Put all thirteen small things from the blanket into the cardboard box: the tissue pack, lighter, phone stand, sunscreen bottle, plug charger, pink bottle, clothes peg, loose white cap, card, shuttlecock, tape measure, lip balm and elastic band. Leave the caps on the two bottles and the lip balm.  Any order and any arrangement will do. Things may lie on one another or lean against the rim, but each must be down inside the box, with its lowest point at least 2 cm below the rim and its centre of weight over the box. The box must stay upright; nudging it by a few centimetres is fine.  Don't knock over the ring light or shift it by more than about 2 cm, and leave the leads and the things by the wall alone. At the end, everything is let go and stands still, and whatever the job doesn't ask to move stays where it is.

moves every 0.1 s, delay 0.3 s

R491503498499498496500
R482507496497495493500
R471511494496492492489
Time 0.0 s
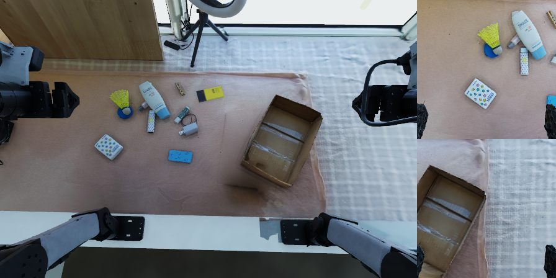C570 R589608310501588548600500497094 L414607314503588548600497498094

R468510493497492491489
R468510494498492492484
R468510495498492492489
R470511497497493493484
R469513498496493493489
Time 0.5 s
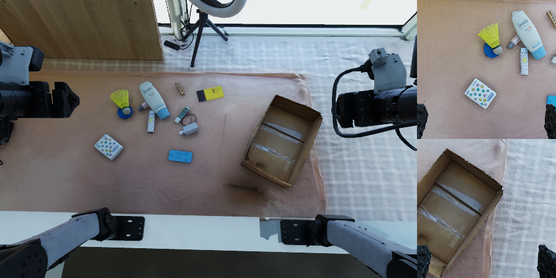C570 R575613309500591541599494515079 L414607314503588548600497498094

R469516500495493493495
R468520500494492493500
R467519499495492493500
R466516499496491494500
R465513500497491494500
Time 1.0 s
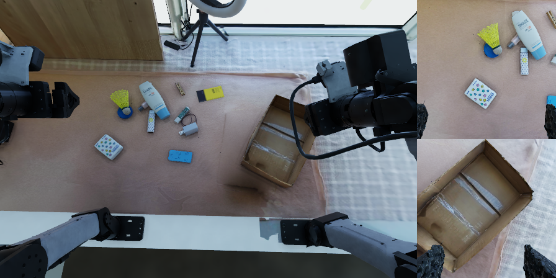C570 R559618308499593536594489533063 L414607314503588548600497498094

R465512501498491495500
R464511502498490495500
R463509502499490496500
R462508502499489497500
R462508502499488498500
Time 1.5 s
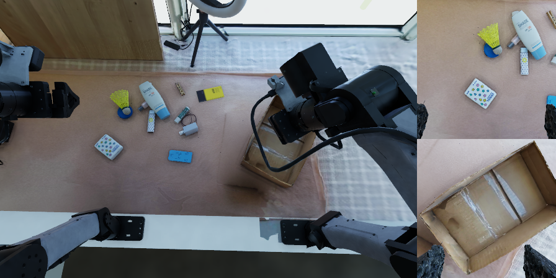C570 R542626306499596528585487550063 L414607314503588548600497498094

R462508501499487498500
R460509499498486499500
R459511497497485499500
R458512496496485500500
R457513495495484500500
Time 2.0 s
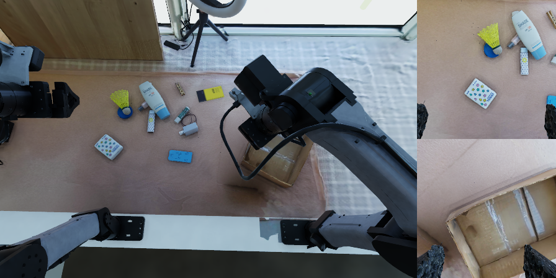C570 R526632305498597523575486565063 L414607314503588548600497498094

R456513494494484500500
R456513493494483500500
R457515492494483500500
R458516491494483500500
R458518491493483500500
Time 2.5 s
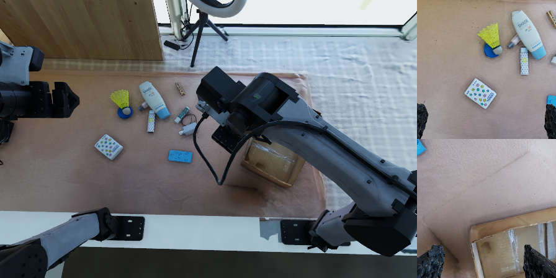C570 R510638304496598517561488579063 L414607314503588548600497498094

R458519490493482499500
R459520489492482499500
R462522488492481498500
R464524487491481498500
R467526486491481497500
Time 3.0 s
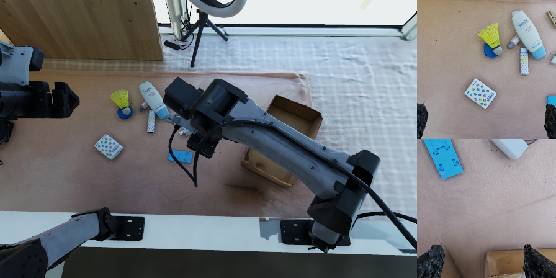C570 R493646303494599511543493590063 L414607314503588548600497498094

R468527485491482497500
R472527487492483498500
R478525488493485499500
R484520490494487499500
R489518492495490499500
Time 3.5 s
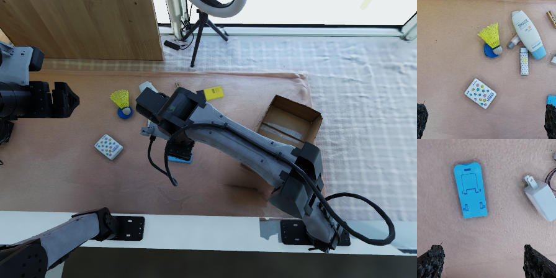C570 R477656302491600505523497597063 L414607314503588548600497498094

R491517493496493499500
R494518492496495499500
R495516492496496499500
R498515492496497498500
R502516490495497497500
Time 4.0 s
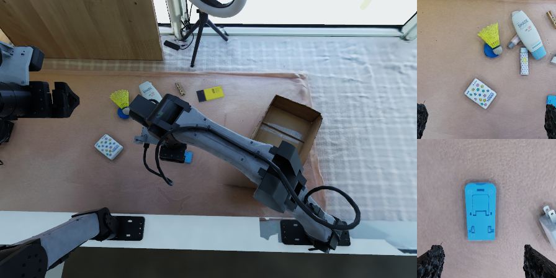C570 R473662301492600501514500599063 L414607314503588548600497498094

R506510493496499496500
R509504495497500496500
R508502496497500496500
R507502496498500497500
R507502496498500497500
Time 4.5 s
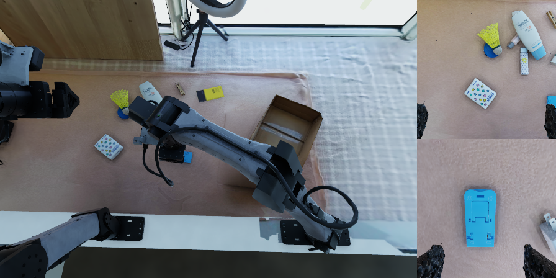C570 R472663301491600502513499599063 L414607314503588548600497498094

R507502496498500497500
R507502496498500497500
R506502495498500497500
R506502495498499497500
R507502496498500497500
R507502496498500497500
R507502496498500497500
R506502496498500497500
R506502496498500497500
R506502496498500497500
R501507500500500501500
R495513503502500504500
R496524501502500504500
R494523501502499505500
R493518502502500505500
R491511503503500505500
R490507504503500506500
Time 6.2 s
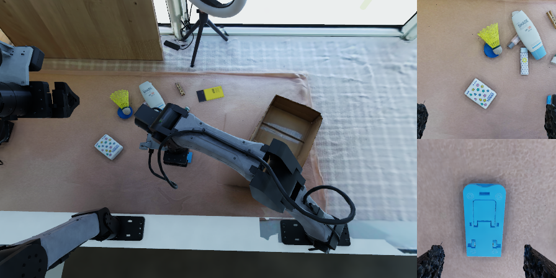C570 R475676300496600499513502599063 L414607314503588548600497498094

R492507502502500504500
R493507501501499503500
R494511500
R495514500
R496518499500500501500
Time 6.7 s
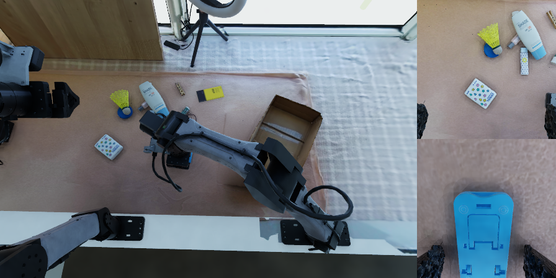C570 R475680300495600500513501599063 L414607314503588548600497498094

R497519498
R497520498
R497520498499499500495
R497520498499499499495
R498520498499500499492
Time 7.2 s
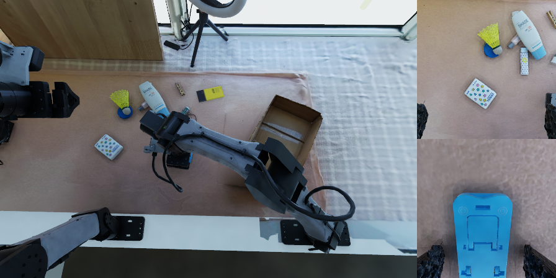C570 R475680300494600501513500599063 L414607314503588548600497498094

R498520498499500499492
R499520498499500499492
R499520498499500498492
R500520498499500498492
R500520498499500498492
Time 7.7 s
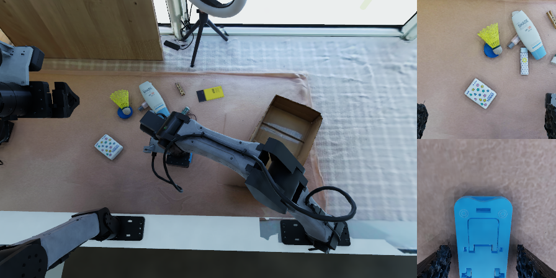C570 R474680300492600501513500599050 L414607314503588548600497498094

R501520498499500498492
R501520498499500497492
R502520498499500497492
R502520498499500497492
R502520498499500497495
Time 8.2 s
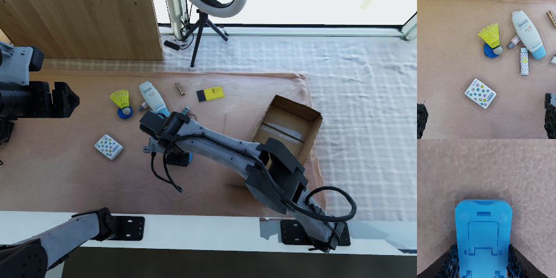C570 R473680300491600501513500599036 L414607314503588548600497498094

R502520498499500497495
R508504495497500495506
R514487492496500493500
R519464495496502494500
R524441499497504495500
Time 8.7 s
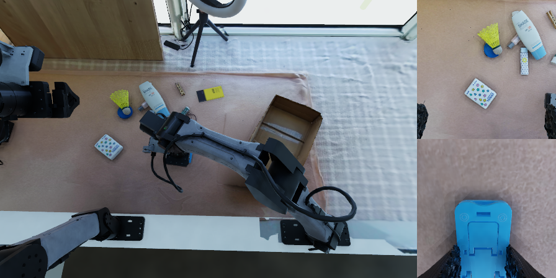C570 R473680300491600501513500599036 L414607314503588548600497498094

R528430505499506498500
R536425509501507500500
R546429510501507501500
R550433511502506503500
R551445508502505502500
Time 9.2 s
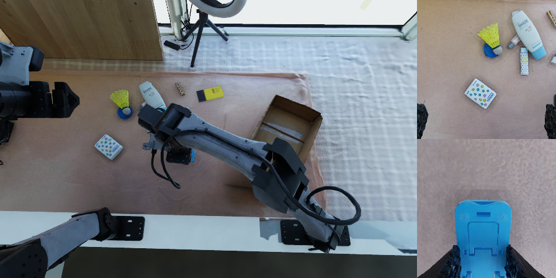C570 R479669300497600497516503599036 L414607314503588548600497498094

R553458505500504500500
R538471501
R538475501500502500500
R541475502501502501500
R533475500
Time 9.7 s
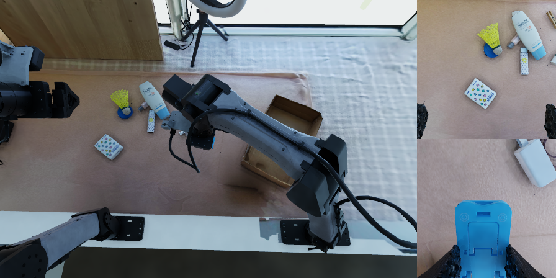C570 R496654307494600499525502597036 L414607314503588548600497498094

R534471506503502504500
R536472506503502504500
R543476507503502503500
R545476510503503504500
R544477510504503504500
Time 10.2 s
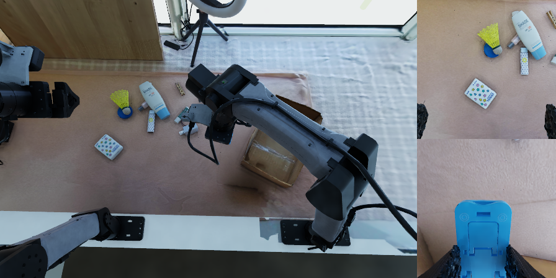C570 R508651309496600498529503596036 L414607314503588548600497498094

R542479509504502505500
R541481509504502505500
R540482510505502505500
R539483511505502505500
R538484511505501505500
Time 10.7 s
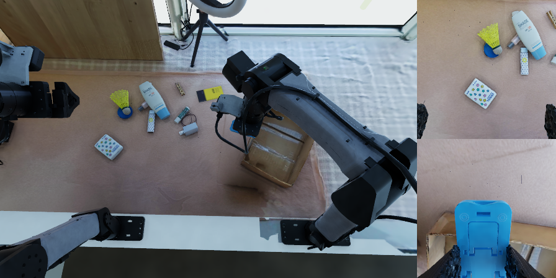C570 R528649314496600498537503593036 L414607314503588548600497498094

R537487513506501505500
R536490514507501506500
R533496514508501506500
R531499516509501506500
R524508515509500505500
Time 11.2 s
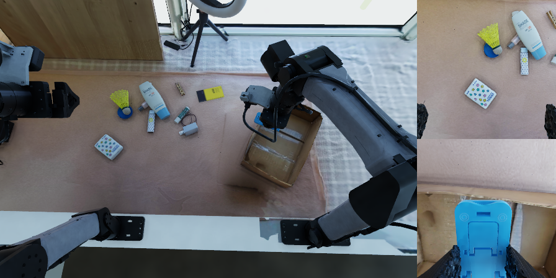C570 R546650319496600500544502590036 L414607314503588548600497498094

R518514515509500505500
R508521511507500504500
R501523511506500504500
R494526510505500504500
R491530508504499504500
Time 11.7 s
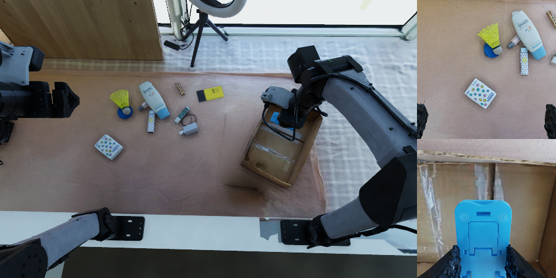C570 R558660322495600502548501588036 L414607314503588548600497498094

R491523507502499504500
R491522505501500504500
R491517506502500504500
R491517502501500503500
R491516500
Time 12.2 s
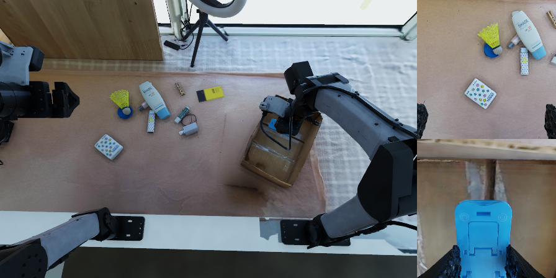C570 R558671322495600503548500588036 L414607314503588548600497498094

R491513500500500503500
R492510500499500503500
R493506501500501503500
R493505500499501503500
R493507498498501503500
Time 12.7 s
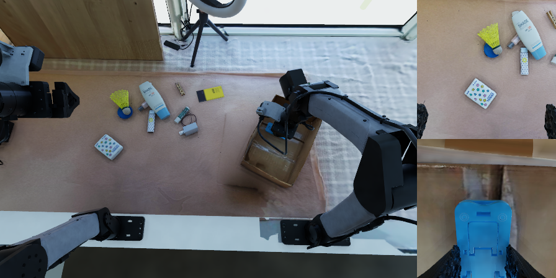C570 R557678322495600502547501588036 L414607314503588548600497498094

R496503498499501502500
R498499499
R498499499
R498499499
R497499500
R497499500
R497499500
R497499500
R497499500
R497499500
R497499500
R497499500
R497499500
R498499500
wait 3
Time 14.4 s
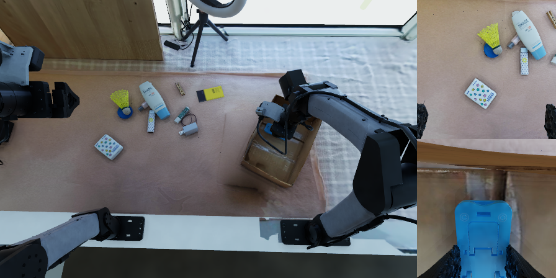C570 R556678321493600501547502588036 L414607314503588548600497498094

R501499501
R502499501
R502499501
R502499501
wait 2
R501499501501500498515
R501499501501500498515
R502499501501500498510
R502499501
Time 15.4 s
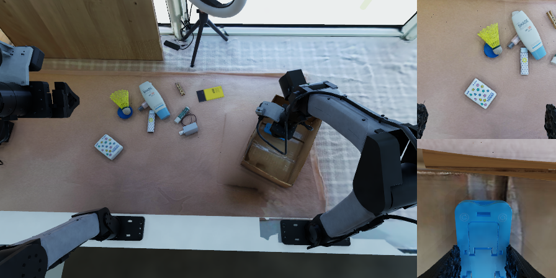C570 R556678321492600501547503588041 L414607314503588548600497498094

R503499501
R503499501
R504483495499500498500
R505468489496500498500
R504444488497500498500
R502424490
R491423491500492499500
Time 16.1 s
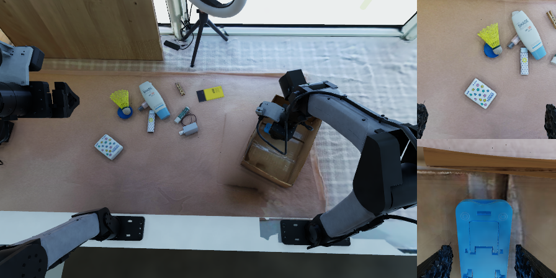C570 R556677320493600499548504588051 L414607314503588548600497498094

R482433489498485500500
R471456486496481499505
R465472485495479499505
R476488486494485499500
R475496489494486499500
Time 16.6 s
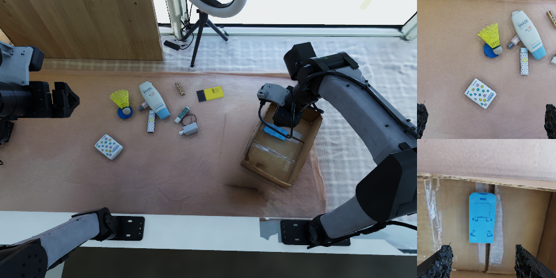C570 R550652324491600503540501592053 L414607314503588548600497498094

R471495491495486500500
R462493495498484501500
R455494493498482502500
R456496492498482501500
R458498493498483501500
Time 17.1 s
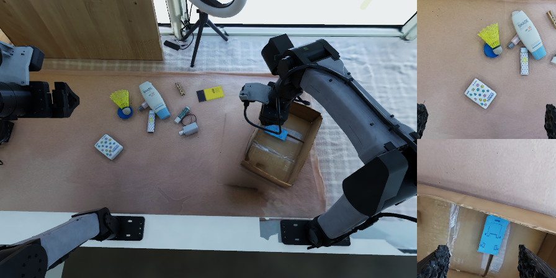C570 R537649323491600499522503597055 L414607314503588548600497498094

R459499493498483501500
R459499492497483501500
R458500494498483501500
R459501495499483501500
R459503495500483502500
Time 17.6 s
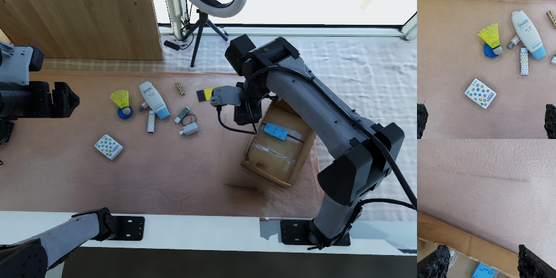C570 R518649323489599498501502600055 L414607314503588548600497498094

R460504495501483503500
R460505496502483503500
R459506497502483504500
R458509499504483505500
R460511500504484505500
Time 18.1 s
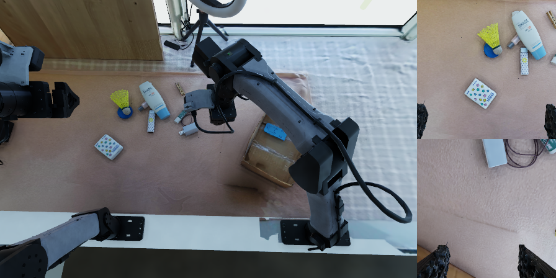C570 R500651324486599499482499598055 L414607314503588548600497498094

R471508500503487504500
R477511499501489502500
R485513495499491499500
R488515493497492498500
R491516493496494497500
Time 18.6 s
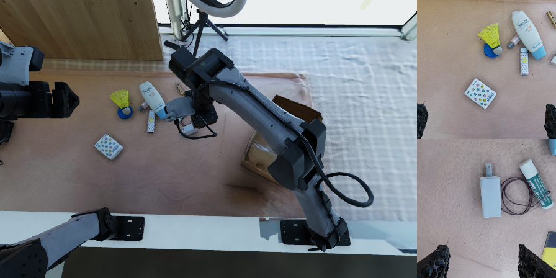C570 R488656323483599499467495594055 L414607314503588548600497498094

R494514494496495496500
R496510495497496497500
R499507494497497497500
R502500496499498498500
R503493501502498499500
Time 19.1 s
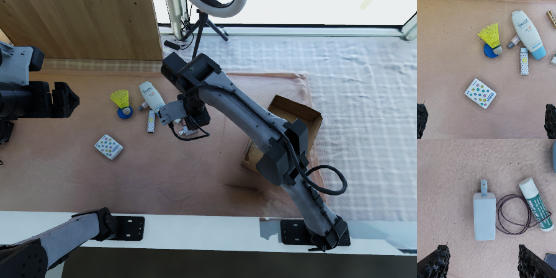C570 R483662324485599497463497593055 L414607314503588548600497498094

R503493501
R502494501
R502494501
R503494501
R503495500
R504496500
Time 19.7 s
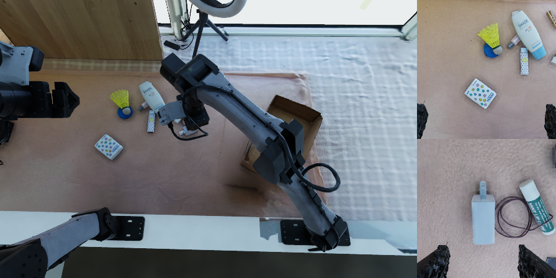C570 R483662324485599497463497593055 L414607314503588548600497498094

R503495500
R504496500
R503495500
R504496500
R504496500
R504497500
R504497499
R504497500
R502493504503498502500
R500489508506498505500
R500497506504498505500
R499497504503498506500
R495498507503498507500
R491502508502498508500
R490506507502498508500
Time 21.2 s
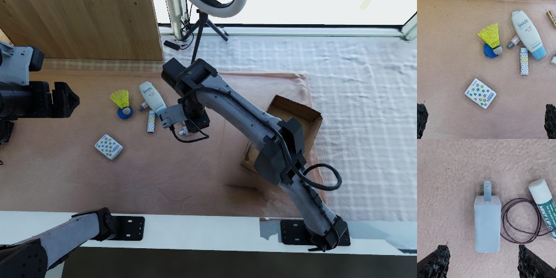C570 R484668324487599495462500593055 L414607314503588548600497498094

R491512503501498506500
R493515500501498504500
R492513500501498504500
R492511499501498504500
R492510499501498503500
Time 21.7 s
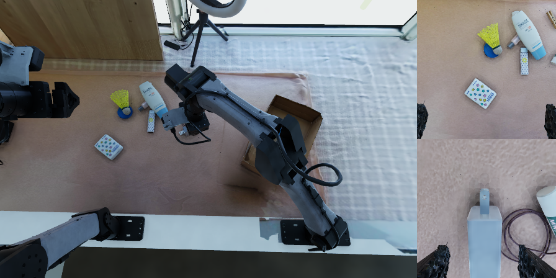C570 R483675324485599493462500593055 L414607314503588548600497498094

R493511498501498503500
R493510498501498502500
R495511495
R497511493499498500500
R498511492498498500495
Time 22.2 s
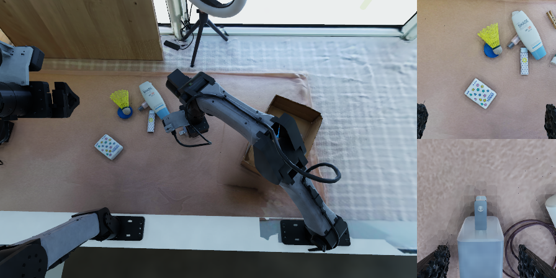C570 R482680325483598494462499593055 L414607314503588548600497498094

R498511492498498499495
R498511493499498499492
R498511494499498499492
R498511494499499499492
R498510495499499499492
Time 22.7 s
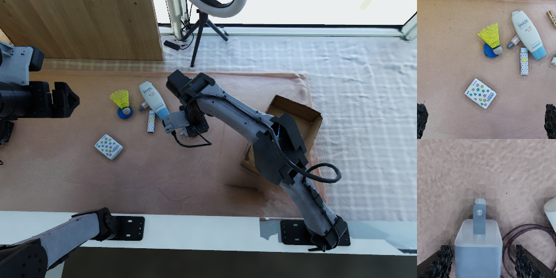C570 R482680324482598494462499592049 L414607314503588548600497498094

R499510495500499499492
R499511495500499499492
R499511495499499499492
R500511494499498498492
R500511494499498498495
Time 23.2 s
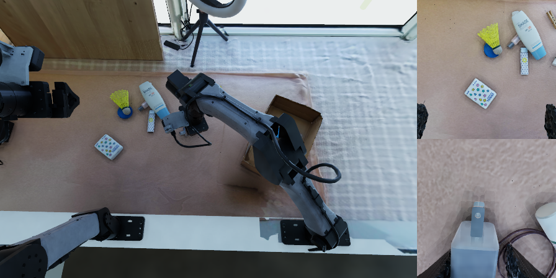C570 R481680324482598494462499593037 L414607314503588548600497498094

R500511494499498498506
R506496492498498496500
R512481488497498494500
R519458491498504493500
R525438496500509493506
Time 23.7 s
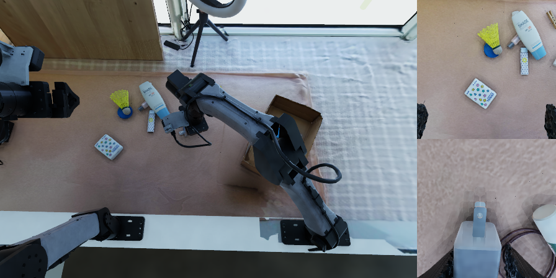C570 R481679324481598494462498593035 L414607314503588548600497498094

R533429502503515495500
R540427504504518496506
R552432505504520497506
R556437507505520498500
R556448505506519499506
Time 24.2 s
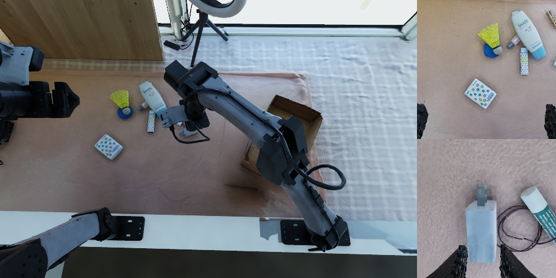C570 R486665323485599493471502596027 L414607314503588548600497498094

R555461503505517499500
R539474501504512499506
R536478504505511500500
R538480506506512500506
R531481504506509500500
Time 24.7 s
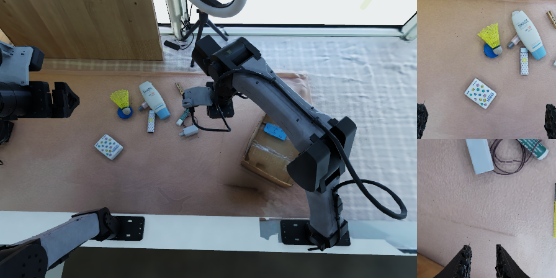C570 R505650325485599499494500600021 L414607314503588548600497498094

R534477508508510501506
R537477507508511501500
R545480505507512500506
R549481506508514500500
R549482507508514500506
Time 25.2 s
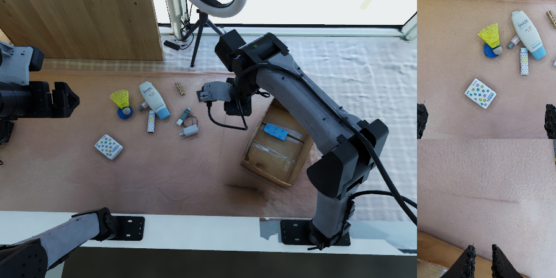C570 R517648326485599500506501600015 L414607314503588548600497498094

R548484505508513500500
R547486506507512500506
R547488505507512500500
R547490505507511500506
R547491504508510500500
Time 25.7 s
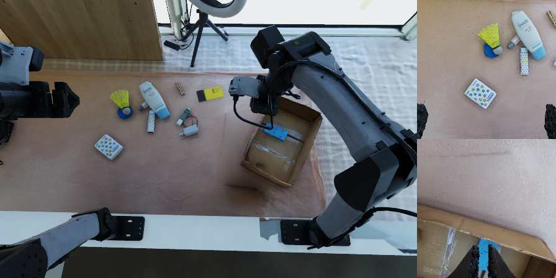C570 R536646326486599503525500597009 L414607314503588548600497498094

R546492505508510500506
R545494506508510501500
R543498507509509501506
R541503508509509501500
R535509509510510501506
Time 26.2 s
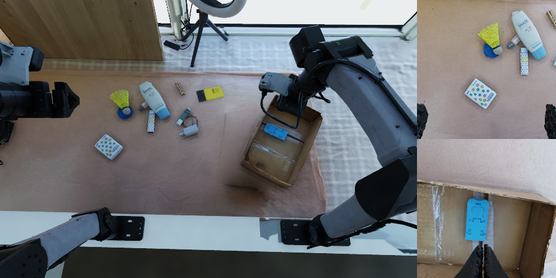C570 R555647327487599506543500591003 L414607314503588548600497498094

R531513511510511502500
R520520510509508502506
R513524511508506502500
R505528510507503501500
R502531511506501501500
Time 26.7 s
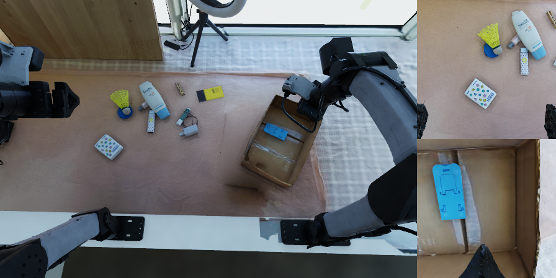C570 R570657328488599509556499583000 L414607314503588548600497498094

R501522510505501501500
R502523509503500501500
R502523507
R503524504501500501500
R502523501
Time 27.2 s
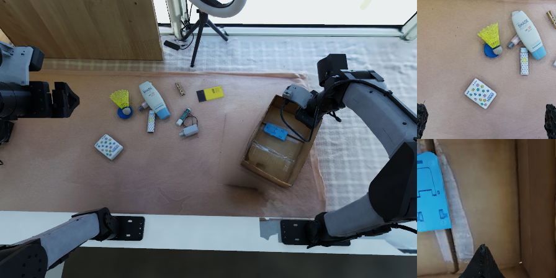C570 R571667329488599512558497581000 L414607314503588548600497498094

R502518501501499501500
R502515501
R502511502501499501500
R501510500
R501510499500499501500
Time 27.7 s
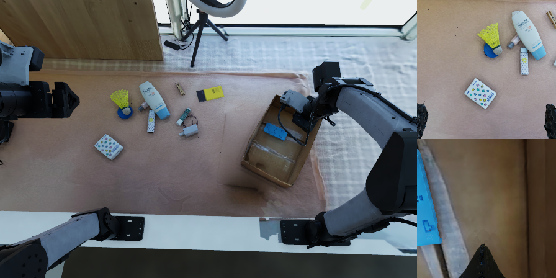C570 R572675328488599511558498581000 L414607314503588548600497498094

R500504498
R498498499
R498497499
R499497500
R499497500
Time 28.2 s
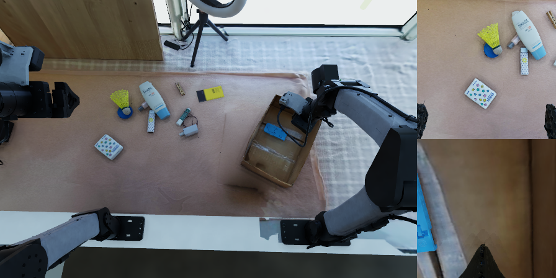C570 R572677328488599510559499581000 L414607314503588548600497498094

R499497500
R499497500
R499497500
R499497500
R499497500
R500497500
R500497500
R500497500
R500497500
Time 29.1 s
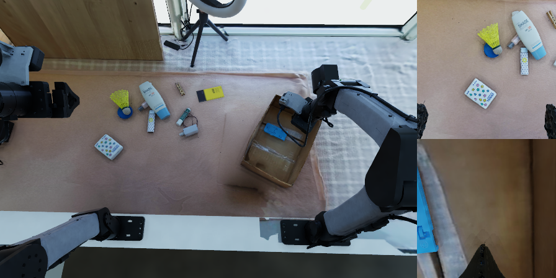C570 R571677328487599510558499581000 L414607314503588548600497498094

R500497500
R499482494499500499500
R497466488497500499500
R494444489497498499500
R493427494499497499500
R480434496499491498519
R469449491497485496519
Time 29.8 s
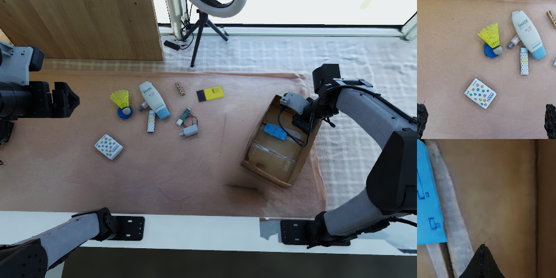C570 R571671327487599509558501581000 L414607314503588548600497498094

R460472486494482495531
R460486486493482495520
R463496488493483494531
R465501492493485493522
R464505494494485493511
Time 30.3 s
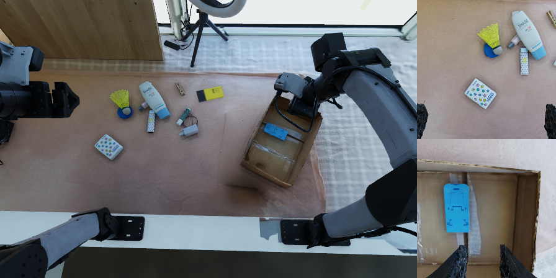C570 R557649328484598511542496591037 L414607314503588548600497498094

R463505495495485493500
R464505495497485493500
R464505496497486493500
R464506496497486493500
R464507497497486493500
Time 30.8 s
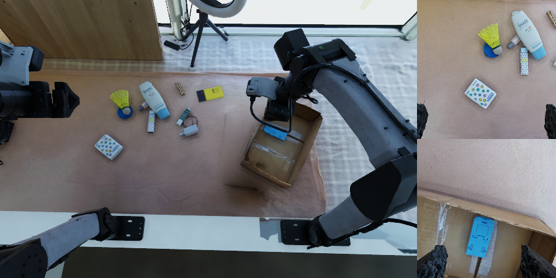C570 R539647326484599505521498598059 L414607314503588548600497498094

R464509496497486494500
R464509496497485494500
R464510495498485494500
R463511495498485494500
R463513494497485494500
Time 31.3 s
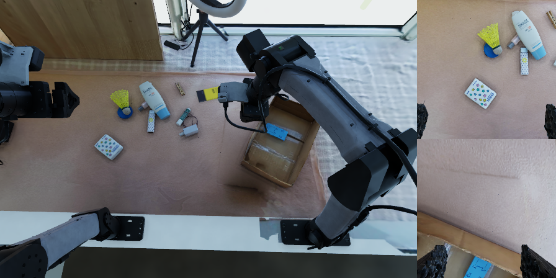C570 R521647325484599502501498600059 L414607314503588548600497498094

R463514495497485495500
R464517496498486496500
R464518496499486497500
R463520494499485497500
R461523492499484498500
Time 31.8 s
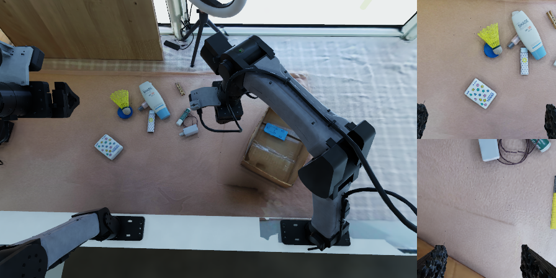C570 R503648324484599500481497598059 L414607314503588548600497498094

R464526495499486498500
R469527497499488499500
R475525501500491499500
R485526498498494498500
R490525496497497497500
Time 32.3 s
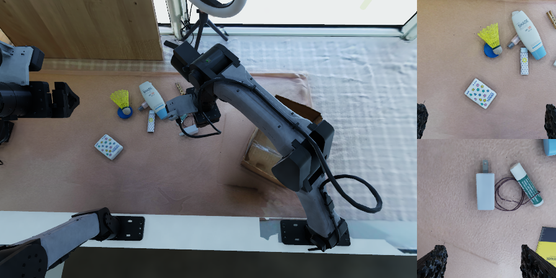C570 R488652323482598500463493593059 L414607314503588548600497498094

R493525495496498496500
R494525495496499496500
R494525497496499496500
R494522498496500496500
R495515501498500497500
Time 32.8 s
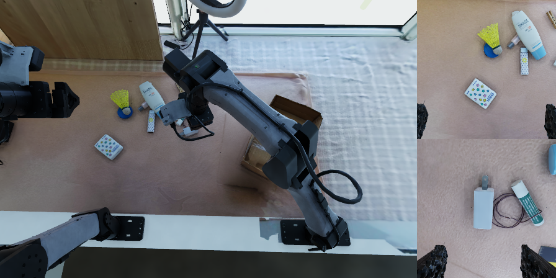C570 R485657322483599498459495591059 L414607314503588548600497498094

R499509502500501498500
R501508499
R502508499
R501507499
R501507499
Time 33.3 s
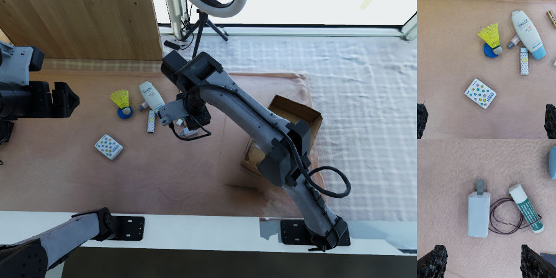C570 R484659323484599498459495591059 L414607314503588548600497498094

R501507499
R501507499
R501507499
R501507499
R501507500
R501506500
R501506500
R501506500
R501506500
R501506500
R501505500
R500505501
R500504501
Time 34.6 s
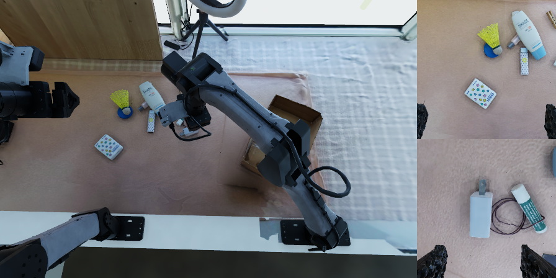C570 R484660323484599497459496591059 L414607314503588548600497498094

R500504501
R500504501
R500504501
R500503501
R500504501
R500503501
R500503501
R500503501
R498500503502501501500
R495497504505501503500
R494506504504502502500
R493509504503502502500
R490507506504503503500
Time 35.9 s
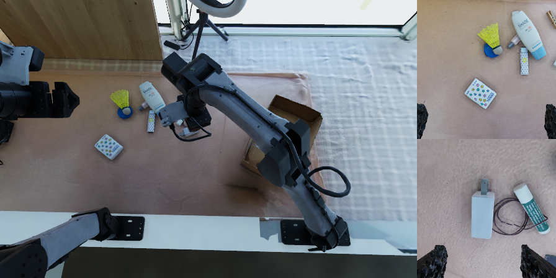C570 R484662323485599496460498591059 L414607314503588548600497498094

R491512506504503502500
R492516504503503501500
R493518504503502501500
R493516504503502501500
R495517505503501501500
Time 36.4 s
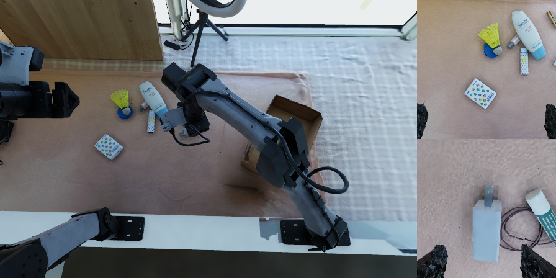C570 R483670321487599495462500592059 L414607314503588548600497498094

R495514505503501501500
R495513505503501501500
R496511505
R497510503502500500500
R498507503
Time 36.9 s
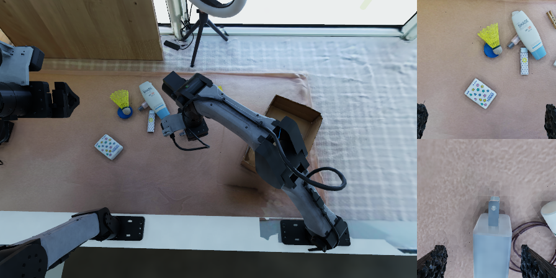C570 R483676321487599495463500593059 L414607314503588548600497498094

R497504504502500500495
R498504504502500500495
R498504504502501500492
R498504504502501500492
R499504503501500499492
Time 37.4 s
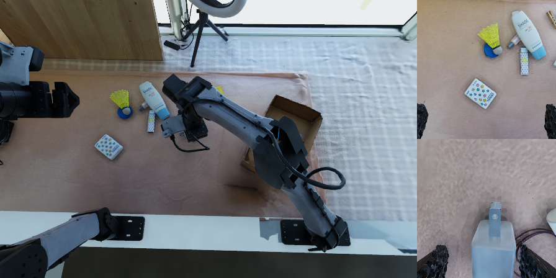C570 R482678321487599495463500593055 L414607314503588548600497498094

R499504503501500499492
R499503503501500499492
R499504503501500499492
R499503503501500499492
R499503503501500499492
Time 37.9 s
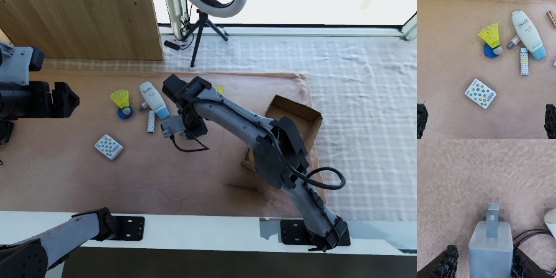C570 R482678321486599496463499593040 L414607314503588548600497498094

R499503503501500499492
R499503503501500499492
R499503503501500499492
R499503502501500499492
R499503502501500499492
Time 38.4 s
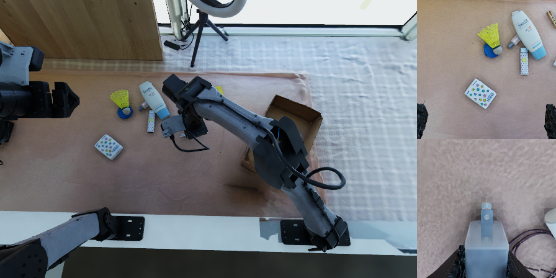C570 R482678321487599496463499593025 L414607314503588548600497498094

R500503501500500500495
R500503501500500500495
R500498501500500500506
R500493501
R500493501
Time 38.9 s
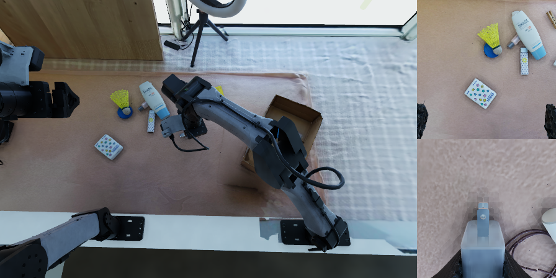C570 R482678321487599496463498593024 L414607314503588548600497498094

R501494500
R503498498
R504499498
R503499498
R503499498
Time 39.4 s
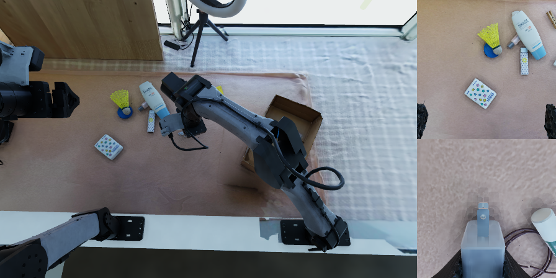C570 R481677322486599497463497593024 L414607314503588548600497498094

R503499498
R503499498
R503499498
R503499498
R503499498
R503499498
R503499498
R503499499
R502499500
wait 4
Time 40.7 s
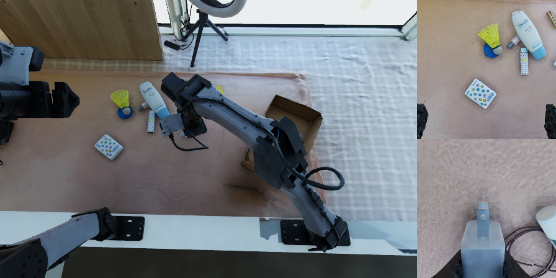C570 R482676321487599497463498593024 L414607314503588548600497498094

R507487496498500497500
R513474491496500494500
R519453494498507495500
R526440497499514496500
R537440500500520497500
R544436504502524499500
R552439506504524501500
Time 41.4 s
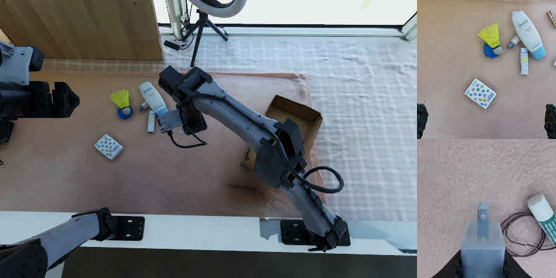C570 R483667321490599496466500594024 L414607314503588548600497498094

R554442507505523503500
R553453504505521503500
R548463506505520503500
R532475504505514503500
R530478506506513503500
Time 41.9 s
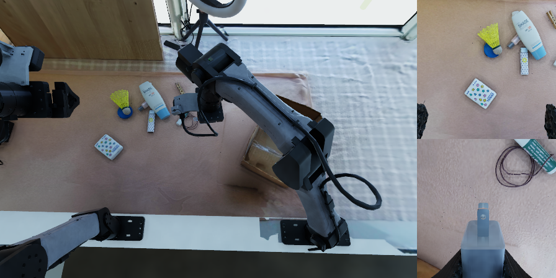C570 R500650323490600500493500600024 L414607314503588548600497498094

R533479506506513504500
R540478507507515505500
R545475510508517505500
R545476510509517505500
R542479509509516505500
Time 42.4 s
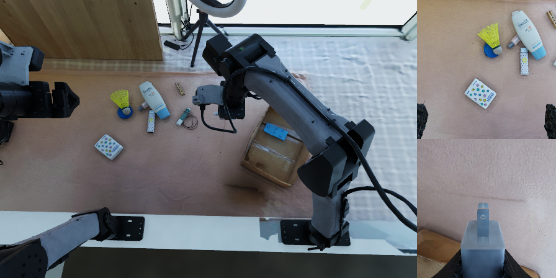C570 R515647323493600499510502599024 L414607314503588548600497498094

R542484507508515504500
R543486508508515504500
R543487508508515503500
R543488508509515503500
R542489507509515503500
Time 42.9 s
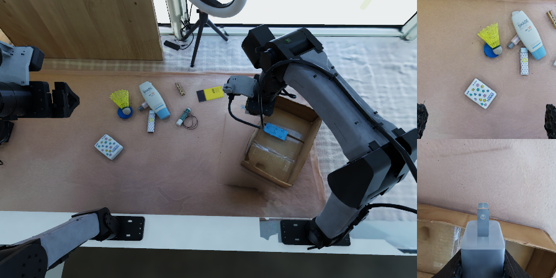C570 R534644325492600502531500595024 L414607314503588548600497498094

R543491507509515504500
R543493509510515504500
R542496510510514504500
R539501511511514504500
R537504513512514504500
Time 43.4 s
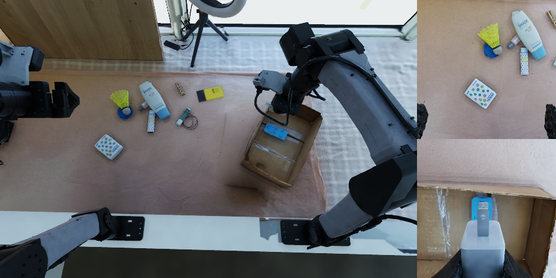C570 R553645327493600504550500587024 L414607314503588548600497498094

R531512512512514504500
R526516514513514504500
R514523513511510503500
R506526514510506503500
R502529514509502503500
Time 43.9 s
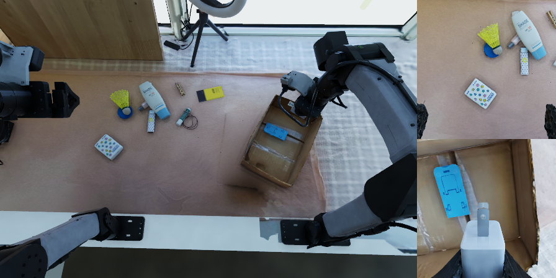C570 R569653327494600507566499575024 L414607314503588548600497498094

R502531513507501503500
R501524512506501503500
R501524510505500503500
R500522508504500503500
R500522505503500503500
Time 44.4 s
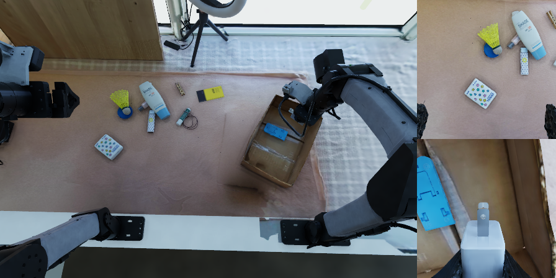C570 R571666328494599509569498572024 L414607314503588548600497498094

R500521504503500503500
R500517502503499503500
R500514502503499503500
R500510503503499503500
R499508503503499503500
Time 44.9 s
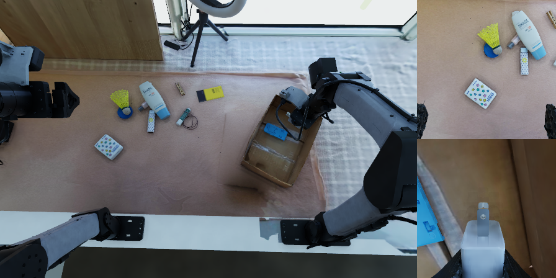C570 R572673328494600508569498572024 L414607314503588548600497498094

R499508502502499503500
R497503500503499503500
R495498499503499503500
R495497500503499503500
R495496501504499503500
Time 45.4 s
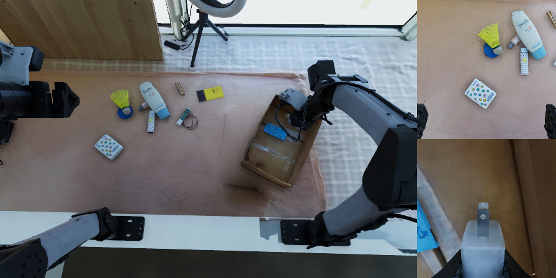C570 R572675328495600507569499572024 L414607314503588548600497498094

R496496502504499503500
R496496502504499503500
R496496502504499503500
R496496502504500503500
R496496502504500503500
R496496502504499503500
R497496502504499503500
R497496502504499503500
R496496502504499503500
R496496502504499503500
R496496502504499503500
R496496502504499503514 L506505507499503502500
R496496502504499503514 L511510515498505504500
R496496502504499502509 L520516522497509505494
R497495502504499502500 L525521527496511506494
R498494503504499501500 L528522528497512506490
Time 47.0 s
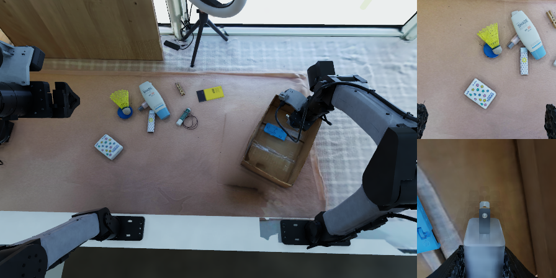C570 R572676328493600507569499572036 L416607314505588547600498495094

R499494503504500501500 L529521527497513506493
R500480496501500501500 L528519526498513505490
R501466490499500501500 L528517525499513505493
R501464490 L520512521500511504500
R505456492 L518509519501510504500
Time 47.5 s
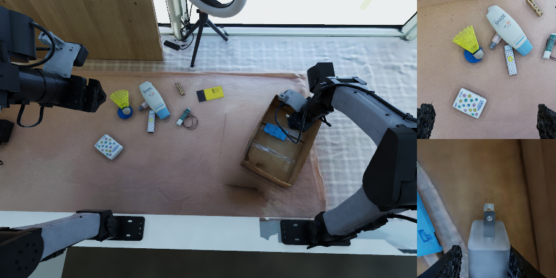C570 R571676328493599508569499572037 L429615323509591540597501476079

R509453492501502500500 L517508518501510503500
R512449492501503500500 L521508519501511503500
R509458492 L517505516502509502500
R512459489503505499500 L517504517502509502500
R515459486504507499500 L519503517502509501500
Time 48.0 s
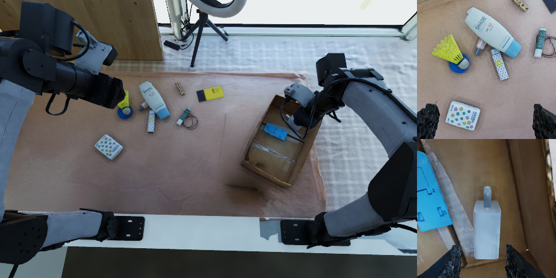C570 R573662327492599510570498571037 L437621327511593535593503463076

R519454485506510499500 L523505518502511501500
R517458489506509499500 L519505516502509501500
R519459489507509500500 L520506516501510500500
R522461486508509501500 L522505517502511499500
R527458484509509501500 L527507518501512499500
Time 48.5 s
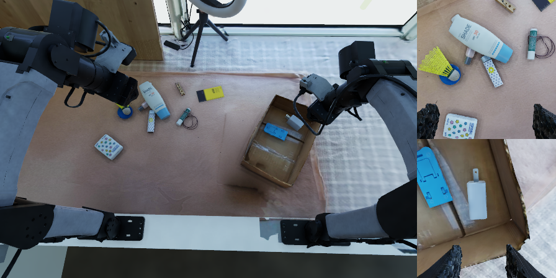C570 R578648325493598518575493566037 L444625331513594532588503453076

R518465488508506501500 L523506514501510499500
R518466489509505502500 L525507515501511498500
R521469487509505503500 L528508516501513498500
R523471487508505503500 L528508517501513498500
R526468485510506502500 L533512518500515498500
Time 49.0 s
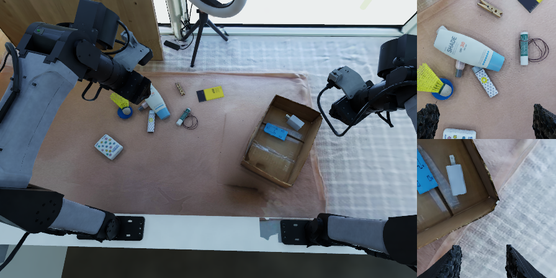C570 R587637321495596528581487557037 L450629335516595529583503444076

R526468485511505502500 L534514519500516498500
R520474488509503502500 L529511517500514498500
R523475488510503501500 L531513517500515498500
R524475487511503501500 L533515517500516498500
R519478489509502501500 L528511514500514498500
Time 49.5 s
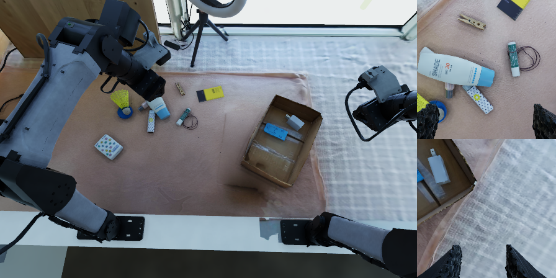C570 R600629315497593538588485545037 L460634340520595524574501432076

R519480489508503500500 L531516514499515498500
R517481491508502500500 L533519515499517498500
R515483492507502499500 L537524516498519498500
R514483492506501498500 L539530513496521499500
R506497499504499498500 L538533511496522498500
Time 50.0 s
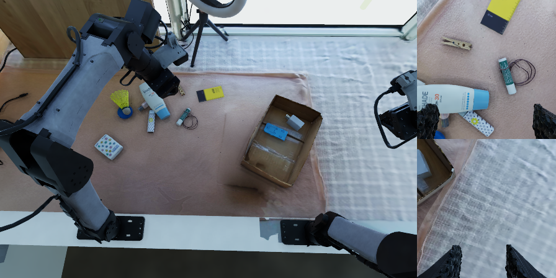C570 R609625310498590544591484538037 L470640346524595519562500422076

R505511503503499498500 L536533509495522498500
R503512504 L534531509497521497500
R503506505503500498500 L533529511499520496500
R505495507505500497500 L523522503498515497500
R504493507505500497500 L520521504500514497500
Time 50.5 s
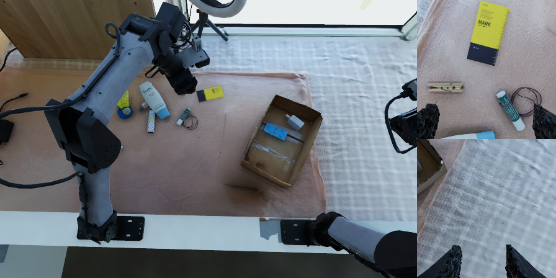C570 R613629308498590544592485536037 L483651354530595513542499409076

R503494505504500497500 L518521506501513497500
R502494505504500498500 L519522509503513497500
R503494504504500498500 L517519508502510497500
R503494504503500498500 L512519501499508498500
R502494504503500498500 L509516497497506499500
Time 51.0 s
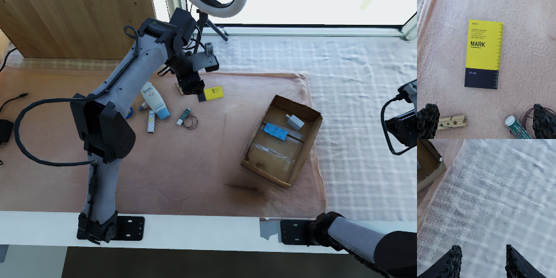C570 R613629308499589545592484536037 L489659357533594509529499404076

R502494504503500498500 L507516495497505499500
R502494504503500498500 L506517494496504500500
R502494504503500498500 L506515494496503500500
R503494504503500498500 L506516494495503500500
R503494504503500498500 L504513495496502500500
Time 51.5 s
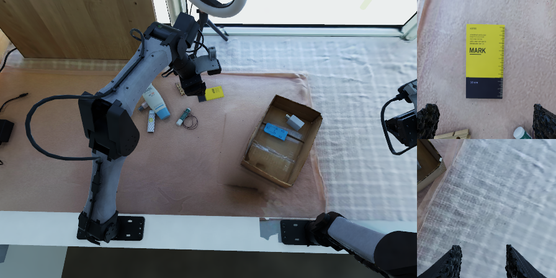C570 R613629308499589545592484536037 L490662358533594508524500403076

R503495503503500498500 L502511497496501500500
R502495503503500498500 L500506498497501500500
R502495503503500498500 L499504498498500501500
R501495503503500498500 L499505498
R501495502 L499506497
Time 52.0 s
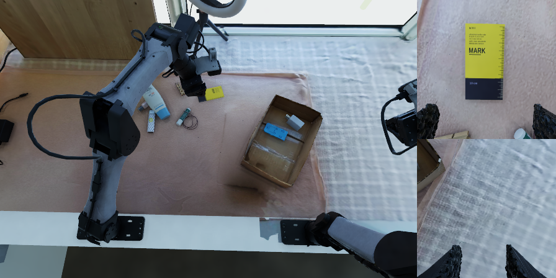C570 R614629309499589546592483535037 L490663358533594508524499403076

R501496501 L499506498
R501496501 L499506498
R500497501 L499505497
R500497501 L499505498
R500497501 L499506497
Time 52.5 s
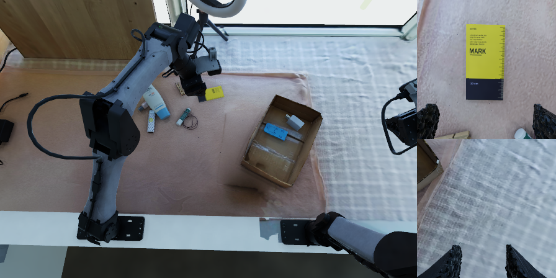C570 R614628309500588547592482535037 L490663358533594508524500403076

R500497501 L499506498
R501497501 L499506498
R501497501 L499505498
R501498501 L499506498
R500498501 L499505498
R500497501 L499506498
R500497501 L499505498
R501498501 L505510504500500498500
R501498501 L511514511503501495500
R501498501 L515528509502501494500
R500497501 L516542503499501495500
R500498501 L514547496496501497500
R500498501 L514545495495500498500
R501498501 L514540495495500498500
R501498500 L512538494494500499500
R501498500 L510534493495500499500
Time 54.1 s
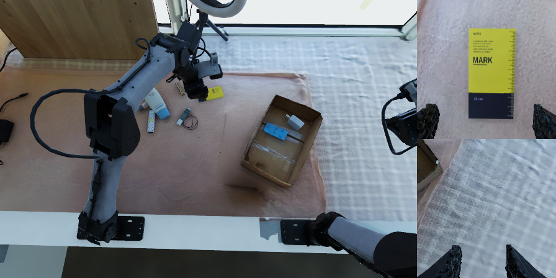C570 R614628309500588547592482535037 L493672360536593510524502403076

R500498501 L508530494495500499500
R500498501 L508528493495500499500
R500498501 L508528494495500499500
R501498501 L508530492494500500500
R500498501 L507531490494500500500
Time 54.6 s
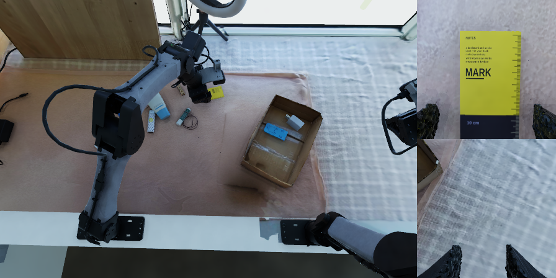C570 R614628309500588547592482535037 L495679361536593510523501403076

R500498501 L506531490494500501500
R501498501 L505531489493500501500
R501498500 L503531488493500502495
R501498500 L502531488493500502495
R500498501 L501531488493500503494
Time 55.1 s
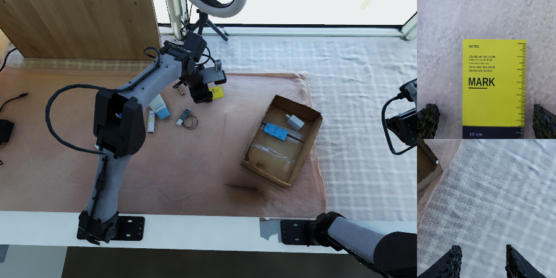C570 R614628309500588547592482535037 L496679362538592511524502403076

R500498501 L501531488493500503494
R500498501 L500531488493500503494
R501498501 L499531489493499503494
R500498501 L499531489493499503494
R500498501 L499531490493499503494
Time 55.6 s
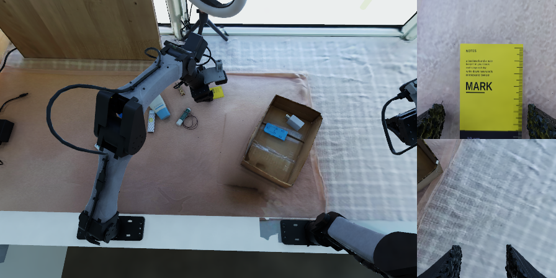C570 R614628309500588547592482535037 L497679361539592510523501403065

R500498501 L498531490494500504494
R501498500 L498531490494500504494
R501498500 L498531490494500504494
L497531490494500504494
L497531491494499504494
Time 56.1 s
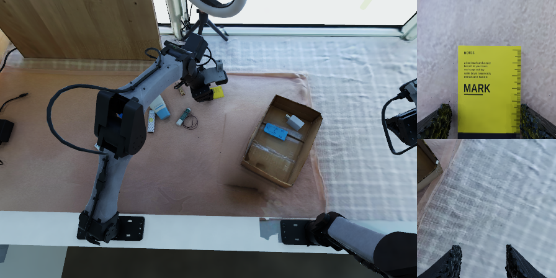C570 R614628309500588547592481535037 L498679361539591510523501403054

L497531491494499504494
L496531491494499504494
L496531491494499504495
L496531491494500504495
L492515486492499506507
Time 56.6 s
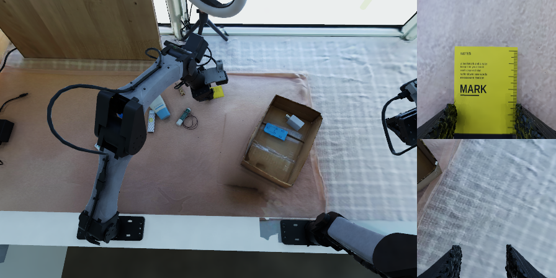C570 R614627309501588548592480535037 L498680361539591510523500403048

L488499482490499508500
L490475481492496508500
L494452483495492507500
L504440482498488504500
L512429481502486502500
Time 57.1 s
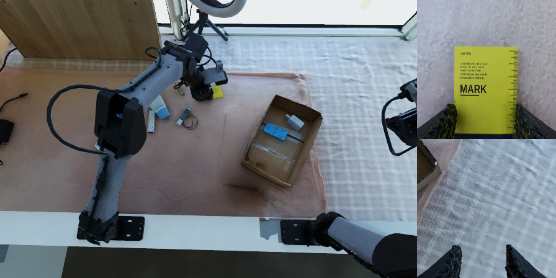C570 R614627309501588548592480535037 L496677360537593508524499403048

L518429471502484500500
L520432465501483499500
L520444462499483499500
L519458463498483500500
L511473472497486501500
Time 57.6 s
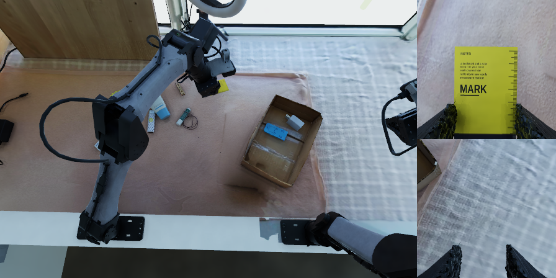C570 R614627309501588548592480535037 L503658354534593515536501407048

L512477473498486501500
L514474471498485500500
L509473478500487500500
L513471474501488499500
L516469472501487498500
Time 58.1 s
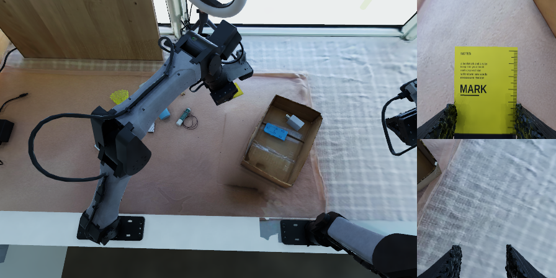C570 R614627309501588548592480535037 L512652342530594515549498413048

L519473469501485498500
L522476465500485499500
L525481467501485498500
L526484472502484496500
L524487474502484496500
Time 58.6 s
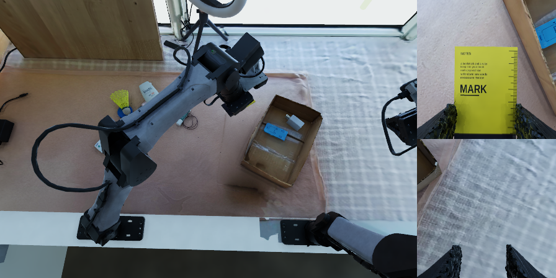C570 R614627309501588548592480535037 L523649330529594517559497419048

L523487475502483495500
L526491477503484494500
L530496479503484494500
L530501479503485494500
L529507479502485494500
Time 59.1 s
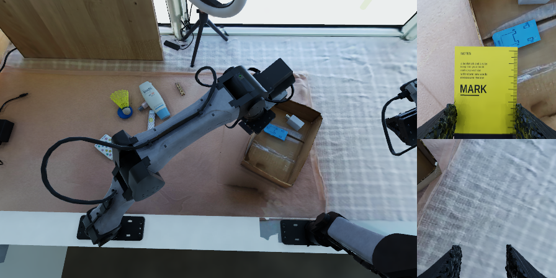C570 R614627309501588548592480535037 L534647317528594520569495428048

L529516480501484495500
L527525480500484497500
L523539483498484501500
L519549486497484503500
L511552494497487505500
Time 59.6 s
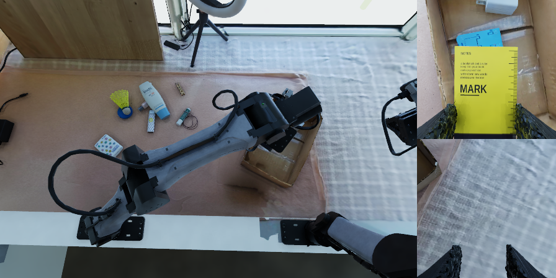C570 R614627309501588548592480535037 L545647305532591525577490437048

L506544500499490504500
L503531504500493503500
L499530503501495502500
L496533502501496502500
L494533501502497502500
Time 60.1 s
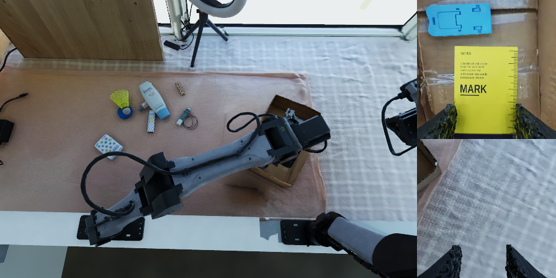C570 R614627309501588548592480535037 L549661300525594523584490447048

L496517502503498500500
L501502503504498497500
L502493504504498496500
L501489504504498497500
L500487503504498497500
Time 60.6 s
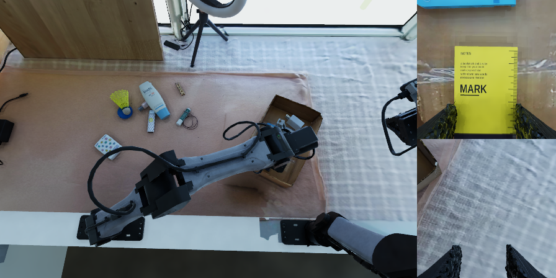C570 R614627309501588548592480535037 L546675298519596520585494448048

L498490503503498498500
L496492503502498500500
L494495503501499501500
L494494503
L495494503
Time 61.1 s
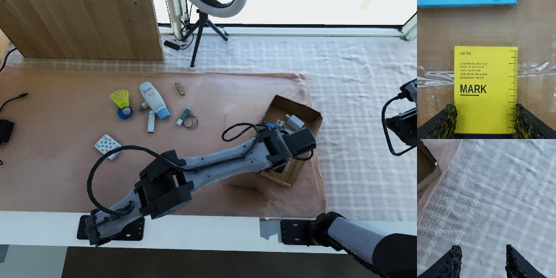C570 R614627309501588548592480535037 L546676298520596521585493448048

L495494501
L496494501
L496494501
L496494501
L495494501
L496494501
L496495501
L496495501
L496495501
L496494501
L496494501
L496495501
L496495501501499501515
L496495501501499501515
L496494501501499501509
L496495501
L496494501
L496494501
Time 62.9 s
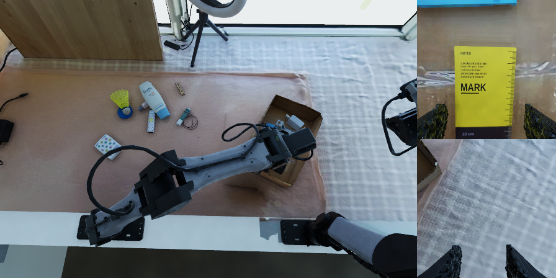C570 R614627309501588548592480535037 L546676298520596521585493448062

L495485497500499503500
L495476494500499505500
L501452496502499499500
L505440497504499494500
L487445500503500497495
L471442506502500500495
L461442513500499501494
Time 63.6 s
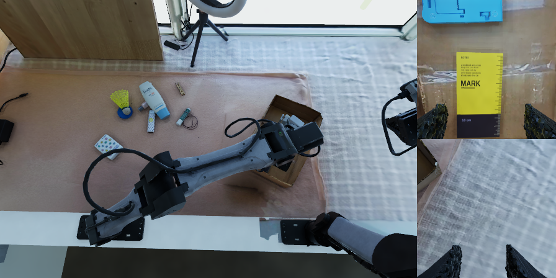C570 R614627309501588548592480535037 L549665299524595522585491448062

L455448518499500503494
L453465523498500505494
L453479522496501506494
L457487521497502503494
L459491520499503501494
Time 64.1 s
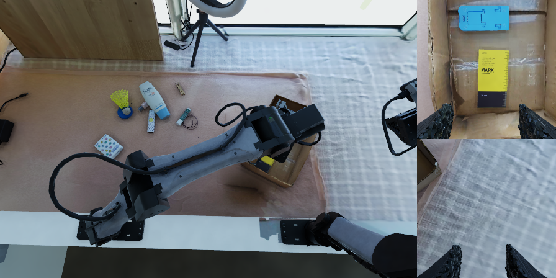C570 R614627309501588548592480535037 L538648304523595523586492450052

L458493518500504500495
L463491519501504498500
L467492520502504497500
L468494520502504497500
L467496520502504497500
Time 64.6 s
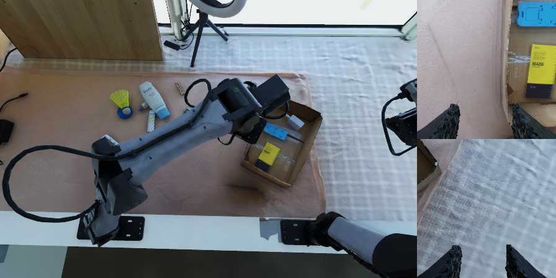C570 R614627309501588548592480535037 L519647312516597520587495452043

L466497520502504497500
L466497520502504497500
L467497520502504497500
L467499520502504498500
L467501519502504498500
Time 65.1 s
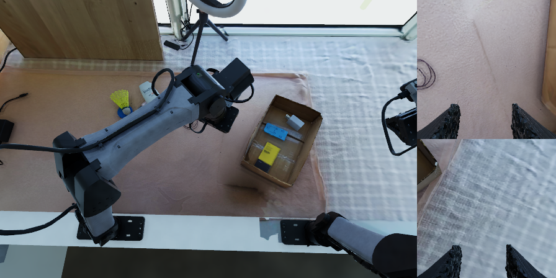C570 R614627309501588548592480535037 L502648320515597520588496452043

L467504519503504498500
L467505520503504498500
L469508521504504497500
L472509522504504497500
L483506516504505497500
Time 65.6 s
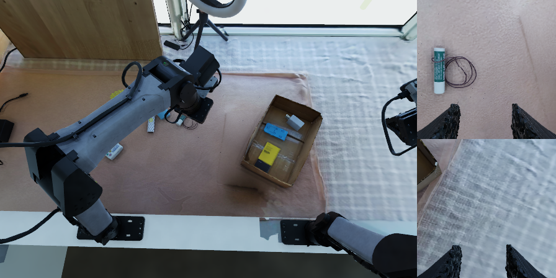C570 R614627309501588548592480535037 L486651327513597519588497453043

L490508513504505497500
L494510510504505497500
L493513508503504497500
L493508509503503497500
L496506507502502497500
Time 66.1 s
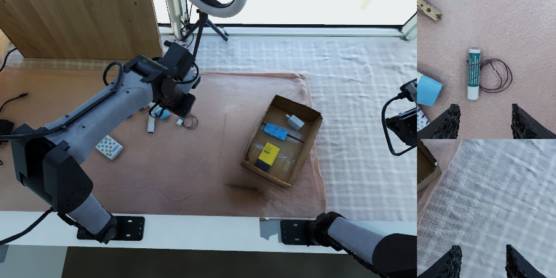C570 R614627309501588548592480535037 L477657333513597520587498451043

L499505504502502498500
L500507501
L499508499500502499500
L499508500
L499506501500502499500
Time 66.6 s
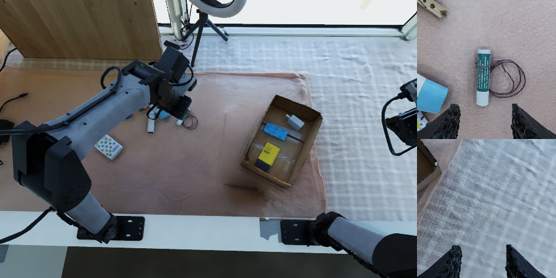C570 R614627309501588548592480535037 L474661334513597521587499451043

L499505501
L499505501
L498505499499501500500
L498505498498500501500
L498504498
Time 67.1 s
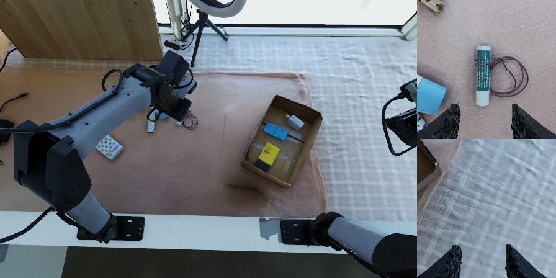C570 R614627309501588548592480535037 L474663333513597520587499450043

L498504498
L498504498
L498504498
L498504498
L498504498
L498504498
L498504499
L498504499
L498504499
L499504499
L499504499
L499503499
L501512504501501500500
L503520509502501499500
L503534509501502499500
L503543510500503500500
L503536509
L503531508
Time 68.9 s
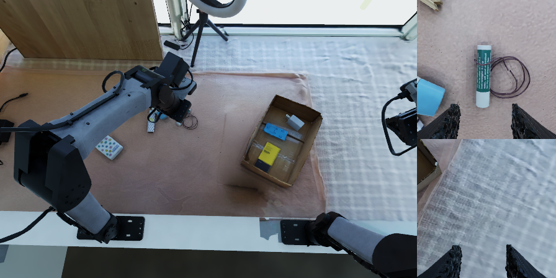C570 R614627309501588548592480535037 L473666333513597520587499450043

L504526507501502499500
L504525507
L503525506
L503523505
L503521505
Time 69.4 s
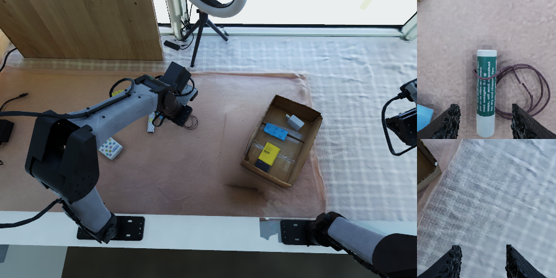C570 R614627309501588548592480535037 L473676334512598518586499449043

L503520504
L502521503499501500500
L500521500498501501495
L500520499498501501495
L500520498497501501492
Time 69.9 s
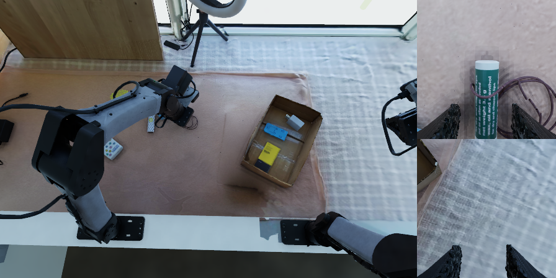C570 R614627309501588548592480535037 L474680336513597520586499449043

L500520497497501501492
L500520497497501501492
L500520496496501501492
L500520495496501501492
L500520494496502501492
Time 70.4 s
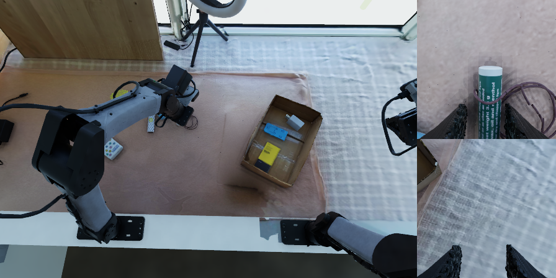C570 R614627309501588548592480535037 L474680337512597521586500449030

L499520494496502501492
L499520493495502501492
L499521493495501501492
L499520493495501501493
L499521492495501501495
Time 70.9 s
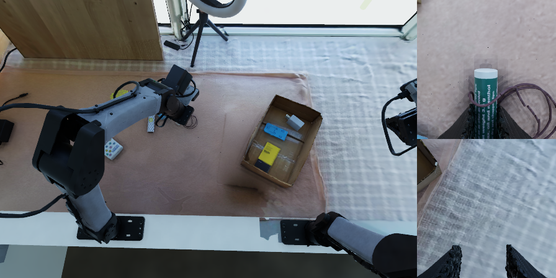C570 R614627309501588548592480535037 L474680337513597522586500449016

L499521492495501501495
L499513493495501501506
L499506493495501501500
L499506493495501501500
L500506494496501501500
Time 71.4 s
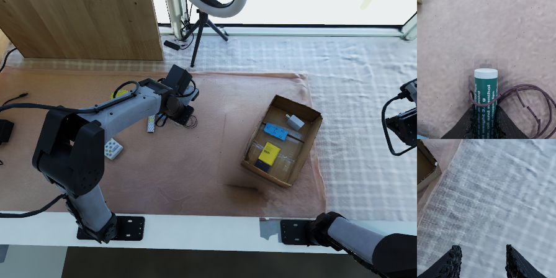C570 R614627309501588548592480535037 L474680337513597522586500449015

L500506494496501501500
L500506494495501501500
L500506494495501501500
L500506494496501501500
L500506494496501501500
L500506494496501501500
L500506494496501501500
L500506494496501501500
L500506494496501501500
L500506494496501501500
L500506494496501501500
L500506495496501501500
L500506495497501500500
L500506495497501500500
L500506495
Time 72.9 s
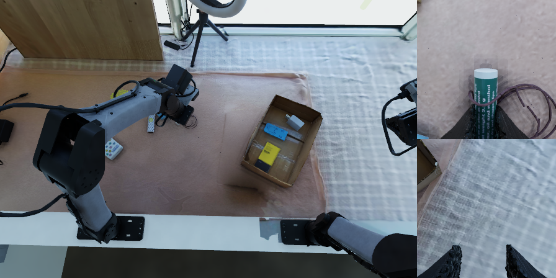C570 R614627309501588548592480535037 L474680337512597521586500449015

L500506495
L497490490495501501500
L493474486493501502500
L496450489495501501500
L501429497500502499500
L515416502506502496500
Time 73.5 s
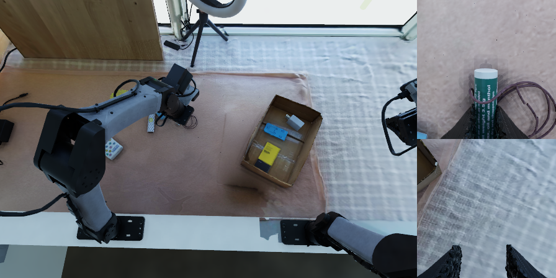C570 R614627309501588548592480535037 L473679334511598515586498449015

L525411499510502494500
L519431497509501495500
L526446494509500495500
L529458496508498496500
L525464500508497497500
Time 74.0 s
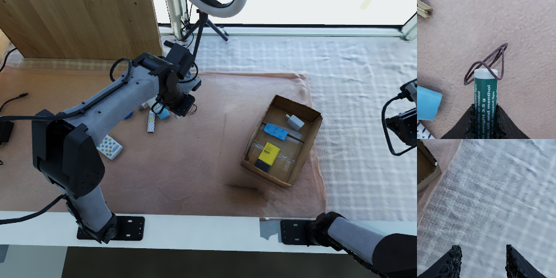C570 R614627309501588548592480535037 L479658334512598513584497445015

L532466503509497496500
L533474502508497497500
L526483504507496498500
L529483503508496498500
L532481503509496498500
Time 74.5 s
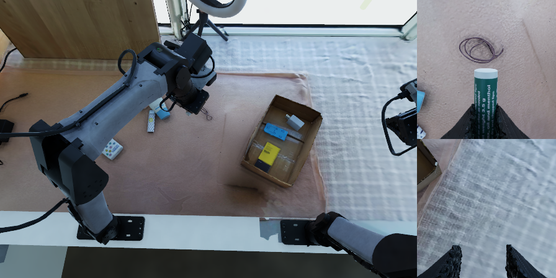C570 R614627309501588548592480535037 L490648331517597516582495443015

L526480507510496498500
L531481504510496497500
L532482503509496497500
L540482503510496496500
L545483500510497496500
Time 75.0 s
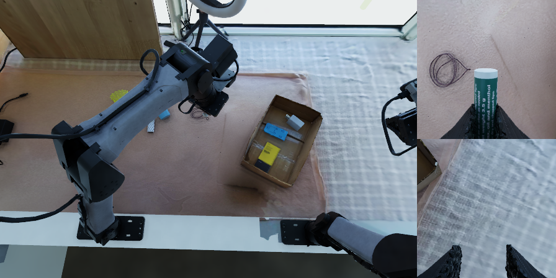C570 R614627309501588548592480535037 L502645328518597517581496441015

L545483501510496495500
L544483504511495494500
L543481509513495490500
L543479512515495488500
L545479511515495486500
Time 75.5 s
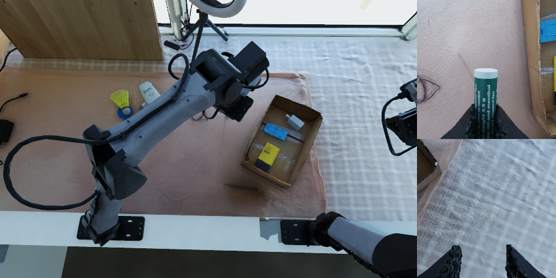C570 R614627309501588548592480535037 L519643325521595522579496439015

L553477513517496482500
L557476511518496481500
L560476510518496480500
L558482509516496481500
L556487508515496482500
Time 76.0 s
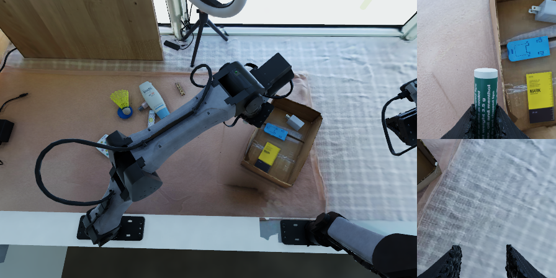C570 R614627309501588548592480535037 L533644322528592528578495437015

L550493509513496484500
L547498510512496485500
L535506511510495489500
L524512511509495492500
L517518509506495496500
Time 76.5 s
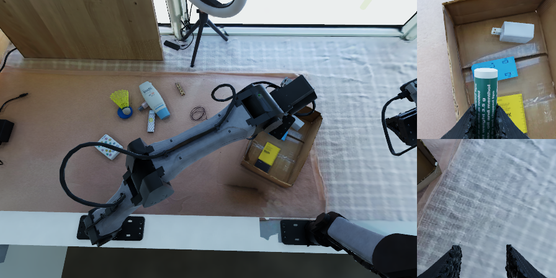C570 R614627309501588548592480535037 L547650317535588532575494435015

L515524506505495499500
L524524507506495496500
L531523507507495492500
L531506510509495489500
L527500511509495488500
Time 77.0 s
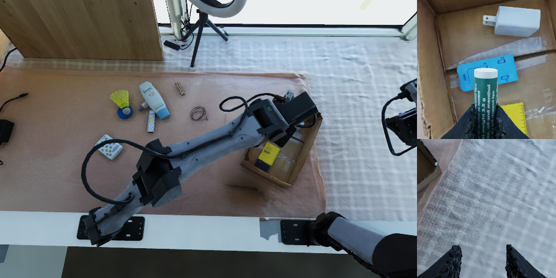C570 R614627309501588548592480535037 L550665316529591530576497435015

L522500511509495489500
L518503511508495491500
L515504510507495492500
L515503509507496492500
L513502509507496493500
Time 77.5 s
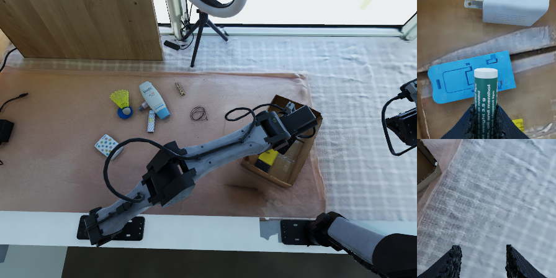C570 R614627309501588548592480535037 L553674314530591530576497435015

L513500509507496493500
L512499509507496493500
L511493510506496493500
L510487510506497492500
L510487510506497492500
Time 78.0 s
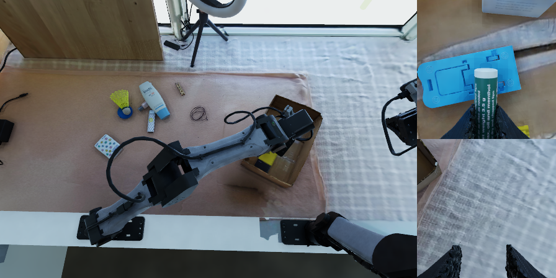C570 R614627309501588548592480535037 L554677314530590530576497435015

L510487510506497492500
L510487510506497493500
L510487510506497493500
L510487510506497493500
L510487510506497493500
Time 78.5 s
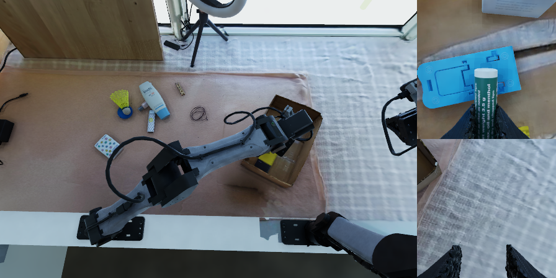C570 R614627309501588548592480535037 L554677314530590531576496435015

L510487510506497493500
L510487510506497493500
L510487510505497493500
L510488510505497493500
L509488509505498494500
L508488508504498494500
L508488507504498494500
L508488507504498495500
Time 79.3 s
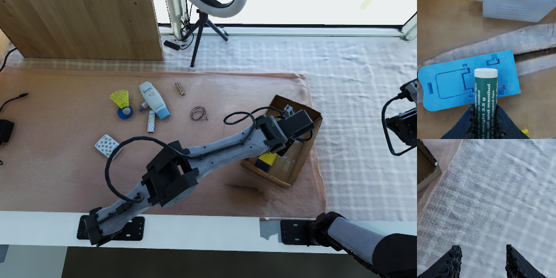C570 R614627309501588548592480535037 L554677315531589532577496436015

L508489507504498495500
L508488507504498495500
L508489507504498495500
L508489507504498495500
L507489506503498495500
L507489506503498495500
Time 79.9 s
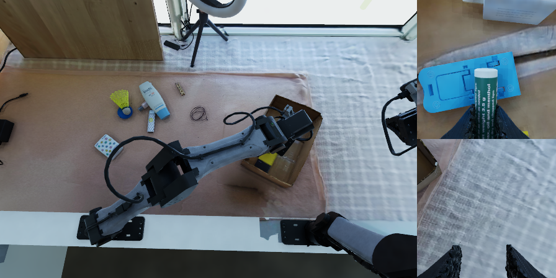C570 R614627309501588548592480535037 L554677315532589533577496436015

L507489506503499495500
L507489506503499495500
L507489505503499495500
L507489505503499495500
L507489505503499495500
L507489505503499495500
L507489505503499495500
L507489505503499496500
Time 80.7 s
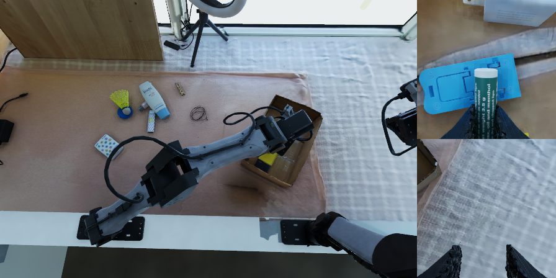C570 R614627309501588548592480535037 L554677315532589533577496436015

L506489505502499496500
L506489505502499496500
L506490504502499496500
L506490504502499496500
L506490504502499496500
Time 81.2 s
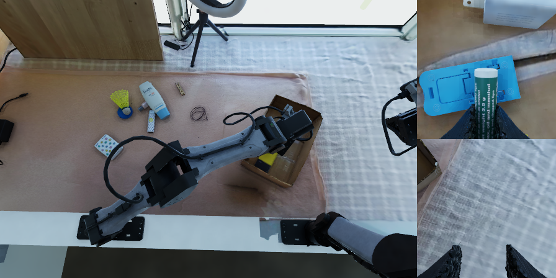C570 R614627309501588548592480535037 L555677316533588534577496436015

L506490504502499497500
L505490504502499497500
L505490504502499497500
L505490504502499497500
L505490504502499497500
L505490504502499497500
L505490503502499497500
L505491503502499497500
L504491502
L504492502
L503492501
L503492501
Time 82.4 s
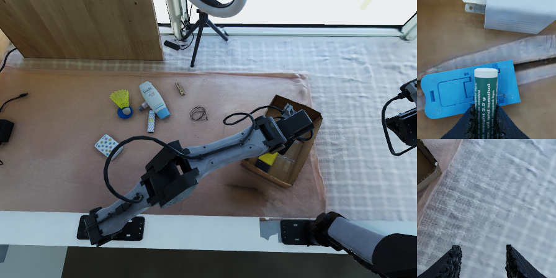C570 R614627309501588548592480535037 L555676316533587535578496437015

L503492501
L503492501500500498516
L503492501500500498516
L503492501501500498510
L503492501
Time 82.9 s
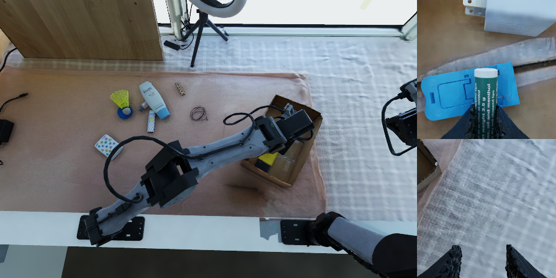C570 R614627309501588548592480535037 L555676317534587535578496437021

L503493501
L503493501
L504477500501500497500
L505460499502501495500
L501443497502499493500
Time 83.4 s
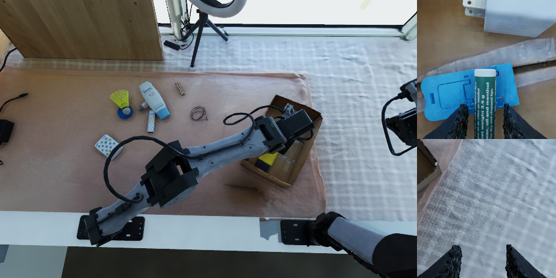C570 R614627309501588548592480535037 L556676317534587536578495437030

L495428495502496492500
L489423497499489490500
L486424501496483488500
L480435504492479489500
L472448506489476491500
L461464504487475495500
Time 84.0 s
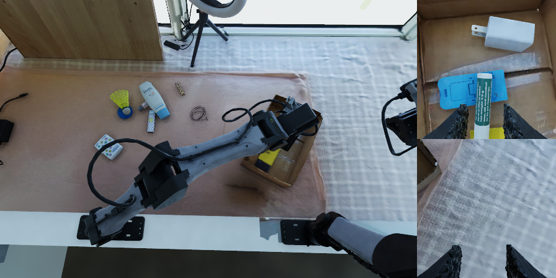C570 R614627309501588548592480535037 L555660317539584539582488444030

L453472504485474498500
L451475505486474499500
L452478505485474499500
L453485503486474500500
L452489502486473501500
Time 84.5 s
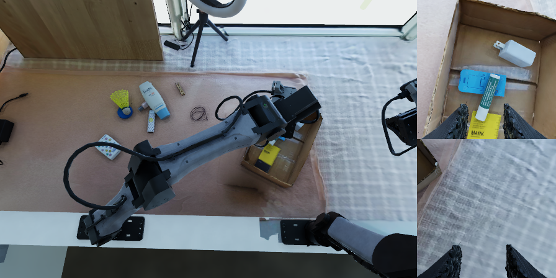C570 R614627309501588548592480535037 L546650320533586539593477472030

L452486501487473501500
L451485500488473501500
L451486501489472502500
L451489502490472502500
L451492502490472504500
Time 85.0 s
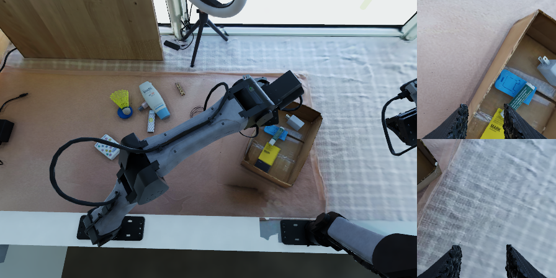C570 R614627309501588548592480535037 L532651324520592535597476508030

L449494502491472505500
L448496501492471506500
L449499502492471507500
L450504501493471508500
L450508501493471509500
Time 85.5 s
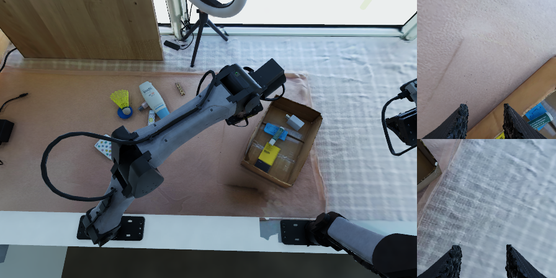C570 R614627309501588548592480535037 L519652329507595530588480542030

L453513501494470508500
L455516501495470508500
L460522496493476510500
L466522492492482511500
L471523488490487512500
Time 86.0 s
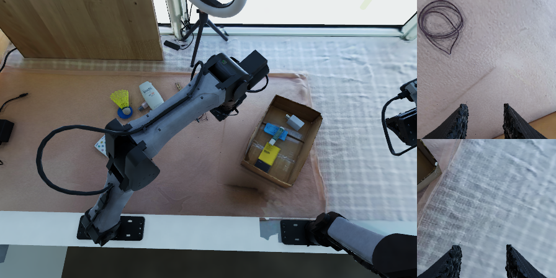C570 R614627309501588548592480535037 L506655333495596527568484572030

L473526486489491513500
L476528487488494513500
L479525490489496512500
L481521491490497510500
L483514492492498509500
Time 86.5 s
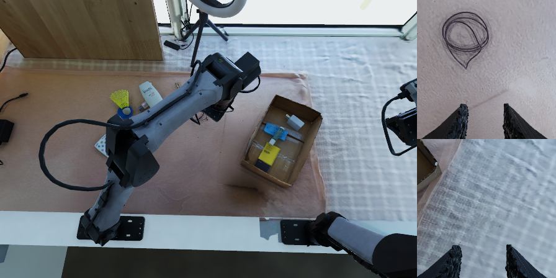C570 R614627309501588548592480535037 L502660334488597522556488582030

L488505491494500506500
L493499490495501504500
L492499490495501504500
L492499490495501504500
L492499491495501504500
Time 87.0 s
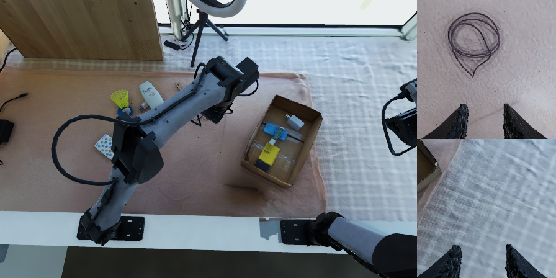C570 R614627309501588548592480535037 L501664334485597520555492583030

L492500491495501504500
L492499491495501504500
L491500491495501504500
L492500491495501504500
L492499490495501504500
L492499490495501504500
L491500491495501504500
L491500491495501504500
L491499491495501504500
L492499490495501504500
L494503494496501501500
L496507499497501497500
L495519501496501496500
L493524503495501496500
L494512504497502495500
L494509502497503497500
L494508497497503499500
L494505495497503499500
L493505494496503500500
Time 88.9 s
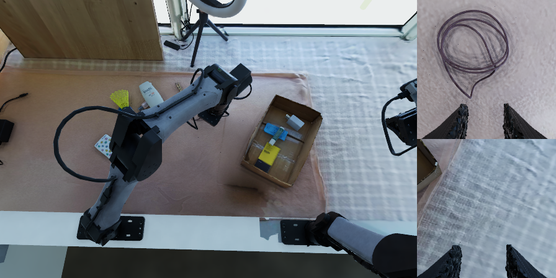C570 R614627309501588548592480535037 L499675336487598517553493584030

L493503495497503500500
L494498496497502500500
L493500495496502500500
L492502496496502501500
L492504495496502501500
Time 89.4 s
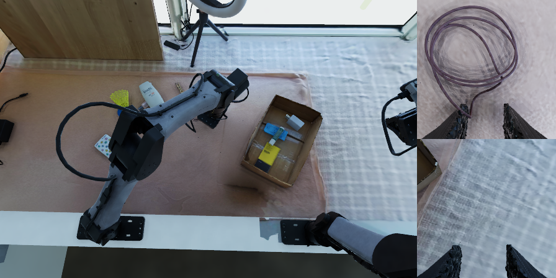C570 R614627309501588548592480535037 L499680335488598517554493584030

L490506494495502502500
L489507493495502502500
L489507494495502502495
L489507494495502502495
L490507494495502502494
L490507494494501503494
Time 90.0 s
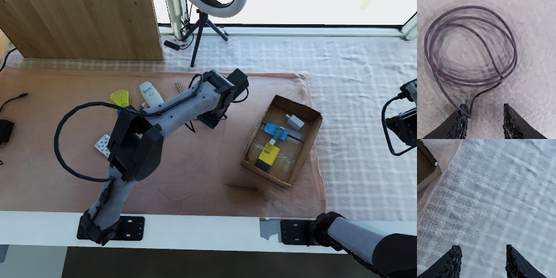C570 R614627309501588548592480535037 L499679335488598517555492583029

L490507494494501503494
L490507494494501503494
L491507493494502503494
L492507492494502503494
L492507492494502503494
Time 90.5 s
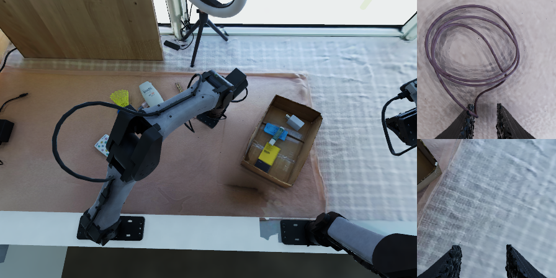C570 R614627309501588548592480535037 L498680336489598517554491584018

L491507492494502503495
L491507492494502503495
L491507492494502503495
L491507491494502503495
L491507491494502503500
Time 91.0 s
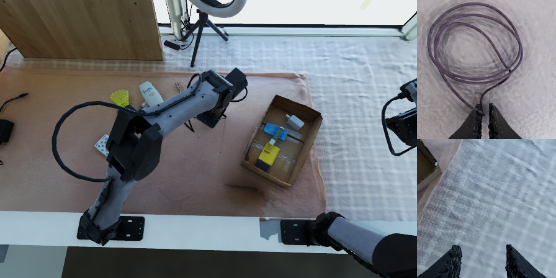C570 R614627309501588548592480535037 L498680336489598518554491584005

L491507491494502503500
L491507491494501503500
L491507491494501503500
L491505491494501503507
L491503491494501503500
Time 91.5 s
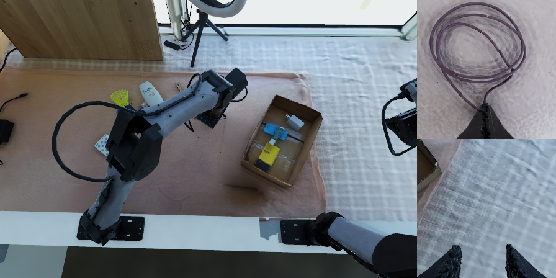C570 R614627309501588548592480535037 L498680336489598518555491583002

L491503491494501503500
L491503491494501503500
L491503491494501503500
L491503491494501503500
L491503491494501503500
L491503492494501503500
L492503492495500503500
L492503492495500503500
L492503492495500503500
L492503492495500503500
L492503492495500503500
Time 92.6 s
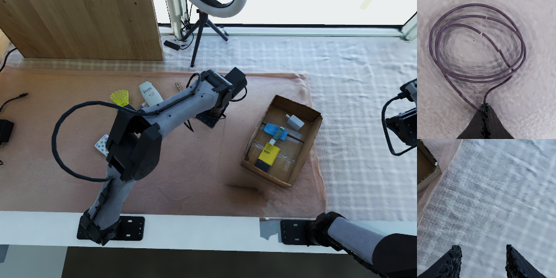C570 R614627309501588548592480535037 L498680336489598517556492583002

L493503492496499503500
L493503492496499503500
L493503492496499503500
L493503492496499503500
L491490487493499505500
L489477483490499507500
L497459487492507503500
L508448494496515497500
L517449497499521493500
L526450501503525490500
L532448503508525488500
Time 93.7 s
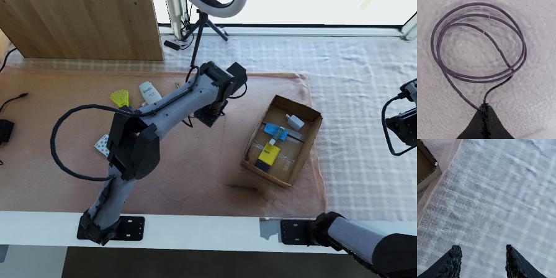C570 R614627309501588548592480535037 L497670333487599509559500581002

L536447502512525486500
L540447501515525485500
L548443500517525482500
L555440499520526480500
L560440499521527479500
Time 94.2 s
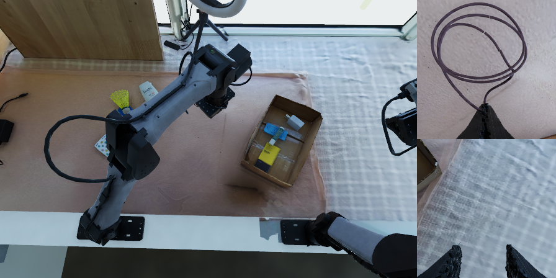C570 R614627309501588548592480535037 L503659333499599511578494563002

L562446499522527480500
L564451499521526480500
L566458501521525481500
L567460502521524481500
L568465502521524481500
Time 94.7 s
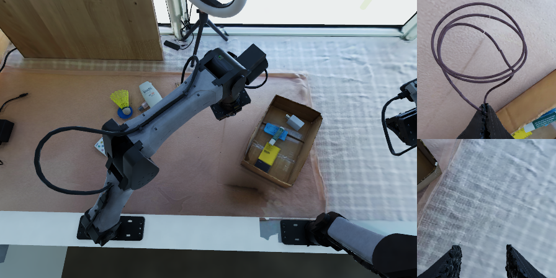C570 R614627309501588548592480535037 L517651328515597518591480536002

L569474500521524482500
L569481498520523484500
L569485497519523485500
L567495497518522487500
L566501498518522488500
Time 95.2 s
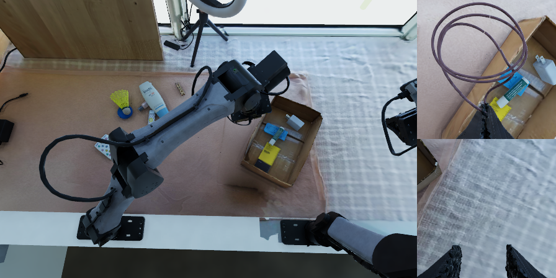C570 R614627309501588548592480535037 L534645324532591525594466506002

L563506499518522489500
L560508497518522489500
L549513497516521492500
L538521497513520496500
L526528502508514499500
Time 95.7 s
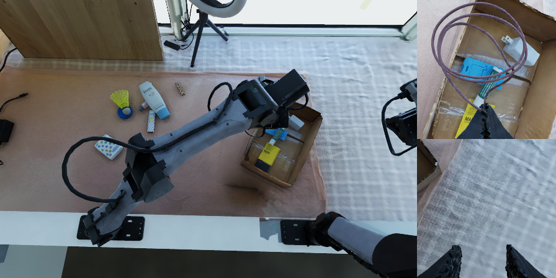C570 R614627309501588548592480535037 L548652320540588526591465478002

L517532506505509501500
L516521506504506499500
L515518508504504497500
L515516509503503496500
L514515511503502496500
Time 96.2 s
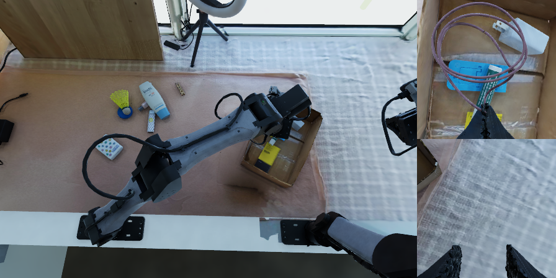C570 R614627309501588548592480535037 L551665318537590522589472463002

L515517513504501495500
L517515513505501494500
L518511513506501492500
L520505512506501491500
L519503512506501492500
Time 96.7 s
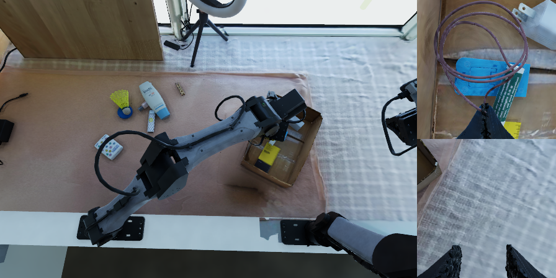C570 R614627309501588548592480535037 L549672319534592520590475463002

L519499512506501492500
L519493510507501492500
L518489509507500492500
L518489508507500492500
L519489508507500492500
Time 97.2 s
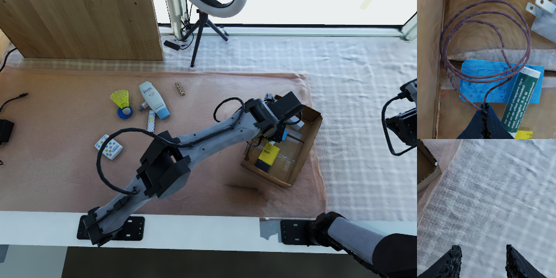C570 R614627309501588548592480535037 L549675319533592520590476463002

L519488508507500492500
L520487509507500491500
L520488509507500491500
L520487509507500491500
L520487509507500491500
L520487509507500491500
L520487509507500492500
L520488508507500492500
L519488508507500492500
L518488509507500492500
L518488510507500492500
L517488509506500492500
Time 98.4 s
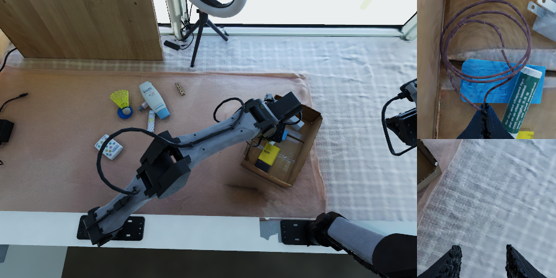C570 R614627309501588548592480535037 L549675319533592520590475463002

L517489508506500493500
L517488508506500493500
L517488507506500493500
L517489508506500493500
L517489508506500493500
L517489508506500493500
L517489507506500493500
L518489507506500493500
L516489508506500493500
L515489509506500493500
L514490509506500493500
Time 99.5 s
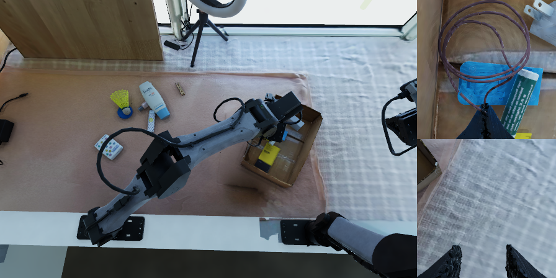C570 R614627309501588548592480535037 L550675319534592520589475463002

L514490508505500494500
L513491507505500494500
L512491506505500495500
L512491506505500495500
L512491507505500495500
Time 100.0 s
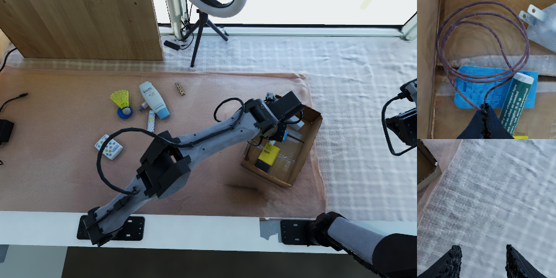C570 R614627309501588548592480535037 L550674320536591521589474463002

L512491507505500495500
L512491507505500495500
L512491507505500495500
L512491507505500495500
L511491507505500495500
L509493505504500496500
L507494503502500497500
L505496501
L504496500
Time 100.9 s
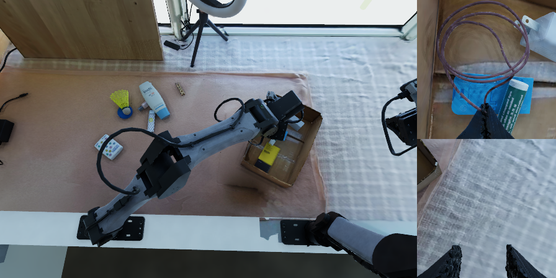C570 R614627309501588548592480535037 L552673322538589524589473463002

L504496501
L504496501501500498515
L504496501501500498515
L504496500501500498509
L504496500
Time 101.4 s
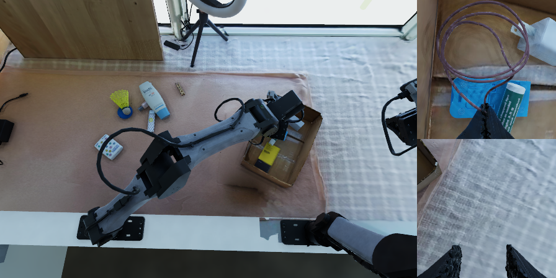C570 R614627309501588548592480535037 L552673322538589524588472462007

L503497500
L503497500
L506480497502500497500
L510464494504500495500
L505445494504498493500
L498430493503496492500
L481427501500491493507
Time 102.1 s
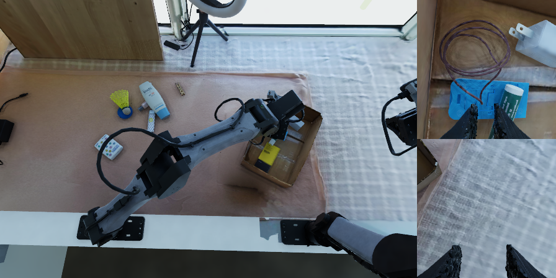C570 R614627309501588548592480535037 L553672322539588526588472462016

L469422511499487493507
L474435510499489493511
L466450512497488497508
L458465511494488501500
L454470513493487502510
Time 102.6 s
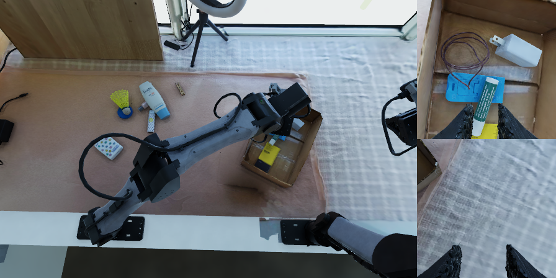C570 R614627309501588548592480535037 L551656322543586529588467467026

L452465517493486501509
L464463512495490499505
L464468506495491500500
L462476500493491502500
L457482503492490503500
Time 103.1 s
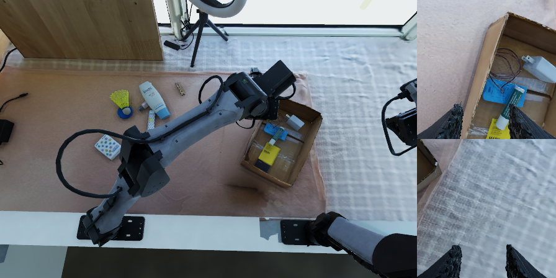C570 R614627309501588548592480535037 L537652331534589530594470482038

L453485510492488504500
L450485513492486503500
L450483511494486503500
L452481509495487502500
L452479507496487502500
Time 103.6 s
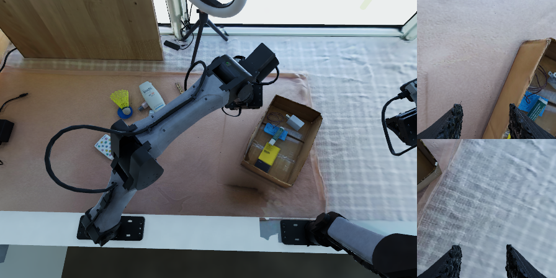C570 R614627309501588548592480535037 L524652338526592528597475495039

L449482505495487504500
L447487504494487506500
L449495506493487507500
L452501508493487508500
L453502509494486507500
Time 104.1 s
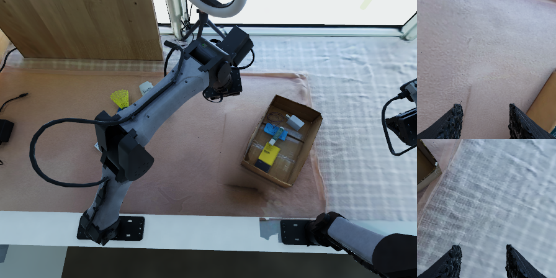C570 R614627309501588548592480535037 L509650346519594528597478510039

L454505511494486507500
L452512511494486508500
L452515511494486508500
L453519512494486507500
L454523512494486507500
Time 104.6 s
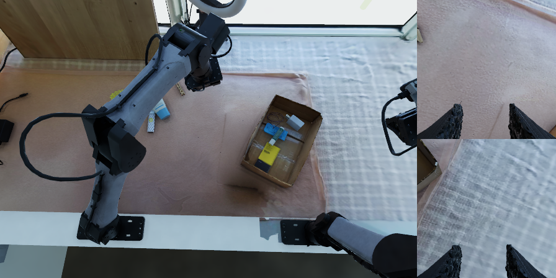C570 R614627309501588548592480535037 L493650353509596527595484525039

L457529509493486508500
L462533505491487508500
L470532500491489507500
L478531494489492506500
L483525490489495506500
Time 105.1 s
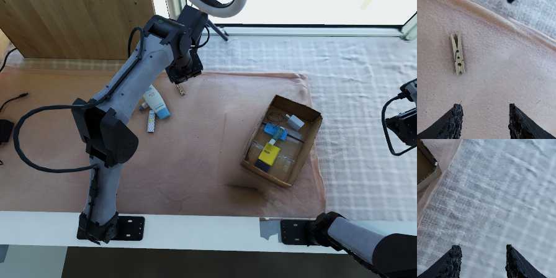C570 R614627309501588548592480535037 L478654362501596527591488540039

L485522488489497506500
L486517488490497505500
L487511490492497504500
L489508492493498503500
L495502493495498501500
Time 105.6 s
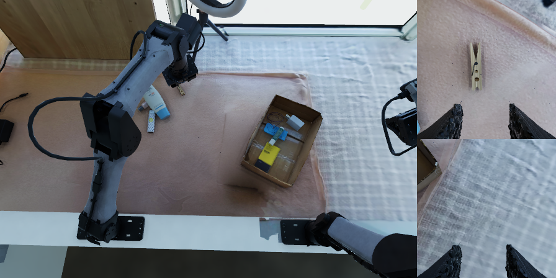C570 R614627309501588548592480535037 L474663362495598520590495544039

L500498492497499500500
L499498490496499500500
L498499490496499500500
L497499490496499500500
L498500490496499500500
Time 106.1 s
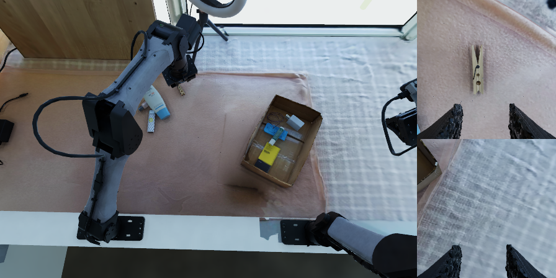C570 R614627309501588548592480535037 L474664363495598520590495544039

L498500490496499500500
L498500490496499500500
L498499490496499500500
L498499490496499500500
L498500490496499500500
L498500490496499500500
L498500490496499500500
L498500490496499500500
L498500490496499500500
L497502495499499500500
L496504500502498500500
L497513508504497501500
L500514520508497500500
L499516523509497500500
L495526518506497502500
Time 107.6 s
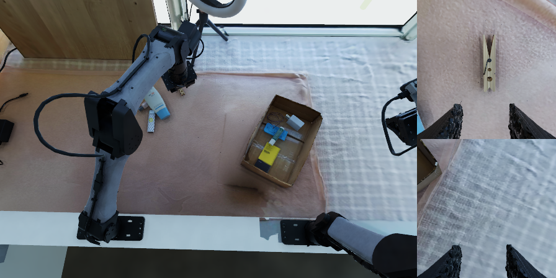C570 R614627309501588548592480535037 L472670359492599512589501545039

L492530513503497503500
L491529512503498502500
L492526513503498502500
L492526512502498502500
L494522513503499502500
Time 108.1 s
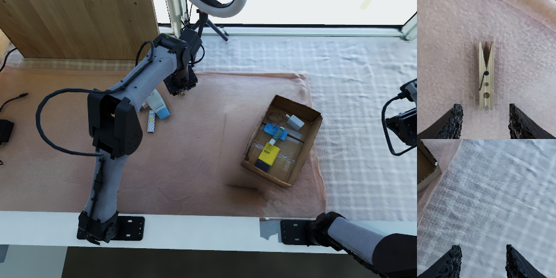C570 R614627309501588548592480535037 L472676362493598516589499546039

L495523512502499502500
L493525508
L492525506500499503500
L492524506500499503495
L492523506500500503495
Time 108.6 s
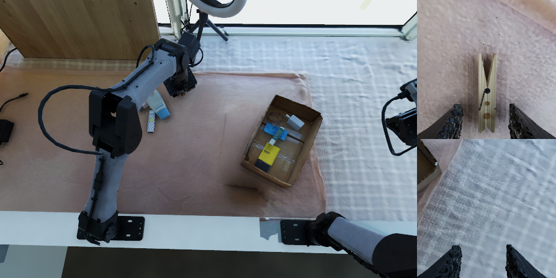C570 R614627309501588548592480535037 L472680363493598517588498547039

L493523506500500503492
L494523505500500502492
L494523505500499502492
L495524505499500502492
L495523505499500501492
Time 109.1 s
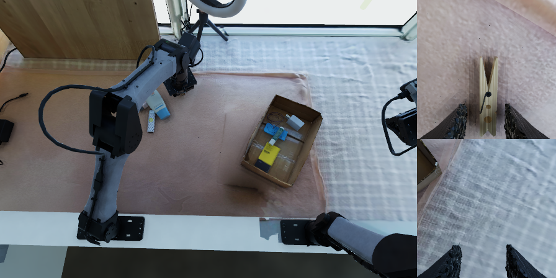C570 R614627309501588548592480535037 L471680363492598518588499547029

L496523504499500501492
L496523504499500501492
L497523503499500501492
L497523503499500501494
L497523503498500501495
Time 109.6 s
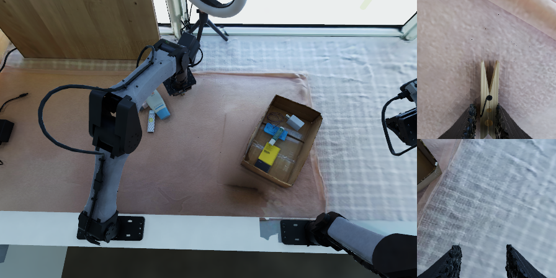C570 R614627309501588548592480535037 L471680364491598518588499547014

L497523503498500501495
L497523503498500501495
L497508496496500501506
L497493489493500502500
L506470488495502499500
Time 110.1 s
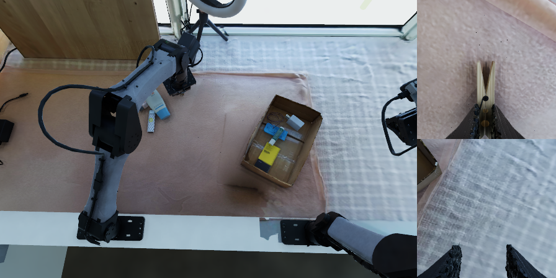C570 R614627309501588548592480535037 L470680364491598519588499547011

L514448487498503496500
L524434483502504494500
L530427476504505493500
L539429472506505492500
L530438479506503493500
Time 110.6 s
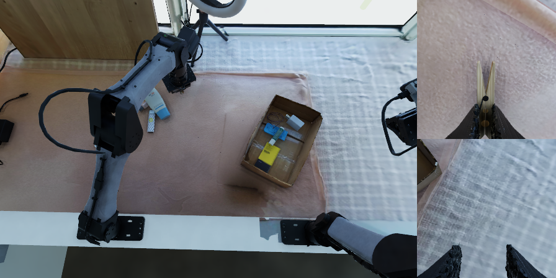C570 R614627309501588548592480535037 L472672363493598517589498546011

L531440484508502492500
L531449485509501491500
L535454483510502490500
L528460486509501492500
L531459483509502492500
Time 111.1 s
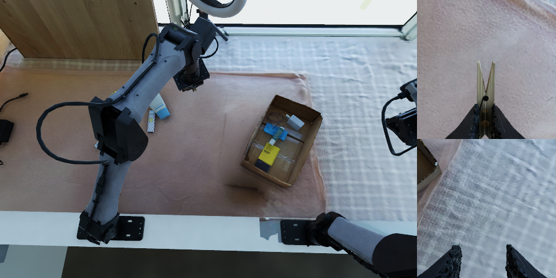C570 R614627309501588548592480535037 L485659356500598520591491541011

L532460482509501492500
L524464486508501493500
L528463483508501493500
L531464481508501493500
L536468479508501493500
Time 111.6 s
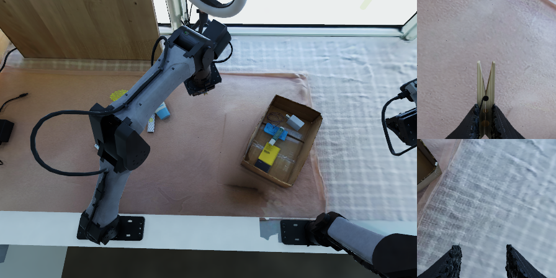C570 R614627309501588548592480535037 L496654348505597522592487537011

L540471477508502494500
L542467482511501491500
L542464488514500489500
L540467489514500490500
L538468487513500490500
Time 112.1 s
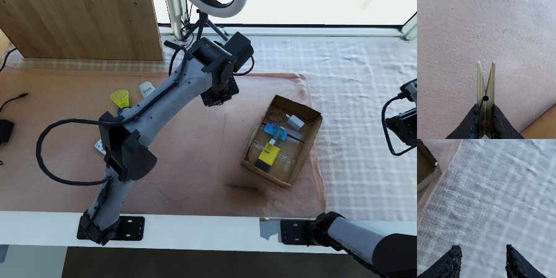C570 R614627309501588548592480535037 L509652337508597523593484532011

L539470485512500490500
L541473486512500489500
L541473487512500489500
L542474488512500488500
L541480486511500489500
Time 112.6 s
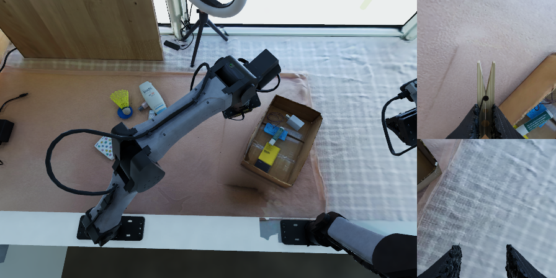C570 R614627309501588548592480535037 L524651329515595529593477527011

L542485485511500489500
L543490486510500489500
L543494486509500490500
L539505487507500492500
L536517488506500495500
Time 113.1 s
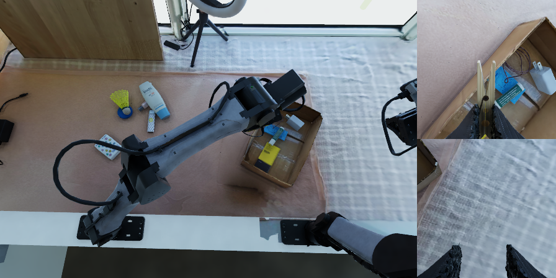C570 R614627309501588548592480535037 L538649320525591534592467521011

L529526491504500498500
L523533492503500500500
L514536499502499502500
L508535504501498503500
L505526507502498502500
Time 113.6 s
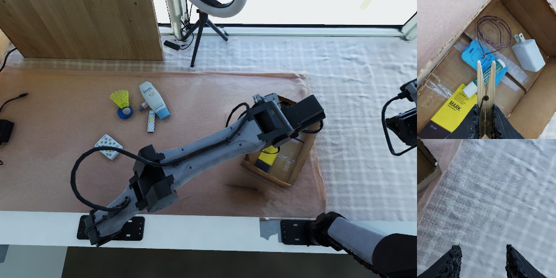C570 R614627309501588548592480535037 L549656312528589535592465517011

L504521509
L504515510503498499500
L505514511503498498500
L506510510503499498500
L503511510503499499500
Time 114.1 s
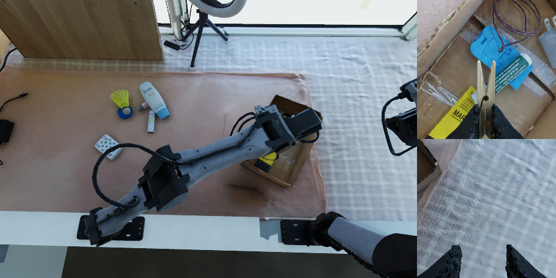C570 R614627309501588548592480535037 L549668311522592532594471518011

L500511510
L498511510
L500506510502499499500
L503498510503499497500
L504495509503499497500
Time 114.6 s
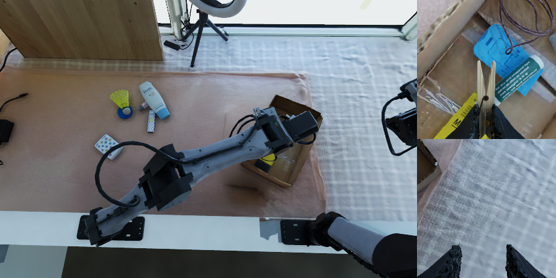C570 R614627309501588548592480535037 L548673311521592532594472519011

L504494506503500497500
L504493502502501498500
L504493502502501498500
L504493502502501498500
L504493502502501498500
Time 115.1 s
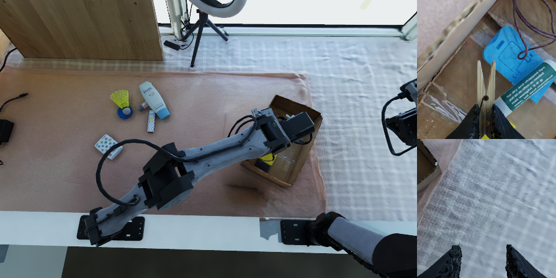C570 R614627309501588548592480535037 L547674312521592532594472519011

L504493502502501498500
L503494502
L503494502
L503494502
L503494502
L503494502
L503494502
L503494502
L503494502
L503494502
L503494502
L503494502502500499514
L503494502502500499514
L503494502502500498509
L502494502
L502494502
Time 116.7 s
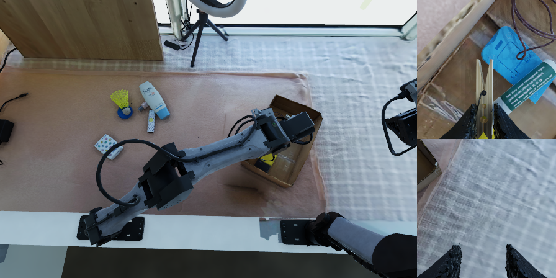C570 R614627309501588548592480535037 L548674312521592532594472519024

L502493502
L506477499503501497500
L509461496504501495500
L504442495505500494500
L498425495506499492500
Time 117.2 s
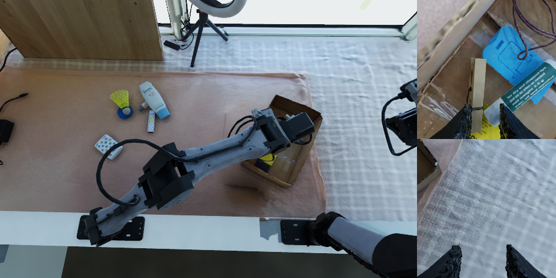C570 R614627309501588548592480535037 L548674312521592532594472519024

L483417501504497493522
L484427503504497494522
L476428511503495494511
L465447512500494499522
L452459514497494503522
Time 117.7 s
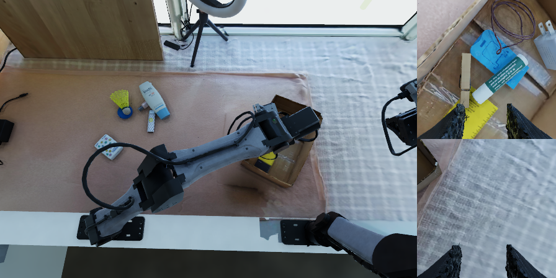C570 R614627309501588548592480535037 L547659311526590534592466518045

L448465513495494505534
L448470508494496506524
L448476505493497508512
L448481504493497509500
L448484506493497509500
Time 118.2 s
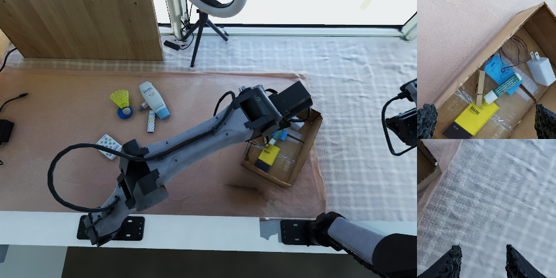C570 R614627309501588548592480535037 L535648318522591534591468526090

L448484508493497508500
L449483511495497505500
L451482513498497502500
L451482512499497501500
L455482512500497500500
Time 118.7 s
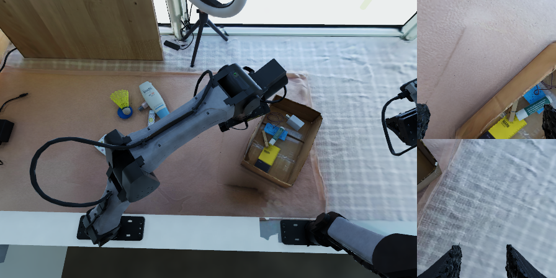C570 R614627309501588548592480535037 L518647325510596527592480535090

L458483513501497500500
L459485513501498500500
L460487513501498500500
L459487514501498500500
L460488514502498500500
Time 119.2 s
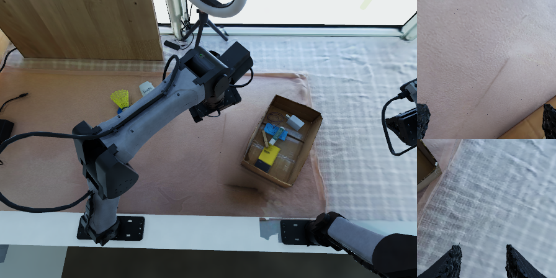C570 R614627309501588548592480535037 L498647330502597524590488542090

L460488514502498500500
L460489514503498501500
L460489514503498501500
L459491515504498502500
L459492516504498503500
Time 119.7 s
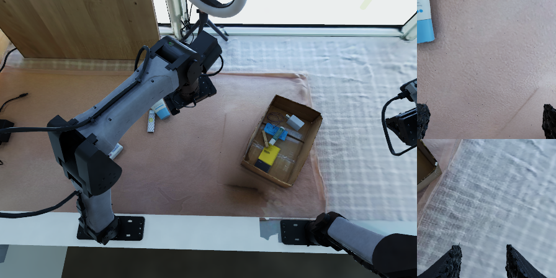C570 R614627309501588548592480535037 L481648337497598521588492548090

L458493517505497503500
L458495518505497504500
L460498518506497504500
L466499517506498504500
L474497514507499503500
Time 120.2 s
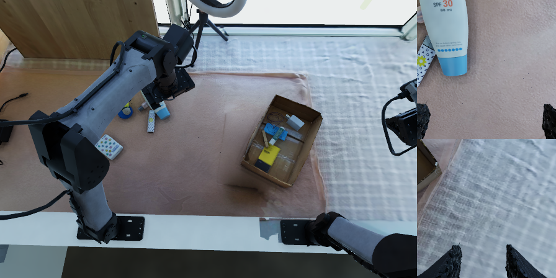C570 R614627309501588548592480535037 L465652342492598519585496553090

L482498510506500502500
L486498506505501502500
L488497504504501501500
L488495504504500501500
L490492504504500501500
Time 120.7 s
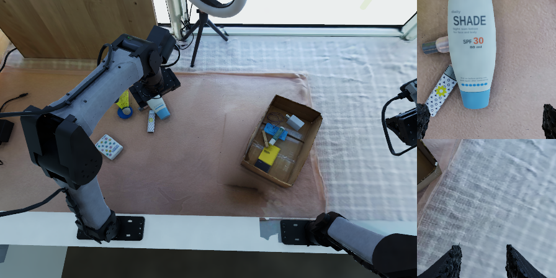C570 R614627309501588548592480535037 L456658346489598519583499555090

L492492502504500501500
L493492500503500501500
L495493498
L497492498501500501500
L499491498
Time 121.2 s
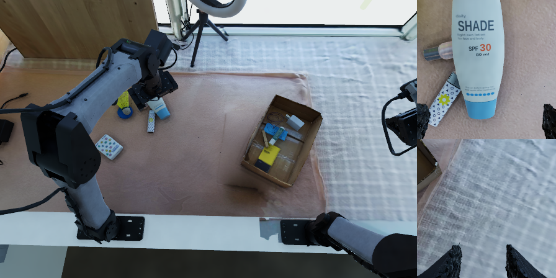C570 R614627309501588548592480535037 L454661346488598518584500555090

L499490498
L499490499
L498490499
L498490500
L498490499
L498490499
L498490499
L498490499
L498490499
L498490499
L498491500
L498493499
L498497499
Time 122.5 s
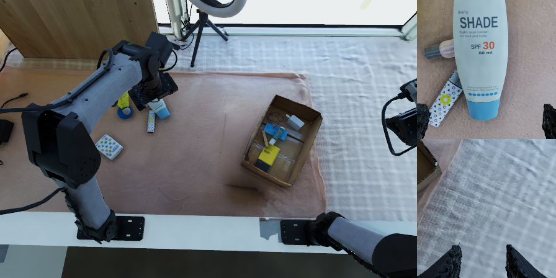C570 R614627309501588548592480535037 L454661345488598518584500555090

L498499499
hold
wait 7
L499502501501499500500
L499505504502498499500
L498515506502497499500
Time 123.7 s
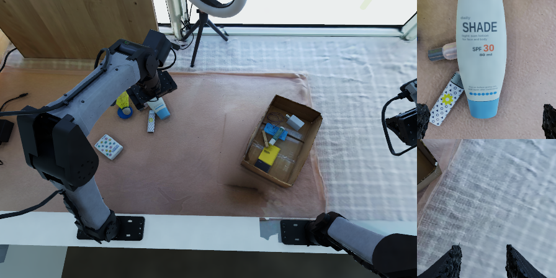C570 R614627309501588548592480535037 L453659346488597520584499555090

L498523510503496499500
L497529512503495499500
L496533514502494499500
L495535513501496499500
L495539512
L496542509
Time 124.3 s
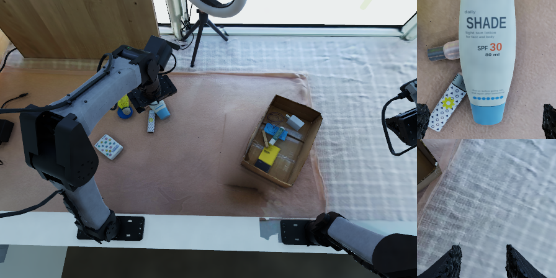C570 R614627309501588548592480535037 L452664345487597519582500557090

L497542508498499500500
L498538509
L498535509498500500500
L498533507
L497532504497501501500
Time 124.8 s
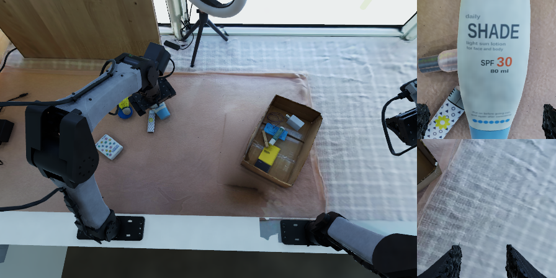C570 R614627309501588548592480535037 L450671346487597519581499558090

L498529502497501501495
L498526503497501501495
L498524503497501501492
L498523503497501501492
L498523503497501501492
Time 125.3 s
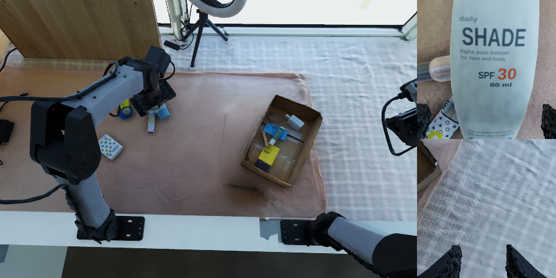C570 R614627309501588548592480535037 L450674347487597519581499559086

L498522503497501501492
L498522503497501501492
L498522503497500500492
L498522503497500500492
L498522503497500501492
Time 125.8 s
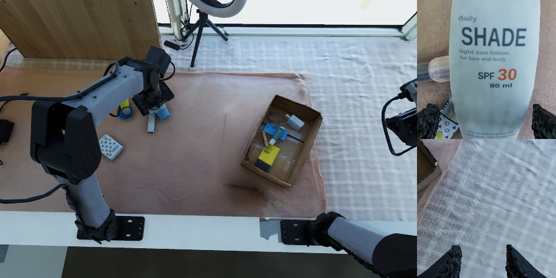C570 R614627309501588548592480535037 L450675347487597519581500558071

L499522503497501500492
L499522503497501500492
L499522503497501501492
L499522502497501501492
L499522502497500500492
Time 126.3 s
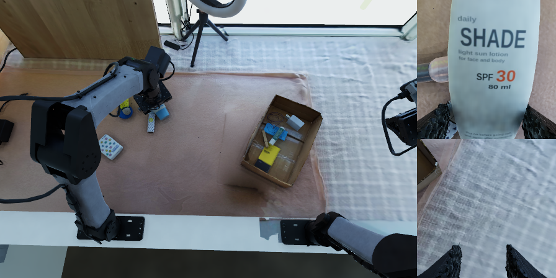C570 R614627309501588548592480535037 L450675347487597519581500558056

L499522503497500500495
L499522503497501500495
L500503496495501501506
L502485489493501501500
L512464486493507498500
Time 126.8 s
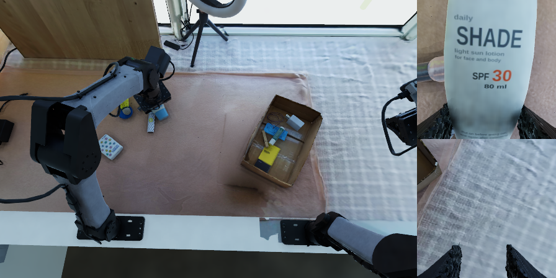C570 R614627309501588548592480535037 L450675347487597519581500558053

L524445486494512495500
L539437484497517492500
L552434480499521491500
L554451476498520492500
L550468475496518493500
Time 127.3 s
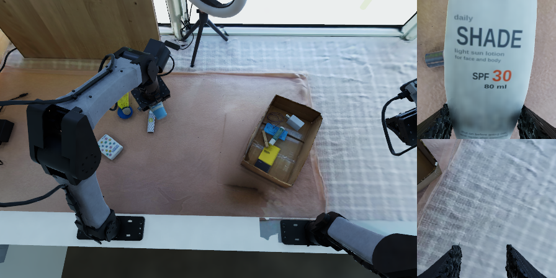C570 R614627309501588548592480535037 L453663345488598515585502553053

L544481476495516495500
L530489484495512496500
L533492487496511496500
L538497486496512496500
L546500484496514496500
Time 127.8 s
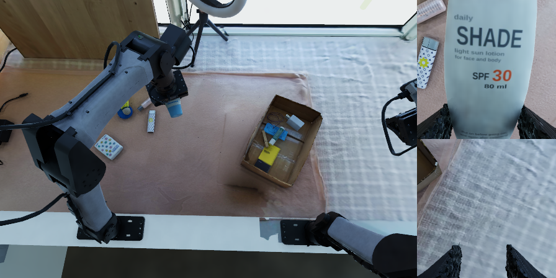C570 R614627309501588548592480535037 L471648337498599517594496533053

L552504482495515496500
L552508483495515496500
L549510484495514496500
L548510483495514496500
L549508483496514496500
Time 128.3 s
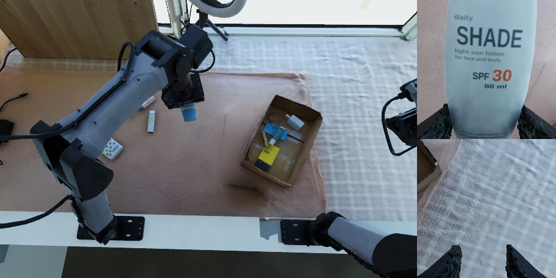C570 R614627309501588548592480535037 L486643331505598517598492519053

L550508482497514496500
L551510481497515496500
L551511481497515496500
L550512482497514496500
L551512484498514495500
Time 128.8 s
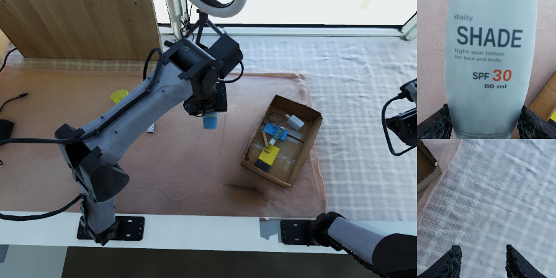C570 R614627309501588548592480535037 L502642324511598516599488503053

L552511486499514495500
L552511487500514494500
L554511488502514492500
L554511488503513490500
L556509491504513488500
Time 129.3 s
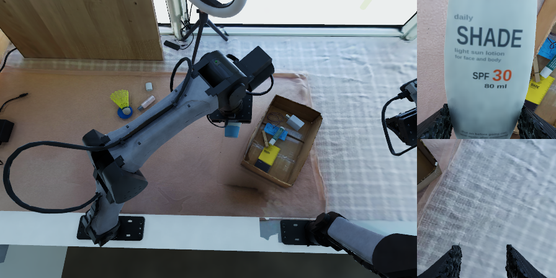C570 R614627309501588548592480535037 L519641318519597517598483486053

L561509492505513486500
L564510490506514486500
L561511489506514487500
L563512488506514486500
L565513489506515486500
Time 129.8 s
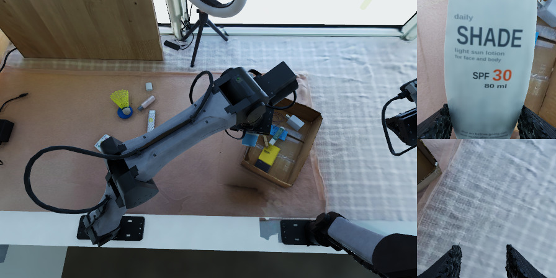C570 R614627309501588548592480535037 L532642311527595518594478473053

L563515490506514486500
L561524490505515488500
L559530489505515490500
L554532490504514491500
L541540492501511496500
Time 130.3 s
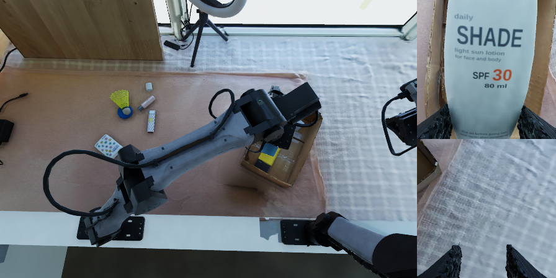C570 R614627309501588548592480535037 L547645304538591519587473458053

L530544493499508499500
L522544495498505500500
L521534497499504499500
L522534495499504497500
L523537493499503497500
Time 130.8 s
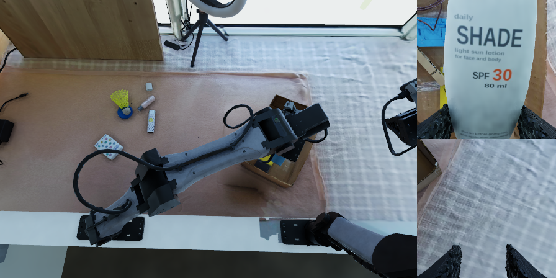C570 R614627309501588548592480535037 L553657301536592516583476450053

L523540493499503497500
L522538494499502497500
L521536496500502497500
L518533497500501497500
L515531497
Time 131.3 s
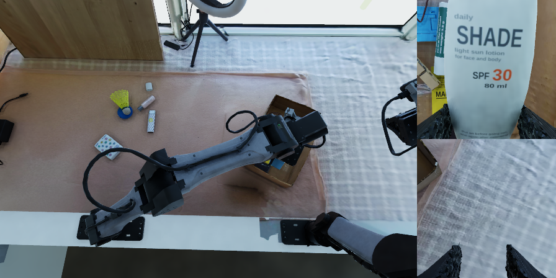C570 R614627309501588548592480535037 L555664299535592515583477449053

L513529496499501498500
L514523497
L514515500500500496500
L512513502500500497500
L511513503500501497500
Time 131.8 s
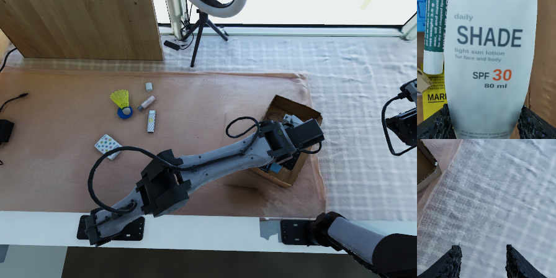C570 R614627309501588548592480535037 L555669298534593514583478448053

L511513502500501497500
L511513502500500497500
L512513502500500497500
L511513502500500497500
L511512502500500497500
L511513502500500497500
L511513502500500497500
L511513502500500497500
L511513502500501497500
L511513502500501497500
L511512502
L510513502
L510513502
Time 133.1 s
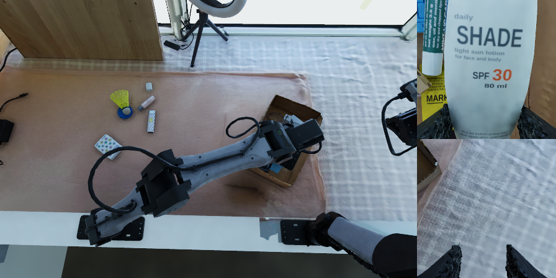C570 R614627309501588548592480535037 L555669298534593515583477448053

L511516502
L513520502
L513522502
L514525502
L513522502500500498517
L512519502500500498517
L511516502500500498510
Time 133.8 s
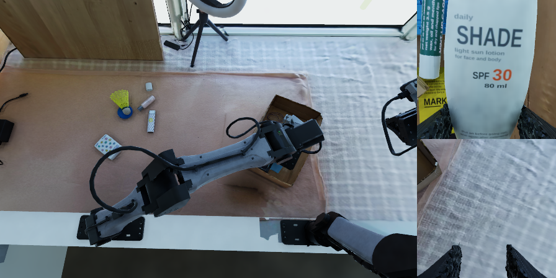C570 R614627309501588548592480535037 L556671298535593515583477448053

L510516501
L509516501
L509516501
L498497500498501500500
L487478501497501502500
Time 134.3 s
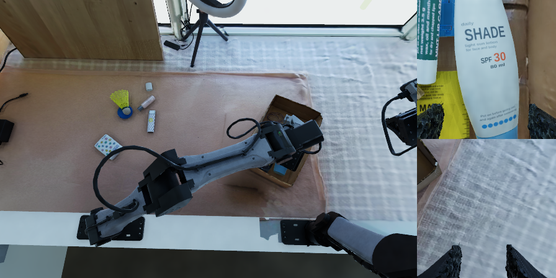C570 R614627309501588548592480535037 L556671298535592515582477448069

L483459502498500501500
L483438504500500497500
L480424510500496494495
L475418513500493493495
L466436511498492497492
L458459507496493502492
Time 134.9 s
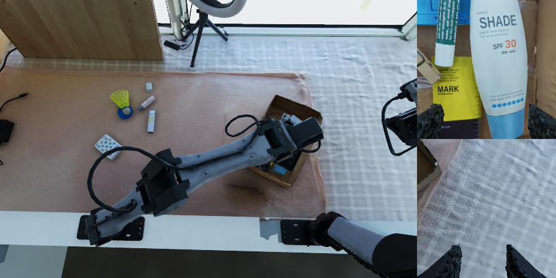C570 R614627309501588548592480535037 L551663299531594514584480450067

L467481502495495504494
L467491505494495505492
L465494509495494504492
L471494507495495503495
L468489510497495500500
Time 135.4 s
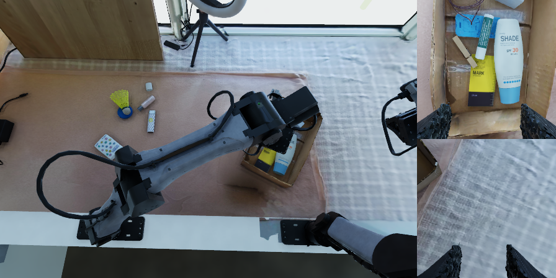C570 R614627309501588548592480535037 L540645304532593517587478456053

L468486511499496497500
L462490511499496498500
L464489514500495497500
L467490515500496496500
L468493514500497497500
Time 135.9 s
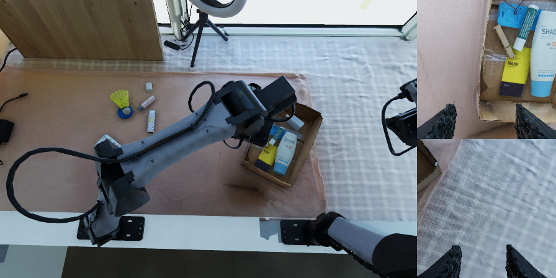C570 R614627309501588548592480535037 L524645307522596515592484465049

L467495513500497498500
L467495513500497498500
L466495513501497498500
L466495513501497498500
L465496514501497499500
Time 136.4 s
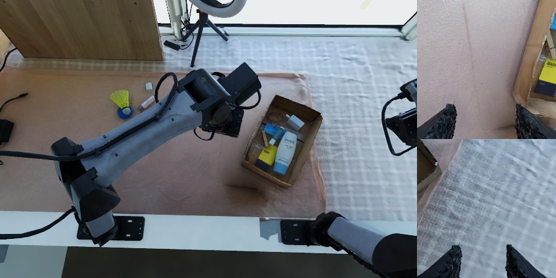C570 R614627309501588548592480535037 L506645313518597516596487474049

L465496515501497499500
L464499515502497500500
L463500514502497500500
L463500514502497500500
L463500516503496501500
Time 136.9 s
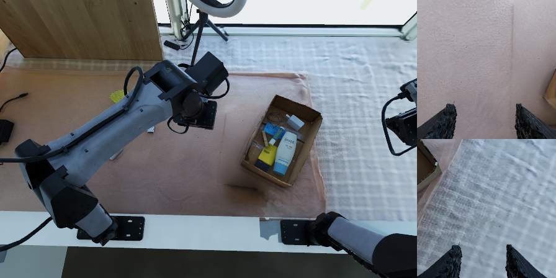C570 R614627309501588548592480535037 L489645317513598516598490483049

L463501517503496501500
L462503516503497501500
L462505516503497501500
L462505517504497502500
L463506518505497502500
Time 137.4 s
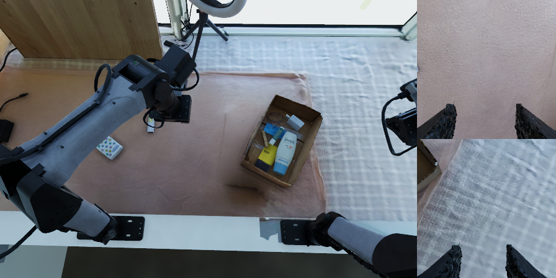C570 R614627309501588548592480535037 L472646322508598516599493492049

L464508518505497502500
L465512519505497502500
L467514520506497502500
L479509517506499500500
L485512514505500500500
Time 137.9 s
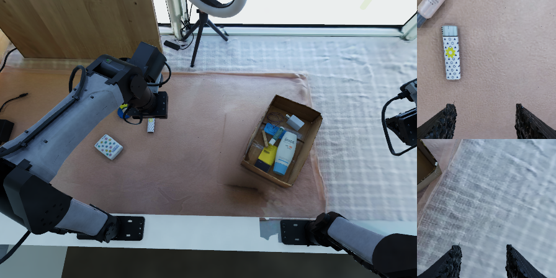C570 R614627309501588548592480535037 L455651326502599517600498501049

L490513513504500499500
L490517511503500499500
L493513510
L496513507502501499500
L499513505501501500500
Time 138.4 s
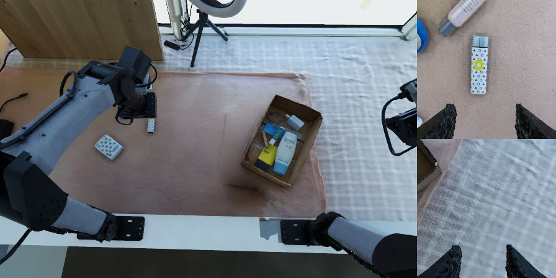C570 R614627309501588548592480535037 L447657329499598518600500505049

L498514503499501500500
L498513503
L498513503
L498513502
L499511503498501500500
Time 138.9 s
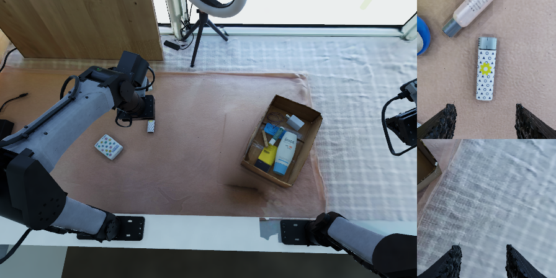C570 R614627309501588548592480535037 L446660329499598518600500505049

L502508502
L504506500498501498500
L505506500498501498500
L504506500498501498500
L504506500498501498500
L504506500497501498500
L504506500497501498500
L504506500498501498500
L505506501498501498500
L505506501498501498500
L505506501498501498500
L504506501498501498500
L504506501498501498500
L504506500498501498500
L504506500498501498500
L504506500498501498500
L505515506499503497500
L506523513501504497500
L505536513500506497500
L503546512499507498500
L501545508498505498500
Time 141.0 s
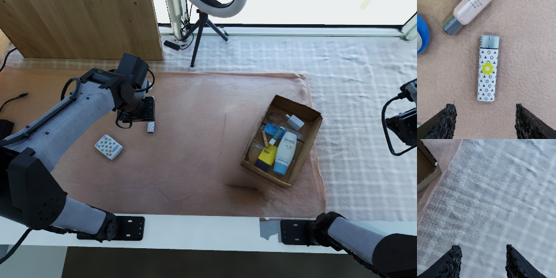C570 R614627309501588548592480535037 L446663329499598519600501504049

L502539507498504498500
L503529508499503497500
L504524507500502497500
L503522506500502497500
L503522504499501497500
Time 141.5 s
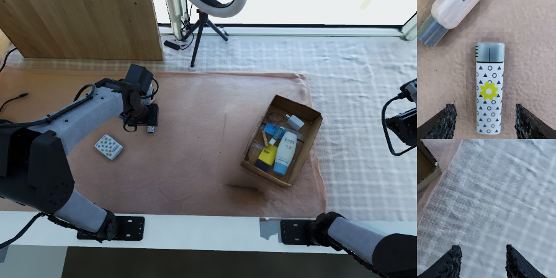C570 R614627309501588548592480535037 L445676331498599515600502500049

L502521502498501498500
L501520500497501498500
L501518499497501498495
L501517499497501498495
L501517498497501498492
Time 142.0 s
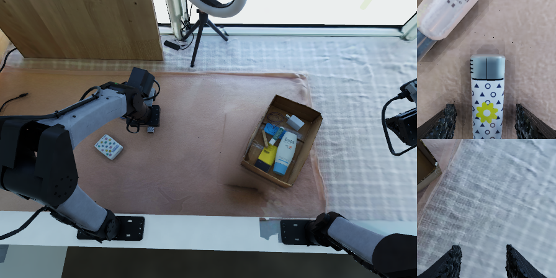C570 R614627309501588548592480535037 L445680332499599517600501500049

L500517497497501499492
L500517497497501499492
L500517496496501499492
L500517496496501499492
L500517495496501499492
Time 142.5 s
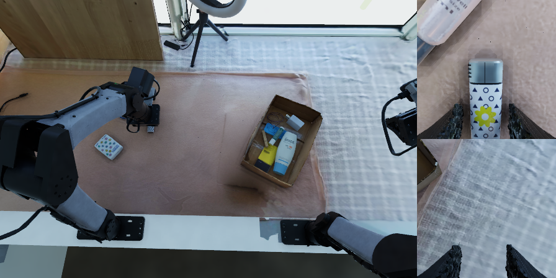C570 R614627309501588548592480535037 L446680333500598518600500500036

L500517495496501499492
L500517494495501499492
L500517494495501499492
L500517494495501499492
L500517494495501499495
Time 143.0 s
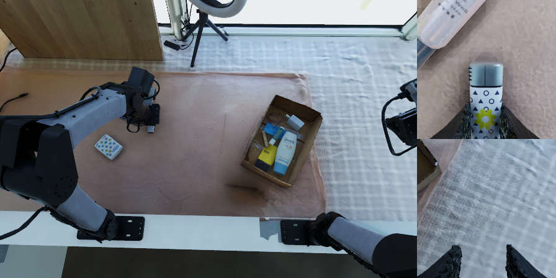C570 R614627309501588548592480535037 L445680333500598519600500500022

L500517494495501499495
L499501488493501500506
L499485483492501501500
L507461482492503500500
L514439481493505499500
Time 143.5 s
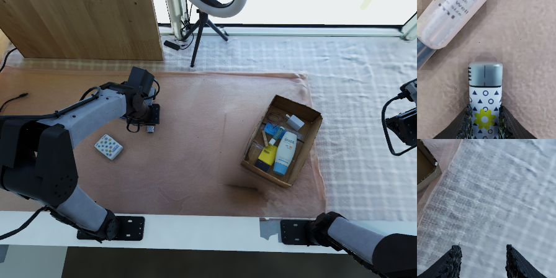C570 R614627309501588548592480535037 L445680333500598519600500500021

L528426486498506497500
L539422486501507496500
L544436481500507496500
L542451479498505497500
L527468480498501498500
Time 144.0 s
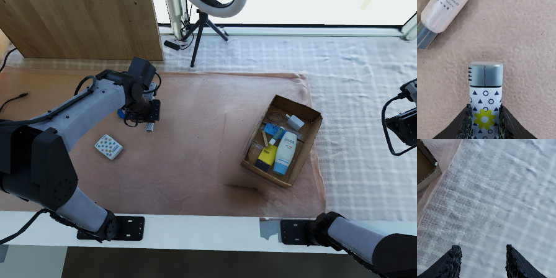C570 R614627309501588548592480535037 L452666331501599513600500493021

L527474482498500499500
L532477483498501499500
L541475485499502498500
L545478485499503498500
L543483483497502499500
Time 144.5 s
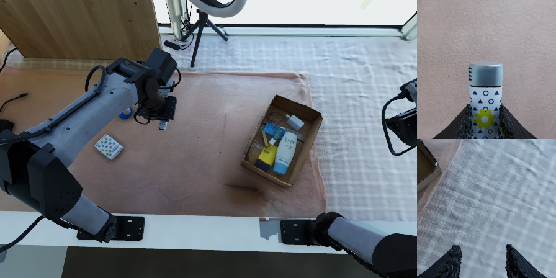C570 R614627309501588548592480535037 L465656325503599511599498485021

L541484483497502499500
L542484482498502499500
L541484481498502498500
L542485481498502498500
L541486482499501498500
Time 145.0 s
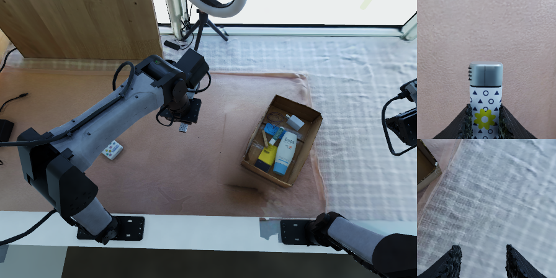C570 R614627309501588548592480535037 L484651321506599511597497477021

L541487482499501499500
L541488481498502499500
L540489480498502499500
L539491480498502500500
L539491480498502499500
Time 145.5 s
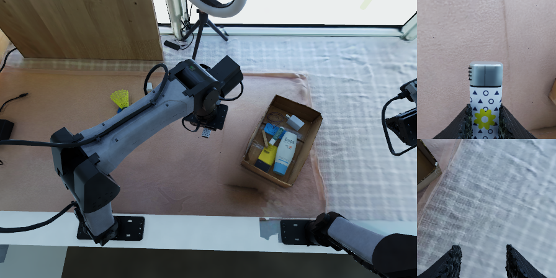C570 R614627309501588548592480535037 L502649316509599511595495470022

L540491481499502499500
L539491484501502496500
L539490488502502494500
L540490490504501491500
L544489494505501488500
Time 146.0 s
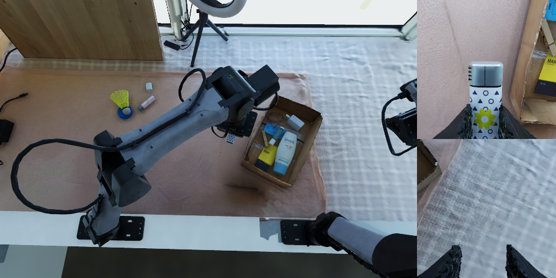C570 R614627309501588548592480535037 L520649311513599511593492463022

L545493490505502487500
L550495490506503485500
L549502488505503487500
L546511487503504489500
L538524488501504494500
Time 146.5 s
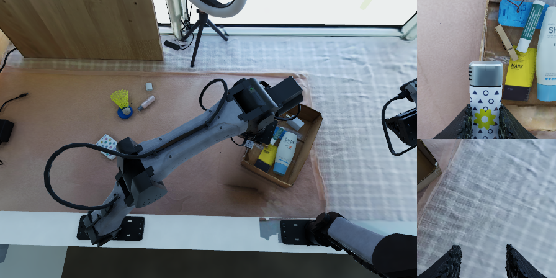C570 R614627309501588548592480535037 L533649307521597514590486458022

L533531489500505497500
L522536491499504500500
L515535492498503502500
L510523494
L509519495499502500500
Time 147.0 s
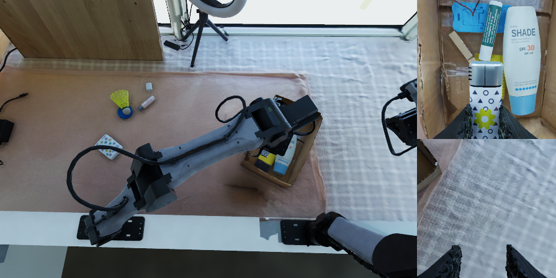C570 R614627309501588548592480535037 L544660303525596513587484453022

L508517495
L508517495499502499500
L506517494
L506511494
L504508494
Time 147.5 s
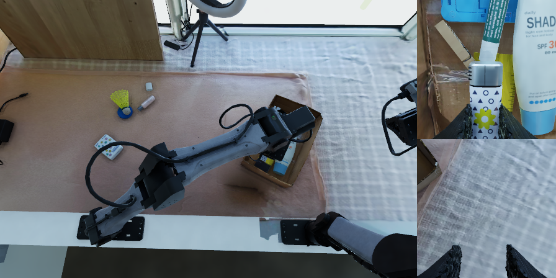C570 R614627309501588548592480535037 L544670302520597511587487453022

L506499495501501497500
L506495495501501497500
L504496495
L502497496501501499500
L500498498
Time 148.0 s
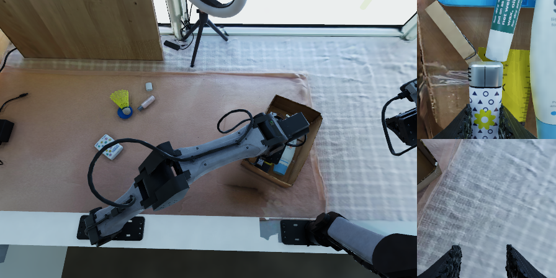C570 R614627309501588548592480535037 L543675301519598510587488452022

L498499499500500501500
L498499499
L499499498
L499498497
L499498497
L499498497
L500499497
L500499496
L500498498
L500498498
L500498499
L500498498
L500498498
L500498498
L500498499
L500498499
L500498499
L500498498
L500498498500500500515
L500498499500500500515
L500498499500500500509
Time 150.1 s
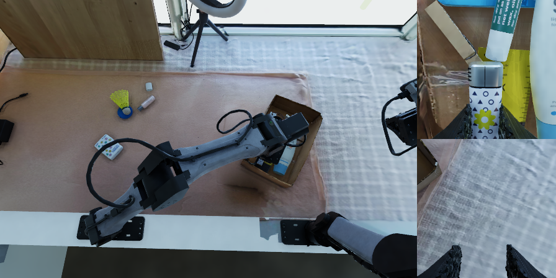C570 R614627309501588548592480535037 L543675301520598510587487452022

L500498499
L500498499
hold
L501486495
L502474491
L501452489502500498500
L502434488503500494500
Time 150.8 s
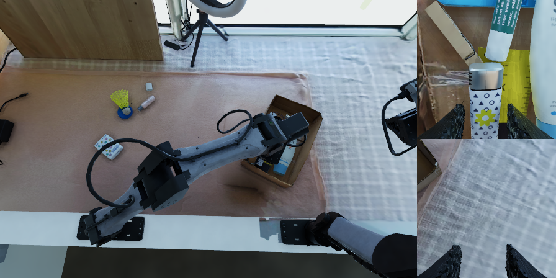C570 R614627309501588548592480535037 L543675301519598510587488452036

L491428499504501493500
L480419512504502492500
L484427513504501491507
L475438515503502494507
L465454513500503499500
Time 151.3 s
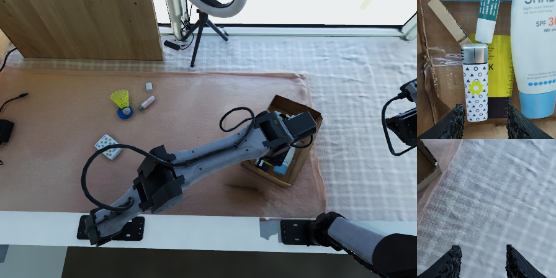C570 R614627309501588548592480535037 L541664298519598509586488450036

L471468506500503501500
L467472507499504502506
L464473509498504503506
L458474513497505503500
L454474517498504503500
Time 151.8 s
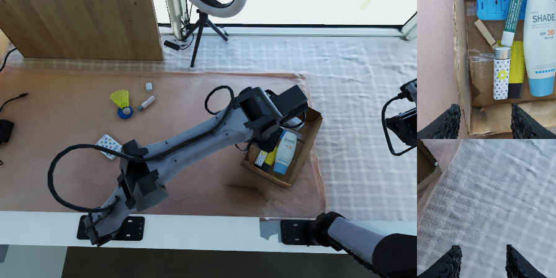C570 R614627309501588548592480535037 L533652305520597511585488449045

L454474518499505502500
L456475517499506501500
L459477517501506499500
L459479518502506497500
L459479517502506497500
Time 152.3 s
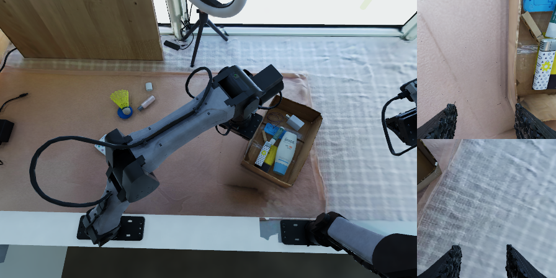C570 R614627309501588548592480535037 L517650314513599506585492447048

L463477519504506495500
L465477520505507495500
L465480519504507496500
L466481520505507496500
L465482520504506496500
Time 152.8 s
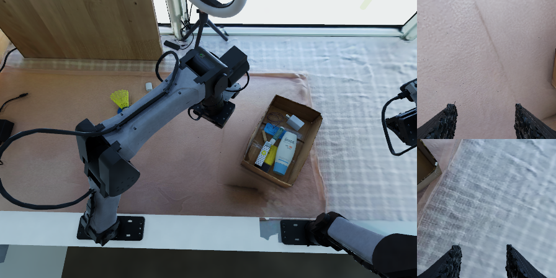C570 R614627309501588548592480535037 L499650321509600502583494445048

L463483518504506497500
L463483518504506497500
L463484516504507497500
L463484516504507497500
L463488516503507498500
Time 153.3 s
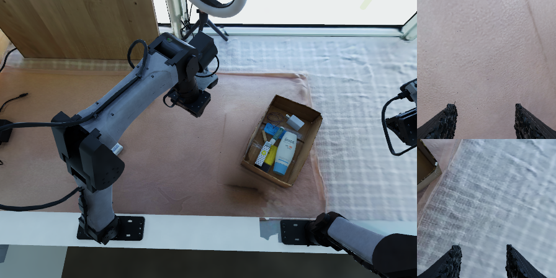C570 R614627309501588548592480535037 L483650330507600501581495442048

L464490516503506498500
L464494516502506499500
L464497516501506500500
L465500518501507501500
L464504519501506501500
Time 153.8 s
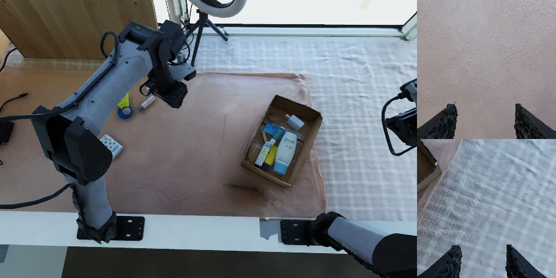C570 R614627309501588548592480535037 L467651337506600500579495439048

L465508521501506502500
L464511524502506502500
L466514527503506503500
L469514528505506502500
L479509524506505502500
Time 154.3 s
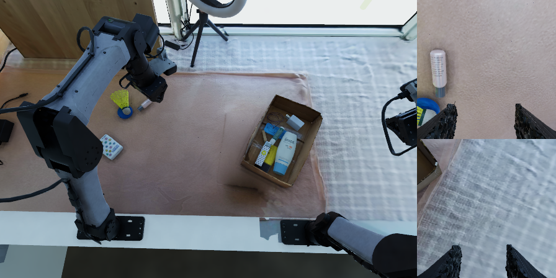C570 R614627309501588548592480535037 L452654343505600498576495435048

L484510521506504501500
L487513517505504501500
L486518515503503501500
L487518510
L490517506500501501500
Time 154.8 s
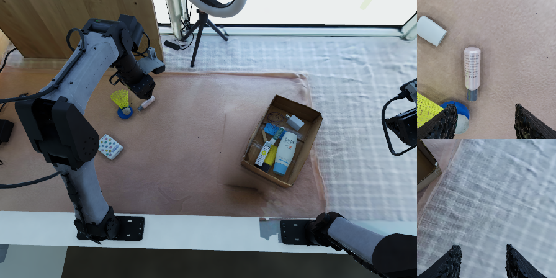C570 R614627309501588548592480535037 L443659349504600501573498432048

L493515502499501501500
L495513500
L495511501
L498503500
L501494501
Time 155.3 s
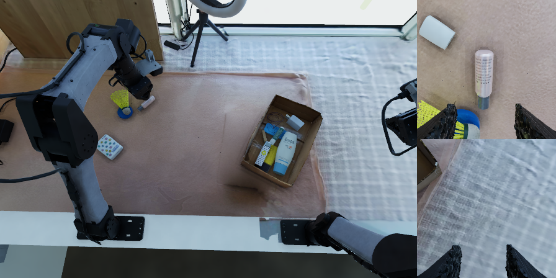C570 R614627309501588548592480535037 L440664350503600500572498431048

L501493501
L501494501
L500494501
L499494501
L499494501
L499494501
L499494501
L499494501
L499494501
L500494501
L500494501
L500494501
L500494501
L501498509507499497500
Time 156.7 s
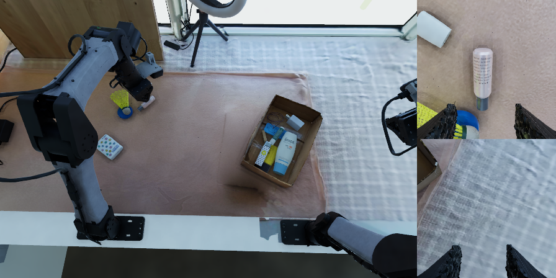C570 R614627309501588548592480535037 L440665350502600499572498431048

L503502516512500495500
L503517513512500494500
L503525509512500493500
L504526508509500494500
L504524509507500495500
L506516512507500495500
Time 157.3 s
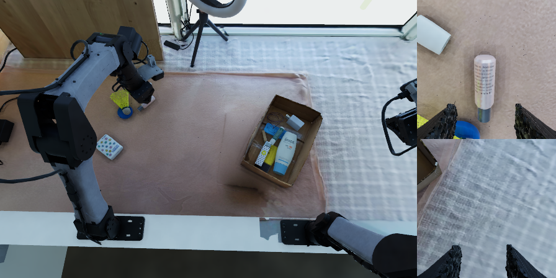C570 R614627309501588548592480535037 L440672349503600502572499431048

L506516510505500496500
L505517506502501496500
L505519504501501496500
L505523501500501497500
L504526498498500497500
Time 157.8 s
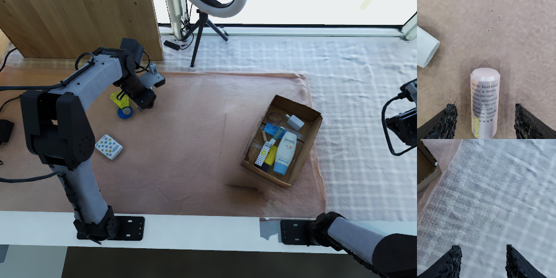C570 R614627309501588548592480535037 L440678351505600507573501431048

L504525496497500497500
L504522496497500497500
L504520497498501497495
L504520497498501497495
L504520497498500498494
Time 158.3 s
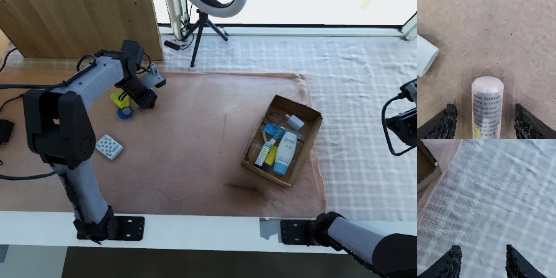C570 R614627309501588548592480535037 L440680351505600507573501431048

L503520497498500498494
L503520497498500498494
L502520497498501498494
L502520497498501499494
L501520497498500499494
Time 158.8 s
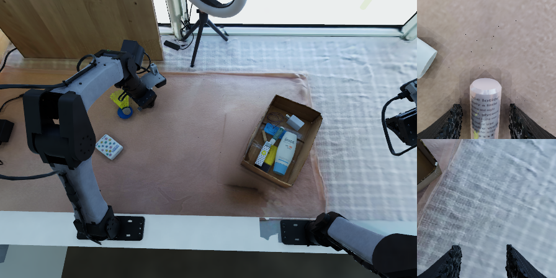C570 R614627309501588548592480535037 L441680351507600507573500431037

L501519497498500499494
L501519497498500499494
L501519496498500499494
L501519496498500500494
L500520496498500500494
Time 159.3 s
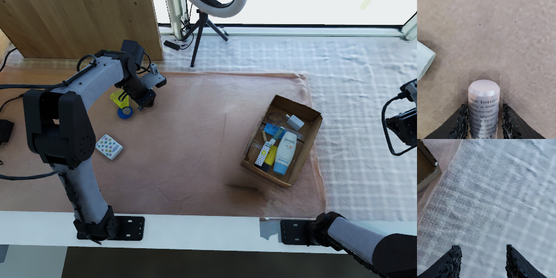C570 R614627309501588548592480535037 L441680351507599508572500431027

L500520496497500500494
L500520496497500500494
L500519496497500500494
L500519496497500500494
L500520496497500500494
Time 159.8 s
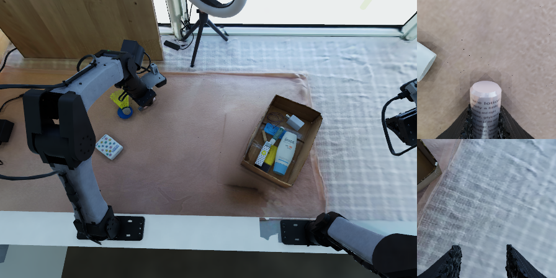C570 R614627309501588548592480535037 L441680351507599508572500431018

L500520496498500500495
L500520496498500500507
L500500489495500501500
L500481483493500502500
L507458481494499501500
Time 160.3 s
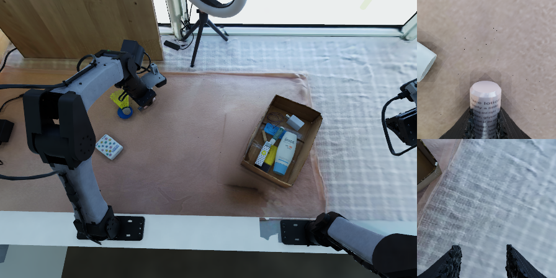C570 R614627309501588548592480535037 L441680352507599508572500431016

L513437482497497500500
L529428482501496498500
L541425480503496496500
L545439476503495496500
L542456475501494496500
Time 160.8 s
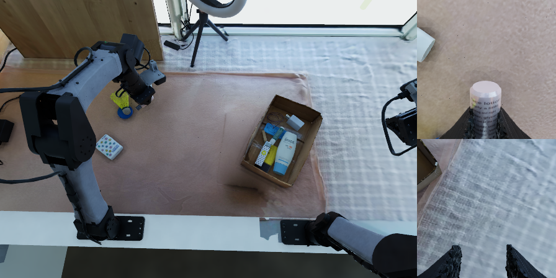C570 R614627309501588548592480535037 L444668349506600504573498432016

L538469474499493496500
L527477481499494496500
L529477483500494495500
L533475482502494495500
L541472480502494494500
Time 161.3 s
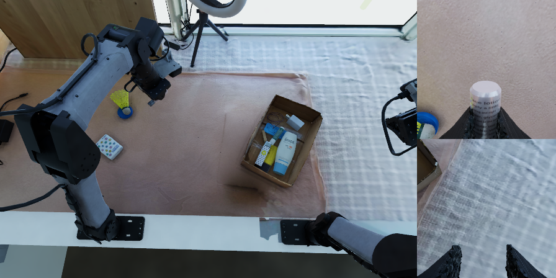C570 R614627309501588548592480535037 L461654342508600506575498433016

L532475484503496495500
L532478485502495495500
L532484483501494496500
L538486482501494496500
L544490480500495496500
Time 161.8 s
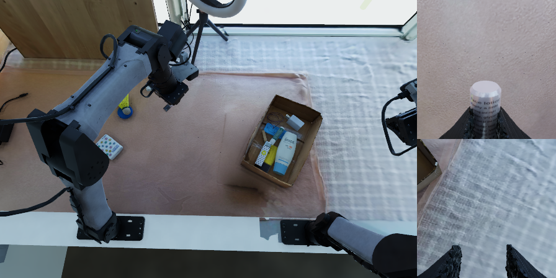C570 R614627309501588548592480535037 L474650336509599506576497435016

L544493480500494497500
L541498482499493498500
L540504482498493499500
L541508482497493500500
L540508482497493500500
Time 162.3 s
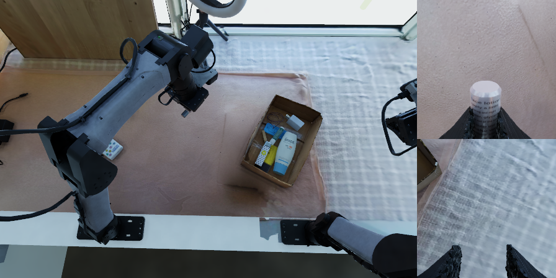C570 R614627309501588548592480535037 L490645328513599509578495438016

L540507482498493500500
L539506481499493500500
L538506481499493501500
L540506485500493498500
L542506489502493496500
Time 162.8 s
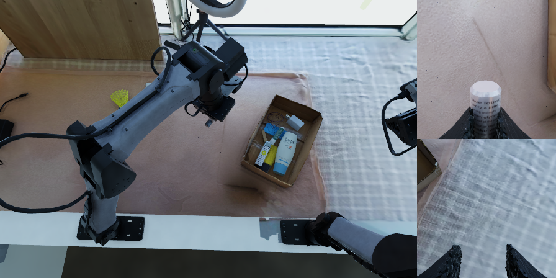C570 R614627309501588548592480535037 L507645321515599508580492441016

L541506493503493495500
L544505494504494492500
L547506493505494490500
L547506493505495489500
L552507493506495488500
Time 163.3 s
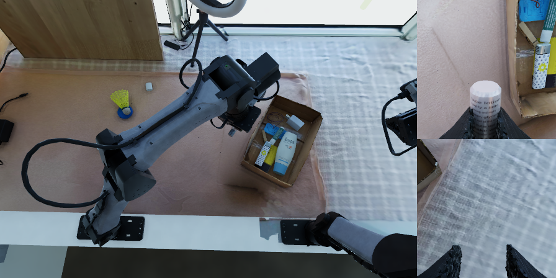C570 R614627309501588548592480535037 L522645314519598510583490444016

L554510492505495487500
L553511493505495488500
L550517494504494489500
L547524495503494490500
L543528496502494491500
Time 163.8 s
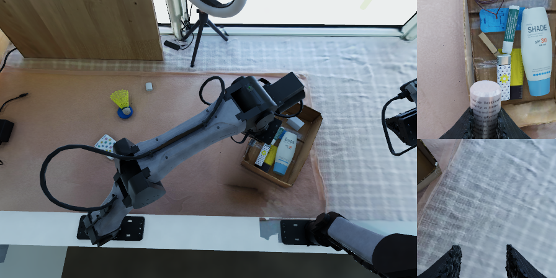C570 R614627309501588548592480535037 L536647307527595514583484446016

L532536497500495496500
L521546497499496500500
L513551497498496503500
L509548497498497504500
L509543496499498503500
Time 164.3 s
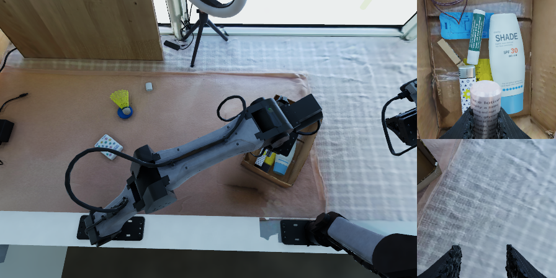C570 R614627309501588548592480535037 L547656302530594514584481450016

L508537496500499502500
L507533496500499502500
L508527498
L507526499
L505525498500499501500
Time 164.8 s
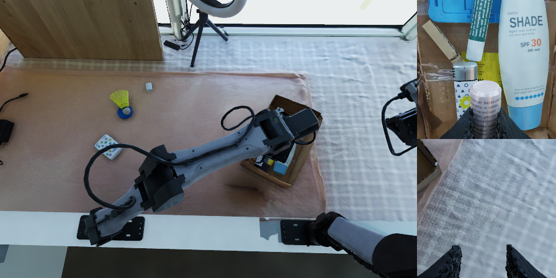C570 R614627309501588548592480535037 L546667300524596512586485452016

L504523498
L504512499
L503507500499500499500
L503507500
L503507500
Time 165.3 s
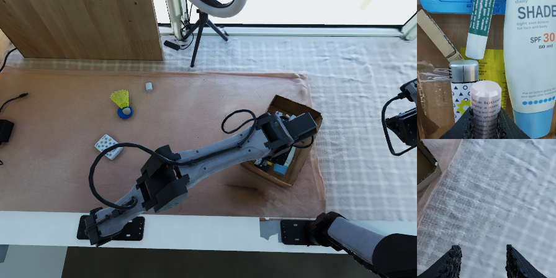C570 R614627309501588548592480535037 L546671300522597511587486452016

L504507499
L504507499
L504507499
L503507500
L503507499
L503507500
L503507500
L503507500
L503507500
L503507500
L503507500
L502506500
L501505500
L501505499
L501505499
L500505499
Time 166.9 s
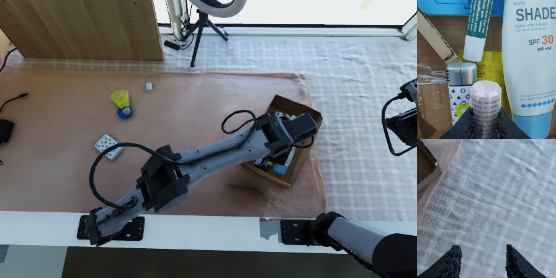C570 R614627309501588548592480535037 L547671300523597511586485452016

L500505500
L500504500
L500504499
L501504499
L500504500
L500503500
L500504500
L501503499
L501503499
L500504499
L500503500
L500503500
L501503500
L501503499
L501503499500500500518
L501503500500500500518
L500503500500500500511
L500503500
L500503500
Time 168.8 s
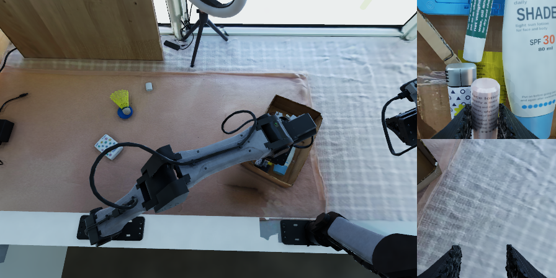C570 R614627309501588548592480535037 L547671300523597511586485452033

hold
L498485499500500499500
L497469498501500498500
L490446501502497496500
L484424504503495493500
L485428504503495493506
L477427509503494493506
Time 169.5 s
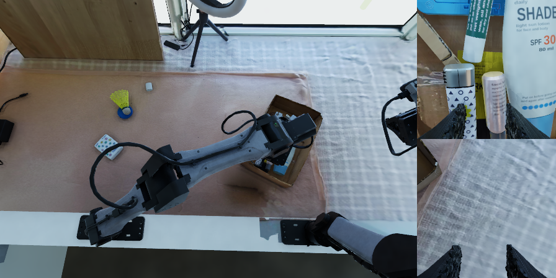C570 R614627309501588548592480535037 L547671300523597511587485452034

L468433518502492495500
L457446523500491499505
L451455524499492502505
L463464513499495502500
L464469509498496503508
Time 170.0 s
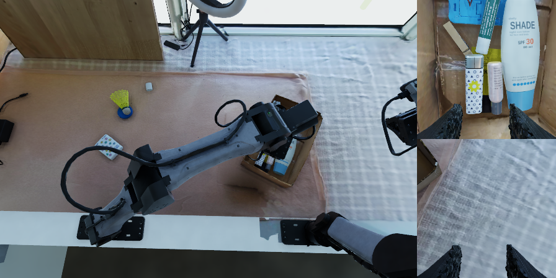C570 R614627309501588548592480535037 L540655304526596514589482457041

L463471510498497503508
L460471514498496503500
L456470519499495503500
L455470522500495503500
L455470521500496502500
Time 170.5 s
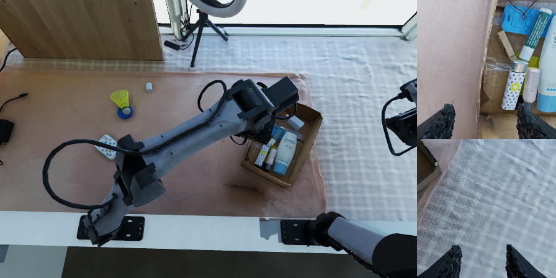C570 R614627309501588548592480535037 L528653311518598511593486466051

L456470521501496500500
L456470521503496499500
L454472520503496499500
L456474520503496499500
L458477520503496499500
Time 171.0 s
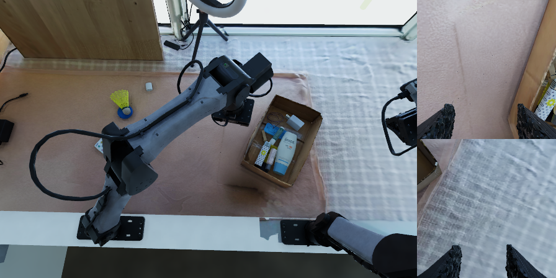C570 R614627309501588548592480535037 L513651323513598511597490477051

L459479520504496500500
L459479520504496500500
L460478521505497500500
L459478522505496500500
L457478521505496500500
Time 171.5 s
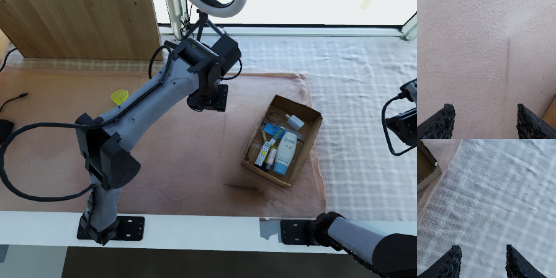C570 R614627309501588548592480535037 L497651332509599510599492487051

L457480521505496501500
L458482521505496502500
L459485521505496502500
L459488522504497503500
L458491523504497503500
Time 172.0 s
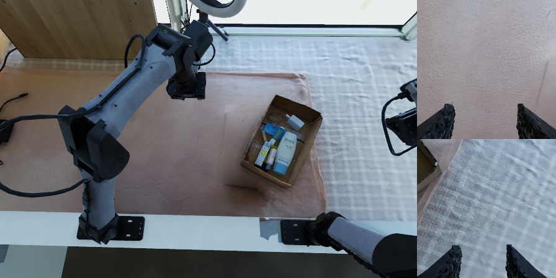C570 R614627309501588548592480535037 L482651342507599511600493496051

L458495524503496504500
L458498525503496504500
L459500526503496505500
L460503526503496505500
L460504527503496505500
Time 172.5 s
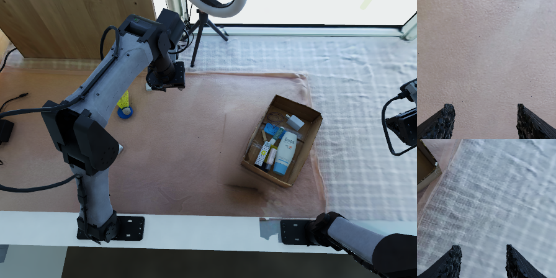C570 R614627309501588548592480535037 L466651350505599512600495505051

L461505529504496504500
L461505531505496504500
L463509530505496504500
L467511528505497504500
L476507522505498504500
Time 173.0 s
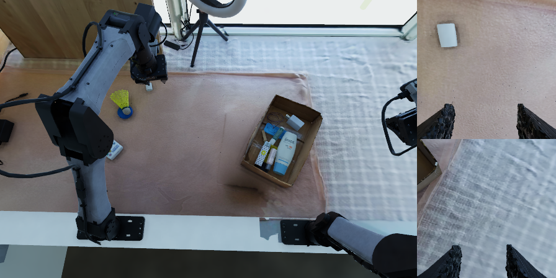C570 R614627309501588548592480535037 L452656359501599513599498514051

L482508517504499503500
L486508513504500503500
L487511510503500502500
L486514506
L487513502499501503500
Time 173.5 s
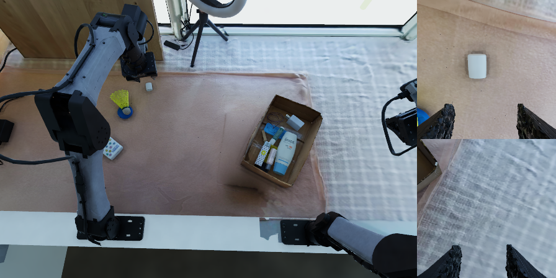C570 R614627309501588548592480535037 L444661366499599516598498519051

L489509500499501503500
L492506499499501503500
L496502496498501502500
L499496495499501501500
L499495496
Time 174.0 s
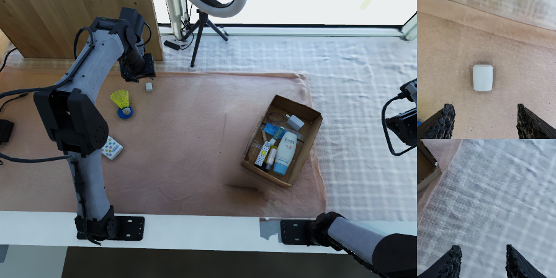C570 R614627309501588548592480535037 L441665366499599516598498520051

L499495496
L498495496
L498495496
L498495496
L499495497
L499495497
L499495497
L498495497
L498495497
L498495497
L498495497
L498495497
L499502504503501500500
L500510511506501500500
L499522510504501500500
L499528511504501500500
L498528510503501500500
L497532508501500500500
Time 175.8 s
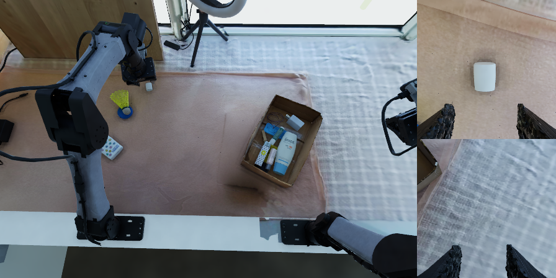C570 R614627309501588548592480535037 L441670365498599514598499519051

L496528508
L496528508
L496526506
L496525506
L496524505
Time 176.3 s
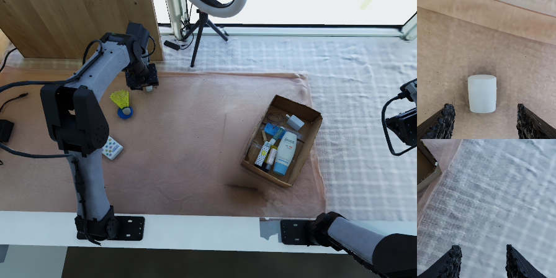C570 R614627309501588548592480535037 L441677366499599515598499519051

L495524504499500501500
L495523504
L495524503
L495524504499500501495
L495524503499500501495
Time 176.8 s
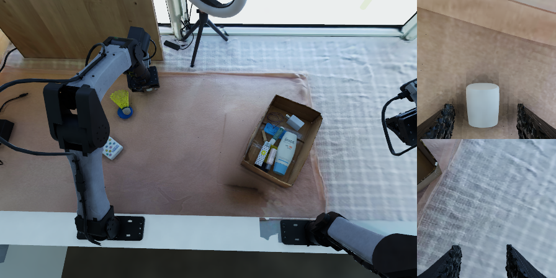C570 R614627309501588548592480535037 L441680366499599515598499519051

L496524503499500501494
L496524502498500501494
L497524502498500500494
L498524502498500500494
L498524501498500500494
L498524501498500500494
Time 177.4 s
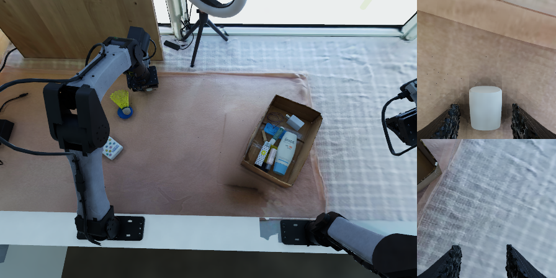C570 R614627309501588548592480535037 L440680367497599516598500519041

L499524500498501499494
L499524500497501499494
L499524499497500499494
L498524499497500500494
L498524498497500500494
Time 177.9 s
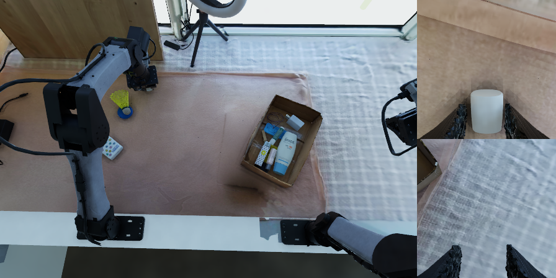C570 R614627309501588548592480535037 L440680368497598517598500519030

L498524498496500500494
L499524497496500499494
L499524497496500499494
L499524497496500499495
L499524497496500499495
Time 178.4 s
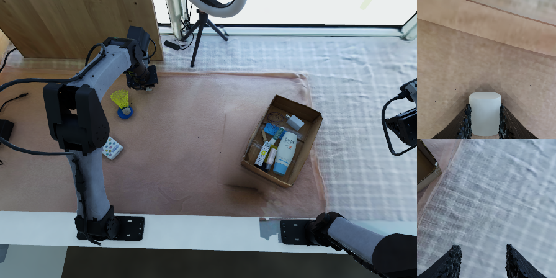C570 R614627309501588548592480535037 L440680368497598518598500519022

L500505490494500500507
L501485483492500500500
L509463480492503500500
L516440478494506499500
L529425480499508499500
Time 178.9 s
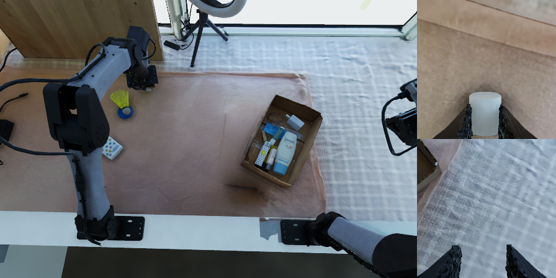C570 R614627309501588548592480535037 L440680368497598517598500519022

L540420476502509498500
L533434476502507498500
L531439474503506498500
L528442474504504498500
L530442473505504498500
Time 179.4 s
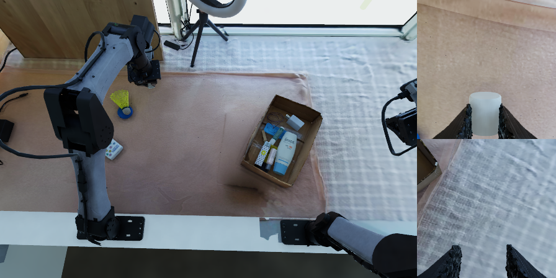C570 R614627309501588548592480535037 L450667362498599511599501510022

L525446478506502498500
L529448476506503498500
L530451473506502498500
L533453470505503498500
L524457475505501498500
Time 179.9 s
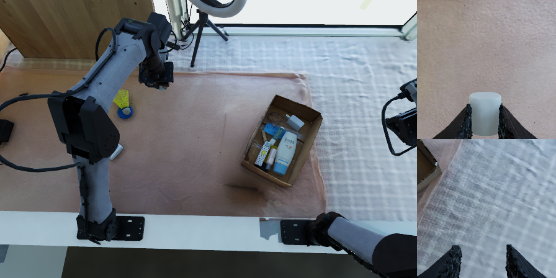C570 R614627309501588548592480535037 L460660355499599510600501502022

L523459474504501498500
L524460473504501498500
L529459469505502498500
L534458467506503498500
L537458467506504498500
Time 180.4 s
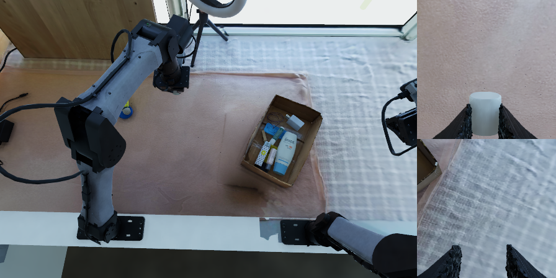C570 R614627309501588548592480535037 L473656348501599510600500496022

L533461469506503498500
L530467471505502499500
L530469473505502500500
L530472474505502500500
L532476475505502500500
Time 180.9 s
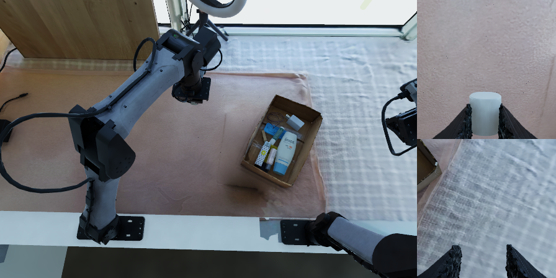C570 R614627309501588548592480535037 L489654336502599510599499486022

L531483476504502501500
L531487478504501501500
L532489478504502500500
L532487477505502499500
L532485478506502497500
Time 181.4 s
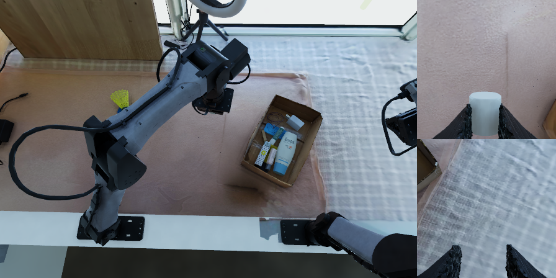C570 R614627309501588548592480535037 L505650327505599513597498478022

L534483480508502495500
L537482483509502493500
L540482487510501491500
L543482487510502489500
L544482485510502488500
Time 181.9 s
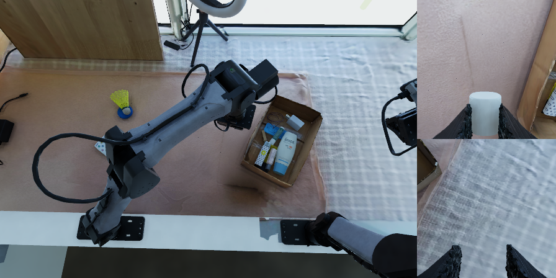C570 R614627309501588548592480535037 L518651316507599514595497470022

L544481483510502488500
L545486483509502489500
L545492484508503490500
L543495487508502490500
L532505490506502494500
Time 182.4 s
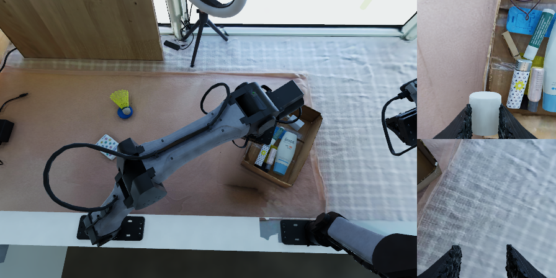C570 R614627309501588548592480535037 L533651307517597519592491462022

L524512493505503497500
L518518495504504500500
L508527498502502503500
L502529500501502505500
L498526501501501505500
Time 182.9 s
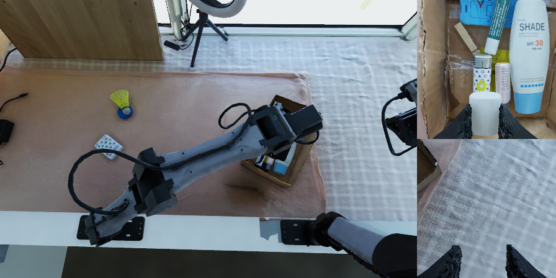C570 R614627309501588548592480535037 L543659301520596519589490456022

L500516503
L499510503502500501500
L499505504502500500500
L500503504
L499504502502500500500
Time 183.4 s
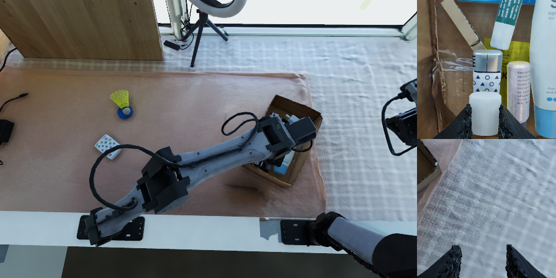C570 R614627309501588548592480535037 L541673300512598515589496455022

L498505502
L497506502501500502500
L497507502
L496503500
L496499499
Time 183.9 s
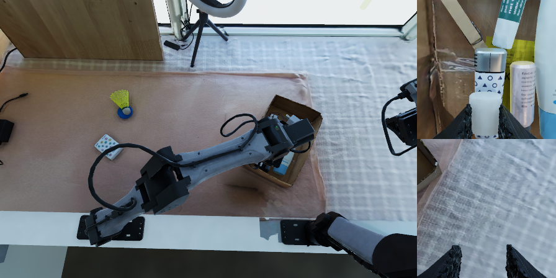C570 R614627309501588548592480535037 L541673300513598515589495455022

L496499499
L496499499
L496499499
L496499499
L497499500
L497499500
L497499501
L497499501
L496499501
L497499501
L497499501
L497499501
L497499501
L497499501500499501516
L497499501500499501516
L497499500500499501510
L497499499
L498499499
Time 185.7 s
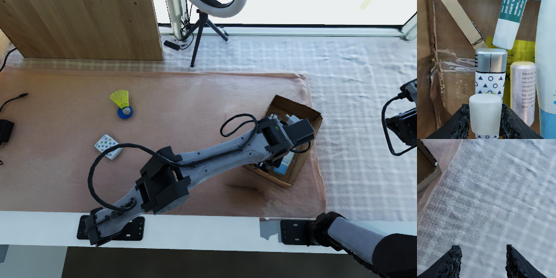C570 R614627309501588548592480535037 L541673300513598516589496455036

L498498500
L503481499502500497500
L506465498504500493500
L501443500504497492500
L495421502504494490500
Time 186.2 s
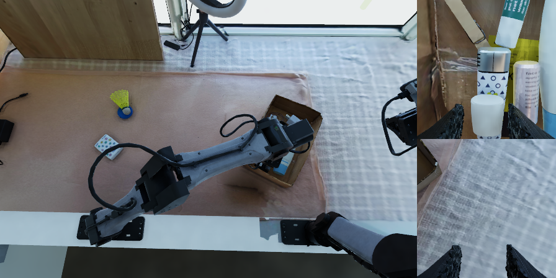C570 R614627309501588548592480535037 L540674300512598516589496455037

L497421502504494490508
L500428503504495488508
L488434506503492490500
L475439510500489492500
L464443512498487495508
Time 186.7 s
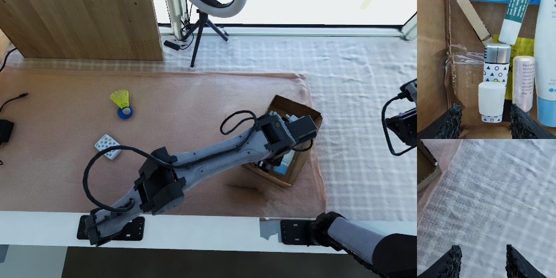C570 R614627309501588548592480535037 L540664300513598518590495457045

L455446514497486497508
L465456508497489497500
L465464505496490498510
L464469504495490499510
L459470508495489498505
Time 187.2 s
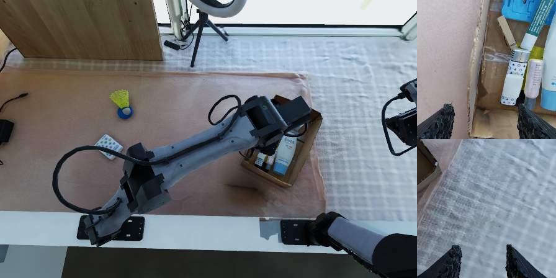C570 R614627309501588548592480535037 L529653306510598518595496469052

L456468514497487495500
L456467516499487493500
L460466516502488490500
L466467515503489489500
L468470515504490489500
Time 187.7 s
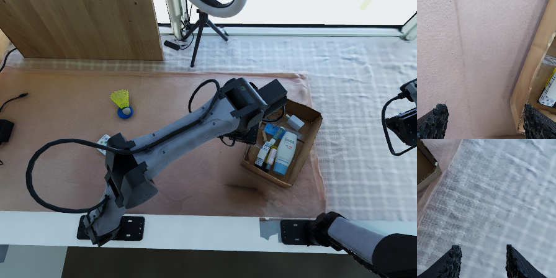C570 R614627309501588548592480535037 L512653311501599512598501481062

L470472516504491489500
L468474515504491490500
L468474515504492490500
L468474515505493490500
L468475515505493490500
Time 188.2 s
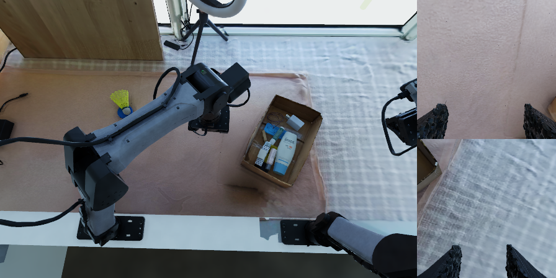C570 R614627309501588548592480535037 L494652316499599510600502495062

L467476516505493491500
L468476516506493491500
L467477516506493492500
L467478515506493492500
L467478516507493492500
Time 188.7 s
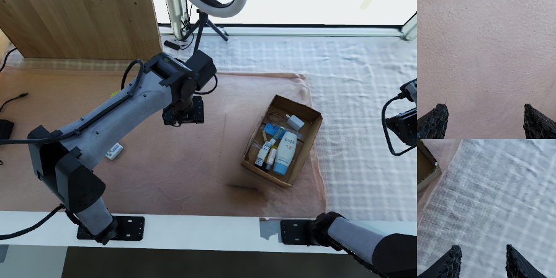C570 R614627309501588548592480535037 L477651322497600509600502509062

L466480516507493493500
L467480517507493493500
L467481517508493493500
L466482517508493493500
L467484517508494494500
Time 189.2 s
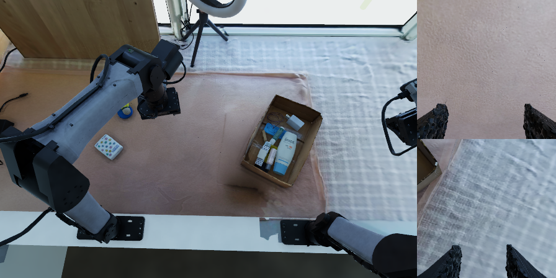C570 R614627309501588548592480535037 L460652327496600508598502521062

L467484519508494494500
L469488519508494495500
L469493519507494496500
L470499520507494496500
L472502520507494497500
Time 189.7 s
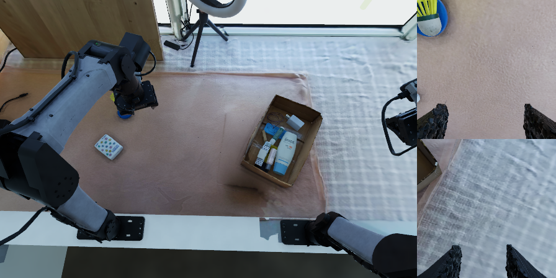C570 R614627309501588548592480535037 L443653333495600507594502534062

L482502517506496497500
L487505516505498497500
L490507514504500497500
L489508512504499497500
L490506512504499497500
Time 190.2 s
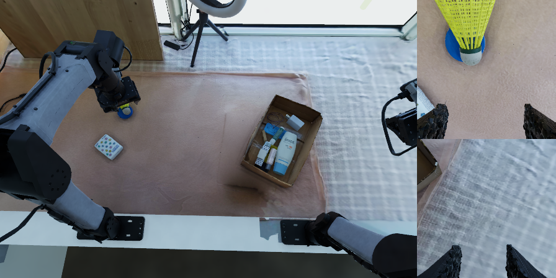C570 R614627309501588548592480535037 L431656337495599509591501542062

L496501511505500497500
L500500509505501497500
L502501506504501497500
L501502504503501497500
L501498506503500497500
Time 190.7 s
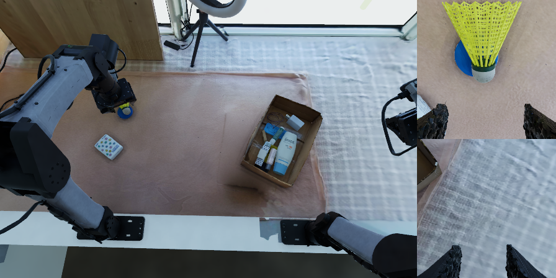C570 R614627309501588548592480535037 L427661338494600508590502543062

L502492506504500498500
L502487505505500499500
L503486506506500499500
L503486507506500499500
L502486507506499499500
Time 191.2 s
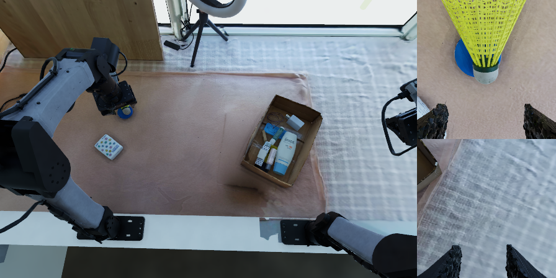C570 R614627309501588548592480535037 L427663337494600506590503543062

L501486507506499499500
L501486507506499499500
L501487507506499499500
L501486507506499499500
L501486507506499499500
L502486507506499499500
L502486507506499499500
L501486507506499499500
L501486507506499499500
L501486507506499499500
L498488509507499498500
L495491512508499498500
L495500515508499498500
L495509517509498498500
L496516516507498498500
L498520514506498499500
L498520514505498499500
L498518513505499499500
L498513514506499499500
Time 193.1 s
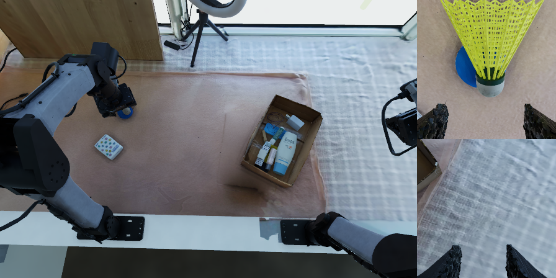C570 R614627309501588548592480535037 L425669338494600507589502545062

L497511513506499499500
L498508513506499499500
L498507512506499499500
L498504511505500499500
L498502509504500499500
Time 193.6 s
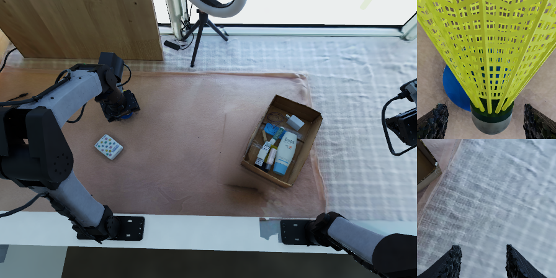C570 R614627309501588548592480535037 L425678338494600506589502545062

L498499509504500499495
L498499509504499499495
L498499509504499499494
L497499508503499499494
L497499507503499499494
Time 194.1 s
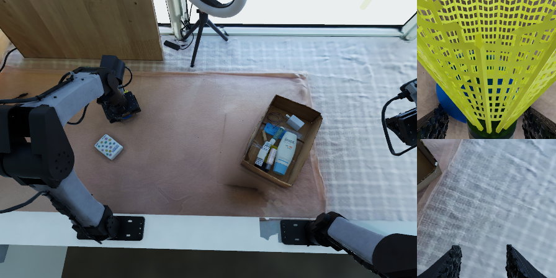C570 R614627309501588548592480535037 L425680338495600507589502545057

L497499507503499499494
L497499507503499500494
L497499506503499500494
L497499506503499500494
L497499506503499500494
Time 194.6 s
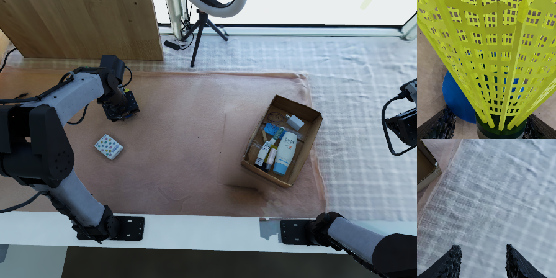C570 R614627309501588548592480535037 L425680339495600508589501545047

L497499505502499500495
L497499505502499500495
L500480499500499500507
L503461493499500499500
L514440493500503497500
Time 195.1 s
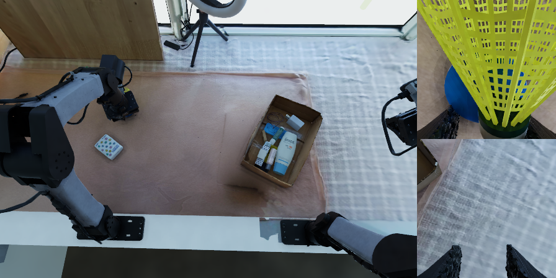C570 R614627309501588548592480535037 L425680339495600508589501545044

L526421497504507494507
L524430501507506494500
L538431499510508492500
L500500500500500500507
L500500500500500500500
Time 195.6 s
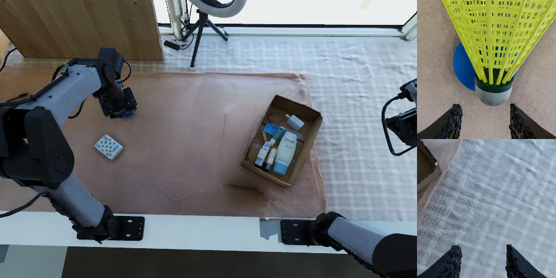C570 R614627309501588548592480535037 L428668338496600506591501542039

L497502501
L499494504503499499507
L500490505504500499500
L500490505504500499500
L500490505504500499507
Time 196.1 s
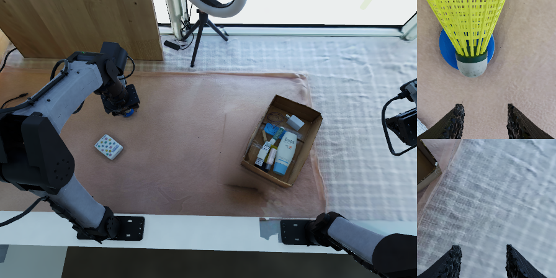C570 R614627309501588548592480535037 L431667336496600504592502539035

L500490505504500499500
L500490505504500499500
L500491505504500499507
L500491505504500499500
L500491505504500499500
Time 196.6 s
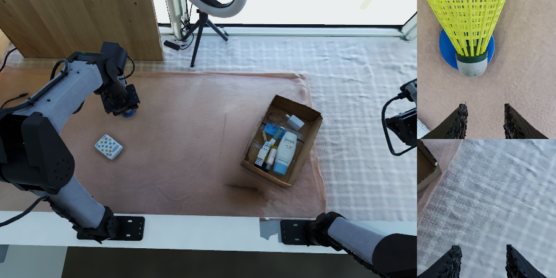C570 R614627309501588548592480535037 L431667336496600504592502539031

L500491505504500499507
L500491505504500499500
L501491505504500499500
L501491504503500499507
L501492504503500499500
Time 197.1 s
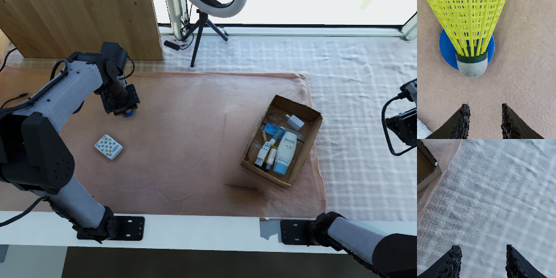C570 R614627309501588548592480535037 L430667337496600504592502539027

L501494503
L501494503502500499507
L501494503
L502494503
L502494503502500499507
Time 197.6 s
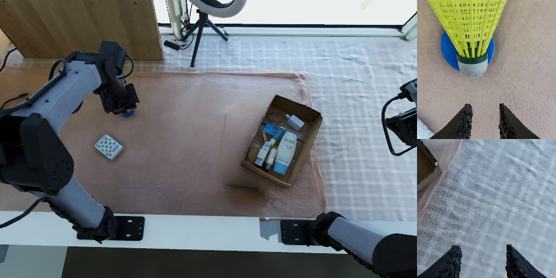C570 R614627309501588548592480535037 L430666337497600505592501539023

L502494503
L502494503
L502494503502500499507
L502494503
L502494503
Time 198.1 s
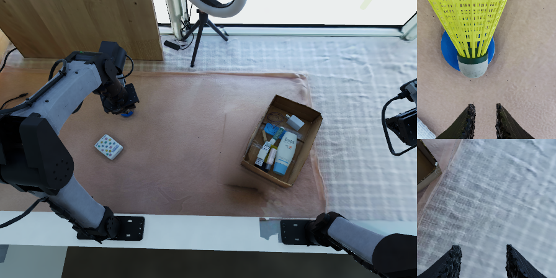C570 R614627309501588548592480535037 L430666337497600505592501539019

L502494503502500499507
L501495503
L501496503
L502497502501500500507
L501498502
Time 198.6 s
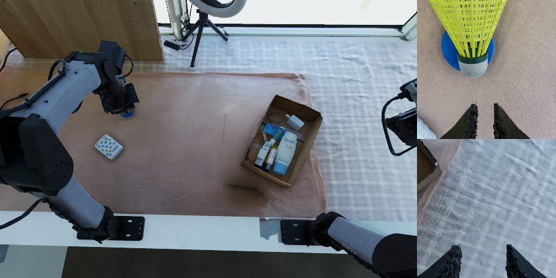C570 R614627309501588548592480535037 L430665337497600506592501539014

L501499502
L501499502501500500507
L501499502
L501498502
L501499502501500500507
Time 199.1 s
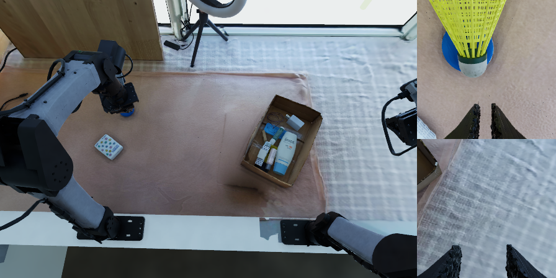C570 R614627309501588548592480535037 L430665337497600506592501539011

L501499502
L501499502
L501499502501500500507
L501499502
L501499502
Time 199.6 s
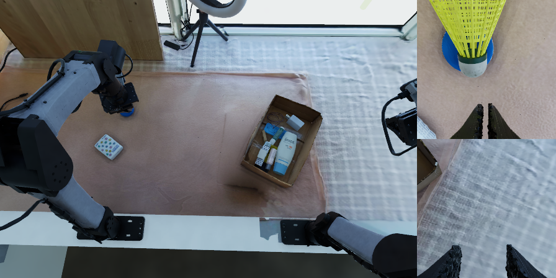C570 R614627309501588548592480535037 L430665337497600506592501539007

L501499502501500500507
L501499502
L501499502
L501499501500500500507
hold
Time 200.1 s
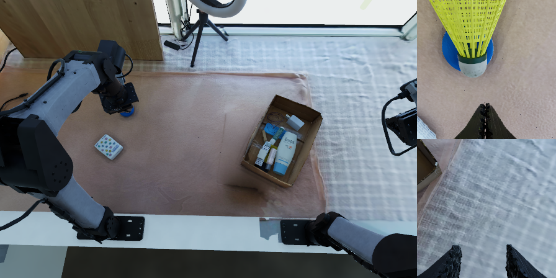C570 R614627309501588548592480535037 L430665337497600506592501539002

hold
L501500500500500500507
hold
hold
L501501500500499500540
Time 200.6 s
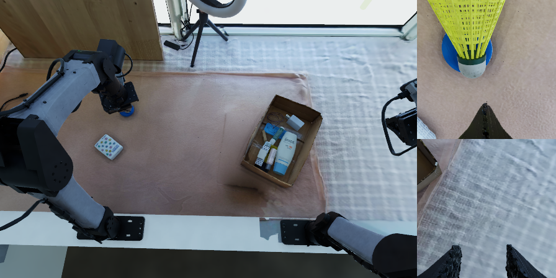C570 R614627309501588548592480535037 L430665338497600507592500539000

L501501500500499500540
L500501500500499500528
L500501500500499500508
hold
hold
hold
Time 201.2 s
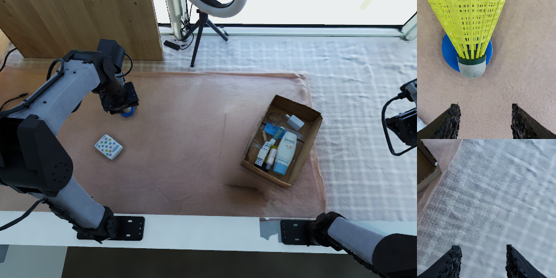C570 R614627309501588548592480535037 L430665338497600507592500539046

hold
L496500504502499500500
L493499509505498501500
L487497516510497502500
L480496522514496503500
L478504517511496504500
L479516509507496504500
L486526502501498504500
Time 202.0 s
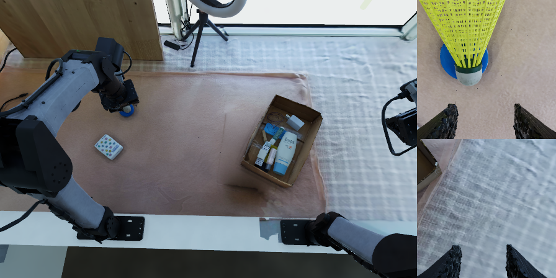C570 R614627309501588548592480535037 L429663342497599515591497541047

L490531499498499503500
L492530500497500503500
L492533499496500502500
L492532496494500503500
L493535494493500503500
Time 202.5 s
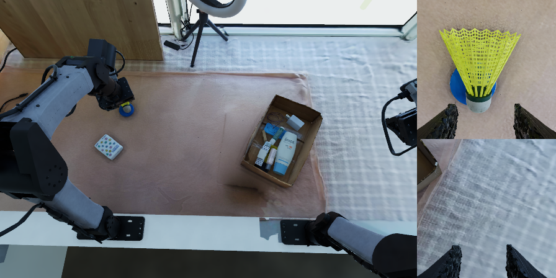C570 R614627309501588548592480535037 L425665345495597523590495543047

L494536493493501503500
L494534492493501502500
L494533491492501502500
L494531491492501502500
L494530490492501502495
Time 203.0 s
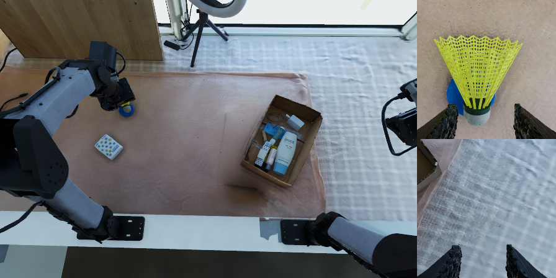C570 R614627309501588548592480535037 L425668346495597523590494544047

L494529490492501502495
L494528490492501502494
L494528490492501502494
L494527490493501502494
L494527490493501502494
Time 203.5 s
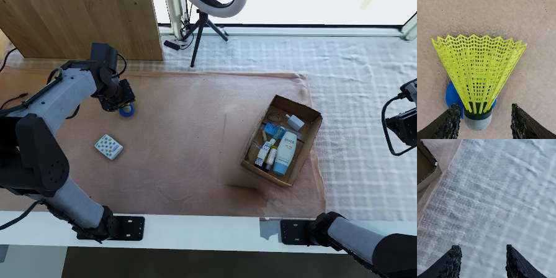C570 R614627309501588548592480535037 L425669346494597523590495544041

L494527490493501502494
L495526491493501502494
L495525491493501502494
L494525491493501502494
L494525490493501502494
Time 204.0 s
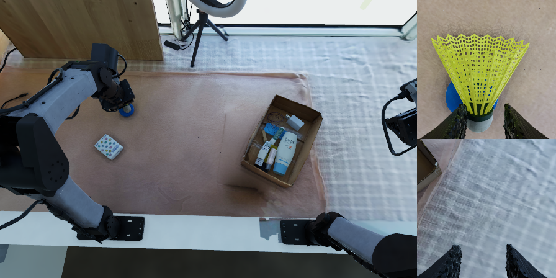C570 R614627309501588548592480535037 L425670346494597523590495544030

L495525490493501502494
L495525490493501502494
L495525491493501502494
L495525491493501502494
L495525490493501502494
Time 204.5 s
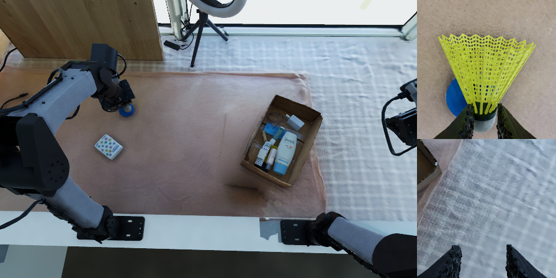C570 R614627309501588548592480535037 L424670346494597523590495544019

L495525490493501502495
L496526490492501502495
L496526490492501502495
L496526490492501502495
L496527489492501502495
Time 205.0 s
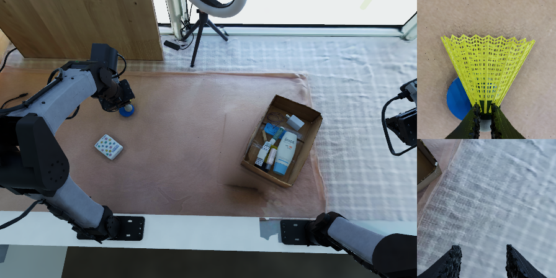C570 R614627309501588548592480535037 L424670346494597523590495544009

L496527489492501502500
L496527489492501502500
L496527489492501502500
L496527489492501502500
L496522489492501502507
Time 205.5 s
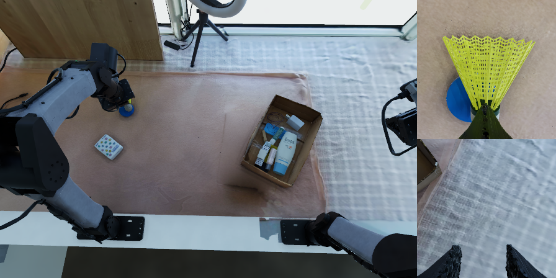C570 R614627309501588548592480535037 L424669347494597524590495544000

L496517489492501502500
L496517488492501502500
L496517489492500502500
L496517489492500502500
L496517489492500502500
L496517490493500502500
L496517490493500502500
L496517490493500502500
L496517489492500502500
L496517489492500502500
L496517490493500502500
L496517490493500501500
L496517490493500502500
L496517490493500502500
L496517490493500502540
L496517490493500502540
L496516490493500501531
L497503494497500500510
L498491500501500500505
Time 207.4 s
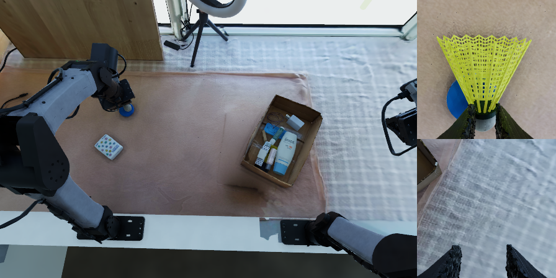C570 R614627309501588548592480535037 L424673346493598520590498544039

L498490500
L499491500
L499491500
L501493498500501500500
L503496497
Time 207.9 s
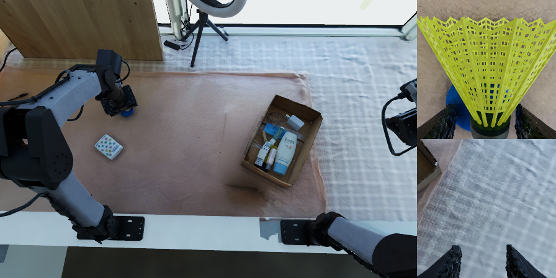C570 R614627309501588548592480535037 L423676344493598516590500543048

L503496497
L504499496499501499500
L505501496
L506503496
L506505495
L506508495498501499500
L505509495
L505509495
L505509494
L505509494
L505509494
L505509494
L505509494
L505509494
L505509494
L505509494
L505509494
L505509494
L505509494
L505509494
L507502494498501499495
L508496495498501499495
L509496495498501499494
L510496496498501498494
L510496497498501498494
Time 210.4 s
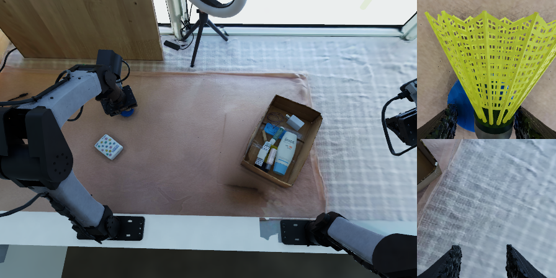C570 R614627309501588548592480535037 L423676344491598516590501543044

L511496497499501497494
L510496497499501497494
L510496497498501497494
L509497497498500497494
L508496497498500497494
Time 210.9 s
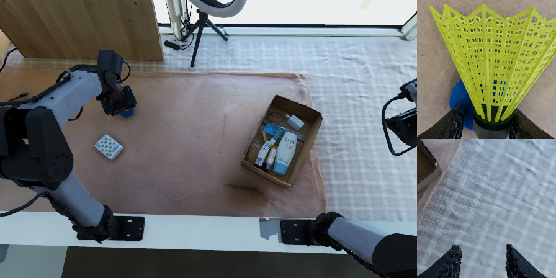C570 R614627309501588548592480535037 L423676344490598516590502543034

L508496497498500497494
L507497497498500497494
L507497496498500498494
L507497496498500498495
L506497496498500498495
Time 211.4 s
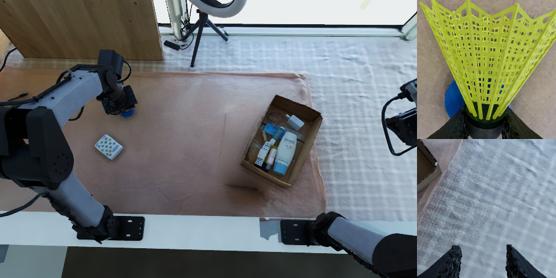C570 R614627309501588548592480535037 L424676344491598516591501543026

L506481491497500498507
L506465485496499499500
L517444487498504496500
L529424493504508494500
L528430500508507493500
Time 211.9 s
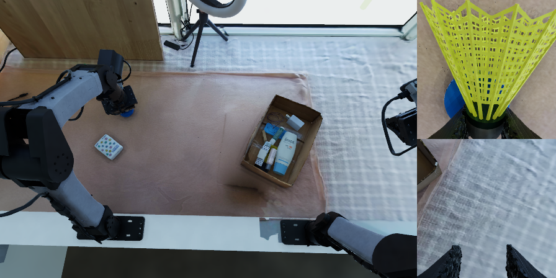C570 R614627309501588548592480535037 L424676342491599513591503542026

L537431499510507492500
L543438496509507491500
L550444494509508491500
L553445493509507491500
L539451494509503491500
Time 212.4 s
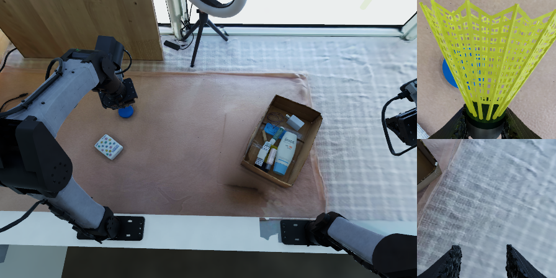C570 R614627309501588548592480535037 L432661341494599513594501535026

L538453495509502491500
L541455494509503491500
L534458496509502491500
L540459495509503491500
L542461495508503491500
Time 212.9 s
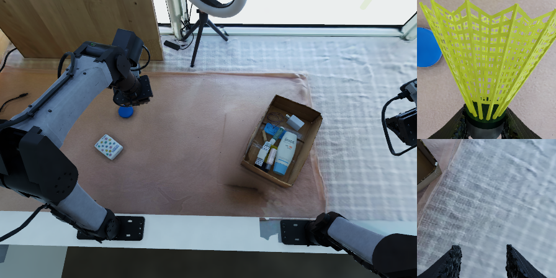C570 R614627309501588548592480535037 L446655339500599516597496526026

L549462495508504491500
L554465495508505490500
L554472495507505490500
L552476496506504490500
L553478499507504490500
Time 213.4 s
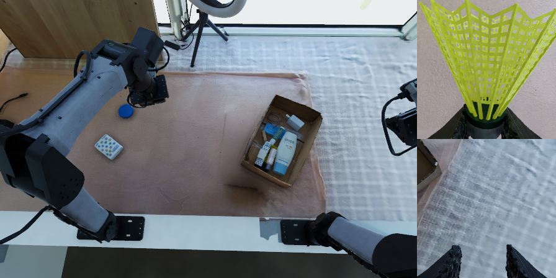C570 R614627309501588548592480535037 L462650337505598520598492517026

L555480500507504490500
L556480500507504490500
L558478503509504489500
L559477503510505489500
L558476503510505489500
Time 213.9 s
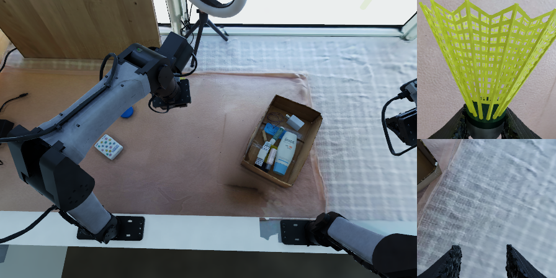C570 R614627309501588548592480535037 L478649333509597520599489507026

L558476503510504489500
L557476504511504489500
L557477503511504489500
L557477502511504490500
L558476502511504490500
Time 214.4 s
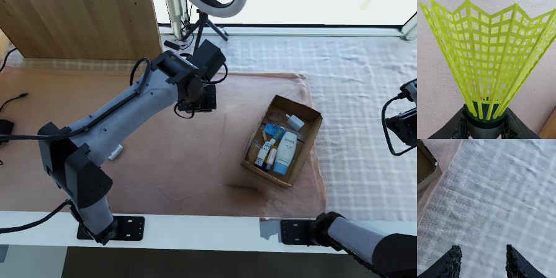C570 R614627309501588548592480535037 L497649330516596523599485497026

L558476502510504489500
L556476500510504490500
L555477498509504490500
L555479495508504491500
L554480492507504492500
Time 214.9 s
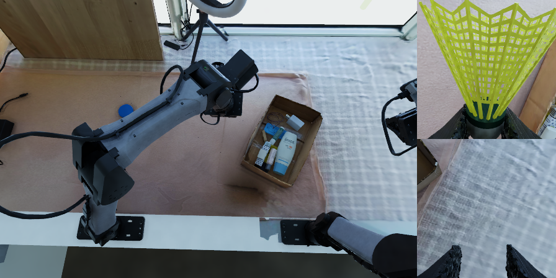C570 R614627309501588548592480535037 L515650328521594527597482486026

L553479494508504491500
L550478495508504490500
L548476498510504488500
L549474500511504486500
L550478499512505485500
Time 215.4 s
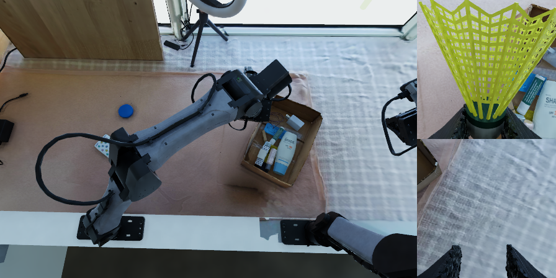C570 R614627309501588548592480535037 L535650326528590532595479476026

L554480499513506484500
L553486498512507485500
L552491497511508486500
L548498498510508488500
L545500499510508488500
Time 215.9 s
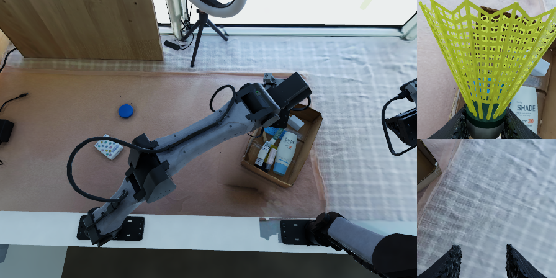C570 R614627309501588548592480535037 L548653324536586536592475468026

L534501503508506490500
L525505506505504493500
L515509511503503494500
L511510514502502495500
L511501512502502493500
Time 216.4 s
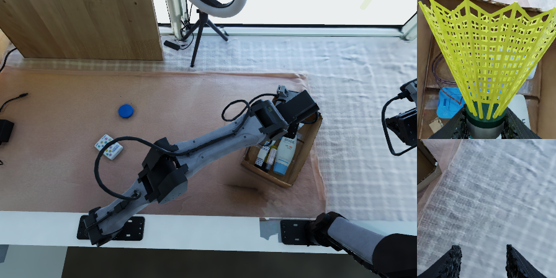C570 R614627309501588548592480535037 L557663323540584537588475461026

L510497513502501492500
L509496511501502492500
L511494508501502492500
L512491505501502492500
L510492504501502493500
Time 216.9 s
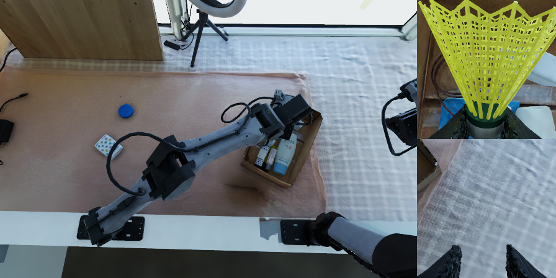C570 R614627309501588548592480535037 L556673325537585536589478461026

L510486501501502493500
L510480498501501493500
L509479498501501494500
L509480498501501494500
L509480498501501494500
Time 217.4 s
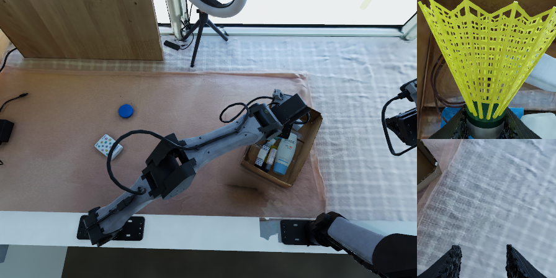C570 R614627309501588548592480535037 L557673326539584537589476460026

L509480498501501494500
L509480498501501494500
L509480498501501494500
L509480498501501494500
L508481499501501494500
L507481500501501494500
L506482501501500495500
L505482500501500495500
L505482500501500495500
L505482501501500495500
L505482501501500495500
L505482500501500495500
L505482500501501495500
L505482500501501496500
L505482500501500496500
L505482500501500496500
L505482500501500496515
L505482501501500496515
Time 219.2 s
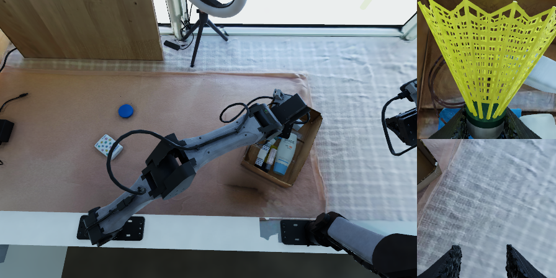C570 R614627309501588548592480535037 L557673326540584537588475460026

L504483501501500496509
L502483501501500497500
L503484501501500497500
L503484500501500497500
L506467496502500495500
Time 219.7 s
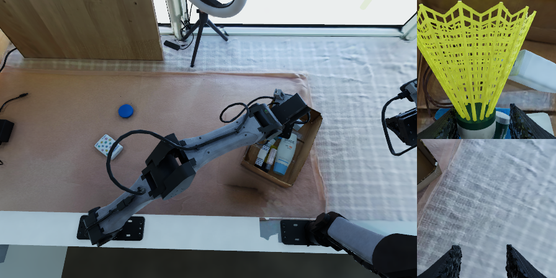C570 R614627309501588548592480535037 L558673326541584536588474459039

L509450493504500493500
L498430495503500493513
L488410496503500493513
L489417498503500493520
L479430499501500496514
L468452499498500501507
L469473499496500504500
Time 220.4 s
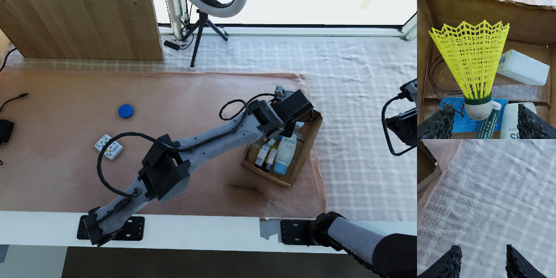C570 R614627309501588548592480535037 L556659325544582537587472459059

L461480502495500507515
L456482501494500508515
L464483498495501507508
L462477502498501503500
L461473506
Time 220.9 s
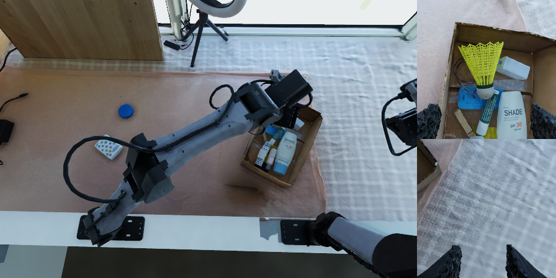C570 R614627309501588548592480535037 L547650326541585534588473461080

L468476505
L469474508502501498500
L466479507501501499500
L460484505501502500500
L458483507501501500500
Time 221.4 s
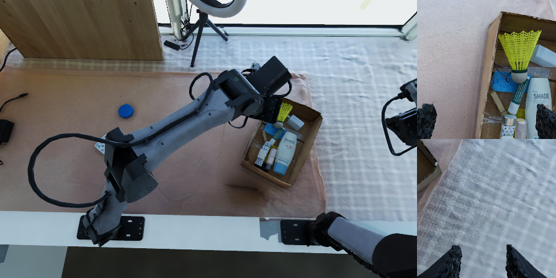C570 R614627309501588548592480535037 L533646328536588532590476463080

L458482507502501500500
L460481507502502499500
L460483504501502500500
L460485504500502501500
L458487502500502502500
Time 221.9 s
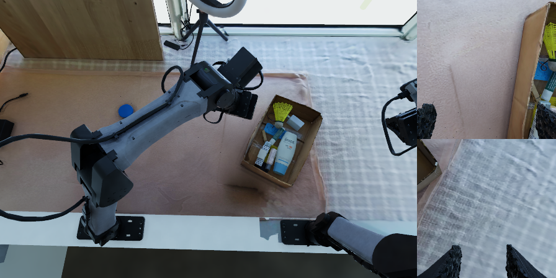C570 R614627309501588548592480535037 L515646329530591529592480466080

L456490499498502503500
L453491497497502503500
L453491497497502504500
L452492496497503504500
L452493495497503504500
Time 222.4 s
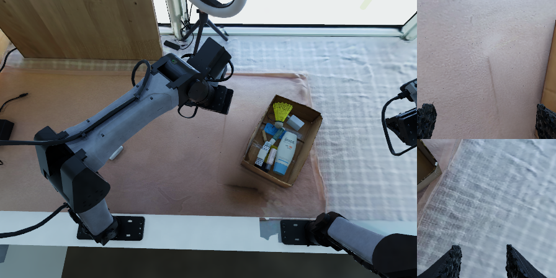C570 R614627309501588548592480535037 L499645333527592528593482468080

L452494494497503504500
L452494494496503504500
L453494495497503504500
L453495495496503504500
L453496494496503504500
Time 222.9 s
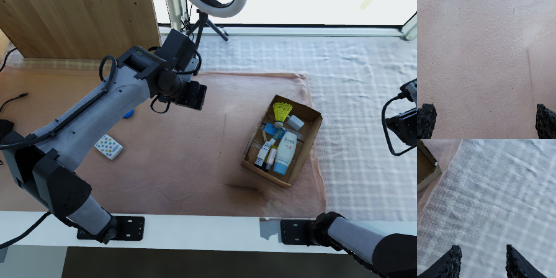C570 R614627309501588548592480535037 L480645335522594525594486470080

L453496494496503504500
L454497493496503504500
L455497493497503504500
L455499493496503504500
L456501493496503504500
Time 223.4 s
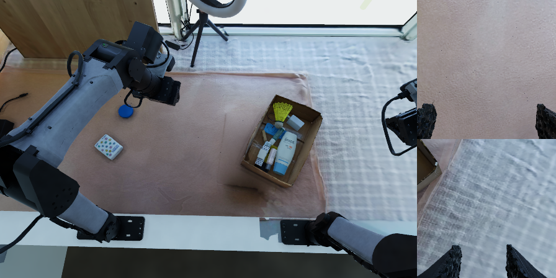C570 R614627309501588548592480535037 L462645338517596524595490472080

L457504494496503504500
L458507494495504504500
L459510496495504504500
L460513498495503505500
L461518501496503505500
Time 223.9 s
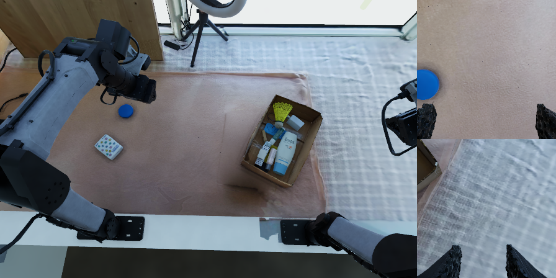C570 R614627309501588548592480535037 L443647340512597522596494473080

L462523504496503506500
L464529507497502506500
L469530510498502505500
L475527509499502505500
L482524506499502503500
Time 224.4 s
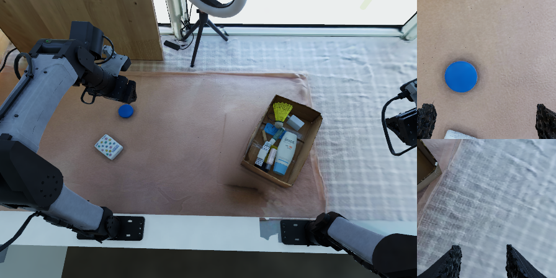C570 R614627309501588548592480535037 L428651342508598520596498474080

L488523502498502503500
L491523500497502502500
L492521499497502502500
L493518498497501501500
L493516497496501501500
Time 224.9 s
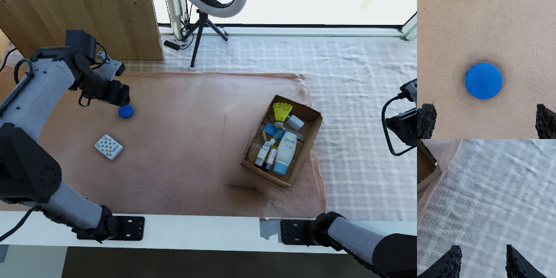C570 R614627309501588548592480535037 L422658343506598520596500473080

L497508497497501501500
L501502496498500500500
L501502496
L501502496
L500502496
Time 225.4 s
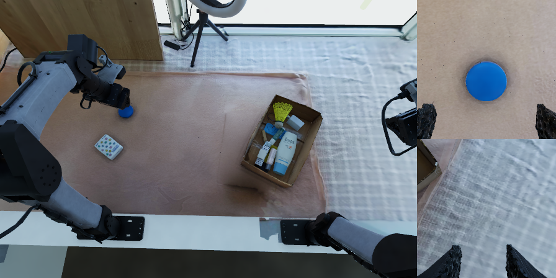C570 R614627309501588548592480535037 L421661342506598519596500472080

L500502496
L499502496
L499502496
L499502496
L500502497
L500502497
L500502497
L499502497
L499502497
L500501497
L500501497
L500501498
L500501498
L500501498
L500501498
L500501498
L500501498
L500501498
L500501498
L499509503502500500500
L498517509505500500500
L499529507503500500500
L500533510503501500500
L500533510
L500534509501500500500
L500526510
L500519513503500500500
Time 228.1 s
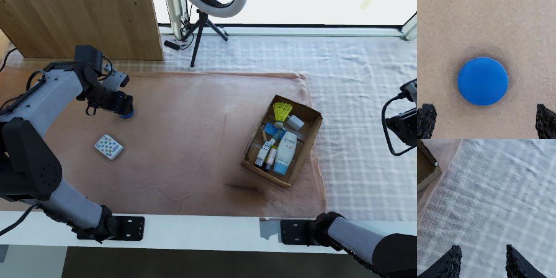C570 R614627309501588548592480535037 L422671340506599516596499472080

L501516512504500500500
L501515511503500500500
L501516509
L500517509
L500515507
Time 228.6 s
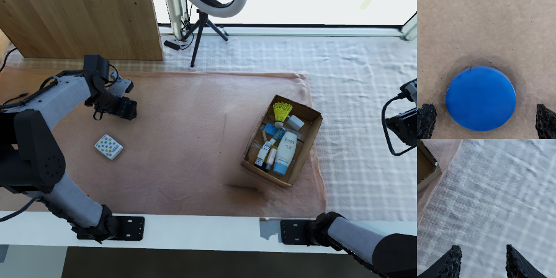C570 R614627309501588548592480535037 L422678340506599515596499472080

L500517504500500500500
L501516502499500500495
L501516501499500500495
L500516501499500500492
L500516500498500500492
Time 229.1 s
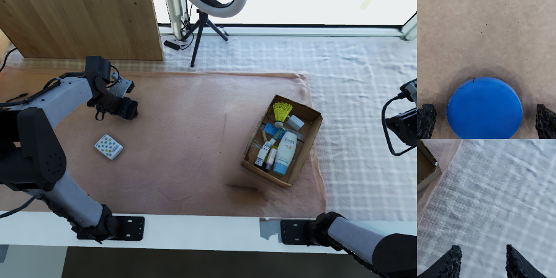C570 R614627309501588548592480535037 L421680342505598517596500472079

L500516500498500500492
L500516499498500500492
L500516498498500500492
L500516498498500500492
L500516497497500500492
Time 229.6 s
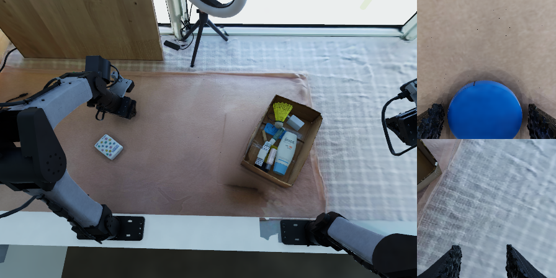C570 R614627309501588548592480535037 L422680343506598518596500472065

L500517497497500500492
L500517496497500500492
L500516496497500500492
L500516496496500500495
L500517496496500500495
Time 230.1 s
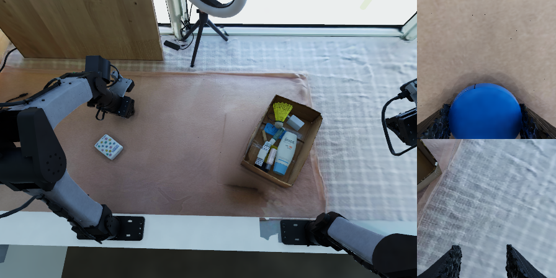C570 R614627309501588548592480535037 L422680343506598519596500472053

L502497490495500500506
L503478484493500500500
L511455483494499499500
L518433484496499497500
L531417494503499496500
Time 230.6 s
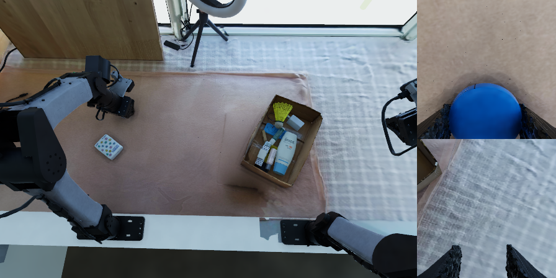C570 R614627309501588548592480535037 L422680342506598518596499472053

L525433498506499497500
L531440494505498496500
L534456488502497496500
L540459490503497496500
L543458492505498496500
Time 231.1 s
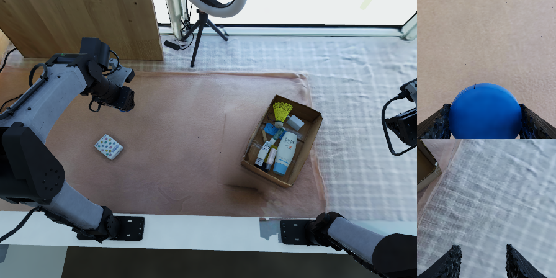C570 R614627309501588548592480535037 L430660339507598517596498472053

L531462495506497496500
L530465496506496497500
L533467495506495497500
L540467494507496497500
L531469497507497497500
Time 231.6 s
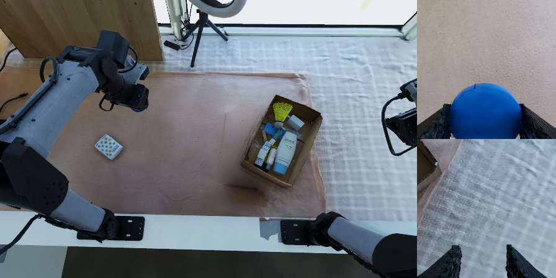C570 R614627309501588548592480535037 L444652335509598516596495472053

L530472498507496497500
L532475499506495498500
L537477498506495498500
L545481496505496497500
L544487496504496498500
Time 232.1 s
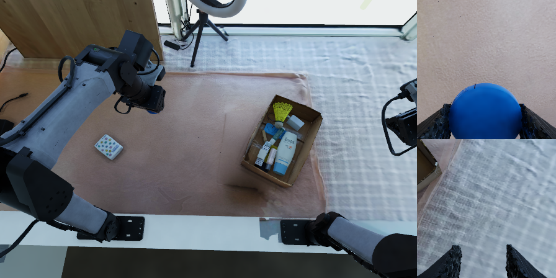C570 R614627309501588548592480535037 L458648332511598517596494473053

L542492498503495498500
L542496499503495498500
L543497499503495498500
L544495499504495498500
L546492500504495497500
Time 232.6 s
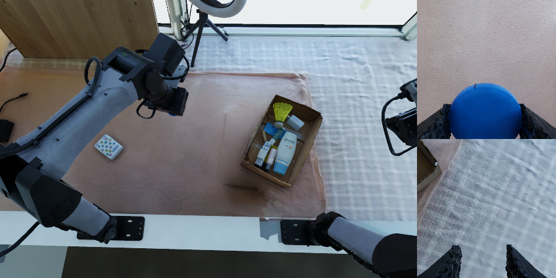C570 R614627309501588548592480535037 L476645327513597520596493473053

L545492499504495497500
L544494499504495497500
L543496496504495498500
L544497495503495498500
L544496495503495498500
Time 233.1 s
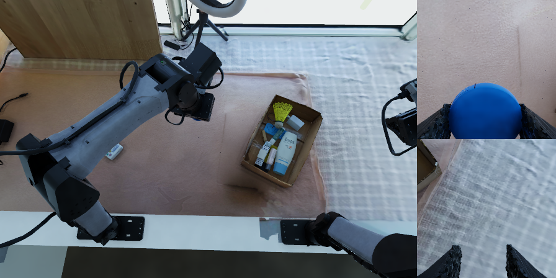C570 R614627309501588548592480535037 L494645324515596522596491474053

L544496496503496498500
L543497495503496498500
L542497494503496498500
L543498494503496498500
L543497496504496497500
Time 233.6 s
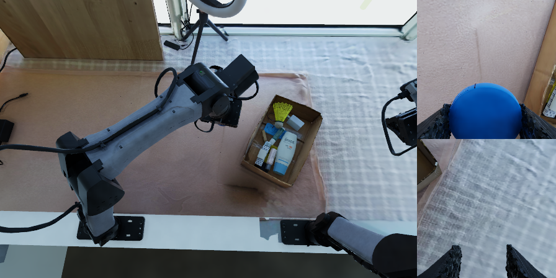C570 R614627309501588548592480535037 L512645320518595524596489475053

L542497497504496496500
L542495500506496493500
L544493502508497490500
L545492504509497488500
L550493503510497486500
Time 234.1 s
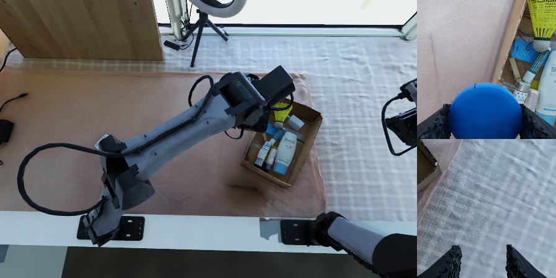C570 R614627309501588548592480535037 L530645316522594527596484476053

L556494502510497484500
L557496500509498484500
L551508501507498487500
L543519502506497490500
L535525504505497492500
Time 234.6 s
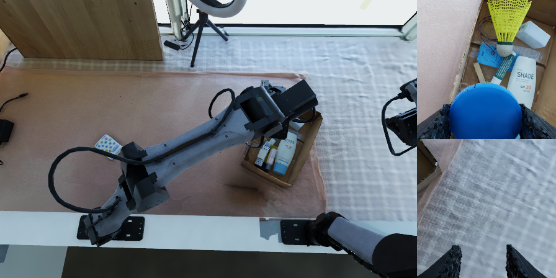C570 R614627309501588548592480535037 L544646312530590532594477476053

L525532507503497496500
L515539508501497500500
L509541509500497502500
L507532509
L505527511501498500500
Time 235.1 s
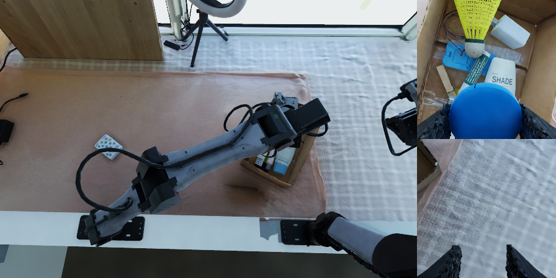C570 R614627309501588548592480535037 L553656311533588533594474477053

L506522512501498499500
L505521513
L505521514501499499500
L504518514
L504515512
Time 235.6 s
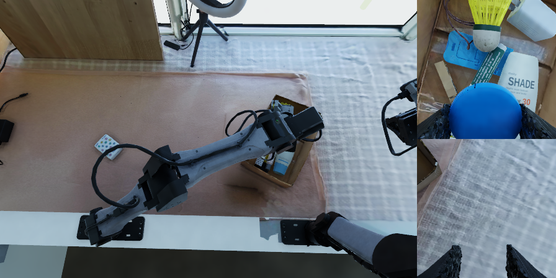C570 R614627309501588548592480535037 L552666311528591531595478478053

L504513510501500498500
L505510508
L506501505
L506497501
L506497501
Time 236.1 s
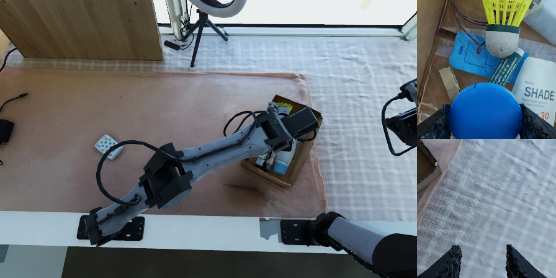C570 R614627309501588548592480535037 L551670312526591531596480479053

L506497502
L506497503
L506497503
L506497502
L506497502
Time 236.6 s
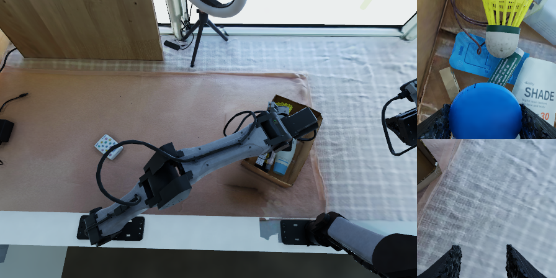C570 R614627309501588548592480535037 L551670312526591531596480479053

L506497502
L505497503
L505497503
L505497503
L506497502
L506497502
L506497502
L505497503501501498514
L505497503501501498514
L506497502501501498509
L506497502
L506497502
L506497502
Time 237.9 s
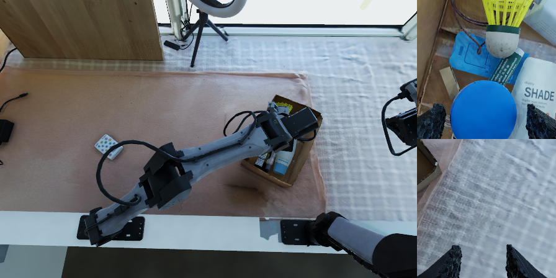C570 R614627309501588548592480535037 L551670312526591531596480479066

L510480499503501495500
L513463496504501492500
L507445494504499490500
L500428491503497490500
L483420492500493491509
L485429496500493491509
L474433499498491493500
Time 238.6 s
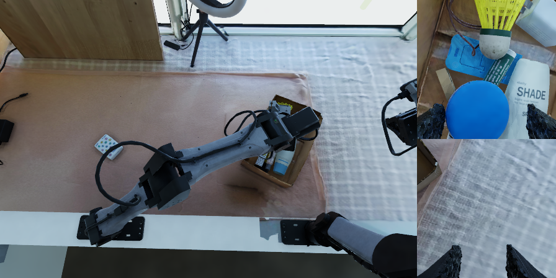C570 R614627309501588548592480535037 L551667312528591531595478479066

L466449497495490497508
L456460497492489501508
L463467499494490501500
L460471498493490502511
L457475496492489503511
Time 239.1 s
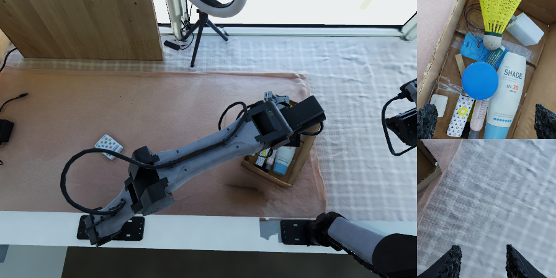C570 R614627309501588548592480535037 L544649310528591531596474489082

L451476498492488501506
L446476501493486498500
L444479501495486497500
L449480500496487496500
L455483499498488495500
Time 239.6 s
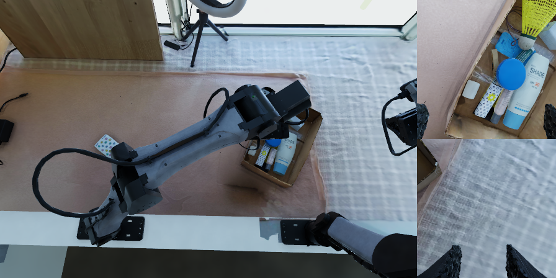C570 R614627309501588548592480535037 L529645310520595525598479504093

L460485499498489495500
L460487500499489495500
L460487501499489495500
L459487500499489496500
L459488499499489496500
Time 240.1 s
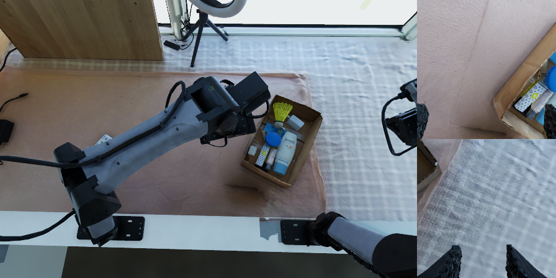C570 R614627309501588548592480535037 L508643309513597521596482520093

L459489498499489497500
L457491496498490498500
L456492495498490499500
L454493494497491500500
L453494493497491500500
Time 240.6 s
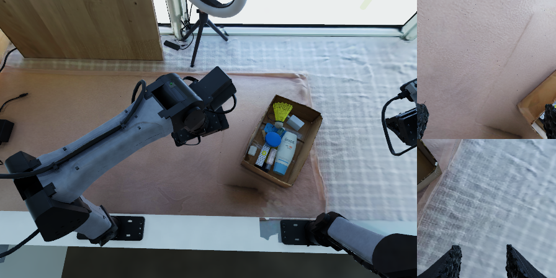C570 R614627309501588548592480535037 L490642309510598520593484533093

L452495491497492501500
L450497489496492502500
L450497488496493502500
L450499488496493502500
L451500488496493502500
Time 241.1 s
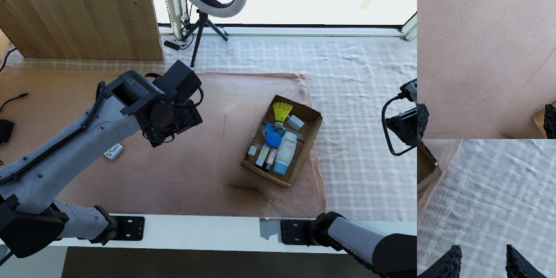C570 R614627309501588548592480535037 L473641310507598518587485546093

L452501488496493503500
L452501489497494503500
L452502490497494503500
L452503490498494503500
L453504493499494503500
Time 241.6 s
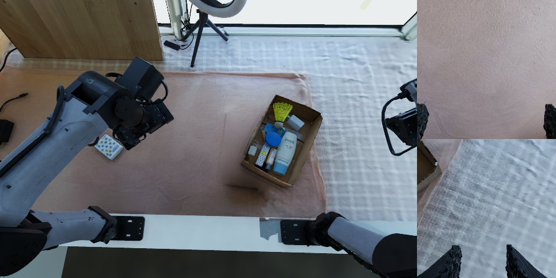C570 R614627309501588548592480535037 L455642310502599516580489559093

L454505495500494503500
L455506499502494504500
L455507502504494504500
L457509504505494505500
L456510507506494505500
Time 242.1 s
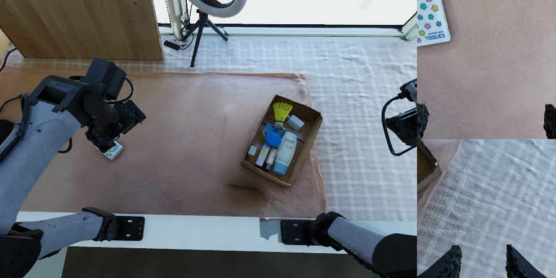C570 R614627309501588548592480535037 L436645309497599512571493570093

L459515508505495506500
L463518508505495506500
L474513507505498505500
L482515506503499504500
L486516505502500504500
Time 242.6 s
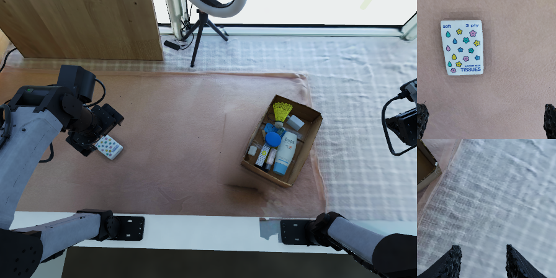C570 R614627309501588548592480535037 L420652309492599512562496579093

L487519502500499503500
L488518501499499503500
L490516500
L492514498499501503500
L493512497498501503500
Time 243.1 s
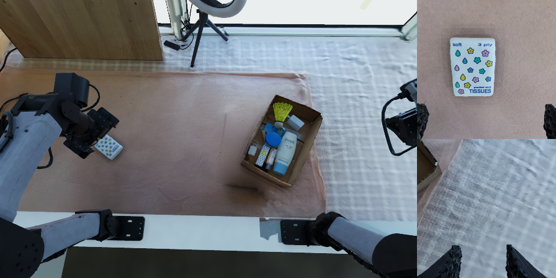C570 R614627309501588548592480535037 L415658310490599512559496580093

L493511497498501502500
L494509498
L497505497
L500501497499501501500
L500501497
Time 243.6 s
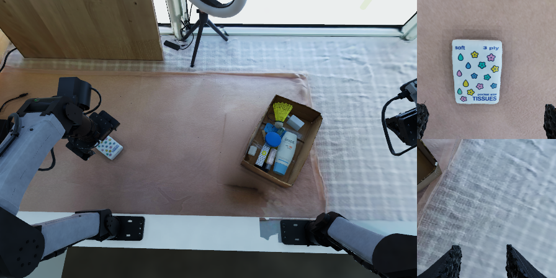C570 R614627309501588548592480535037 L415662309490599510559498581093

L499501498
L499500498
L499501498
L499500498
L499500498
L498501498
L499500498
L499500498
L499500498
L499500498
L499501498
L499501498
L496502500502500501500
L494504501504500501500
L493513503504501501500
L493519507504501501500
L493522508504501501500
L494525507502501501500
L494526505
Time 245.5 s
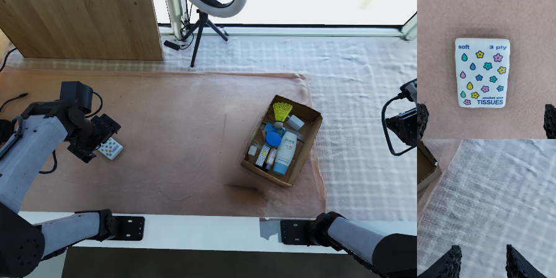C570 R614627309501588548592480535037 L414666308490599509559498580093

L495525504500501500500
L495520504
L495518505
L496516504
L496516504
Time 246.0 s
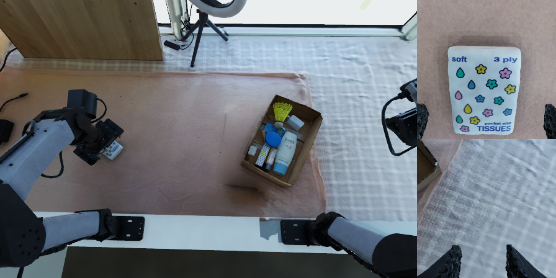C570 R614627309501588548592480535037 L413674308490599509559499580093

L496515503
L496515502500501500500
L497512500
L498509499
L498508499499501500495
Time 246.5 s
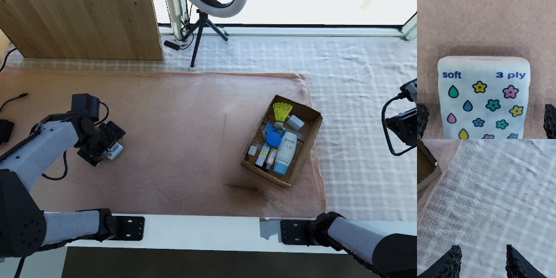C570 R614627309501588548592480535037 L412679308490599509560498580093

L498508499499501500495
L498508499499501500494
L499508499499501500494
L499508499499501499494
L499508499500501499494
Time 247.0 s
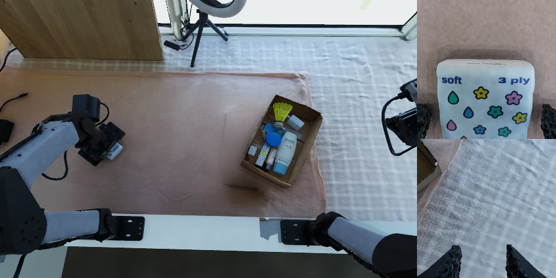C570 R614627309501588548592480535037 L412680308490599509560499580087

L500508499500501499494
L500508499499501499494
L500508499499501499494
L501508499499501498494
L501508498499501498494
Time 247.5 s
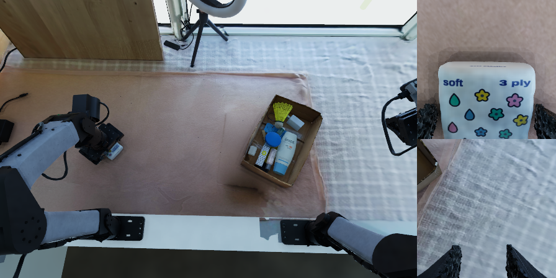C570 R614627309501588548592480535037 L412680309489599509560499580076

L501508498499501498494
L501508498499500498494
L501508498499500498494
L501508498499500498494
L501508498499500498494
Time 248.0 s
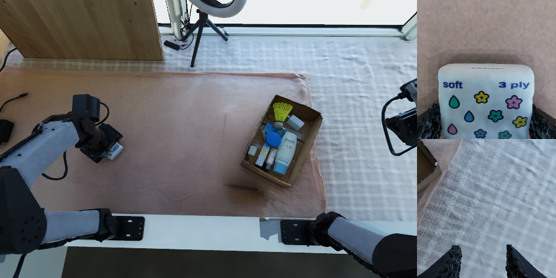C570 R614627309501588548592480535037 L411680309488599510560499580066

L502508498499500498494
L502508497499501498494
L502508497499501498494
L502508497499501498494
L502508497499501498494
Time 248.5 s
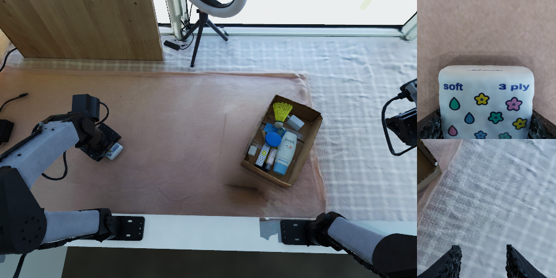C570 R614627309501588548592480535037 L411680309488599510560499580055

L502507497498501498494
L503507497498501498494
L503507497498500498494
L503507497498500498494
L503507497498500498495
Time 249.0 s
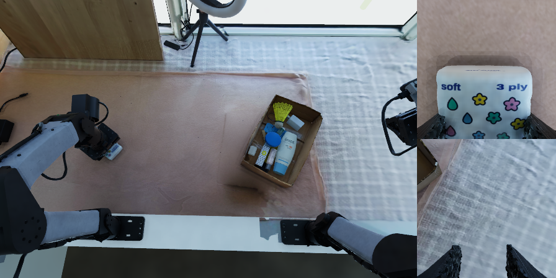C570 R614627309501588548592480535037 L411680309488599510560499580047

L503507497498500498495
L506488491497500497507
L510469486495500497500
L519447486496501495500
L526426489498502495500
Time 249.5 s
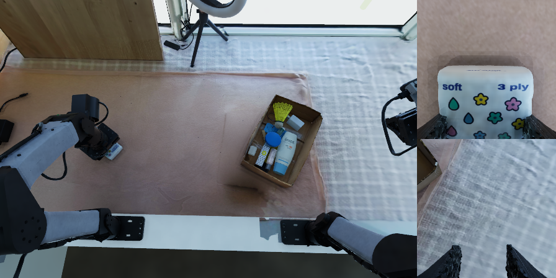C570 R614627309501588548592480535037 L411680309488599510560499580047

L538420493502502494500
L547426489500502494500
L549447482497501495500
L546462481495499496500
L541470482495497496500
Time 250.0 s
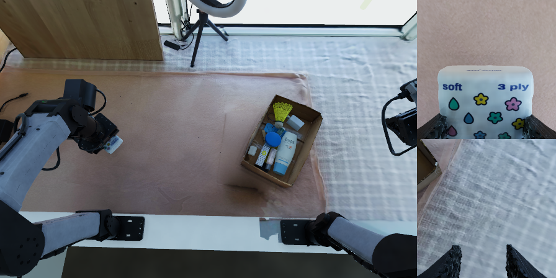C570 R614627309501588548592480535037 L422659310494599513565494576047

L527476487497496497500
L529480490497496498500
L533484491497497498500
L542483492497499498500
L543482493498498498500
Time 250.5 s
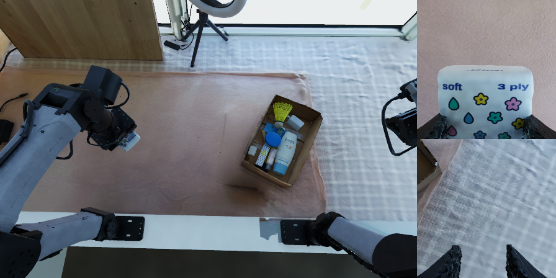C570 R614627309501588548592480535037 L438650308499599510566493574047

L542482493499498498500
L542483492499497498500
L541484492499497498500
L542485492499497498500
L541486492499498497500
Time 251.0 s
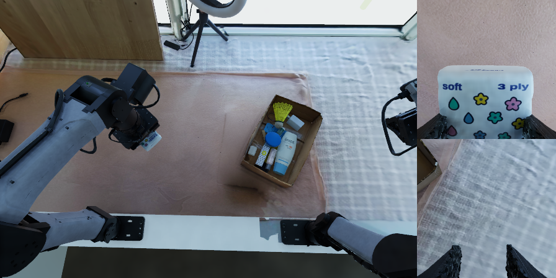C570 R614627309501588548592480535037 L456647307502600509570492571047

L541487492500498497500
L541487493500498497500
L542488494500498497500
L542489495500498497500
L542490494500499498500
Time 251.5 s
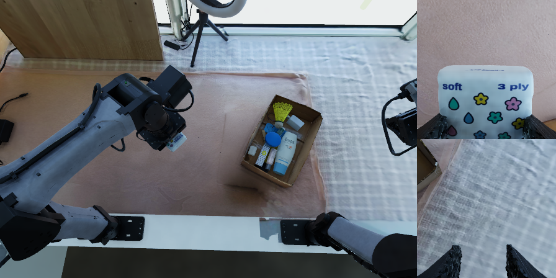C570 R614627309501588548592480535037 L475645306506599510571489569047

L542490494501499497500
L543490493500499498500
L542490493500499498500
L542491494500499498500
L540492491500500499500
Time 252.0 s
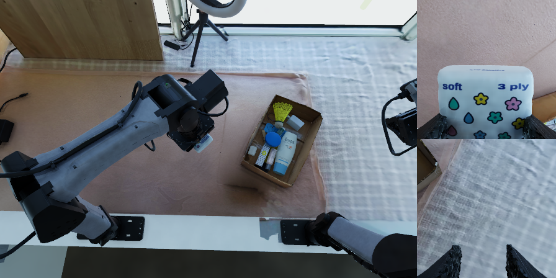C570 R614627309501588548592480535037 L493645305510599510573486567047

L539493490
L539493491499500500500
L538493492500500499500
L536493494501500499500
L535492494501500498500
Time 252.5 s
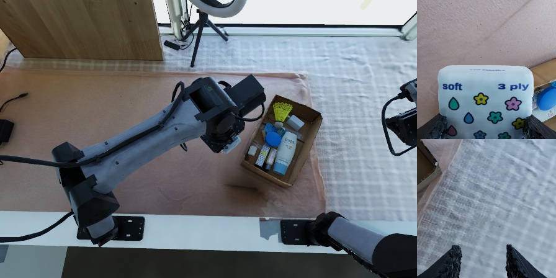C570 R614627309501588548592480535037 L513645304514598511574482564047

L537491496503500495500
L537491498505500493500
L538490500506500490500
L543490501508500488500
L549490502509500486500
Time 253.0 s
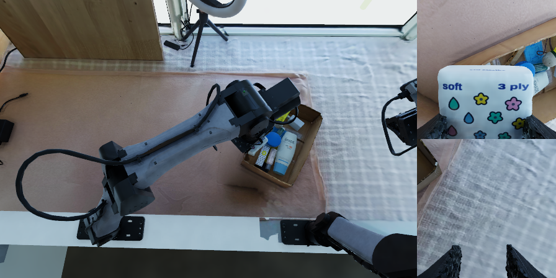C570 R614627309501588548592480535037 L530645304521597513575475562047

L552490502509500484500
L547503502508501488500
L539514502506501492500
L534521502504500495500
L523527502503500498500
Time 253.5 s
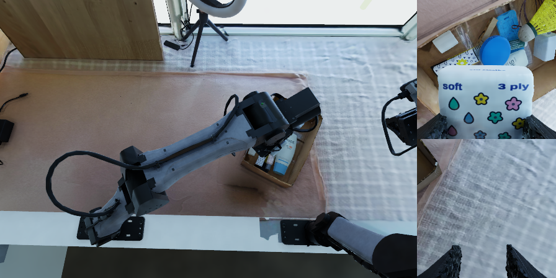C570 R614627309501588548592480535037 L544646302532593518573464558047

L514527502502500500500
L508524501502500501500
L505519501501500502500
L501520500501500503500
L498518499501500503500
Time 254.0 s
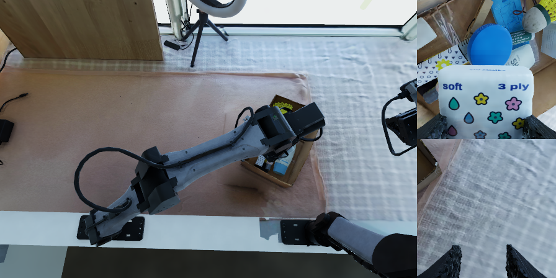C570 R614627309501588548592480535037 L550659302532593517574465557047

L496516499501500503500
L497510500501500502500
L500503502
L500502502502500501500
L499503500
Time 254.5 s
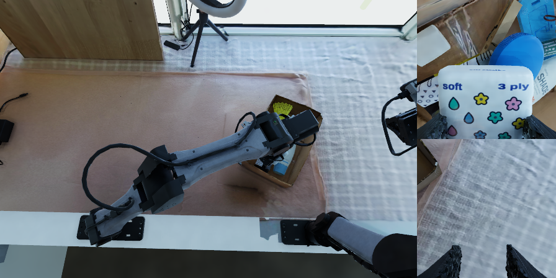C570 R614627309501588548592480535037 L548668301526596514576471558047

L498498502
L497494504502499501500
L498492504
L499492502
L499492502
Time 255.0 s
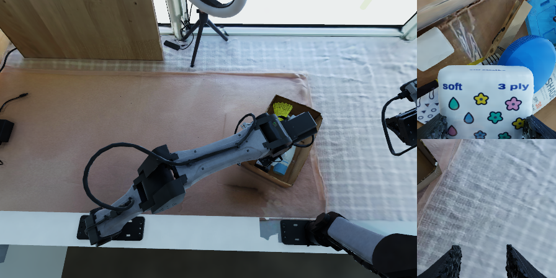C570 R614627309501588548592480535037 L548669301526596514576471558047

L500492503
L500492503
L500492502
L500492503
L500492503
L500492503
L500492502
L500492502
L500492502
L500492502
L499492502502499500524
L499493502502499501524
L499493502502499501514
L499493502
L498495501
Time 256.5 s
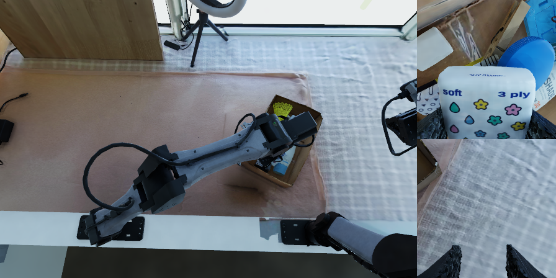C570 R614627309501588548592480535037 L548669301526596514576471558070

L498496501
L492482498501499503500
L487469495500499504500
L481448491501499502500
L475434488501500501500
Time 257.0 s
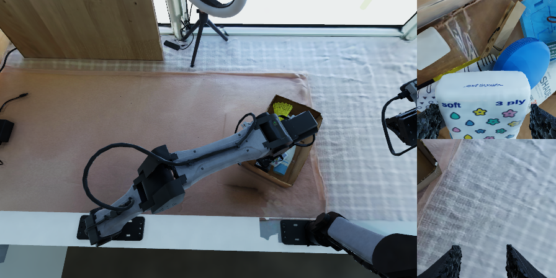C570 R614627309501588548592480535037 L548668302526595514576470557071

L463430483
L470434487
L465429484501499496500
L460445481501499496500
L453460477500500497500
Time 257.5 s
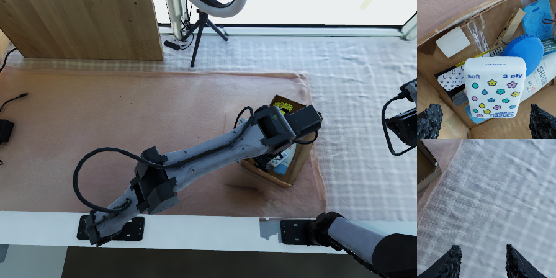C570 R614627309501588548592480535037 L542653299524596514577472558071

L464470481500500497500
L472471484501500494500
L476476485501500493500
L479482486500500495500
L481480487500500494500
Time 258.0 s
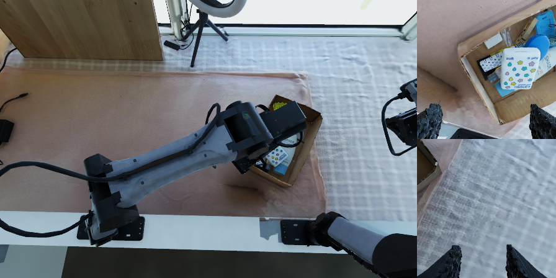C570 R614627309501588548592480535037 L527641293524596514577473558071

L483480489501500493500
L482484488500500495500
L485483490501500494500
L488483492501500494500
L491489494501500496500
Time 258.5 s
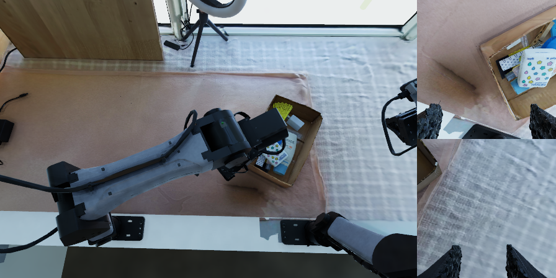C570 R614627309501588548592480535037 L517641288522597512578475558071

L496491496501500496500
L498494497501500496500
L499495497501500497500
L499495498501499497500
L499495498501499497500
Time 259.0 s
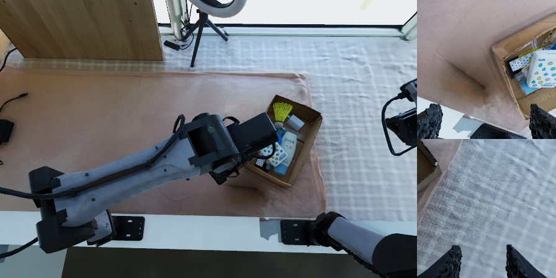C570 R614627309501588548592480535037 L514642286522597512578476558071

L499495498501499497500
L499493498501500497500
L500490499502500496500
L500490499502499496500
L500490498502499497500
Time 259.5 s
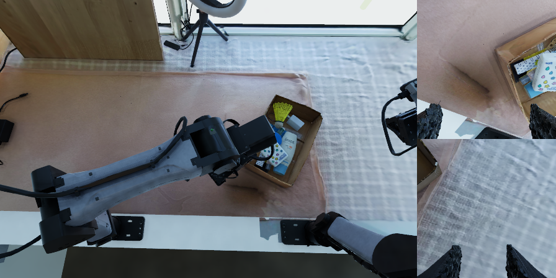C570 R614627309501588548592480535037 L514644286521597511578477558071

L499489498502499497500
L499489499502499497500
L499489500502499497500
L499489500502499497500
L499489499502499497500
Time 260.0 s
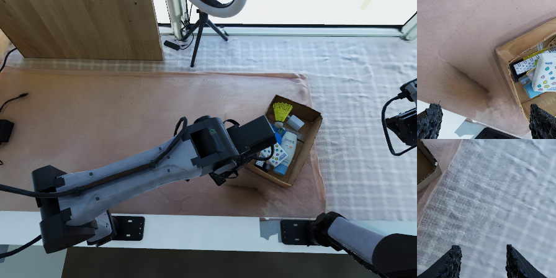C570 R614627309501588548592480535037 L514644286521597511578477558071

L499489499502499497500
L499489500502499497500
L498489500502499497500
L499489500502499497500
L499489499502499497500
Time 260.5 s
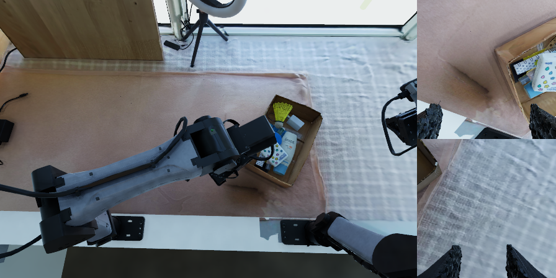C570 R614627309501588548592480535037 L514644286521597511578477558071

L499489499502499497500
L499489499502499497500
L499489500502499497500
L499489500502499497500
L498489500502499497500
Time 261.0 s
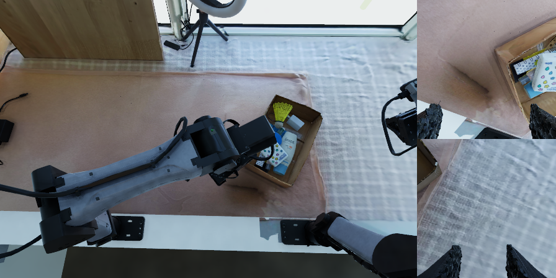C570 R614627309501588548592480535037 L514644286521597511578477558071

L499490500502499497500
L498490500501499497500
L498490500502499497500
L499490500502499497500
done
